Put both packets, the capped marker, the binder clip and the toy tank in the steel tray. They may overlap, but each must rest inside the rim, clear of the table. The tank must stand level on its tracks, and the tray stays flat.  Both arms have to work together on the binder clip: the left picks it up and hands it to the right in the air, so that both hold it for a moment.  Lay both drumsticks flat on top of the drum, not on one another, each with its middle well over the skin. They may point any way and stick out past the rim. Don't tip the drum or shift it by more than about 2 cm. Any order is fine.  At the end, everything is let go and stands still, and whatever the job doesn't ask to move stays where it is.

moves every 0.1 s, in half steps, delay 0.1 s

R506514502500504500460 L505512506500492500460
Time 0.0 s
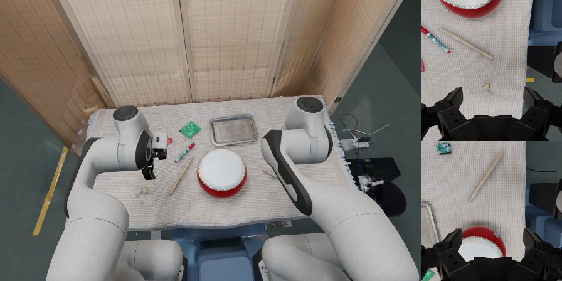C557 R564710362500600502503502400085e571628242 L441714355501600498506498400085e446628238

R513530507500510500460 L509524513502484498460
R527560512500518500460 L520552528504470496461
R537588517498526500475 L529580538504458494476
R549622520496536500490 L540614549503444492490
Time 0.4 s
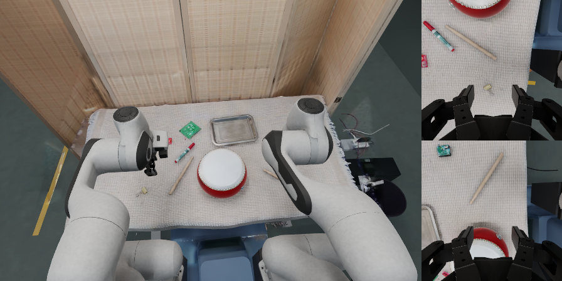C557 R566713363500600503499503400049e570628243 L442715358501600502515502401049e446627240

R556644523496542500500 L546636558503434490500
R560656525494548502500 L545646562503426490500
R562660525494552502500 L543648564503422488500
R558652525494550500500 L541642560501426488500
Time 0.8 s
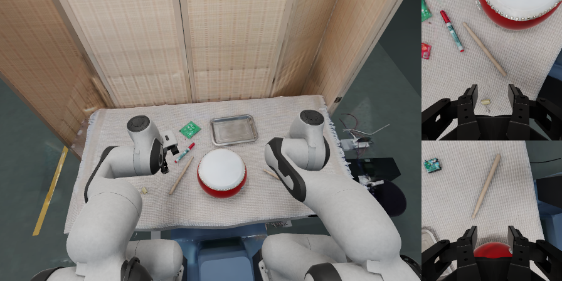C557 R574731366500600503479503402044e568624254 L448731366504600508547506412044e447623251

R552642524494546500500 L540636557501430488500
R547624520494540500500 L536624551501440488500
R541612517496534500500 L534616547501446488500
R535592515496530500500 L529600540499452488500
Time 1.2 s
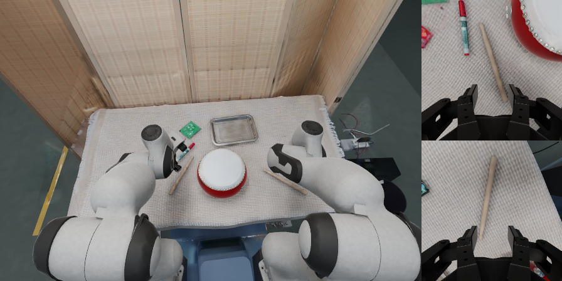C557 R581751370500600502458501409044e568620273 L453749375505599513574505433044e448620271

R531578515496526500500 L525588536499458488500
R525560514498522500500 L521570534499466488500
R521548514498518500500 L518558532499472490500
R515532511498512500500 L514540523499480492500
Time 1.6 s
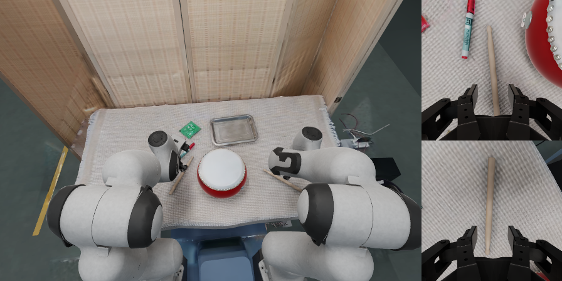C557 R585762371500600500448500415044e570620286 L456760379506599515586503449044e447621285

R511520509498508500500 L511528515498488494500
R507512507 L509518511498494496500
R505508506 L507512507
R506506504 L507512507
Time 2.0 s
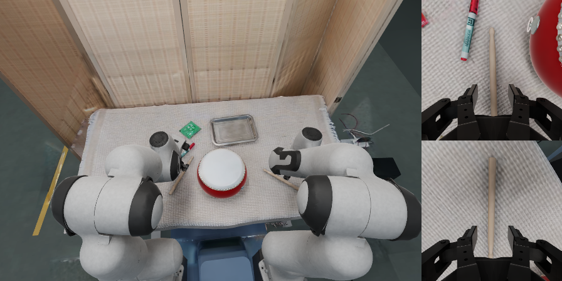C557 R586764371500600500446500416044e571621290 L457763380507599516589501454044e447622290

R506508502 L508512505
R504508502 L506512504
R504508502 L504510504
R502506502 L502508504
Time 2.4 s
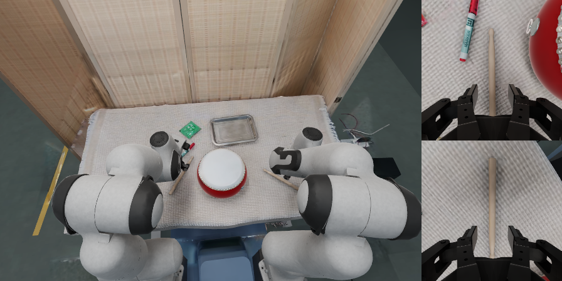C557 R587764372500600500444500417044e571621290 L458763381508599515589500455044e447622291

L500504502
hold
hold
hold
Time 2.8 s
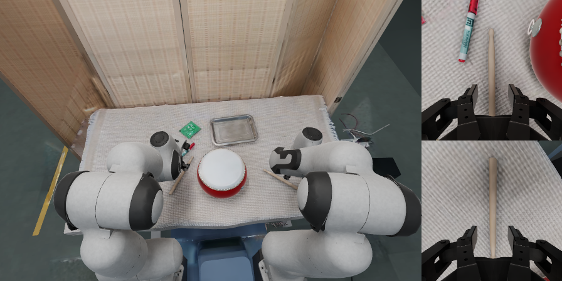C557 R587765372500600499444499417044e571621292 L458765381508599515589499455044e447622293

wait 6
R498514498 L498512498
R498530498 L496530498
R498552498 L494552496
R498572494 L493574491
R499584492 L493586489
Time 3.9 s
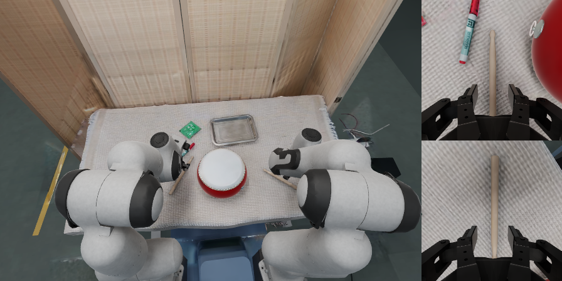C557 R587768373500600501444501417044e572622295 L458766382508598516590500456044e446623296

R499586492 L493590489
R498576494 L493580491
R498564496 L492568495
R498548500 L494552500
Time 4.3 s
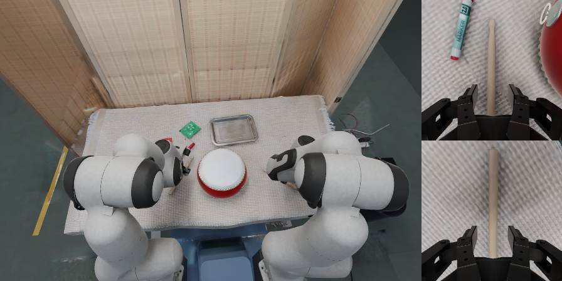C557 R587779371500600500444500417044e574625306 L458777380509598516590499457044e445627306

R498536504 L496540506500506502500
R499526508 L499530508500506502500
R499522508 L499526508500508502500
R498518506 L499524508500508504500
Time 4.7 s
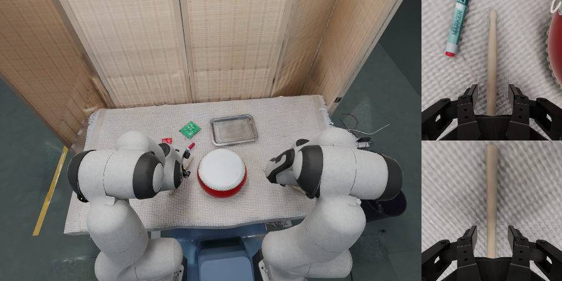C557 R587784371501600500444500417044e574627311 L457782380509598516591499458044e444629311

R498516506 L500522506500508504500
R498514504 L500520506500506504500
R498510504 L500516506500506502500
R498510504 L500514506500506502500
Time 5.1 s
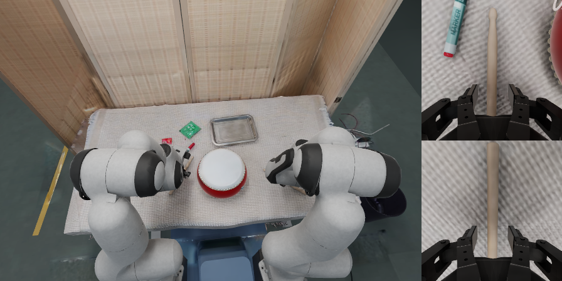C557 R587785371501600500444500417044e575628313 L457783380508598516590499457044e444630313

R498508504 L498514506
R498508504502502502460 L498514506500506502460
R498508504500502502460 L498512504500504502460
R496506502500500502460 L500510502500502500460
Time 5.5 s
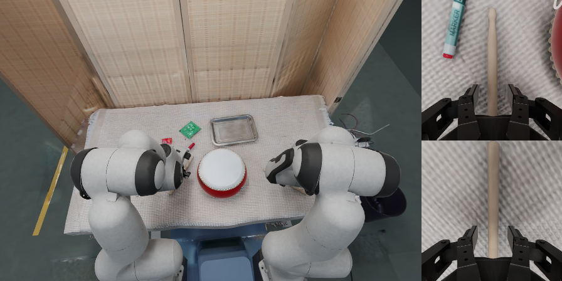C557 R587785372501600500444500417035e575628313 L457784380508598516590500455035e444630313

R496504502500500502472 L502506502500500500473
R498500502500498500485 L504502500500500500485
R498502500500498500485 L504502498498500500485
R500488498500500500485 L502488498498498500485
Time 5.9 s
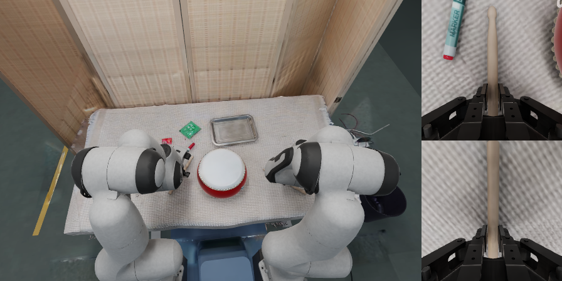C557 R587786372500600500444500417015e575628314 L457785381508598516589500454015e444631315

R500474498 L502474498
R500456498 L502458498
R500440498 L500442496
R498434496 L500434494
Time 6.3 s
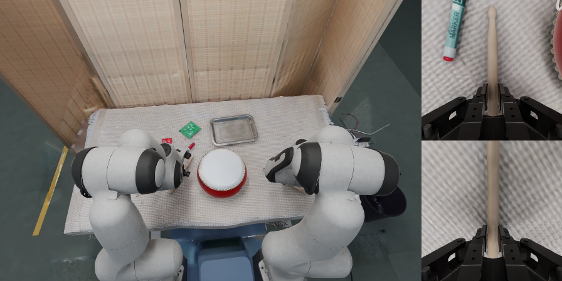C557 R587785373500600500444500417015e575628313 L457784381508598515589500455015e444631314

R498432494 L499430492
R499444490 L499442488
R499460486 L499456486
R501472482 L499468482
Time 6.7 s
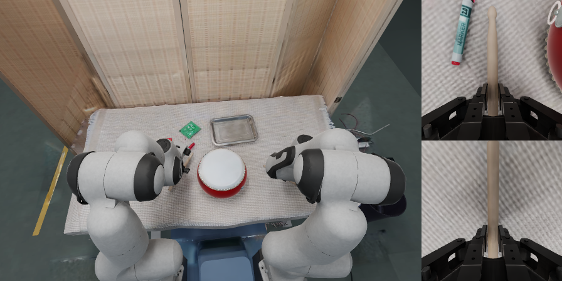C557 R586779374500600501444500417015e574625308 L457778383508598516589500454015e445628309

R502480480 L500476478
R502482478 L500478478
R502482478 L500478478
R501482482 L499478482
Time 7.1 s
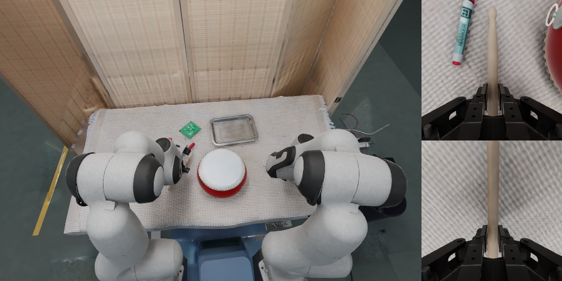C557 R586778374499600500444500417015e573625306 L457778383508599515589500454015e445627308

R501484486 L499478486
R501488492 L497482492
R502494496 L496490496
hold
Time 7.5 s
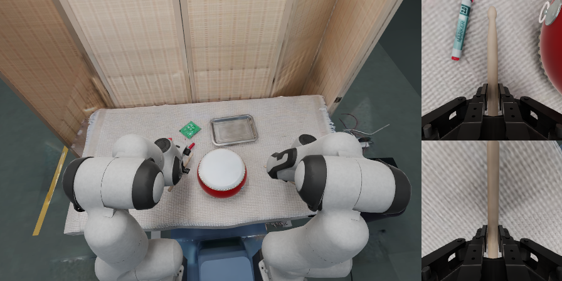C557 R586776372499600500444500417015e573624303 L457775380508599515589500455015e445626304

R502504502 L500504502
R502506502 L502506504
R502506504 L502506504
R502506504 L502506506
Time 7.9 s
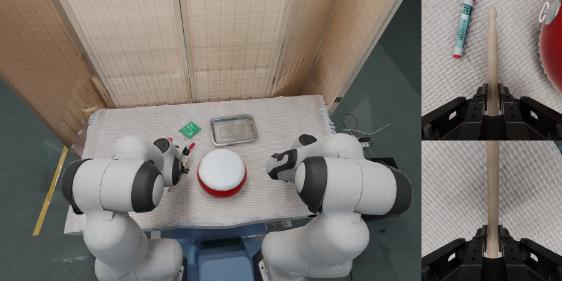C557 R586775371500600500443500417015e573623302 L457774380507599515590500456015e445625303

R502506504 L502506506
R500506504 L502506506
R502506504 L502506506
R502506504 L502506506
R502506504 L502506506
R502504504 L502506506
R502502506 L502504506
R502500506 L502502506
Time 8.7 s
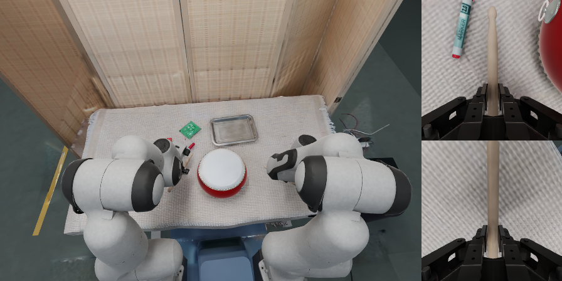C557 R586776371500600499443500418015e573624303 L457775380508599515589500455015e445625303

R502500506 L500500506
L500500504
hold
hold
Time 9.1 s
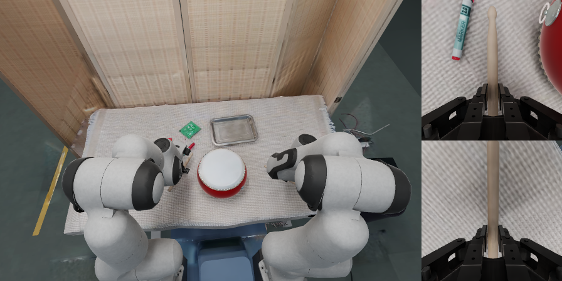C557 R587776372500600500443500418015e573624303 L457775381508599515589500455015e445626304

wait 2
L498482500502496500490
L498464500500490500490
L510432497500482500490
L525402492500474502490
L557374485500462502490
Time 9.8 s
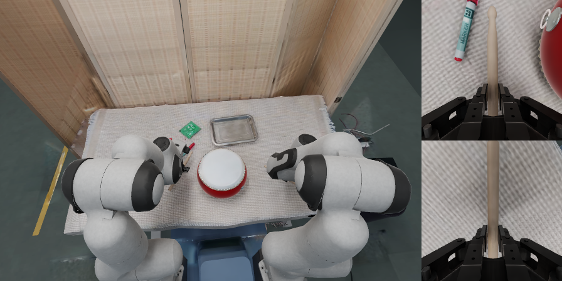C557 R587776372500600500443500418015e573624303 L458773382508599515591499459015e446625301

L582356479500452504490
L605356470500446506490
L613364467502446506490
L613384465501446508490
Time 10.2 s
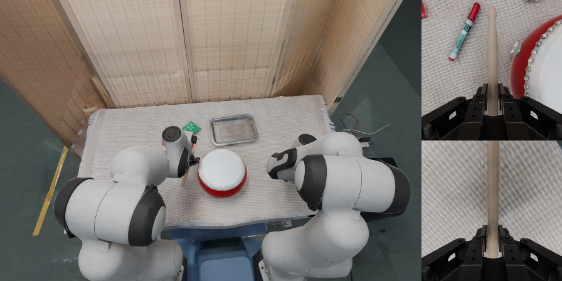C557 R587776372500600500443500418015e573624303 L472755381507599515598496482015e449621286

L607402468501444508490
L595436471501452510490
L588462477501460510490
L568496481501466510490
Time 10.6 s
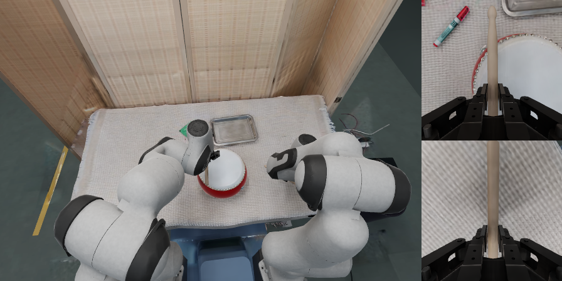C557 R587776372500600500443500418015e573624303 L492741377503599516600496507015e454620274

L551522486501468510490
L527540494499478508490
L510552501499486508490
L497548510500492506490
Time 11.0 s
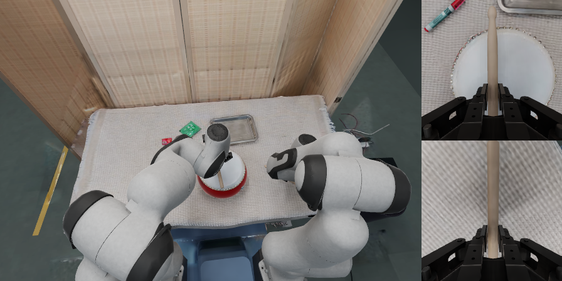C557 R587776372500600500443500418015e573624303 L503743374499599517598498520015e456621275

L491542511502494504490
L489530511502494504490
L489522509504496506490
L491514507504496506490
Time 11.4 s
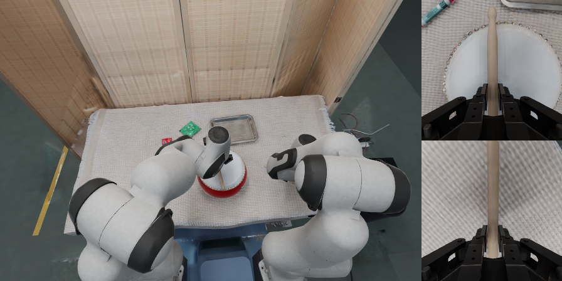C557 R587776372500600500443500418015e573624303 L503749374499599515598498521015e455621282

L492510505504496506490
L492506505504496506490
L490504505504496506490
L490504505505496506490
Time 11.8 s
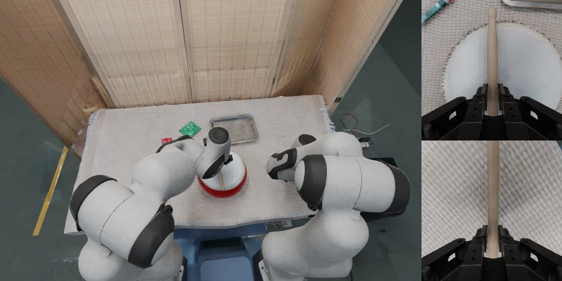C557 R587776372500600500443500418015e573624303 L503750374499599515598498522015e455621283

L490504505505496506490
L490504505504496506490
L492504503504498504490
L494502502
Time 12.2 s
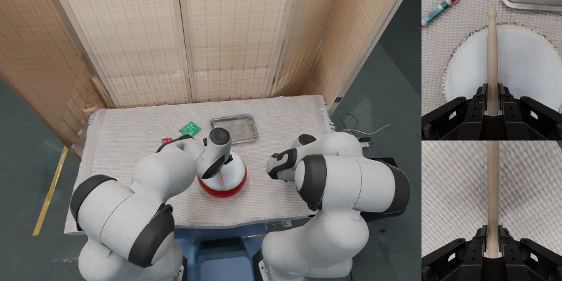C557 R587776372500600500443500418015e573624303 L503750375497599516597499523015e455621284

L496502502
hold
hold
hold
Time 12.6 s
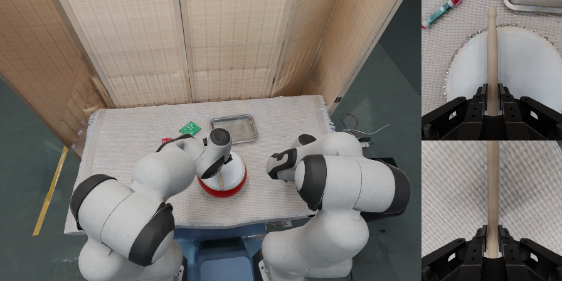C557 R587776372500600500443500418015e573624303 L502750375496598517597500523015e455621284

L498500498500500500519
L498500498500500500519
L498500498500500500519
L498500498500500500510
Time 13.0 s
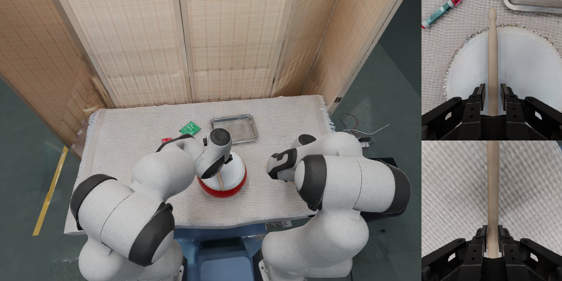C557 R587776372500600500443500418015e573624303 L502750375496598517597500523028e455621284

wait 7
R488490501500502500490
R476482502500506500490
R448462504500514500490 L500480500
R421444506500518500490 L500462500
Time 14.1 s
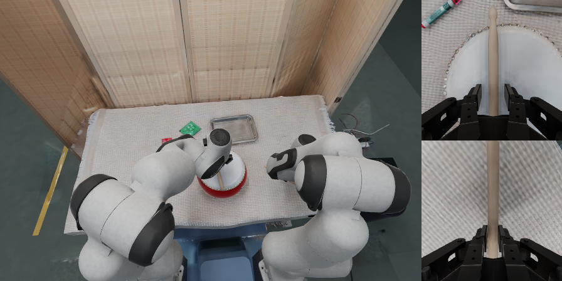C557 R586776372500600500442500419015e573624302 L502751375496598517597500523033e455621284

R389418507500526500490 L487440513498504500489
R369400506498530500490 L476420526496510500489
R357386505498534500490 L447426560492524499489
R353380506500538500490 L427442586488534497500
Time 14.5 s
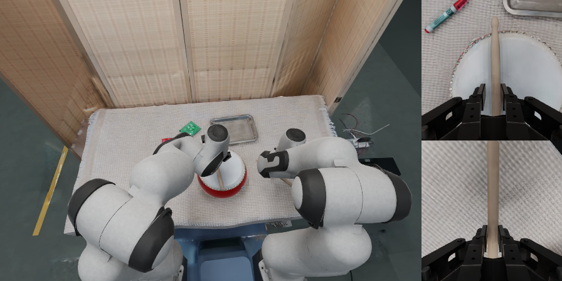C557 R571767374500600500432500427015e569621294 L499746378497599517598500520022e455621282

R351382508500540500490 L413468607482540495500
R349386510500544502490 L406490619479542492500
R345402510498544504490 L411512629477544488500
R341416511496542506490 L417528634475548484500
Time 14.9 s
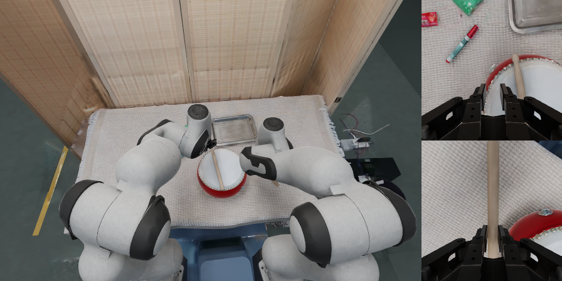C557 R550751376502600502418503442015e565620281 L483739392498599513600501501022e451621286

R347446510496538506490 L423540638477550482500
R351470510494534505490 L425544640478550480500
R369496508494530505490 L425544640480550478500
R381518506492528505490 L425542640482548478500
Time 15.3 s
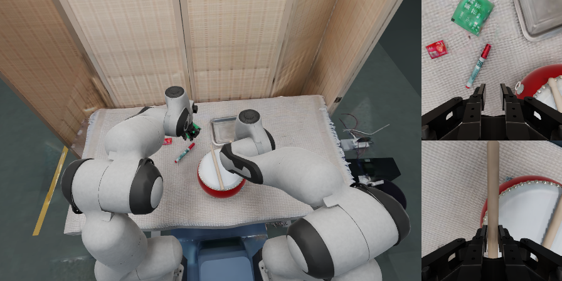C557 R529741378502600504409504458015e562620279 L467744410505600504597496477022e444626305

R409538507490520505490 L425540640482548478500
R431548509492512505490 L425538640484548479500
R455548510494506505490 L429536633485544481500
R471544510496504504490 L434534627487542483500
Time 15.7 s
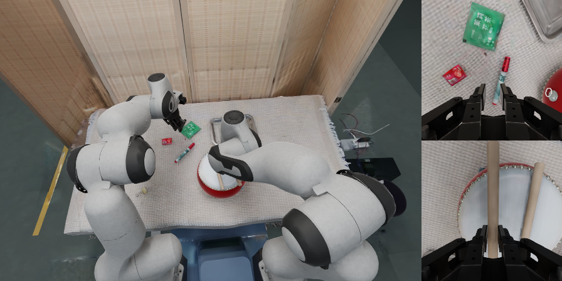C557 R518745378501600502406502467015e560620285 L452750428513599494589486456022e435638323

R479532506 L441530614489538485500
R481524507 L446524602489536487500
R483516507 L453518588491530491500
R486512505 L458514577493526493500
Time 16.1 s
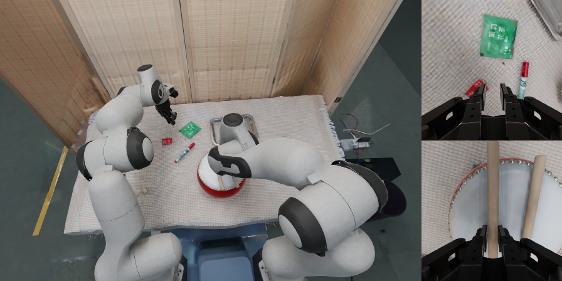C557 R516750378500600501405500468015e559621290 L442755442519597487579477443022e429653337

R486508505 L469510562494522496500
R486506505 L476506550496518498500
R486504505 L489500535498514500500
R486504505 L498496524498512502500
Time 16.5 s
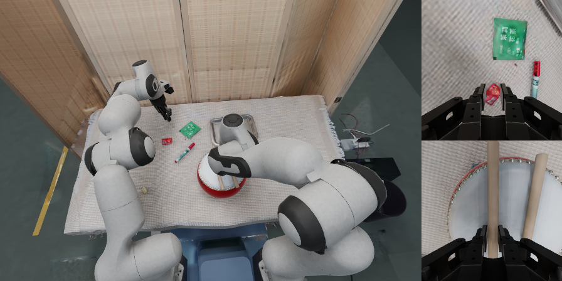C557 R516751378500600501405500468015e559621291 L437758450522596483573473438022e427665344

R486504505 L503492514498510502500
R486504503 L503490508498510504500
R488502503 L502490506500510504500
R492502503 L500490506500508504500
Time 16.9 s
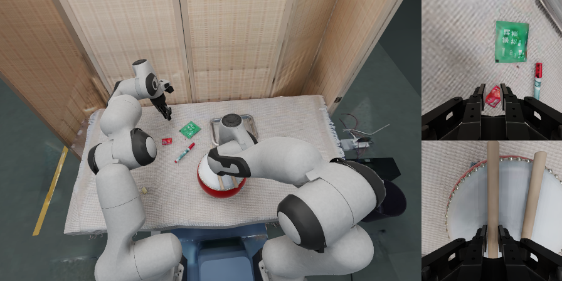C557 R515751379500600501405500469015e559621292 L437758451522596483572472437022e427668346

L500492506500506502500
L498494506
L498498506
R504498498 L498500504
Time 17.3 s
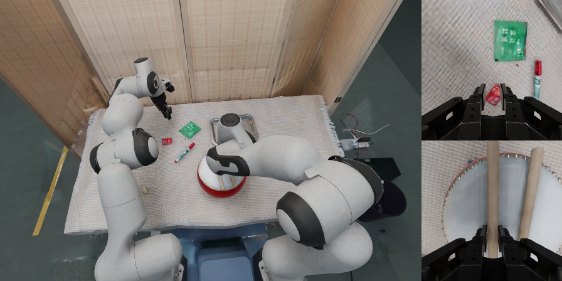C557 R514752379500600500405500468015e559622293 L437757452520596482571473435022e428669346

R504498498
R504498498
R504498498
R504498498
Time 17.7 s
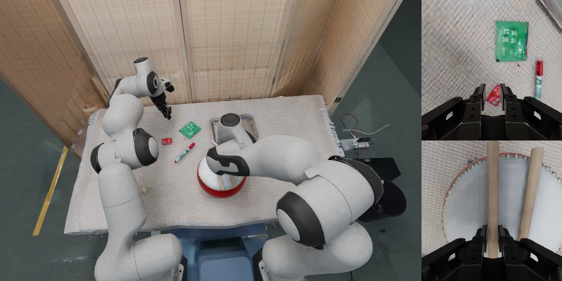C557 R514752379500600500405500468015e559622293 L437757452520596482571473434022e428670347

R504498498
R504498498
R504498498500500498519 L512508501
R504498498500500498519 L522518506
R502498496498500500519 L539536511
R502498496498500500511 L553552516
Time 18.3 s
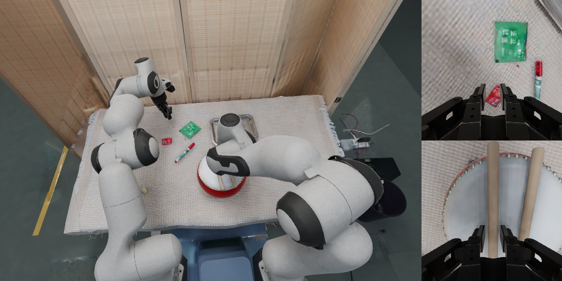C557 R514752379500600500405500468028e559622293 L438758452520596481570473434022e429670347

R502478496 L558560523
R502460498 L560560525
R493434513502490502488 L554554526502494502500
R486416525504480502488 L548546526502494502500
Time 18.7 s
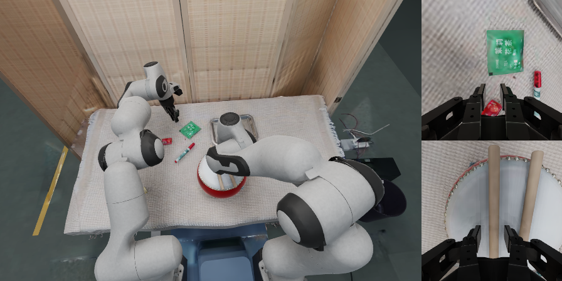C557 R515750379501600500405501468033e559621292 L447766453520596480568471433022e432675349

R470416550505456506489 L538536523504494502500
R456426571505438508500 L530528523504494502500
R445452590505426508500 L517518517504492502500
R436478601503424508500 L505510516504492502500
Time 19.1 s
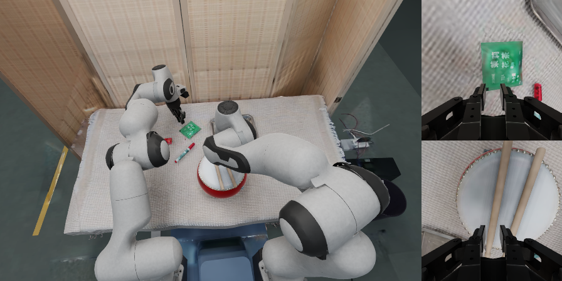C557 R512737387500600505414502449022e559621290 L454771455520596480568471432022e435680351

R436508601504422506500 L499504514504492502500
R438530601504422502500 L497502512502492502500
R440544599506418500500 L499502512502494502500
R438548601510416501500 L501504510502494502500
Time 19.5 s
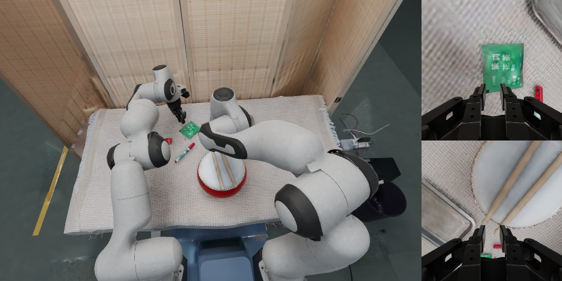C557 R505734400496600508440504420022e559623299 L454772455520596480568472433022e436681352

R433552605512414501500 L501504508
R431554609514414501500 L502504504
R429558611514414503500 L502502504
R429560611514414503500
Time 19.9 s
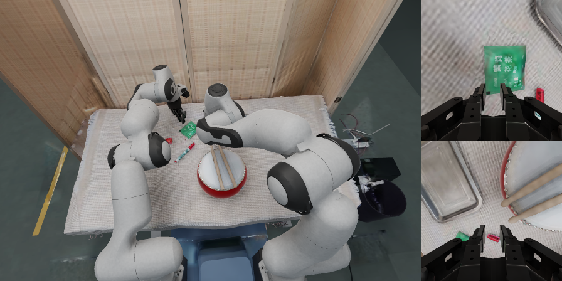C557 R498740413494599512479510403022e557629313 L454772456519596481570473434022e436681352

R431560607514414503500
R434558601514414503500
R436556591514416503500
R443554586514418503500
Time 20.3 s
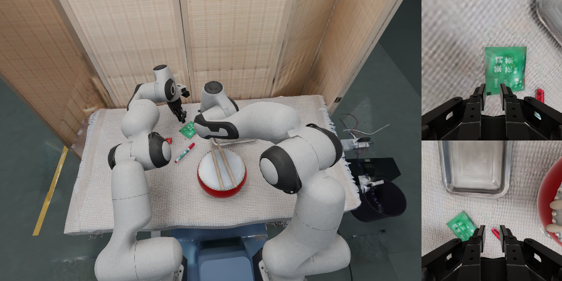C557 R491748427490598514523516404022e556637327 L454772457519596481570473434022e436682352

R450570578516424503500
R454586573516430503500
R455594561516440503500
R454596550514446505500
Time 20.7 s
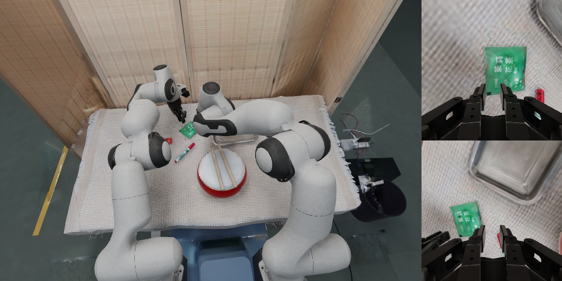C557 R486757436486598516557522421022e555647337 L454772457519596481570473434022e436682352

R448580548510464505500
R444562552505478506500
R444542552504490506500
R448530548504494506500
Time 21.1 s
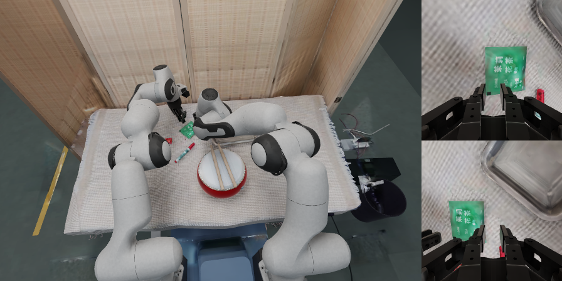C557 R481769441483597517569524432022e553657345 L454772457519596481570473434022e436682352

R463520537504496504500
R478514526
R489510517
R495508514
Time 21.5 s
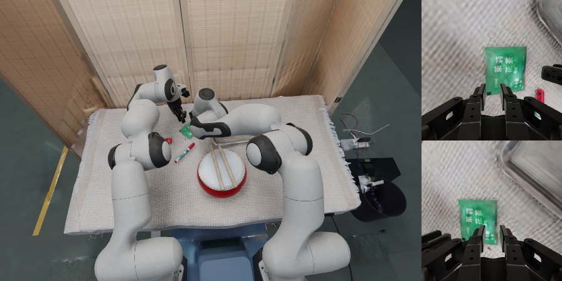C557 R476771445480596518569527433022e551663348 L454772457519596481570473434022e436682352

R495506510
R495506508
R496506506
R496506504
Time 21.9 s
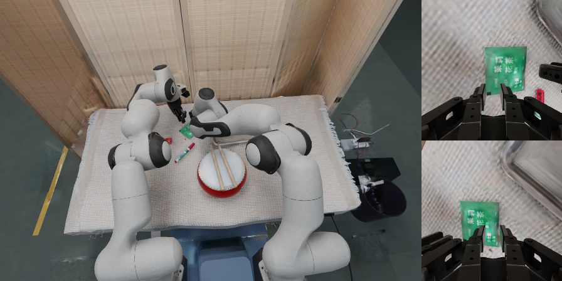C557 R476772446480596518570527434022e551663348 L454772457519596481570473434022e436682352

R498502502
hold
hold
hold
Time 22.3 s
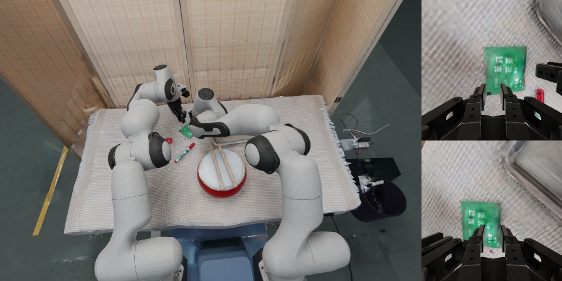C557 R475773447480596518570527434022e550665349 L454772457519596481570473434022e436682352

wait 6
R500512498 L500514498
R498526498 L502528496
R496538498 L504540494
R494548500 L504546494
R492546503 L504542494
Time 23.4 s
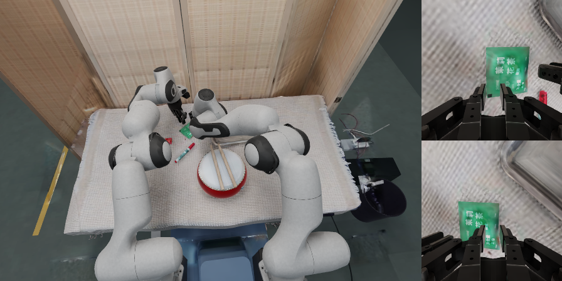C557 R476775446481597518571526434022e550665349 L454775457519596481571473434022e436683352

R489542509 L502536494
R489534513 L502526494
R489528515 L500520496
R491522515 L500516496
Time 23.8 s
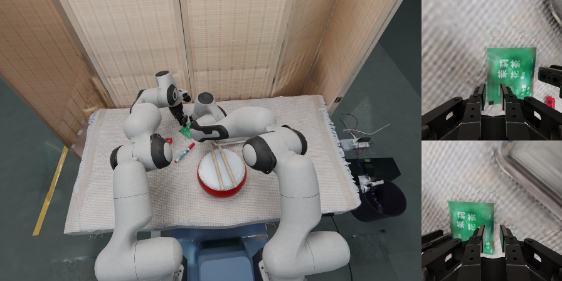C557 R476780445481597516571525434022e549668350 L455781456519596481571473435022e437685353

R491518515 L500514496
R491516513 L500512496
R491516513 L500510496
R491514513 L500510496
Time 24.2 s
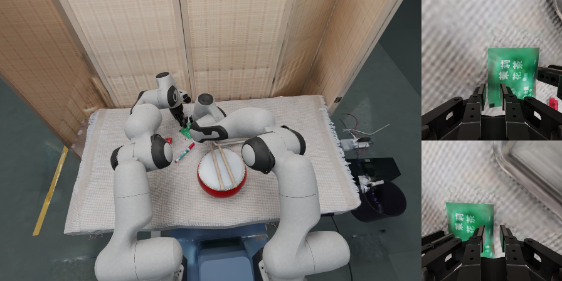C557 R475782445481597516571525434022e549670351 L455783456519596481571473435022e437686353

R493514513 L500508496
R493512513 L500506496
R493510511 L500504496
R493508511 L500502496
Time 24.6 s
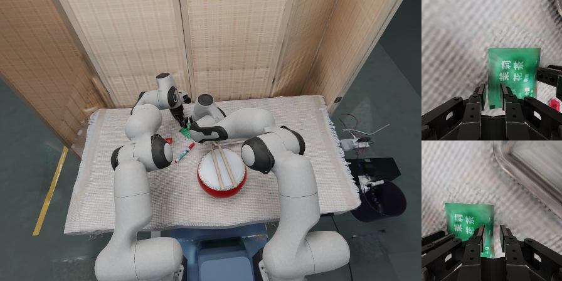C557 R475783446481597516570525434022e548671351 L455784456519596481571473435022e437687353

R493508511 L498502496
R493508509
R495506508 L498498498
R498504504 L498496498
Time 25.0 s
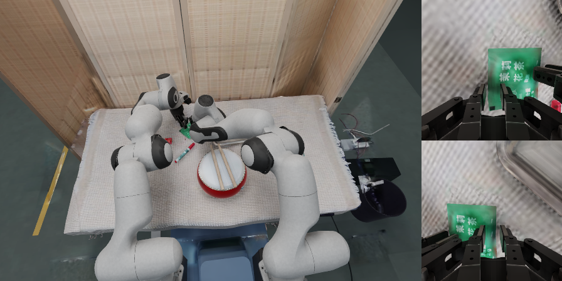C557 R474784447480596518570527434022e548671351 L455785456519596481570473434022e437687353

L498496498
L498496498
L498496496
L498496496
L498496496
L498496498
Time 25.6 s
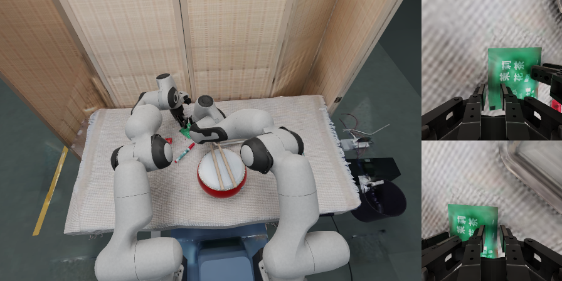C557 R474785447480596518571527434022e548672352 L455785456519596481570473434022e437686353

hold
hold
hold
hold
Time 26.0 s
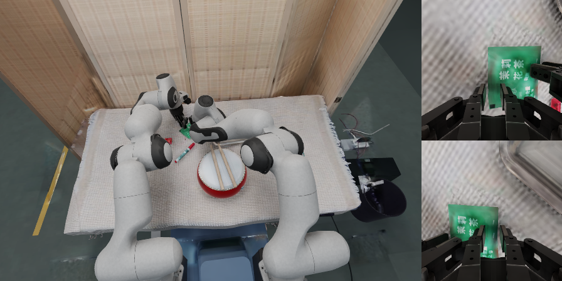C557 R474784447480596518570527434022e548672352 L455784455519596481570473434022e436686353

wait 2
L502502500
R500502498 L502504500
R500504498 L502504500
R500504498 L502506500
R500506498 L502506500
R500506498 L502506502
R500508500 L502506502
R500508500 L502506504
R498506502 L504504502
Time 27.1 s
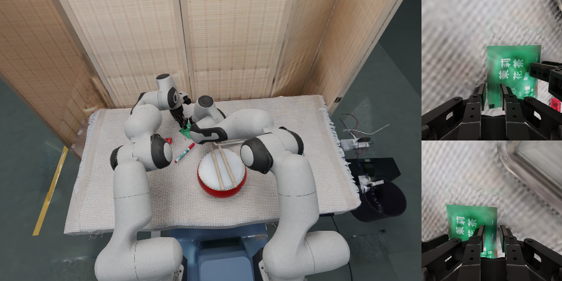C557 R474785447480596518570527434022e548672352 L455785455519596481570473434022e436686353

R496504504 L504504502
R496504506 L506504500
R494504505 L506504498
R491504507 L508504499
R491504507 L508504497
R491504509 L510504495
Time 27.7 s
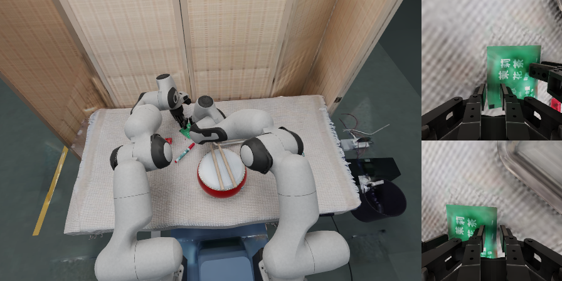C557 R474785447480596518570527434022e548673352 L455785455519596481570473434022e436685353

R491504509 L511504493
R491504509 L513504493
R491504509 L513504491
R489504509 L513504491
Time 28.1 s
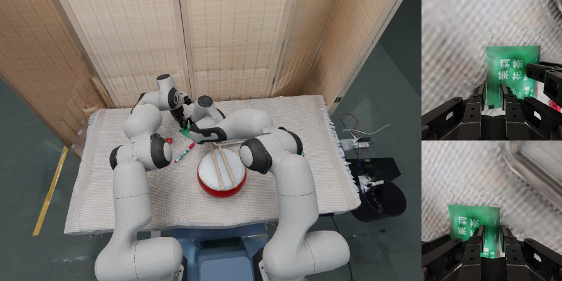C557 R473785448480596519570527434022e547673352 L455785455519596482570474434022e436685353

R489504511 L515504489
R489504511 L515504489
R489504509 L515504489
R489504509 L515504489
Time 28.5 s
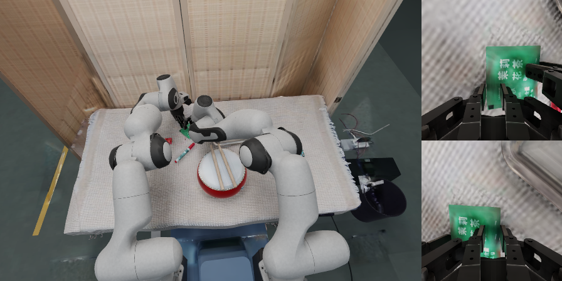C557 R473785448481596518570527434022e547674352 L455785455519597482570474433022e436684352

R489504509 L515504489
R489492509 L515492489
R489480509 L513482489
R489470509 L513470489
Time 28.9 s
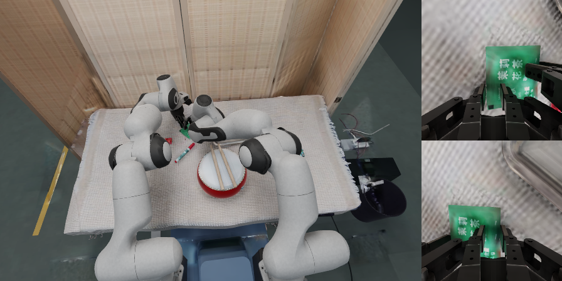C557 R473785448481597518571526434022e547674352 L455784455519597483570475433022e436683352

R489458509 L513460491
R487448507 L513454491
R488442503 L513452487
R486440499 L515454485494500498500
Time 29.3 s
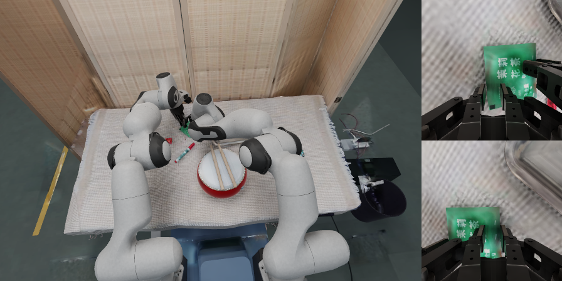C557 R474783450482597518570526434022e547673352 L455780455518597484570476433022e436681352

R486440495 L515456483492500497500
R487452493 L515468483492498495500
R487464493 L515478483492498495500
R487474491 L515488483492498495500
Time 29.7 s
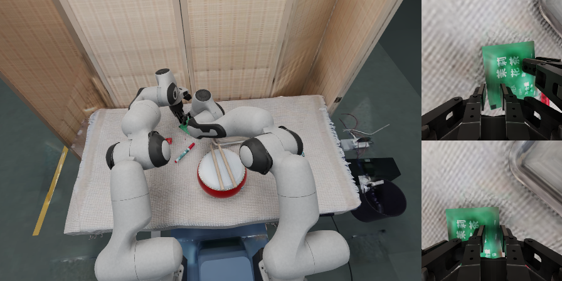C557 R474778450483597519571526434022e547671351 L455775456517597484570477432022e436678351

R487478489 L518494481492498495500
R487478489 L517494483492498495500
R487478491 L517492483492498495500
R487478491498500506500 L519492487494498496500
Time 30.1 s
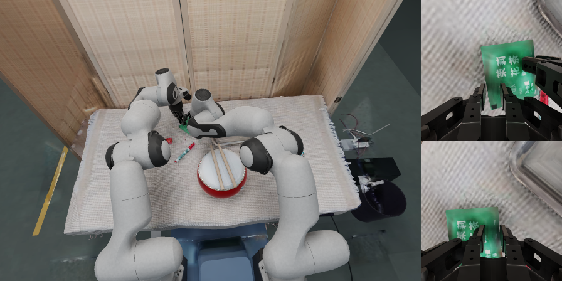C557 R474778450483597519571525434022e547671351 L455775455517597484570476432022e436677351

R487478491498500506500 L519492487494498496500
R487478491498500506500 L519494487494498496500
R487480491498500506500 L519494489494498496500
R487480493500500506500 L519494489494498496500
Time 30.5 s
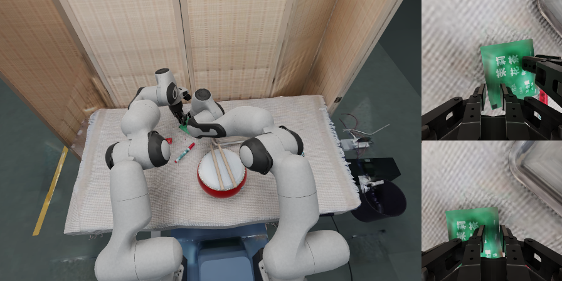C557 R474777450483597519571525434022e547670351 L455775455517597483570476432022e436677351

R487480493500500506500 L519494489494498496500
R485480493500500506500 L519494491494498496500
R485480493500500506500 L519494491494498496500
R487480493500500506500 L521494492494498496500
R485480493500500506500 L521494492496498496500
R496478494500496506500 L531492490496492496500
R508476495500490506500 L543492487496486496500
R526476496500482506500 L559490487496480496500
R540474497498474506500 L573488486496474494500
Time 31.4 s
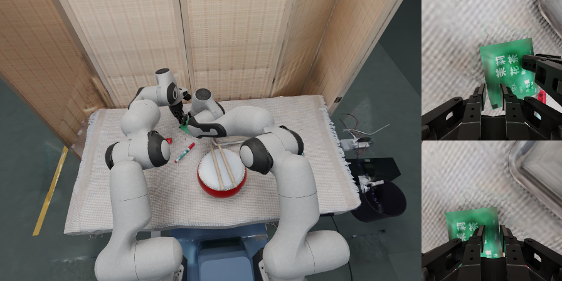C557 R475777450483597518572525435022e548670351 L455775454517597483572476435022e436676350

R554472496497468508500 L587488485498468494500
R561472493497464508500 L596486484499464492500
R565472489497460508500 L604486482501460492500
R565472485495458508500 L606484482500458494500
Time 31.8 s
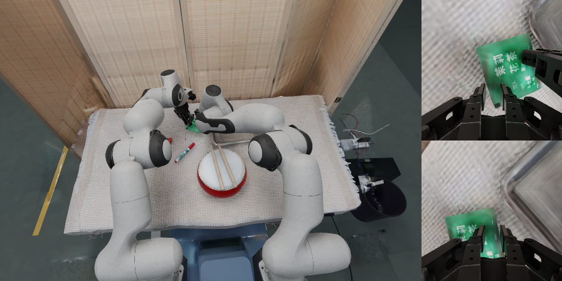C557 R485776454481597516581525447022e555669352 L464774452520597485581475446022e439672349

R562472481496454506500 L604484484500454494500
R558474479496452506500 L601482488502454494500
R552476476494452505500 L595482494502452494500
R546480474493452507500 L589484497504452496500
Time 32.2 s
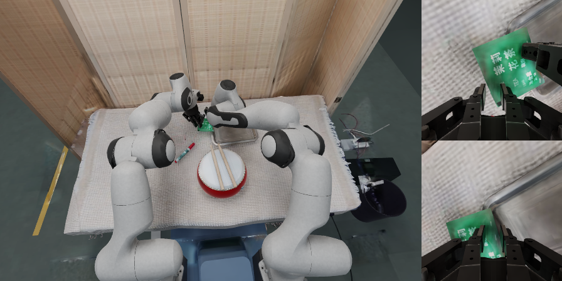C557 R499774456479597512591524465022e565668353 L479773448523597488590474465022e443666347

R540484471493454507500 L580484500504454496500
R536488473493456507500 L576486506506456496500
R540494473491462507500 L575486510506462496500
R544498473491466509500 L577488514506464498500
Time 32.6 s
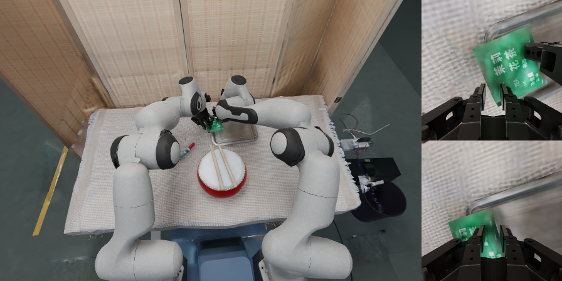C557 R509772457478597507596523485022e572668353 L491773445525596493595474484022e448662345

R550504478491464509500 L581492517506464498500
R554510480491460509500 L585498519506460498500
R548518482491460509500 L579506520508458497500
R537524485493460509500 L569512520508458497500
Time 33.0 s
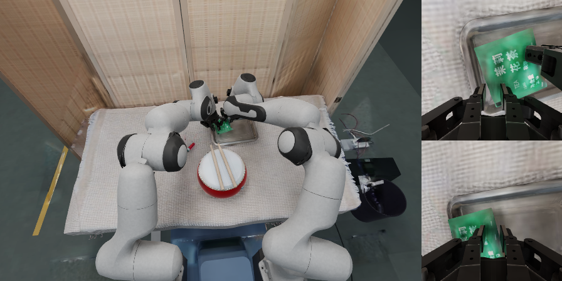C557 R520773456478597502597522501022e577669352 L504774442525597497597475501022e454661343

R513518487493470509500 L540506523508470497500
R501524486493480509500 L522512528506480498500
R493528483493488507500 L511516533506488498500
R491522483495492508500 L507514537506490496500
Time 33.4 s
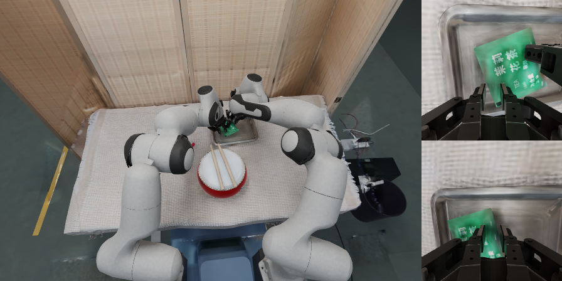C557 R526777456476597499596524512022e580672353 L511777440525597500596475512022e458661343

R493524485496492506500 L507520539508492497500
R493524487498494506500 L509524541508494497500
R495522490498494506500 L509524541508494497500
R495516492498494506500 L509516541508494495500
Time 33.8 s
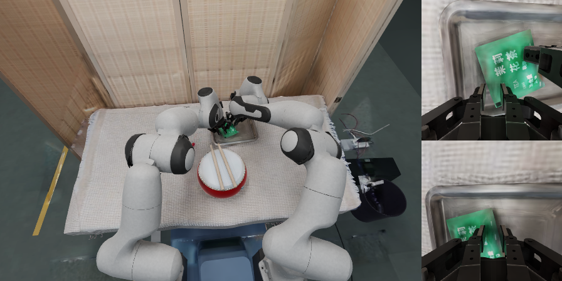C557 R526780455476597497596525512022e580674354 L511780440525597500596476513022e459662343

R495508492500494504500 L511510543508494495500
R495504494500494504500 L511502543508494495500
R495500492500494504500 L511500543508494497500
R501500492500494504500 L505498543508496497500
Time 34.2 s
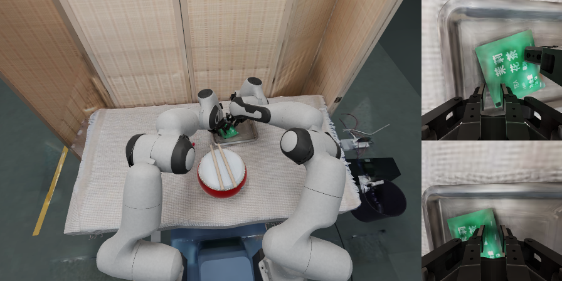C557 R526782455475597496596525513022e580675355 L511781440525597500596476514022e459663343

R506500495500494504500 L499498540508496497500
R508500495 L497498538506496496500
R512500495 L491498533506496496500
R516500495 L487500531504498496500
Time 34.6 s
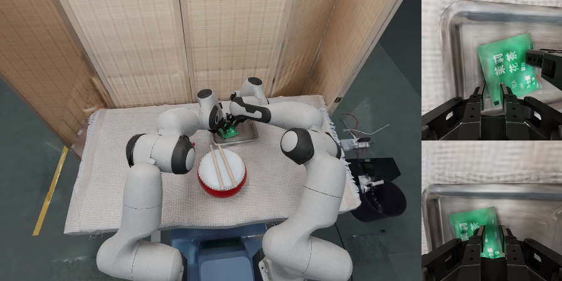C557 R526782455475597497596525515022e581675355 L510781441525597501596475515022e459663343

R516498495 L486500529504498496500
R512498495 L488500527
R507498493 L492498527
R503498492 L494498526504500496500
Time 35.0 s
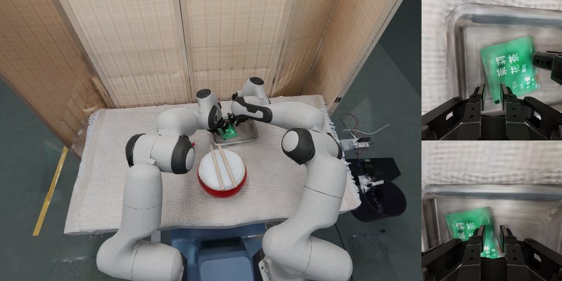C557 R528782456475597497596525515022e581675354 L509781441525597502596475516022e459663344

R501498492 L494498526504500496500
R501498492 L496500524
R501498492 L498500522
R501498492 L501500516
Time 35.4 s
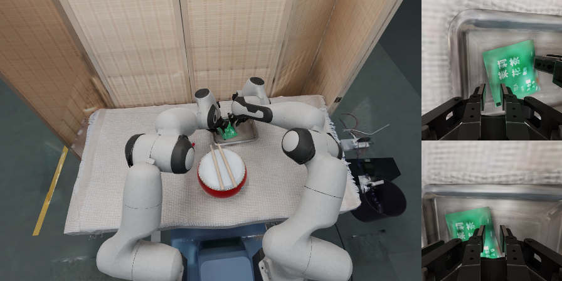C557 R528782456475597497595526515022e582675354 L508781443526596503595474516022e458663344

R501498492 L505502510
R499498492 L504502504
R498500494
R498500496
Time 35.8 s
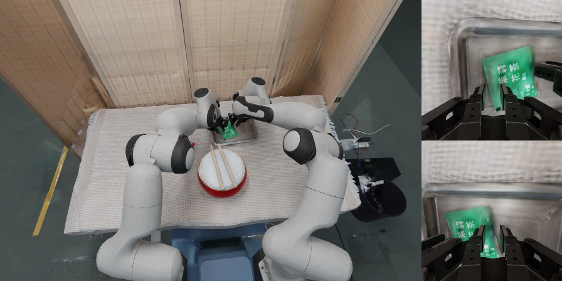C557 R528782455473596496595527515022e582675354 L508781445527596504595473515022e458664344

R500498498 L502498498
L502496496
L502498496
L502498496
L502498496
hold
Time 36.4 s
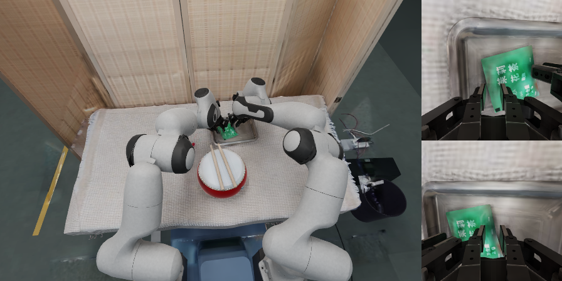C557 R528782455473596496595527515022e582675354 L509782445527596504595473515022e458665345

hold
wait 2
R506480500 L494480498
R512462501 L488462497
R526438496500500498540 L472438494500504502535
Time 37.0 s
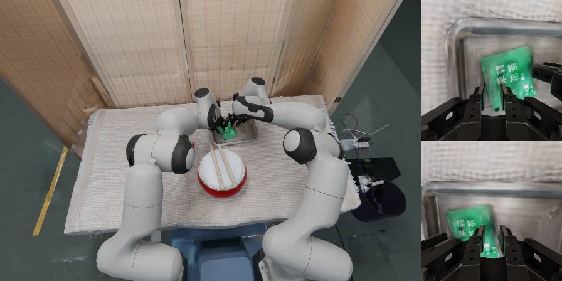C557 R528781455473596496595527515022e583674354 L509781445527596504595473515022e458664344

R541420491500500498540 L457418490502508502535
R575426468500502494540 L421420482505532508534
R603438444501504490528 L392432471511554513522
R631458420501504486516 L367454459513564517510
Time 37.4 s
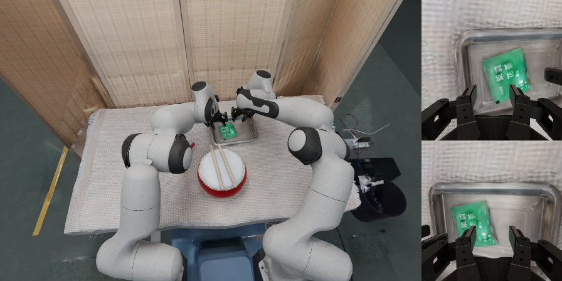C557 R535771455474596496595526514053e586668350 L504771446527596504596473506052e456660342

R646472403499504486500 L353474452513568519500
R651486398501504484500 L358488448510570521500
R651496398503504484500 L370496447509570519500
R647504399505506484500 L380498450509574519500
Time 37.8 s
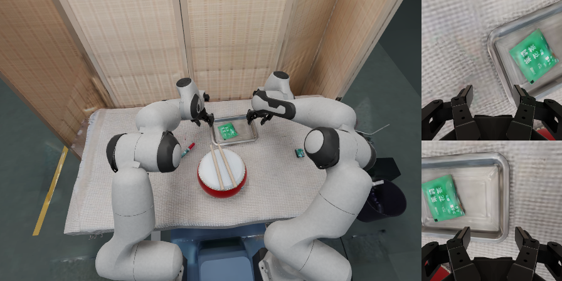C557 R558766444481598495597520512063e593655341 L485767444522598503594480471057e449653339

R646510401505506482500 L383502453509580519500
R646514405507504483500 L377504452506584521500
R646516409508504481500 L371506454506584521500
R637514417507504483500 L367506453506584521500
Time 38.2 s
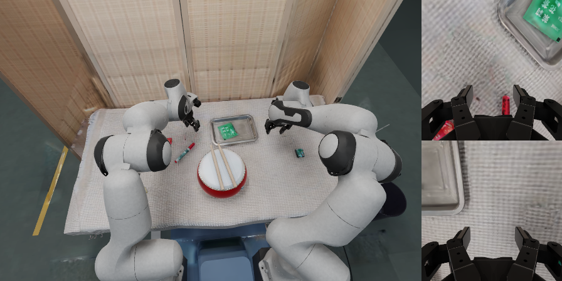C557 R581768430487599496599513509063e599646330 L467768440516599500576488436057e442650337

R627512424507502483500 L365506453506584521500
R612508435507500483500 L375506454507578519500
R599508444505500484500 L385504457505572518500
R582506454505498484500 L405502460505562516500
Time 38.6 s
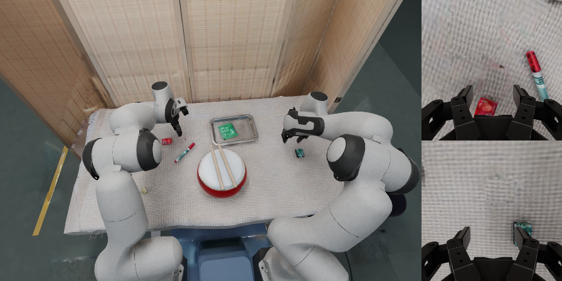C557 R601770418492600497600508505063e601641322 L447770437508600498544494410057e435649335

R569504465505498484500 L421502466507554515500
R552504476507496487500 L440500471507544513500
R541502483507496489500 L454498474505534510500
R525500492505496490500 L472496478505522508500
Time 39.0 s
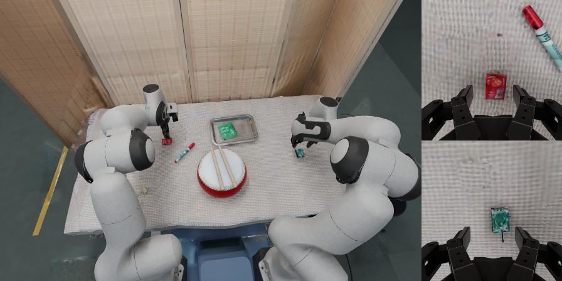C557 R611771412495600498600505504063e601639319 L435771434504600498520497402057e431648334

R516500497505494490500 L484494481503514508500
R510500503505494490500 L491494483503510508500
R508500505505494490500 L493494483504508506500
R508500505505494492500 L491494483504506506500
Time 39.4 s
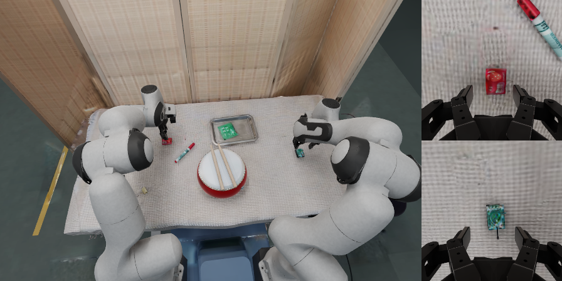C557 R613771410496600498600504503063e601638318 L434771434503600498515498401057e430647333

R508500505505494492500 L489494483504506506500
R506500502505496492500 L491496483504504506500
L493496485
L497498492
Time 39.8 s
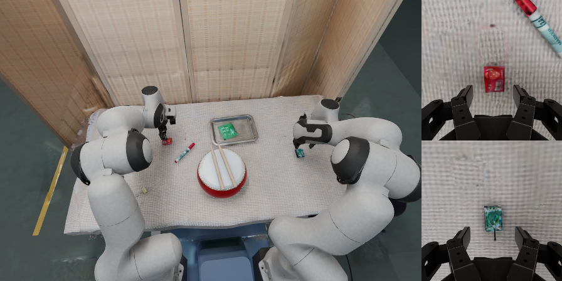C557 R613771411499600500600501507063e601638318 L433771432501600500512499401057e430646332

hold
hold
L502502504
L502502506
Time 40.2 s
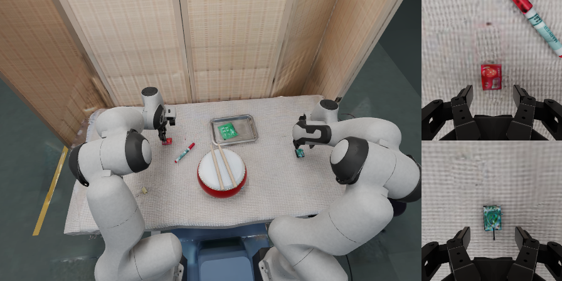C557 R614771411500600500600500507063e601638318 L432770431500600500511500401057e430645331

L502502504
L500504504
L500504504
L500504504
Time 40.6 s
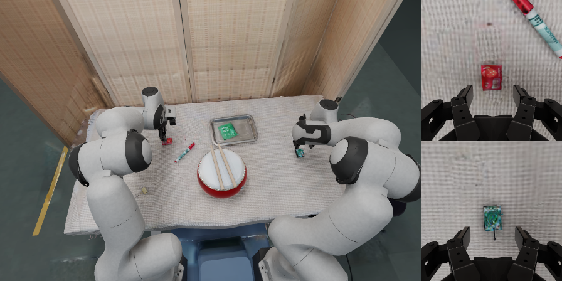C557 R614771411500600500600500506063e601638318 L433770431500600500512500401057e430645331

L500504504
L500504504
R500516504500496502500 L500520506
R500534506500492502500 L500536506498498500500
R500552506500492502500 L500554506
R497568508500494502500 L500568506
R495570508 L497566508
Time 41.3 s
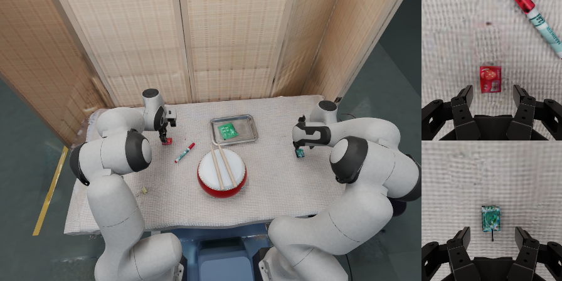C557 R614774411502600500600498509063e601639319 L433774431500600500513500401057e430647332

R495566510 L497558510
R497552512 L497544512
R499540514 L497532516
R503530516 L497522516
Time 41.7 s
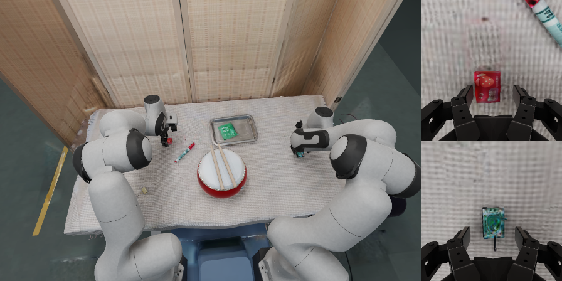C557 R613782409501600500600499510063e603642323 L433783430501600499513499401057e429650335

R503524518 L497518518
R503520518 L495514516
R503520518 L495514516
R503518516 L495512514
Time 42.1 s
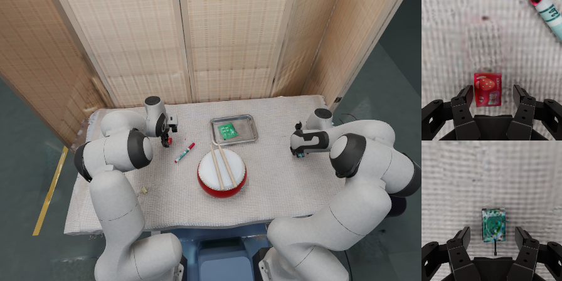C557 R613784410501600500599499510063e604644324 L433785430501600499513499401057e429652336

R503516516 L495510514
R503514516 L495508514
R503512516 L495506514
R503512516500500502460 L495506514
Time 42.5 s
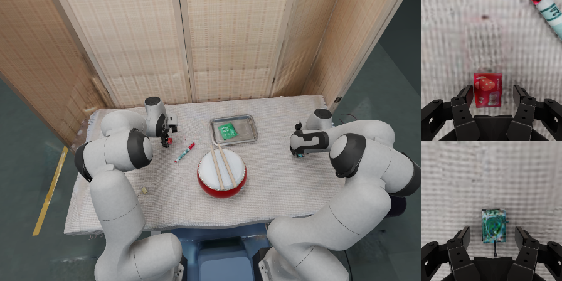C557 R613785410501600500599499510063e604644324 L433785430501600499513499401057e429652337

R501512514500500502460 L497506512
R501510510500500502460 L499506508
R500506504500500502460 L500504504
R500502500500500502467
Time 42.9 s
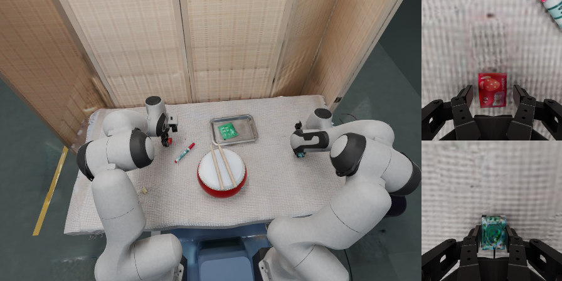C557 R614786412500600500600500510032e605646325 L433786432500600500513500401057e429653337

R498502496498500502468
R498502496498500502468 L498496498
R498502496 L500496496
R498502496 L500496496
R498500496 L500496496
R498500496 L500496496
R498500496 L500496496500500500460
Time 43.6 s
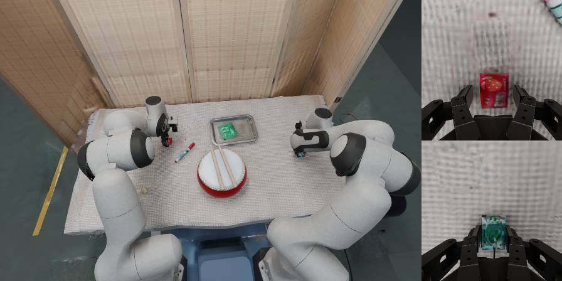C557 R614786412500600500600500510032e605646325 L433786432500600500513500401057e429654338

R498500496 L500496498500500500460
R498502496 L500496498500500500460
R498502496 L500498494500500500460
R498502496 L502498494500500500463
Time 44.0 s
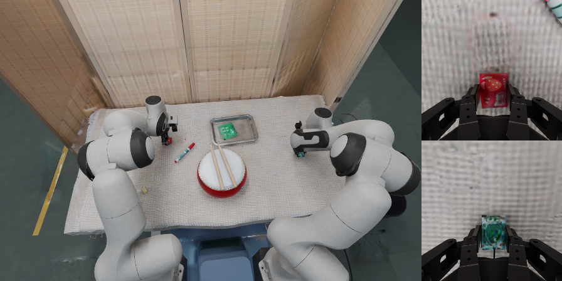C557 R614786412500600500600500510032e606646326 L432786433500600500513500401037e429654338

R498502496 L502498494500500500463
R498502496 L502498494500500500463
R498502496 L502498494
R498500496 L502498494
R498500496 L502498494
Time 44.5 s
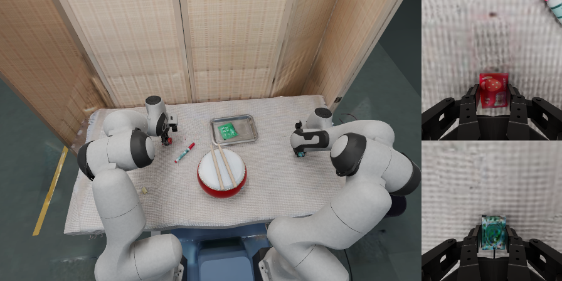C557 R614786412500600500600500510032e606646325 L432786432500600499513500401037e429654338

R498502496 L502498494
L502498496
hold
R498488498
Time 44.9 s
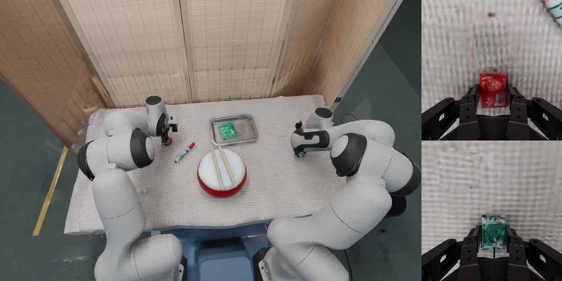C557 R614786412500600500600500510032e606646325 L433786432500600499513499401037e429653338

R498474498
R498458498 L500486502
R500442500 L500472502
R502432504 L500458502
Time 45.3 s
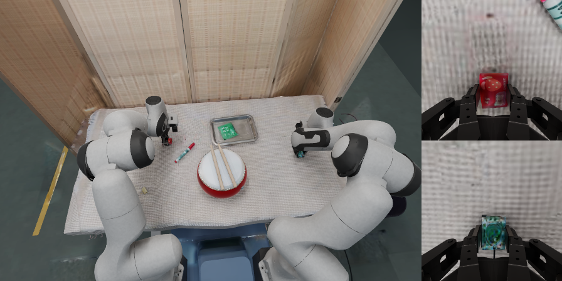C557 R613786411497600498600503509032e606646325 L433785432500600499513499401037e430653337

R505426506504500494490 L500446500
R505436506505500492490 L500448498
R506450504505498492490 L500456496
R504462502505498492490 L502474494
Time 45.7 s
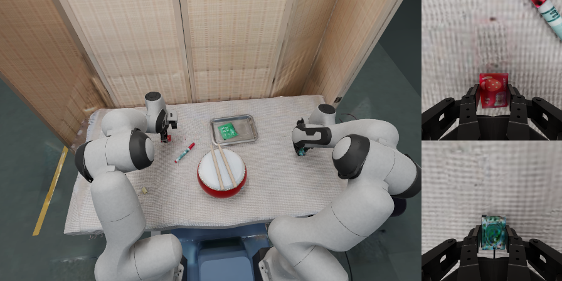C557 R613781411497600498600503509032e605644323 L432778433498600500512501401037e430650335

R502468502504500494490 L502490494
R502470502504500494490 L502500494498498494490
R504468502506500495490 L502504496498498494490
R504470502504500494490 L502502498498498494490
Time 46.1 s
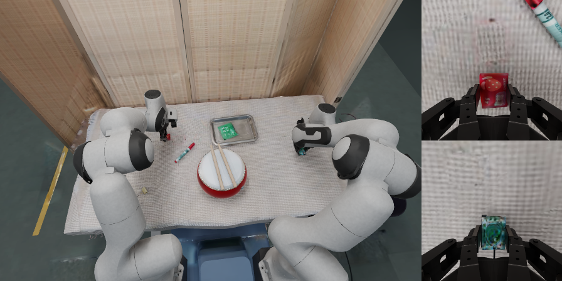C557 R613779411498600498600503510032e605643322 L432776432497600500512501401037e431648333

R502476502504500496490 L502502500498498494490
R500486502 L504500500498498494490
hold
R498506502
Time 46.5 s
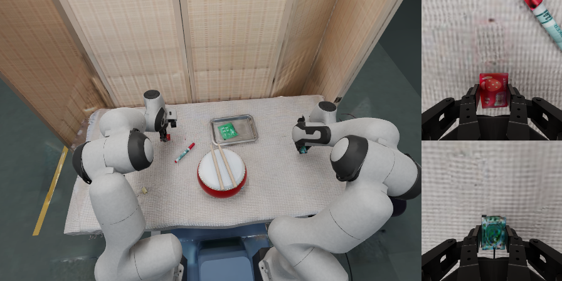C557 R614775411500600499600500510032e602640320 L432776432499600500514500401037e430648333

R498508504
R500508504
R502506504
R502506506 L500502504
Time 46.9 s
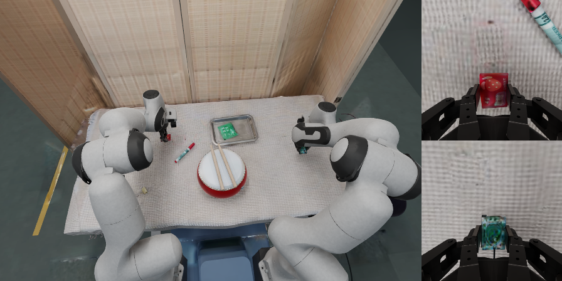C557 R613775411500600500600500510032e602640320 L433776431500600499514499401037e430648333

R502506504 L500502504
R502506504 L498502504
R502506504 L498502504
R504504504 L498502504
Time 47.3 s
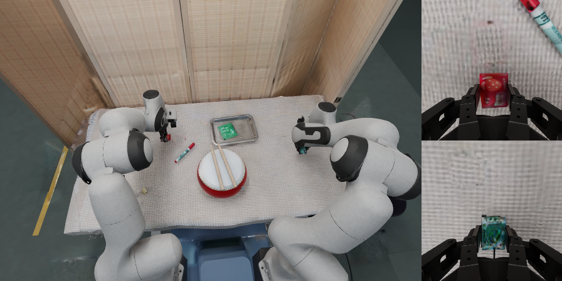C557 R613776411500600500600500510032e602640320 L433776431500600499513499401037e430648333

R504502506 L500502504
R504500506 L500502504
R504500506 L500502504
R502500504 L500502504
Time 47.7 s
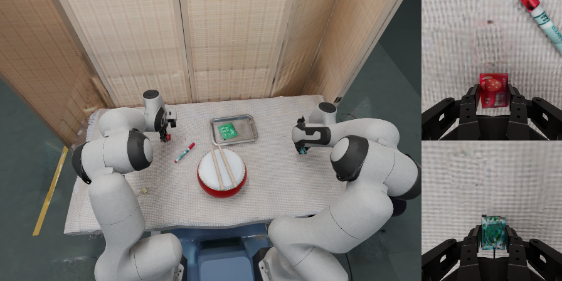C557 R613776411499600500600501509032e603640320 L433776431500600499513499401037e430648333

L500502504
hold
hold
hold
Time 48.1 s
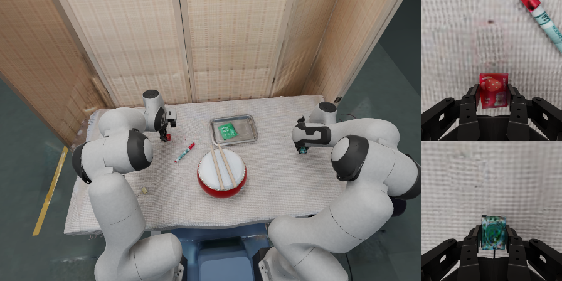C557 R614776412499600500600501509032e603641321 L433775432500600499513499401037e430648333

hold
hold
hold
hold
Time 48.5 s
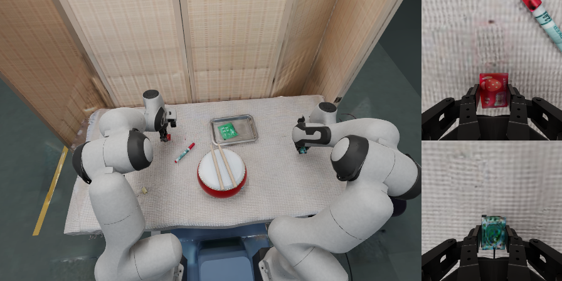C557 R614776412499600500600501509032e603641321 L433776432500600499513499401037e430648334

R490498505
R477496512
R452492528
R433490539500500498490
R405488557498500498490
R386486567
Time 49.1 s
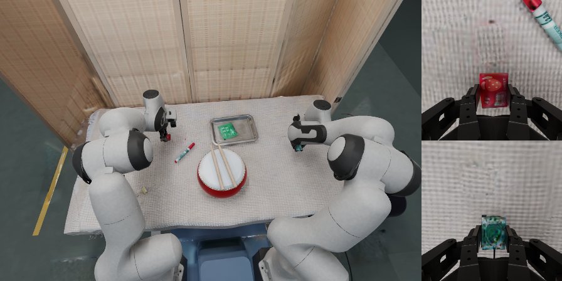C557 R607775416499600501599501511032e600641323 L433776432500600499513499401037e430648334

R371484576498498500490
R367484584
R367484586
R367486586498500500490
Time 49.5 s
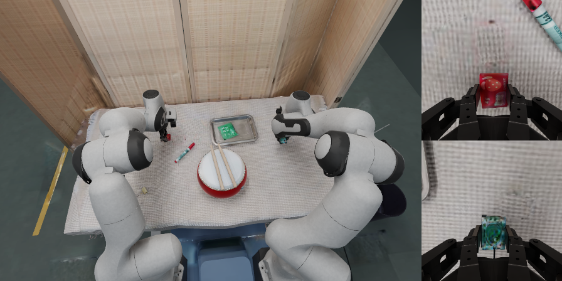C557 R587772427500600500599500513032e594643329 L433776432500600499513499401037e430648334

R369492588
R368498590500500500490
R377508588
R387516585
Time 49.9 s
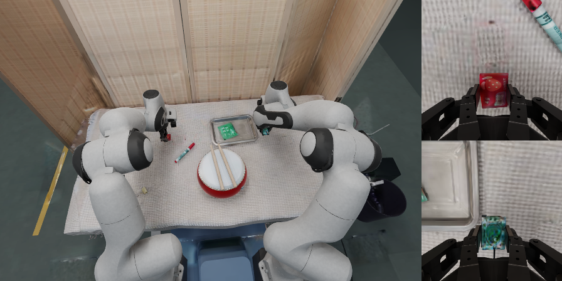C557 R564770438499600500599501515032e587649338 L433776432500600499513499401037e430648334

R405522579500500498490
R420526574
R439534565
R453538556500502494490
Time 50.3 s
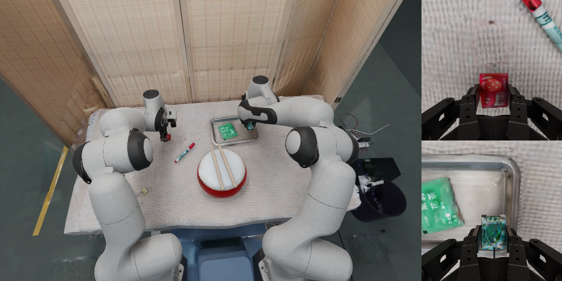C557 R546773448497600499599503516032e580658346 L433776432500600499513499401037e430648334

R474542544500502494490
R491542533500502494490
R504534524502502494490
R513528517502504494490
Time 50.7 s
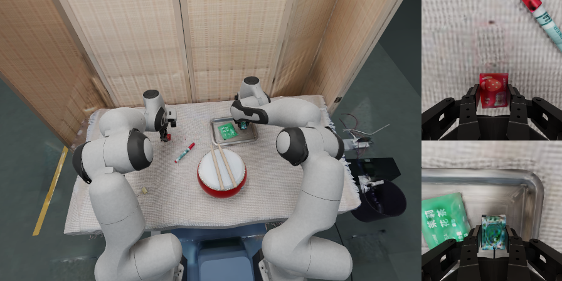C557 R540780453497600498599503517032e576666351 L433776432500600499513499401037e430648334

R515516515502504494490
R513510515504504494490
R509504515504502494490
R507502515504502494490
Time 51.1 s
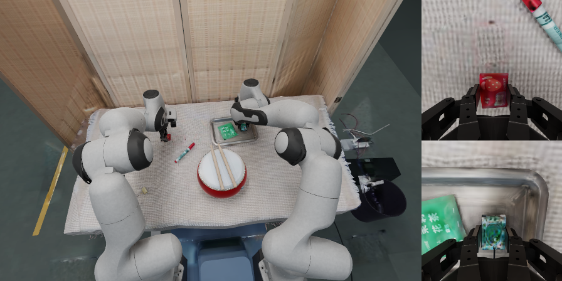C557 R540784453498600497599503516032e576669353 L433776432500600499513499401037e430648334

R507500513504502494490
R509498513504502494490
R509496513504502494490
R509496513506502496490
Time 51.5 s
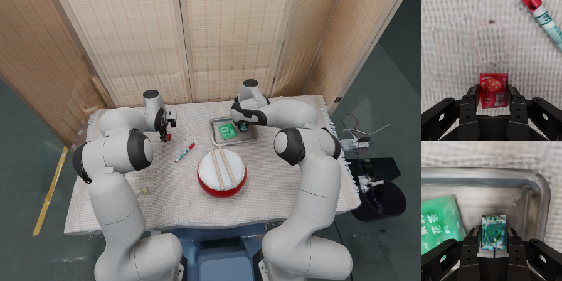C557 R540785453498600497599502517032e575669353 L433776432500600499513499401037e430648334

R509496513506502496490
R507496511504502496490
R505498508
R502498504
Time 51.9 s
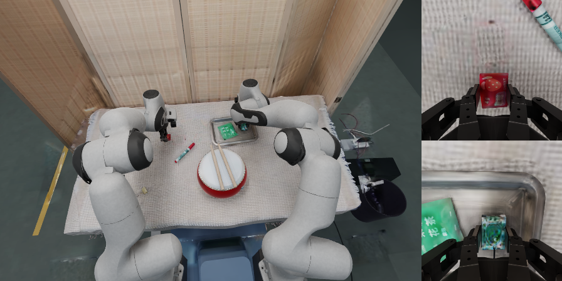C557 R541784454500600499599500516032e575669353 L433776432500600499513499401037e430648334

hold
hold
hold
R498500500500500502517 L514496503
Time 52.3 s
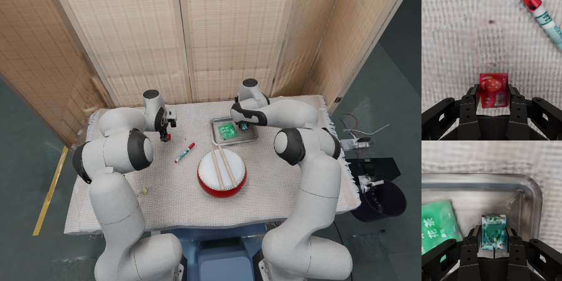C557 R541784455500600500599500516032e575669353 L433776432500600499513499401037e430648334

R498500500500500502517 L530496506
R498500500500500502517 L559492513
R500500500500500500512 L587488519
R500482500 L620482528
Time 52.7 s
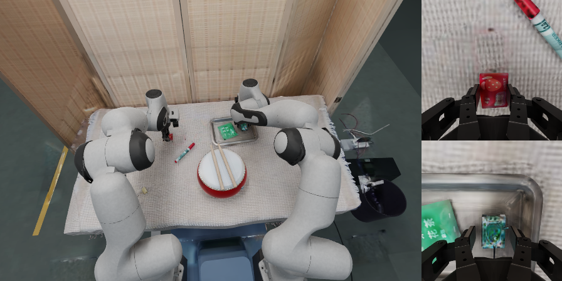C557 R541784455500600500599500516048e575669353 L437776433500600500511500401037e432648334

R500466498 L644480536500494500490
R506440496500506502491 L659480541500492500490
R515418489498512504491 L667482546500492500490
R536410481493534511491 L667492550498492498490
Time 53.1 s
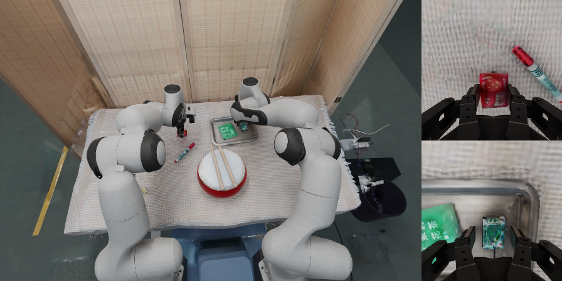C557 R541781457500600502599500515044e576668352 L459771436499600500511500401037e441649335

R551410468488554519500 L664500553498492498490
R570418457484566523500 L658512555498492498490
R580424448484570525500 L654522557498492498490
R579434442482568525500 L640532555498492498490
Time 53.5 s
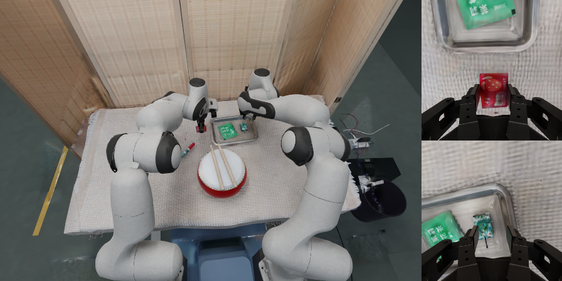C557 R549769458492600501599508488040e580663349 L485767441499600500512500401037e451653339

R573440440480566522500 L628538554500492498490
R561446441474566522500 L604546553500492500490
R551452444470568522500 L584550549500492500490
R548452448468570524500 L555556543500492500490
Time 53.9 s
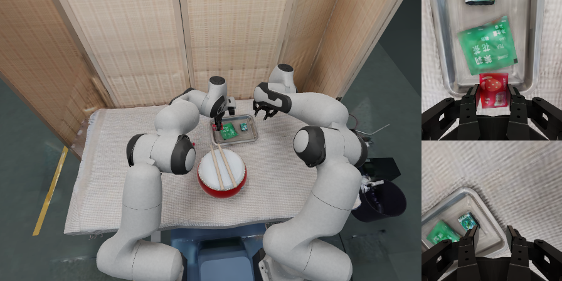C557 R563762454481598498587515453040e587657344 L506770445500600499512499401037e460663343

R550454454468572524500 L533562537500492500490
R558452458468572524500 L512558529502492500490
R565448463468572524500 L500552524502492502490
R565446465468570524500 L494540522502492502490
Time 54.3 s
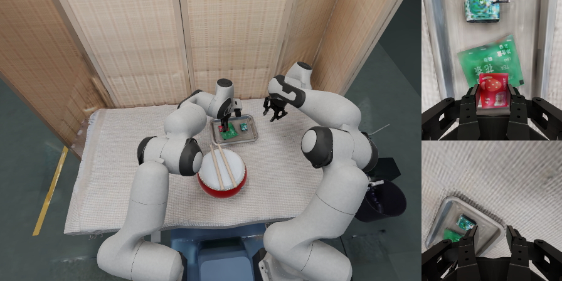C557 R573757449470595493562514423040e592655341 L512778447501600499512498401037e464672346

R565444467470568524500 L496530522502492502490
R555448468474560522500 L496522522504492500490
R544450471476554520500 L496520520504492500490
R530458474480544518500 L497518518504492500490
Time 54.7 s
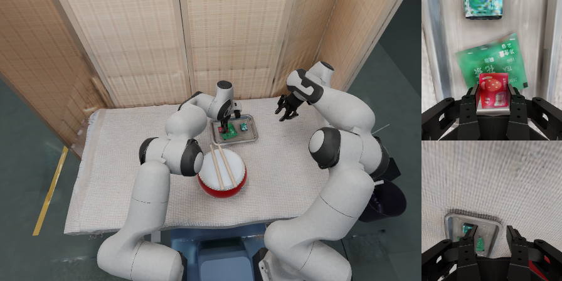C557 R585752446458591493530506405040e597654338 L512781448500600498512498401037e465675347

R518462477485534517500 L497516518504492500490
R501470482489520513500 L499514518504492500490
R491474483493510509500 L499514518504494500490
R485476487495506508500 L499514518504494500490
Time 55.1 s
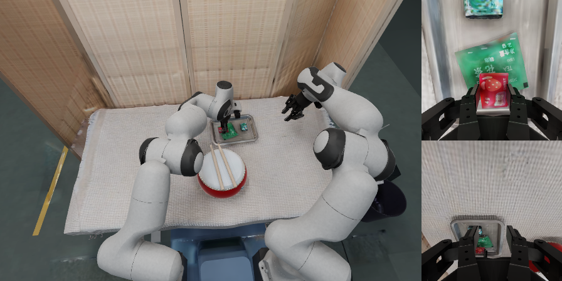C557 R590749445453588495513501401040e599653337 L512781448500600498512498401037e465675347

R483478489497502508500 L499514518504494500490
R483478487497502508500 L499514516504494500490
R483478487497502508500 L497512514
R489482489 L497506510
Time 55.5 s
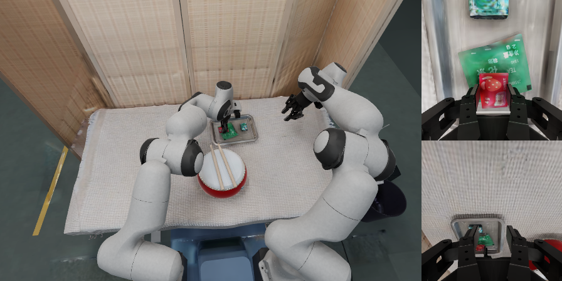C557 R589748445452587494512500401040e599653336 L512782449501600499515499401037e465676348

R495488490 L496500506
R497496492 L498496502
R499502492 L498496500
R498506494 L500496498
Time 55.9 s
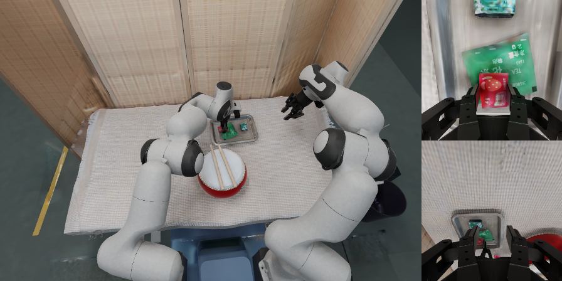C557 R589746444450586494511500401040e598652336 L511783450500600500516500401037e465678348

R498506496 L500498496
L500498494
L500498494
R502500504 L500498494
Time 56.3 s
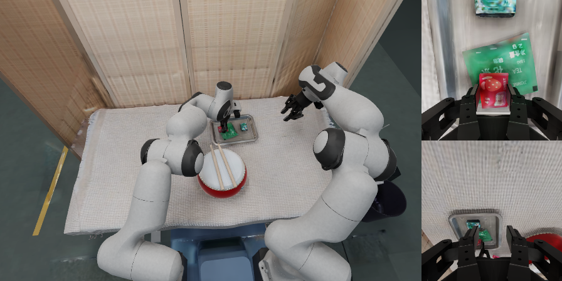C557 R588746443450586493511499401040e598651336 L511783451500600500515500401037e465678348

R502500504 L500498496
R502500504 L498498496
R502500504 L498498496
L498498496
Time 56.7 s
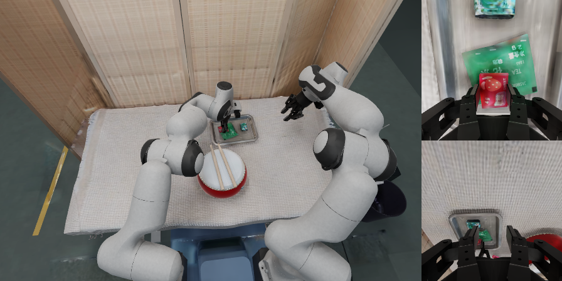C557 R588746443450586494512499401040e598651335 L512783450500600500515500401037e465678348

L498498496
L498498496
L496498496
L496498496498500500514
L496498496498500500514
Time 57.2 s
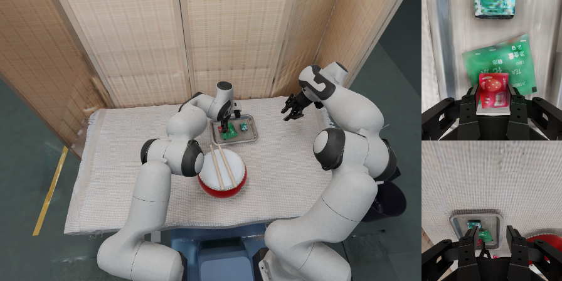C557 R588746443450586494511500401040e598651335 L512783450500600500515500401037e465678348

L498498496498500502514
L498498496498500502509
L498498496
hold
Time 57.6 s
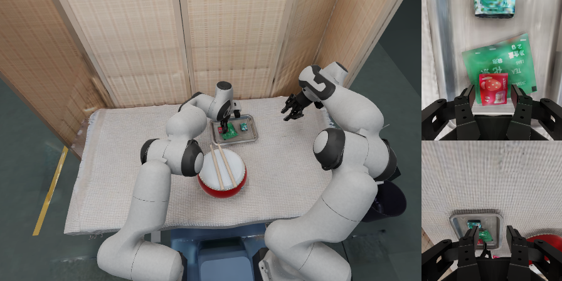C557 R588746443450586494511500401040e598651335 L512783450500600500516500401051e465678348

hold
hold
hold
hold
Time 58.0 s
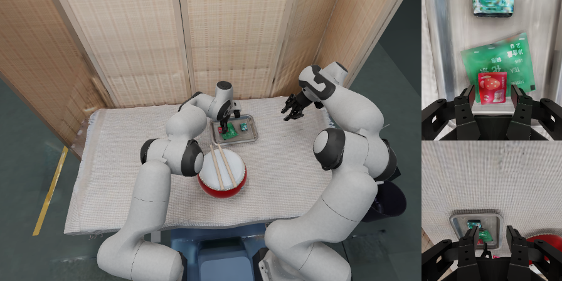C557 R588746443450586494511500401040e598651335 L511783450500600499516499401051e465677348

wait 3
R488502499502498498500 L502482500
R476502496502496498500 L502464500
R449502488502492494500 L487442487
R425498482505488492500 L472426474502496500500
R392496471507484489500 L437436439500492500500
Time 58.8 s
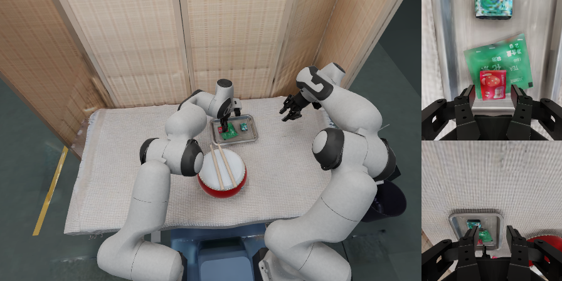C557 R585747443451587494513501401040e597650335 L511778450499600500515500401051e464674347

R371496464507480485500 L405450408500488498500
R353496454510476481500 L379466384500484498500
R346498447510474479500 L366476367498482496500
R346500445510474477500 L363478357498482496500
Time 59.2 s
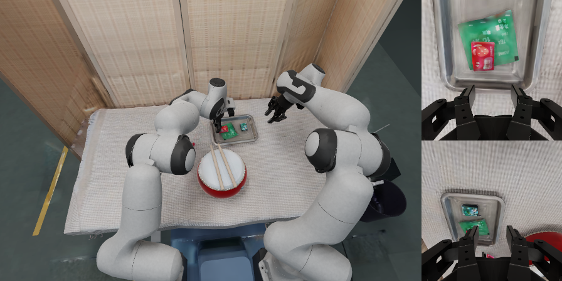C557 R565748440455589494523505403040e589645333 L499770441498600500520501402051e458659341

R350502446510474475500 L367476353498480494500
R354504448510476475500 L373478355501480492500
R355504452512476473500 L377480358503478492500
R355504456512476473500 L377486364503480492500
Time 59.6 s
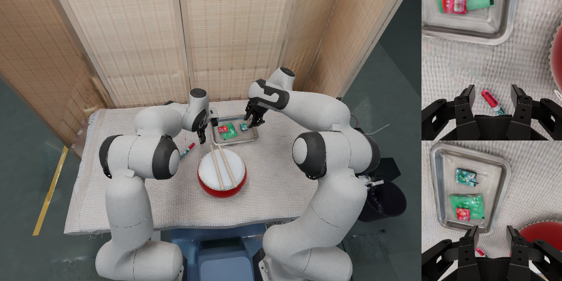C557 R539748433464593493536508407040e578639330 L479768422497600498528499404051e450642329

R355504458512476475500 L376490366503480492500
R353508460512476475500 L376494372503482492500
R355512462512476475500 L376498376505482492500
R354522466512476475500 L375500378505484492500
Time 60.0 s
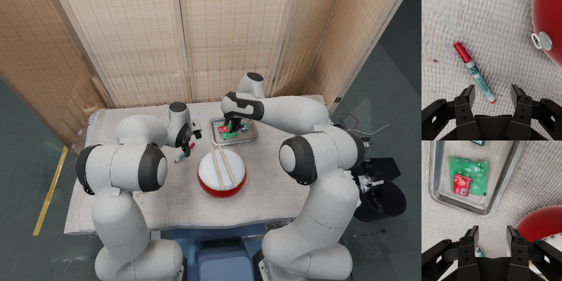C557 R514750426474596495549509413040e568637329 L459768403497600497538499407051e444632315

R354532470512476477500 L377500380507484493500
R357548476510476477500 L379500384506484495500
R359562485510476479500 L381498386506482495500
R368572495508478481500 L390498397506484495500
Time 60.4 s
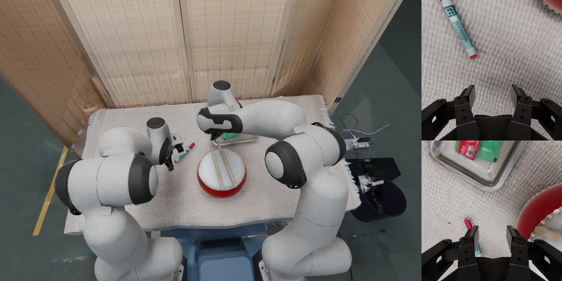C557 R491753417485599496562507421040e558639330 L440770384498600496545498411051e441626304

R375574504507480483500 L399496408508484495500
R391570511505482482500 L414496423508486495500
R403564514505484484500 L423496434508488495500
R420554518505488484500 L438494447508490497500
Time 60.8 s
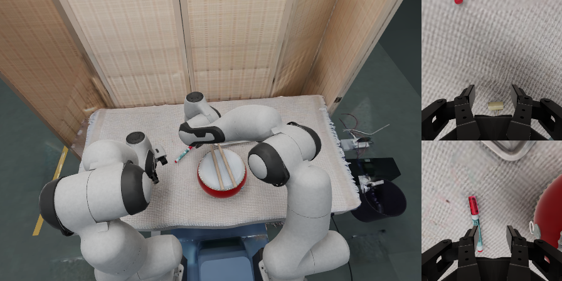C557 R472763412492600497571504430040e548646334 L424771369498600496552498415051e439623295

R434544519505490484500 L447494460508492497500
R450532520505494486500 L458494473508494497500
R460524521505496488500 L467494481508496497500
R478516522505498490500 L479494492508498497500
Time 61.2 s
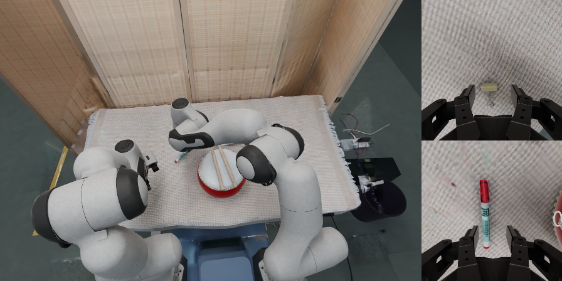C557 R462769411496600498576502435040e541653338 L417771361499600496555498417051e438622291

R490510523505500490500 L486494501508498497500
R498506524505502490500 L492494505508498497500
R502504522505502490500 L491492509508498497500
R500504522505502492500 L491492509508498497500
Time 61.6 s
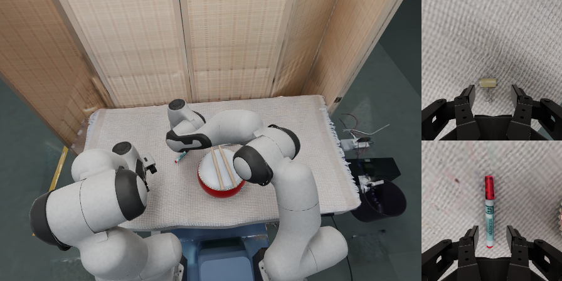C557 R460770411496600498577501436040e539655338 L416771360499600497556498417051e438622290

R498504520505502492500 L491492509508498497500
R497504516502502494500 L494494505506500498500
R495504512 L496496502
R495504508
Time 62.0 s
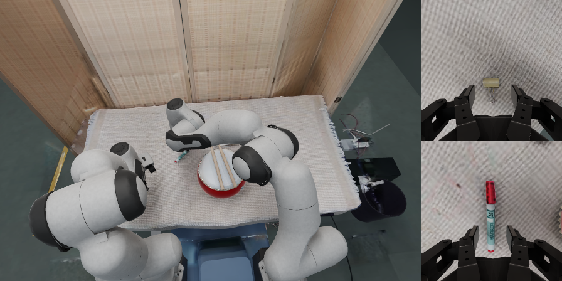C557 R460771413499600499576500435040e538656339 L415771361500600499556500417051e438622290

R498502504
hold
R502496498
R502496496
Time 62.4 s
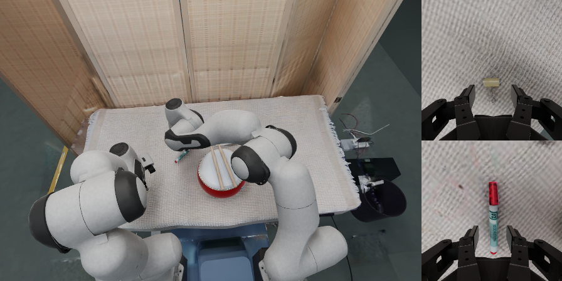C557 R460771414500600500576500435040e538657340 L415770361500600500556500417051e438621289

R502496496
R504496496
R504496496
R504496496
R504496496
R504496496
R504512498 L496518500500502500500
R506530498 L494534500500506500500
R506548498500498500500 L494554500
R504566500 L494570500
R498568504 L494574502
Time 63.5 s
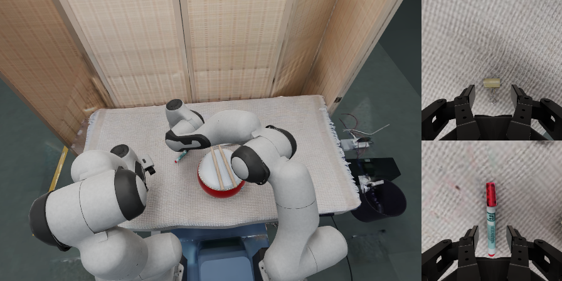C557 R461773413501600499576499435040e538658340 L414772361499600502554502416051e438622291

R494566505 L494572504
R492554505 L494560505
R489544507 L493550509
R487532509 L493538511
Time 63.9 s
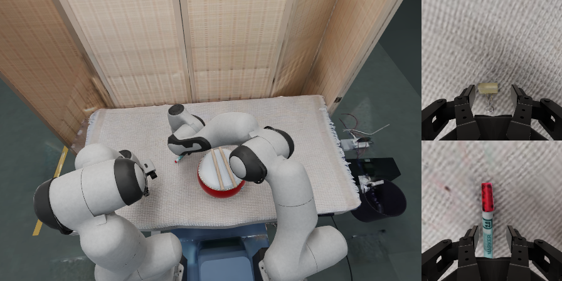C557 R462781413501600498576498435040e537661342 L415780359500600501554501416051e435624299

R487526509 L491532515
R487522511 L491528515
R487522511 L491526517
R489520511 L493524515
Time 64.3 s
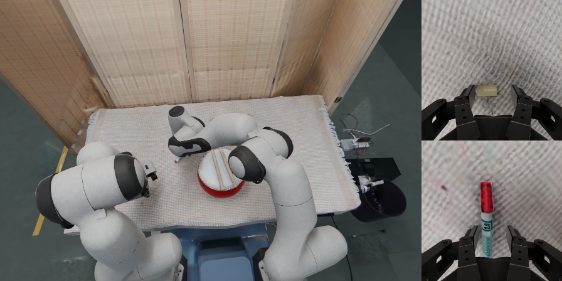C557 R462783412501600498577498436040e537662342 L415783359500600501554501416051e434626302

R489518511 L493522515
R489518511 L493520515
R487516511 L493518515
R487516511 L493518515
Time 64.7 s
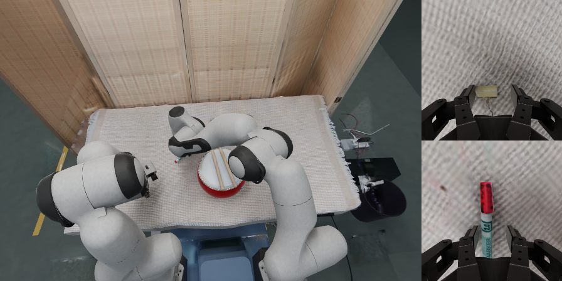C557 R462784413501600498577498436040e536663343 L415783359500600501554501416051e433626303

R489514509 L493518513
R491510507502500500460 L495514510498500500460
R495504508502500500460 L498508504498500500460
R498500506502500500461 L500502502498500500460
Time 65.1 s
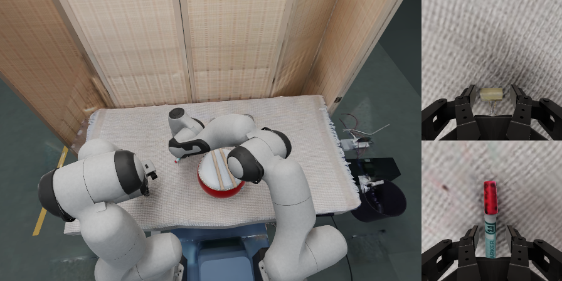C557 R461786413500600500577500436031e536664343 L414785361500600500554500416042e432627306

R500496502500500500476 L502496500500500500466
R502498500500500500484 L505492492498500500470
R502498498500500500484 L505492492498500500470
R502500498500500500484 L504492494500500500470
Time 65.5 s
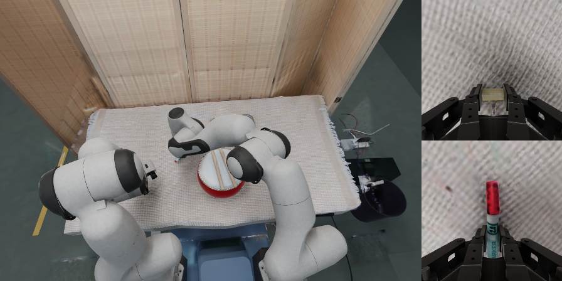C557 R460786414500600500577500436015e535664343 L413786361500600500554500416029e432628306

L504492494
L506492495
L504492494
L504492494
L504492494
L504492494
L504492494
L504492494
R502486498 L504478494
R502472498 L504464494
R502456498 L504448494
R502440496 L504438494
R502438494 L505440492
R505442488 L505446490
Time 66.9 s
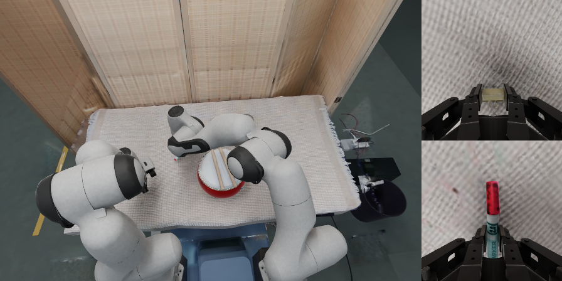C557 R460782416499600502577502436015e536663342 L413780362500600500554500416029e434625301

R507458483494500498490 L505464490
R508474479492500499490 L505480490
R508484479492500499490 L503492490
R506490478492500499490 L503498492
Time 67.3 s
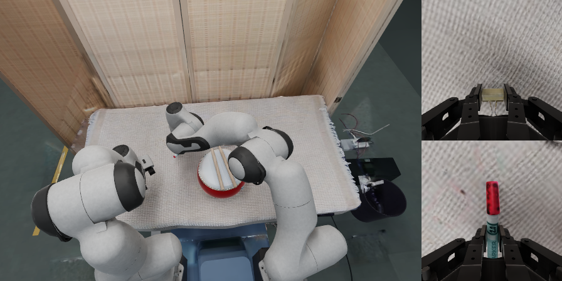C557 R460777417500600503577502436015e536661341 L413775361500600501554501416029e436623295

R506490478492500499490 L502500494
R506488480492502501490 L502498496
R503488484494502502490
R503488488
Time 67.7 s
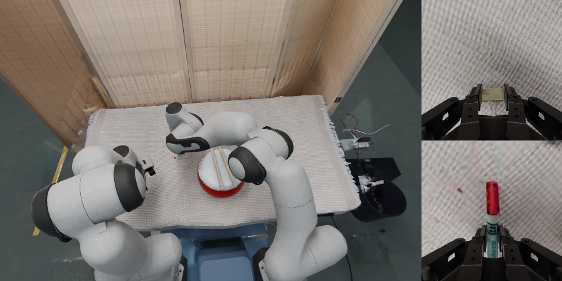C557 R460777415501600502577500436015e536660341 L414775361500600500554500416030e436623295

R505492492
R502496494
hold
hold
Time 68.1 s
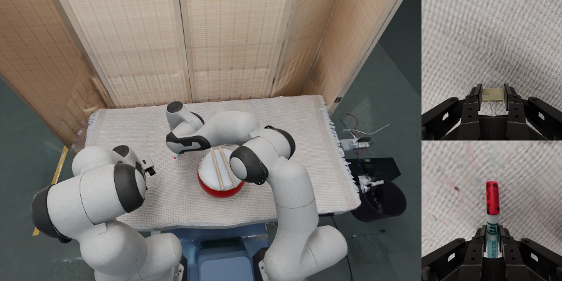C557 R461775414500600500576500435015e537659340 L414775361500600500554500416030e437623294

R498504502
R498502504
R498502504
R498502504
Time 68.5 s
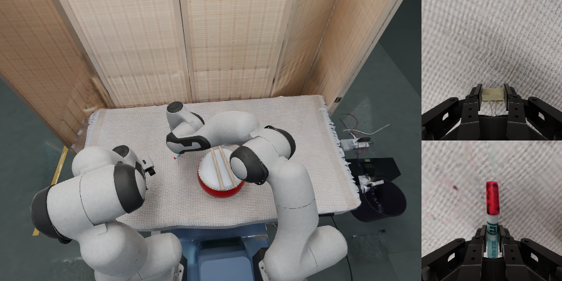C557 R461776413500600500576499435015e537659340 L414775360500600500554500416030e437623294

R498502504
R498502504
R498502504
R511500511500504500490 L505498510496490498490
R527496516500510500490 L512494521494480498490
R558490529500520500490 L523488544490460495490
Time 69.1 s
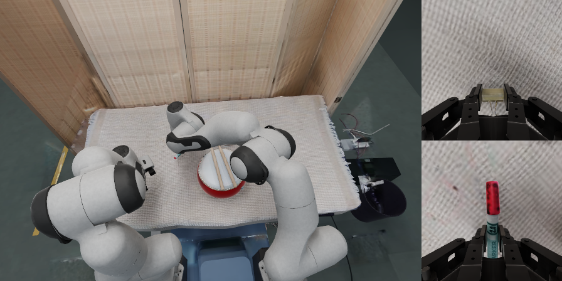C557 R461776414500600500576499435015e538658340 L414775360500600499556499417030e437623294

R585484537502528500490 L531480567489444493490
R619478546502540498490 L537478585487434491490
R642476550502548498490 L543478594485430489490
R656478551502554498490 L544486596483426489490
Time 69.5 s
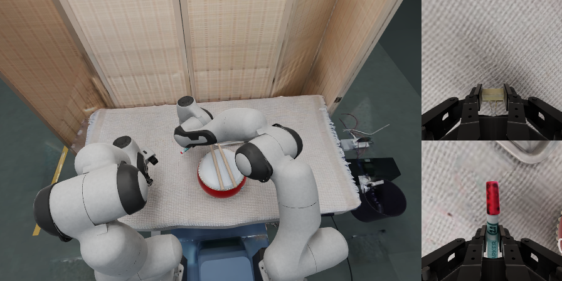C557 R473774420499600498567499425015e543657341 L419770366504600494577493437030e438623295

R660482551504556498490 L542494598483424489490
R655490549504554498490 L540502598481424488490
R645498546502552498490 L540506598481424488490
R627504538502548498490 L540506600481424486490
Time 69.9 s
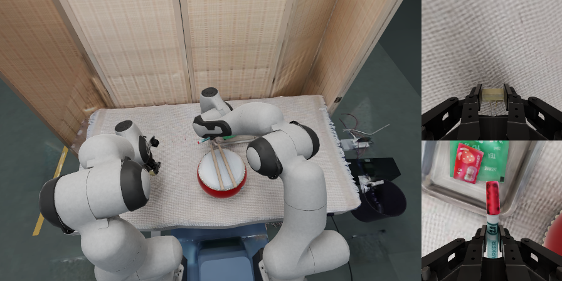C557 R498772430499600499545499411015e551652341 L426765377513599490595485473030e438624298

R613508537502544498490 L540506600481424486490
R594516532502540498490 L540506600481424486490
R578520526502538498490 L538506597479424488490
R551532518502528498490 L538506597481424488490
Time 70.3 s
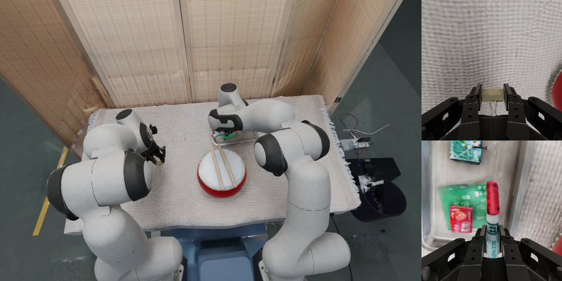C557 R517773437499600499525499403015e557652342 L433762389523597489597479515030e438626305

R529542512502516498490 L536508595481422488490
R507546507502510498490 L536510595479424488490
R498546504502506500490 L536512595477424488490
R494538505502506498490 L538514601471426488490
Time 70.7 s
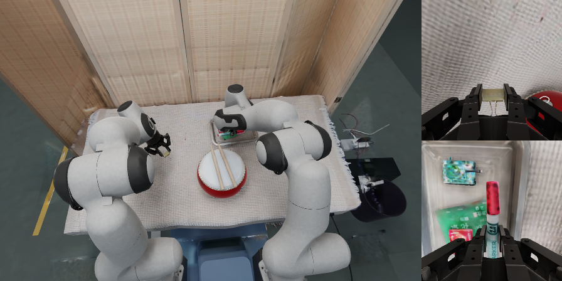C557 R523778438500600498518499402015e558653343 L440759400532594492581477554030e438629311

R496530506504504498490 L540516608467428489490
R497522508504504498490 L537522609465430489490
R497518508504504498490 L535528609465432489490
R499514508502504496490 L530532601467438489490
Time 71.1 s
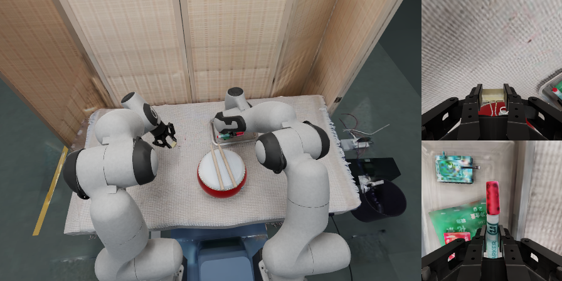C557 R522781438499600499518499402015e558655345 L448757411540591491553485583030e438634319

R500512506 L523534590469444489490
R499510508502504496490 L514532575475454492490
R497508508502504496490 L509530565480464494490
R497508508 L500526548488478497490
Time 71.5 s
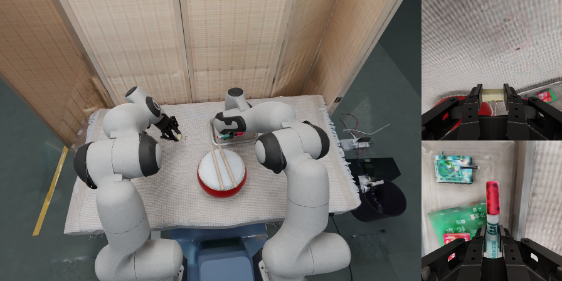C557 R523782438499600499517499402015e558655345 L454759421547588490527496596030e439640327

R497508508 L495524536492488497490
R497508508 L492522525496494498490
R497508508 L490520521
R497504508 L490522519
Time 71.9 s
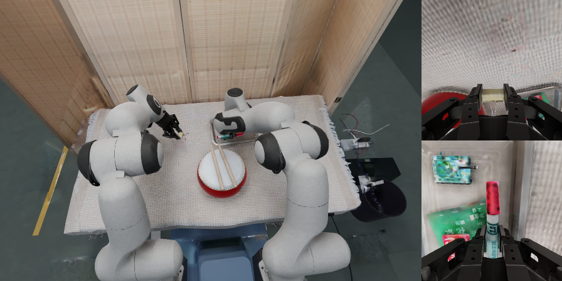C557 R522782438499600499516499401015e557656345 L455759424548587490521500598030e439642329

R499502508 L490522519
R504500506 L493520517
R504498504 L495516514
R506500502 L497508510
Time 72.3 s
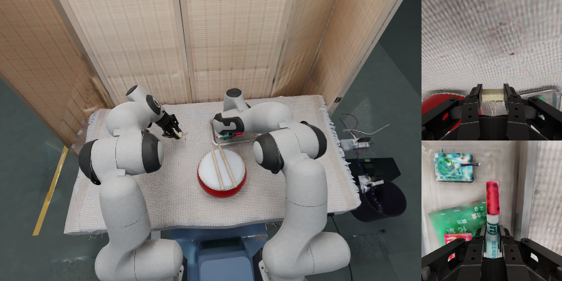C557 R522783438500600499515500401015e557656345 L454761426549587490520500598030e438644331

R504500500 L498500504
L498494500
L498492498
L498494496
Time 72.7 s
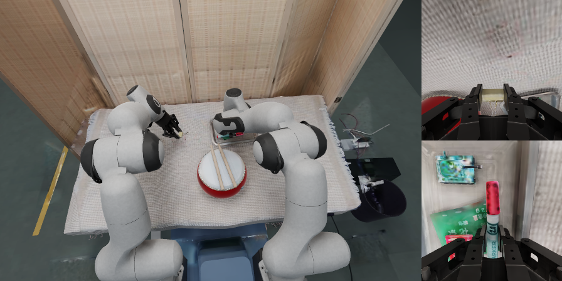C557 R522783439500600500516500401015e557656345 L454763427549587490520500598030e438646332

L498496494
L500496494
L500496494
L502496494
L502496494
L502496494
R500498498500500502514 L502496494
R500498498500500502512 L502498494
R500498498500500502512 L500498494
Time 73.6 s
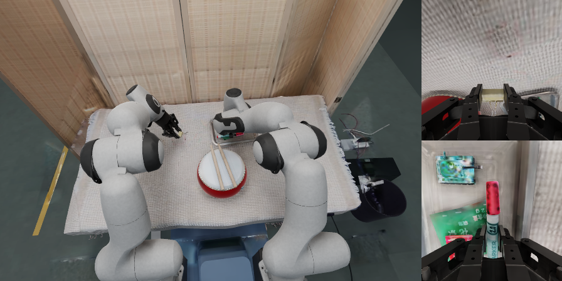C557 R522783439501600500516500401019e557656345 L453762427549587490520500598030e438645332

R498498498500500502505 L500500494
R496498496 L500502496
R496500496 L500502498
R498500496
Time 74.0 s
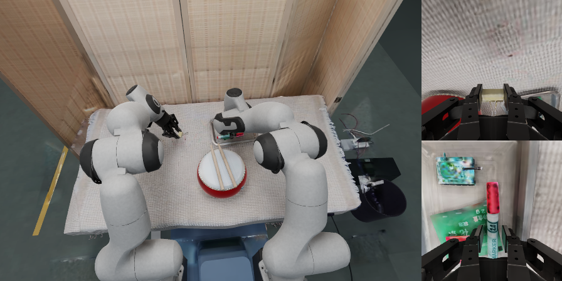C557 R523783439500600500515500401027e557656345 L453762426549587489520500598030e438645332

hold
hold
hold
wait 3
R498482500
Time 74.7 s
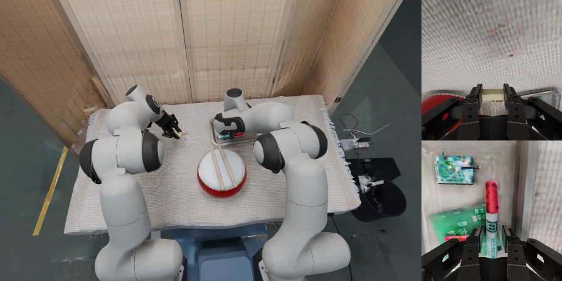C557 R522783439500600500515500401027e557656345 L453762426549586489520501598030e438645332

R498464500
R490438497500500502512
R485418493500502502512
R454408478499510512512
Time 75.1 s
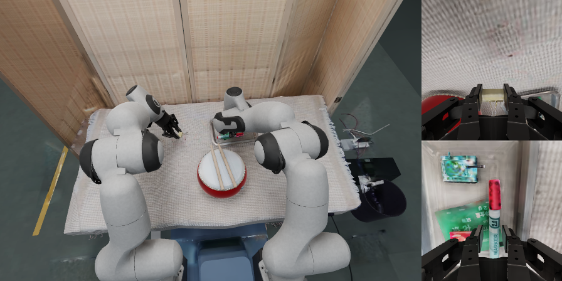C557 R521779440499600501516501401033e557655344 L453762427549587490520500598030e438645332

R427406464498516522500
R400408452497524532500
R384412445497528536500
R378418446499530538500
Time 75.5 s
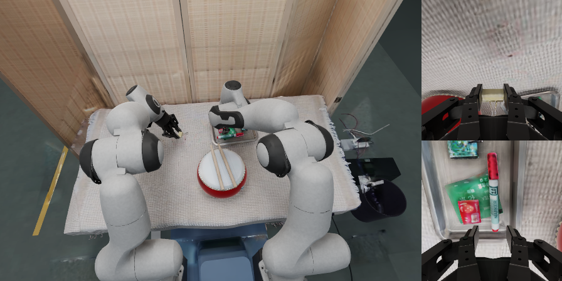C557 R509766437488599503509504400039e558648339 L453762427549587490520500598030e438645332

R378424448501530540500
R385434453499528536500
R395444455497526534500
R409454461496522530500
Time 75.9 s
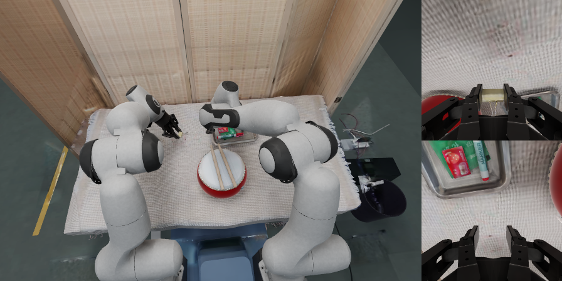C557 R490755431469595506495505400039e557643334 L453762427549587490520500598030e438645332

R416460467496520528500
R430466472496518524500
R440472477496516520500
R453476480497514516500
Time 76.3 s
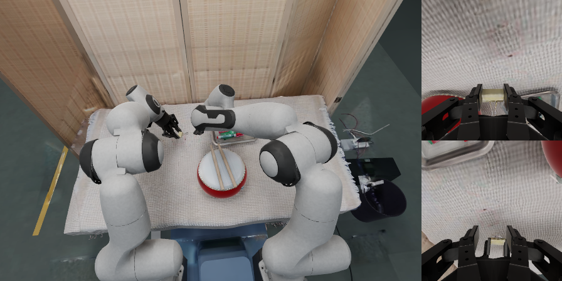C557 R476750426457590509486503401039e556641332 L453762427549587490520500598030e438645332

R461480483495512514500
R477484488495510510500
R489486493496508506500
R496490496498506504500
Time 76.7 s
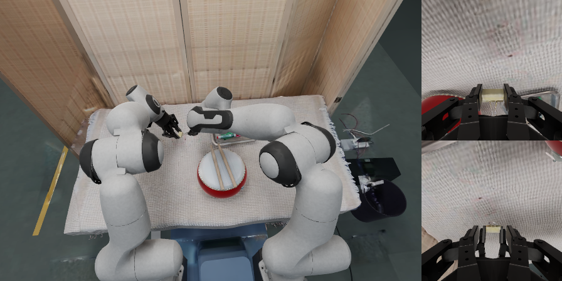C557 R470748424452587510483501402039e556641331 L453762427549587490520500598030e438645332

R500490496498504504500
R498490496498504504500
R498490496498504504500
R498492496
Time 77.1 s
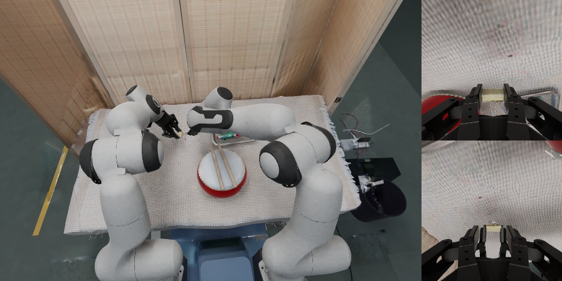C557 R470748424452587510481501402039e556641331 L453762427549587490520500598030e438645332

R498494496
R500498496
hold
hold
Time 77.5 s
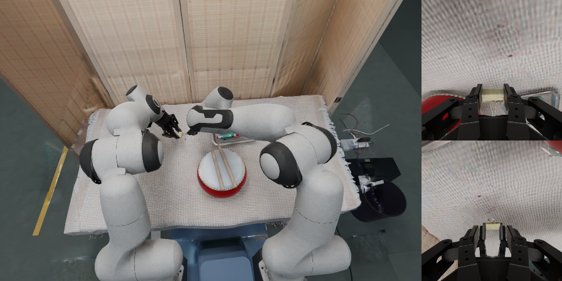C557 R470746424451587510480500402039e556640330 L453762427549587490520500598030e438645332

hold
hold
hold
R492516505
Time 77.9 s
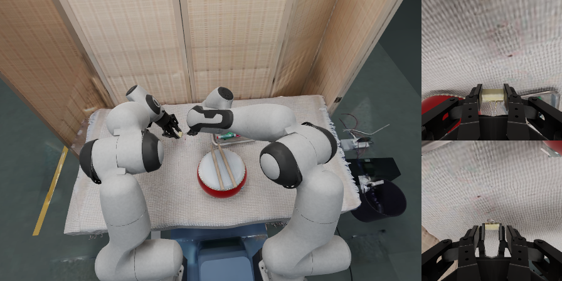C557 R470747423451587510480500402039e556640330 L453762427549587490520500598030e438645332

R483532507
R473548510
R465562511
R463564513
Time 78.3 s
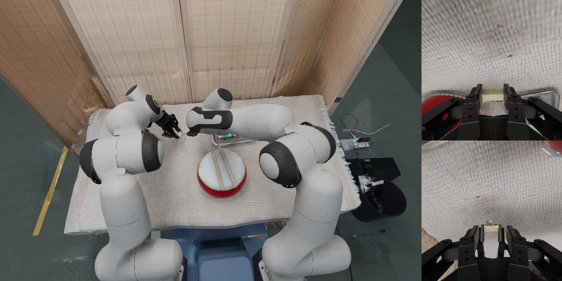C557 R469749423451587510480500402039e555641331 L453762427549587490520500598030e438645332

R466558519
R472544524
R478532526
R482524527
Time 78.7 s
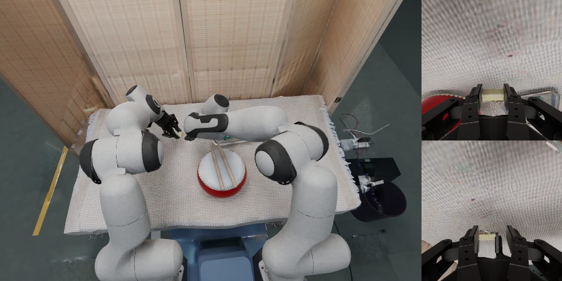C557 R466756422450586509480499402039e554644335 L453762427549587490520500598030e438645332

R484520525
R486516523
R486514521
R488514521
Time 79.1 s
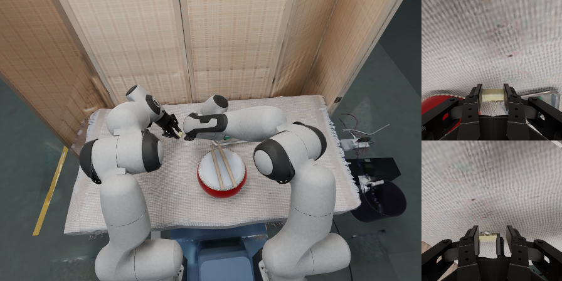C557 R465757423450586509480499402039e553646336 L453762427549587490520500598030e438645332

R488514521
R490514519
R493512513
R495506508500500498460
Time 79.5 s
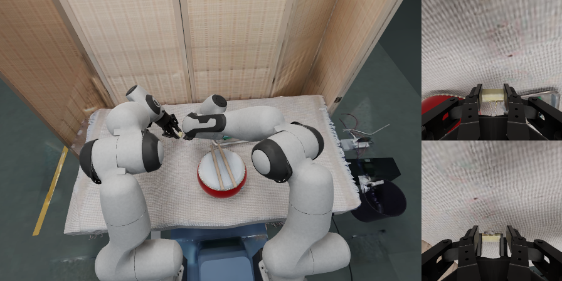C557 R464758425451586510481500402039e552647337 L453762427549587490520500598030e438645332

R500500502498502500460
R502496500498502500461
R502494496498502500476
R504494498500502500490
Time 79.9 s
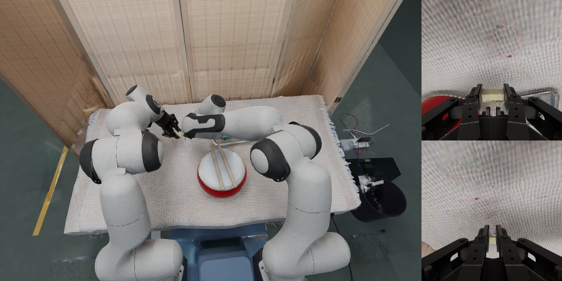C557 R463760425451587510481500402009e551648338 L453762427549587490520500598030e438645332

R504494498500500500490
R504494498500500500490
R504494498
R504494498
R504494498
R504494498
R504494498
R504494498
R504494498
R504494498
R504494498
R502494498
R502494498
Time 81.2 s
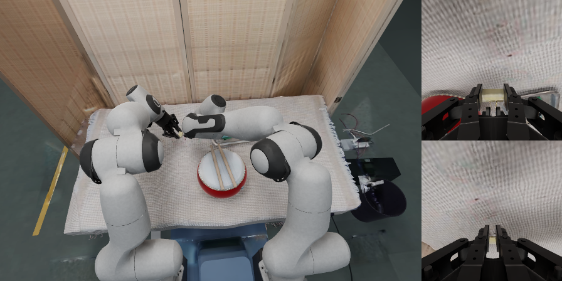C557 R463759425451587510480500402009e551648338 L454762427549587490520500598030e438645332

R500496500
hold
L496502500
L496502500
L496502500
L496502500
L496502500
L496502500
L496502500
L496502500
L496502500500498500525
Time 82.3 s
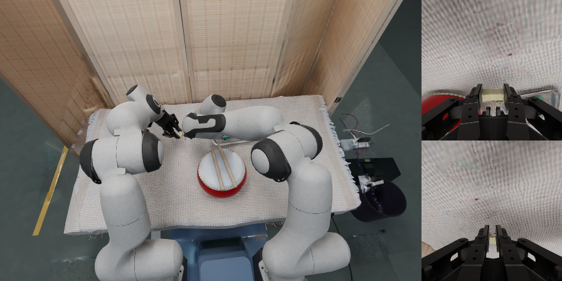C557 R464759425451587510480500402009e552648338 L454762427549586490521500598030e438645332

L496502500500498500525
L496502500500498500525
L498502500500498500518
R499516492 L502498502502500500506
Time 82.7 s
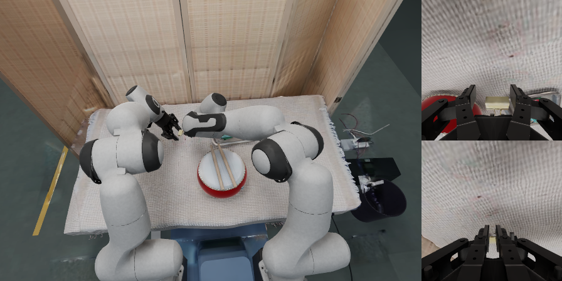C557 R464756426451586511480501402009e552647337 L453762426549586489520501598052e438645332

R497526488 L506494504
R497526490 L505494506
R496522494 L505494506
R496514500 L505494506
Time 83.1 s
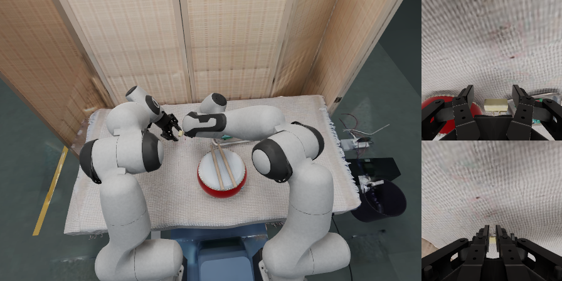C557 R464757425451587510481500402009e552647337 L453763426549586489520501598055e438645332

R496506502 L505494506
R496500506 L504494504
R496496506 L502494502
R495496508 L500494502
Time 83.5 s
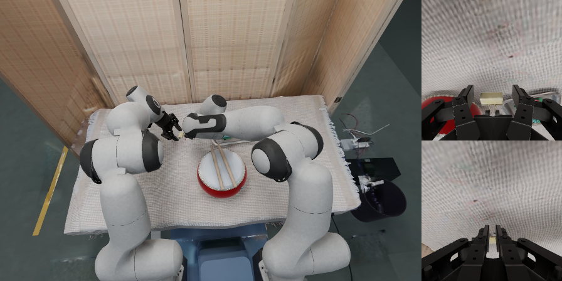C557 R464759424451587509481499402009e552648338 L453763426549587490520500598055e438645332

R495496508 L500496500
R496496506 L492484501
R496498504 L484472503
L472454502
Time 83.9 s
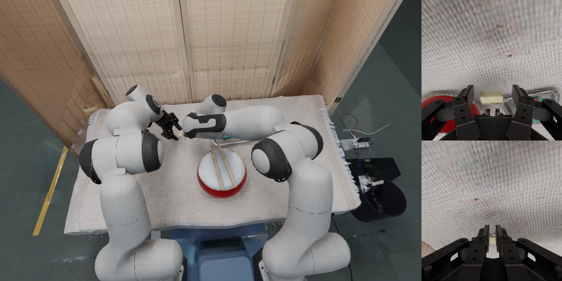C557 R464759425451587509481500402009e552648337 L453761427549587491520499598055e438644331

L458440499
R513496507 L443434481
R529490512500498500490 L430436468
R558480525500492498490 L420448445
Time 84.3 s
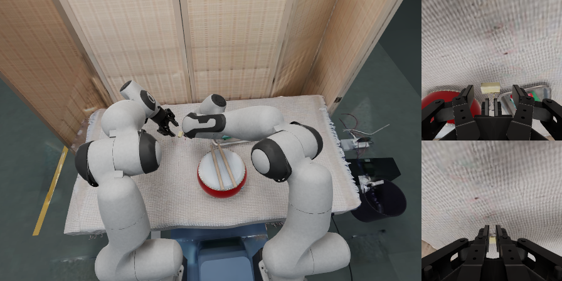C557 R464758425451586510481500402009e552648338 L449753428550586492519498598055e437642329

R586470533498488498490 L414458427494502502500
R619468544496484498490 L417470415494502504500
R643468548496482498490 L423476410494504504500
R654486551496478500490 L437480415494504504500
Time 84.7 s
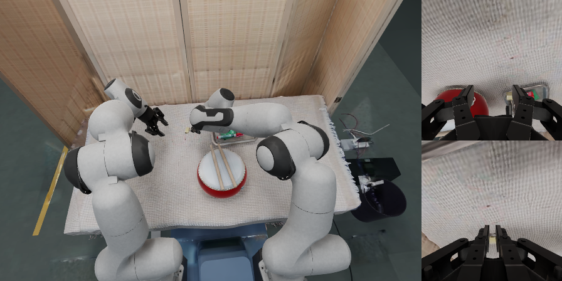C557 R475756432451587508486502401009e557648338 L437746422550586493518497598055e434638323

R655504547496476502490 L446482421494504504500
R647526546496474502490 L459486435494504504500
R637544547496474502490 L466490443494504504500
R626558550496476502490 L478494454494504504500
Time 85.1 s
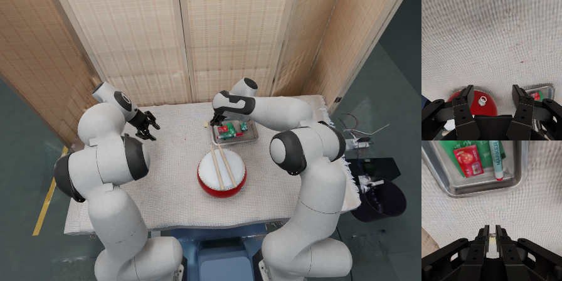C557 R500757441451587503497502400009e567649341 L429743415550586493518497598055e433634318

R620564552496478502490 L485500465494504504500
R608560549496480502490 L490502469494504504500
R601552544496480502490 L492504473494504504500
R581546537496482502490 L492504473494504504500
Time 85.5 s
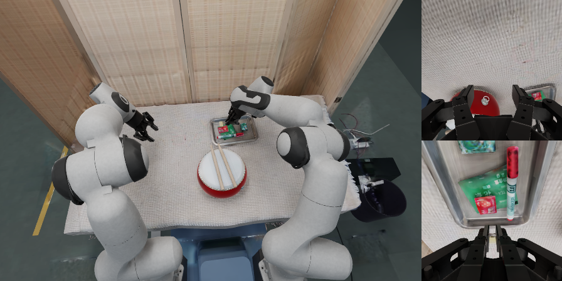C557 R519766448451587497508501400009e575657347 L428742413550586493518498598055e433633316

R568544532498484500490 L492504473494504504500
R544542522498488500490 L492502477
R527542512498492500490 L493500485
R514534503496494500490 L497498492
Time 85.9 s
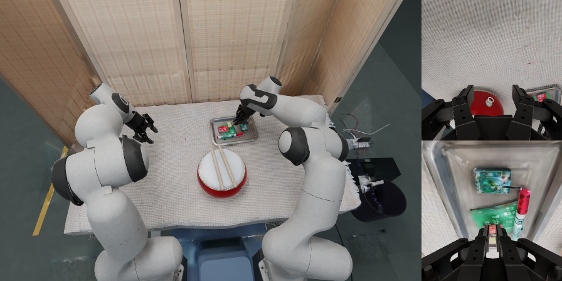C557 R529774453450587495513501401009e578666351 L427743410549587490520500598055e433633316

R508528499
R508518499
R506512498
R506506498
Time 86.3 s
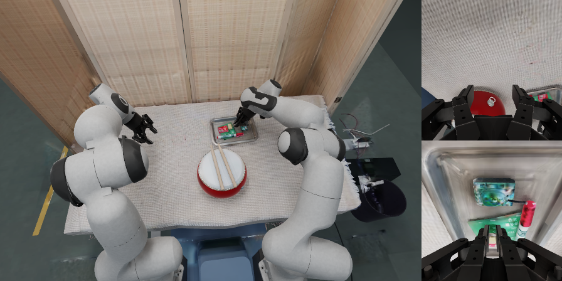C557 R529779453450586494514501401009e579670353 L427742409549587490520500598055e433632315

R506504498
R506502498
R506500496
R506498496
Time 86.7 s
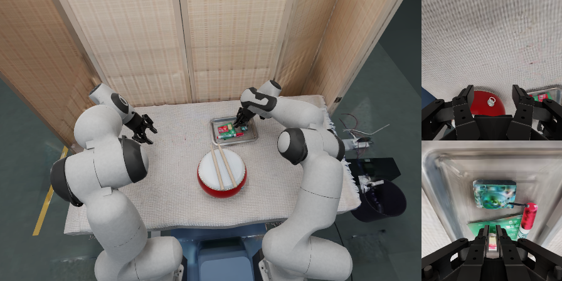C557 R529780453450586493514501401009e579671353 L427742409549587490520500598055e433632315

R508498497
R508498497
R508498497
R506498496
R504498498
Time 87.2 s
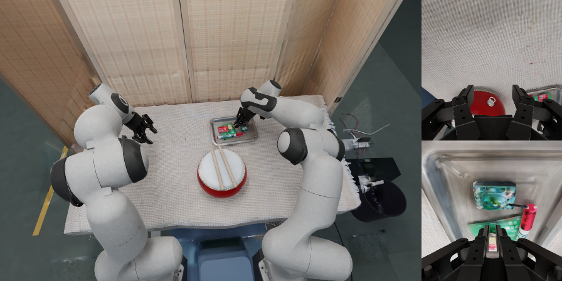C557 R530780453450586493515500401009e579671353 L427742409549587490520500598055e433632315

hold
hold
R500500498500500500520
R500500498500500500520
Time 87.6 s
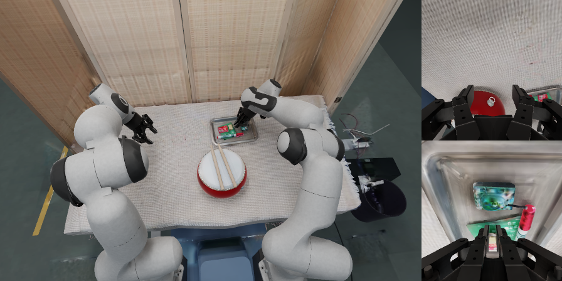C557 R530780453451587492516500401009e578671353 L427742409549587490520501598055e433632315

R500500498500500500520
R500500498500500500511
hold
hold
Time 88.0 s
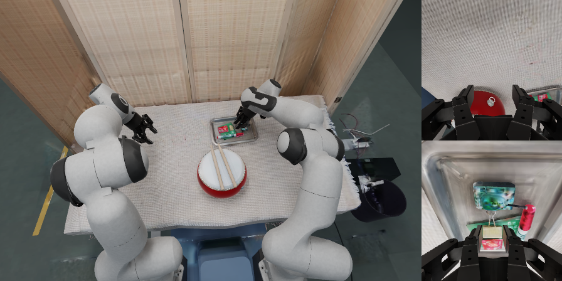C557 R530780453451587492516500401029e578671353 L427742409549587490520501598055e433632315

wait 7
R508486501
R516472501
R528450500
R536428499
R537410485
R532400471
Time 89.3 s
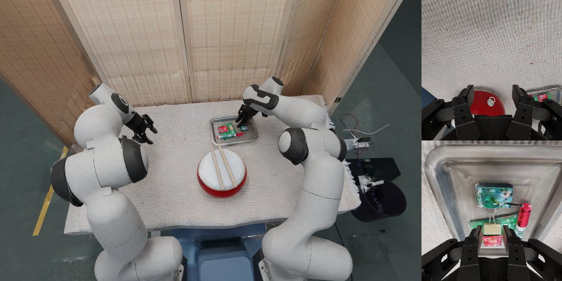C557 R533775454451587492516500401029e579668352 L427742409549587490520501598055e433632315

R517390441
R503384414
R492382397
R491384391
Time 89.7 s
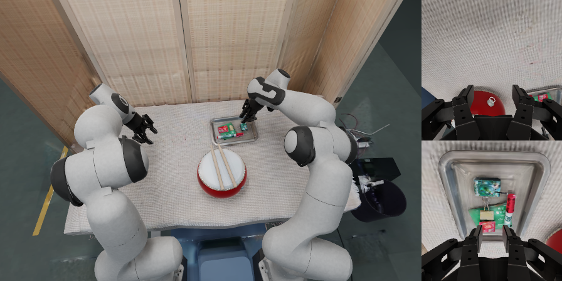C557 R537761450452588492517500401029e581657346 L427742409549587489520501598055e433632316

R492396395
R496406403500504504500
R495422417500504506500
R494434427500504506500
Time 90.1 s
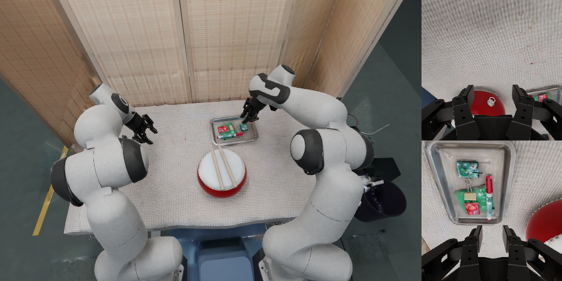C557 R536746438453588492517500401029e580643334 L427742409549587489520501598055e433632316

R495450441500502506500
R494460453500502506500
R491474467500502506500
R490482477499504508500
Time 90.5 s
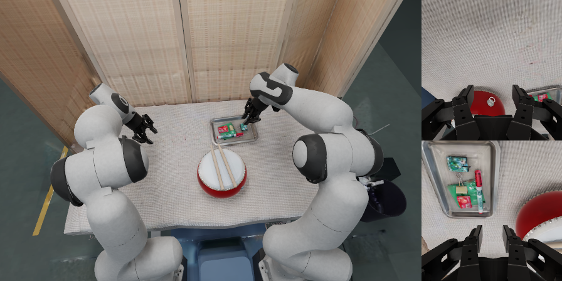C557 R537739431454588492517500401029e578637327 L427742409549587490520501598055e433632316

R489488483499504508500
R489490487499504508500
R491490487499502508500
R489488489499502508500
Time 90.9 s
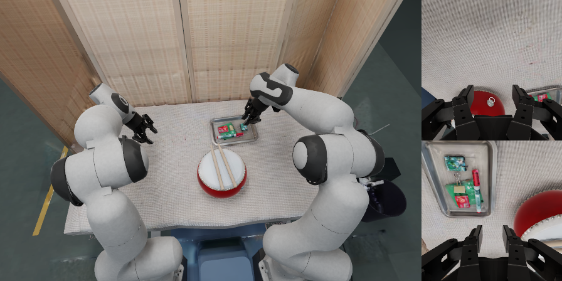C557 R537739430453588492517499401029e578636326 L427742409549587490520501598055e433633316

R493490489500502506500
R497492492
R498494494
R498496498
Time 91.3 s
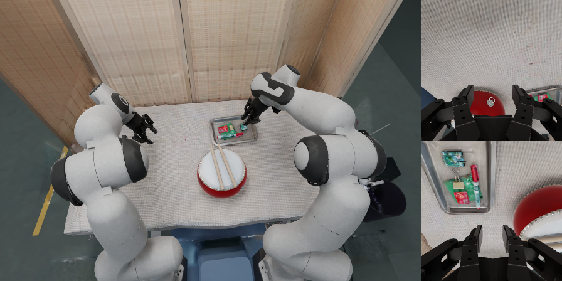C557 R536737429451587492516500401029e578635325 L427742409549587490520501598055e433633316

R498500500
hold
hold
hold
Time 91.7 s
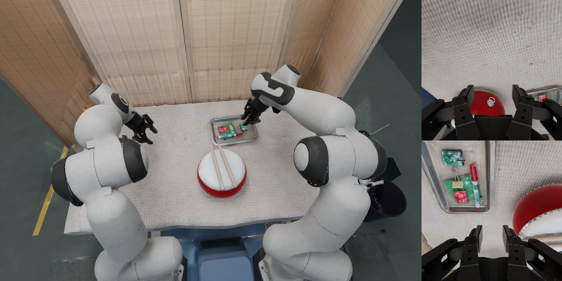C557 R535737428451587492516500401029e578634324 L427742409549587490520501598055e433633316

hold
hold
hold
hold
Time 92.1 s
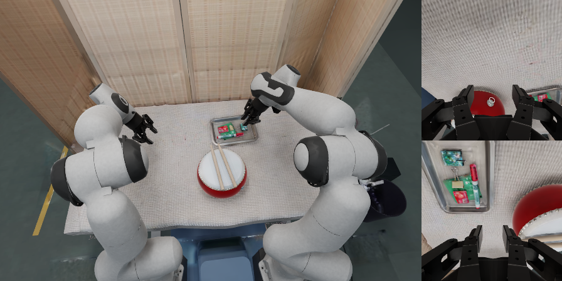C557 R535737428451587492516500401029e578634324 L427742409549587490520501598055e433633316

hold
hold
hold
hold
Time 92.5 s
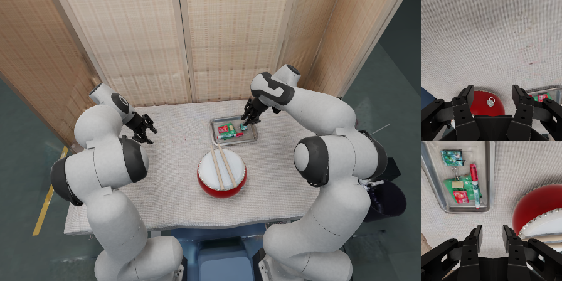C557 R535737428451587492516500401029e578634324 L427742409549587490520501598055e433633316

hold
hold
hold
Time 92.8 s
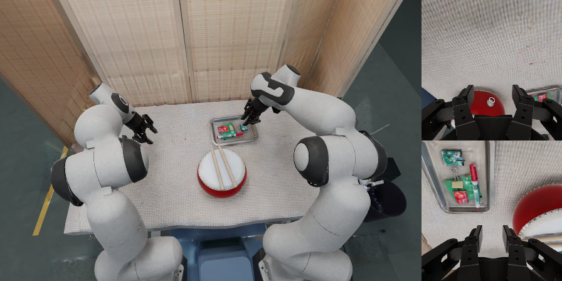C557 R535737428451587492516500401029e578634324 L427742409549587490520501598055e433633316

hold
hold
hold
R500498504
done
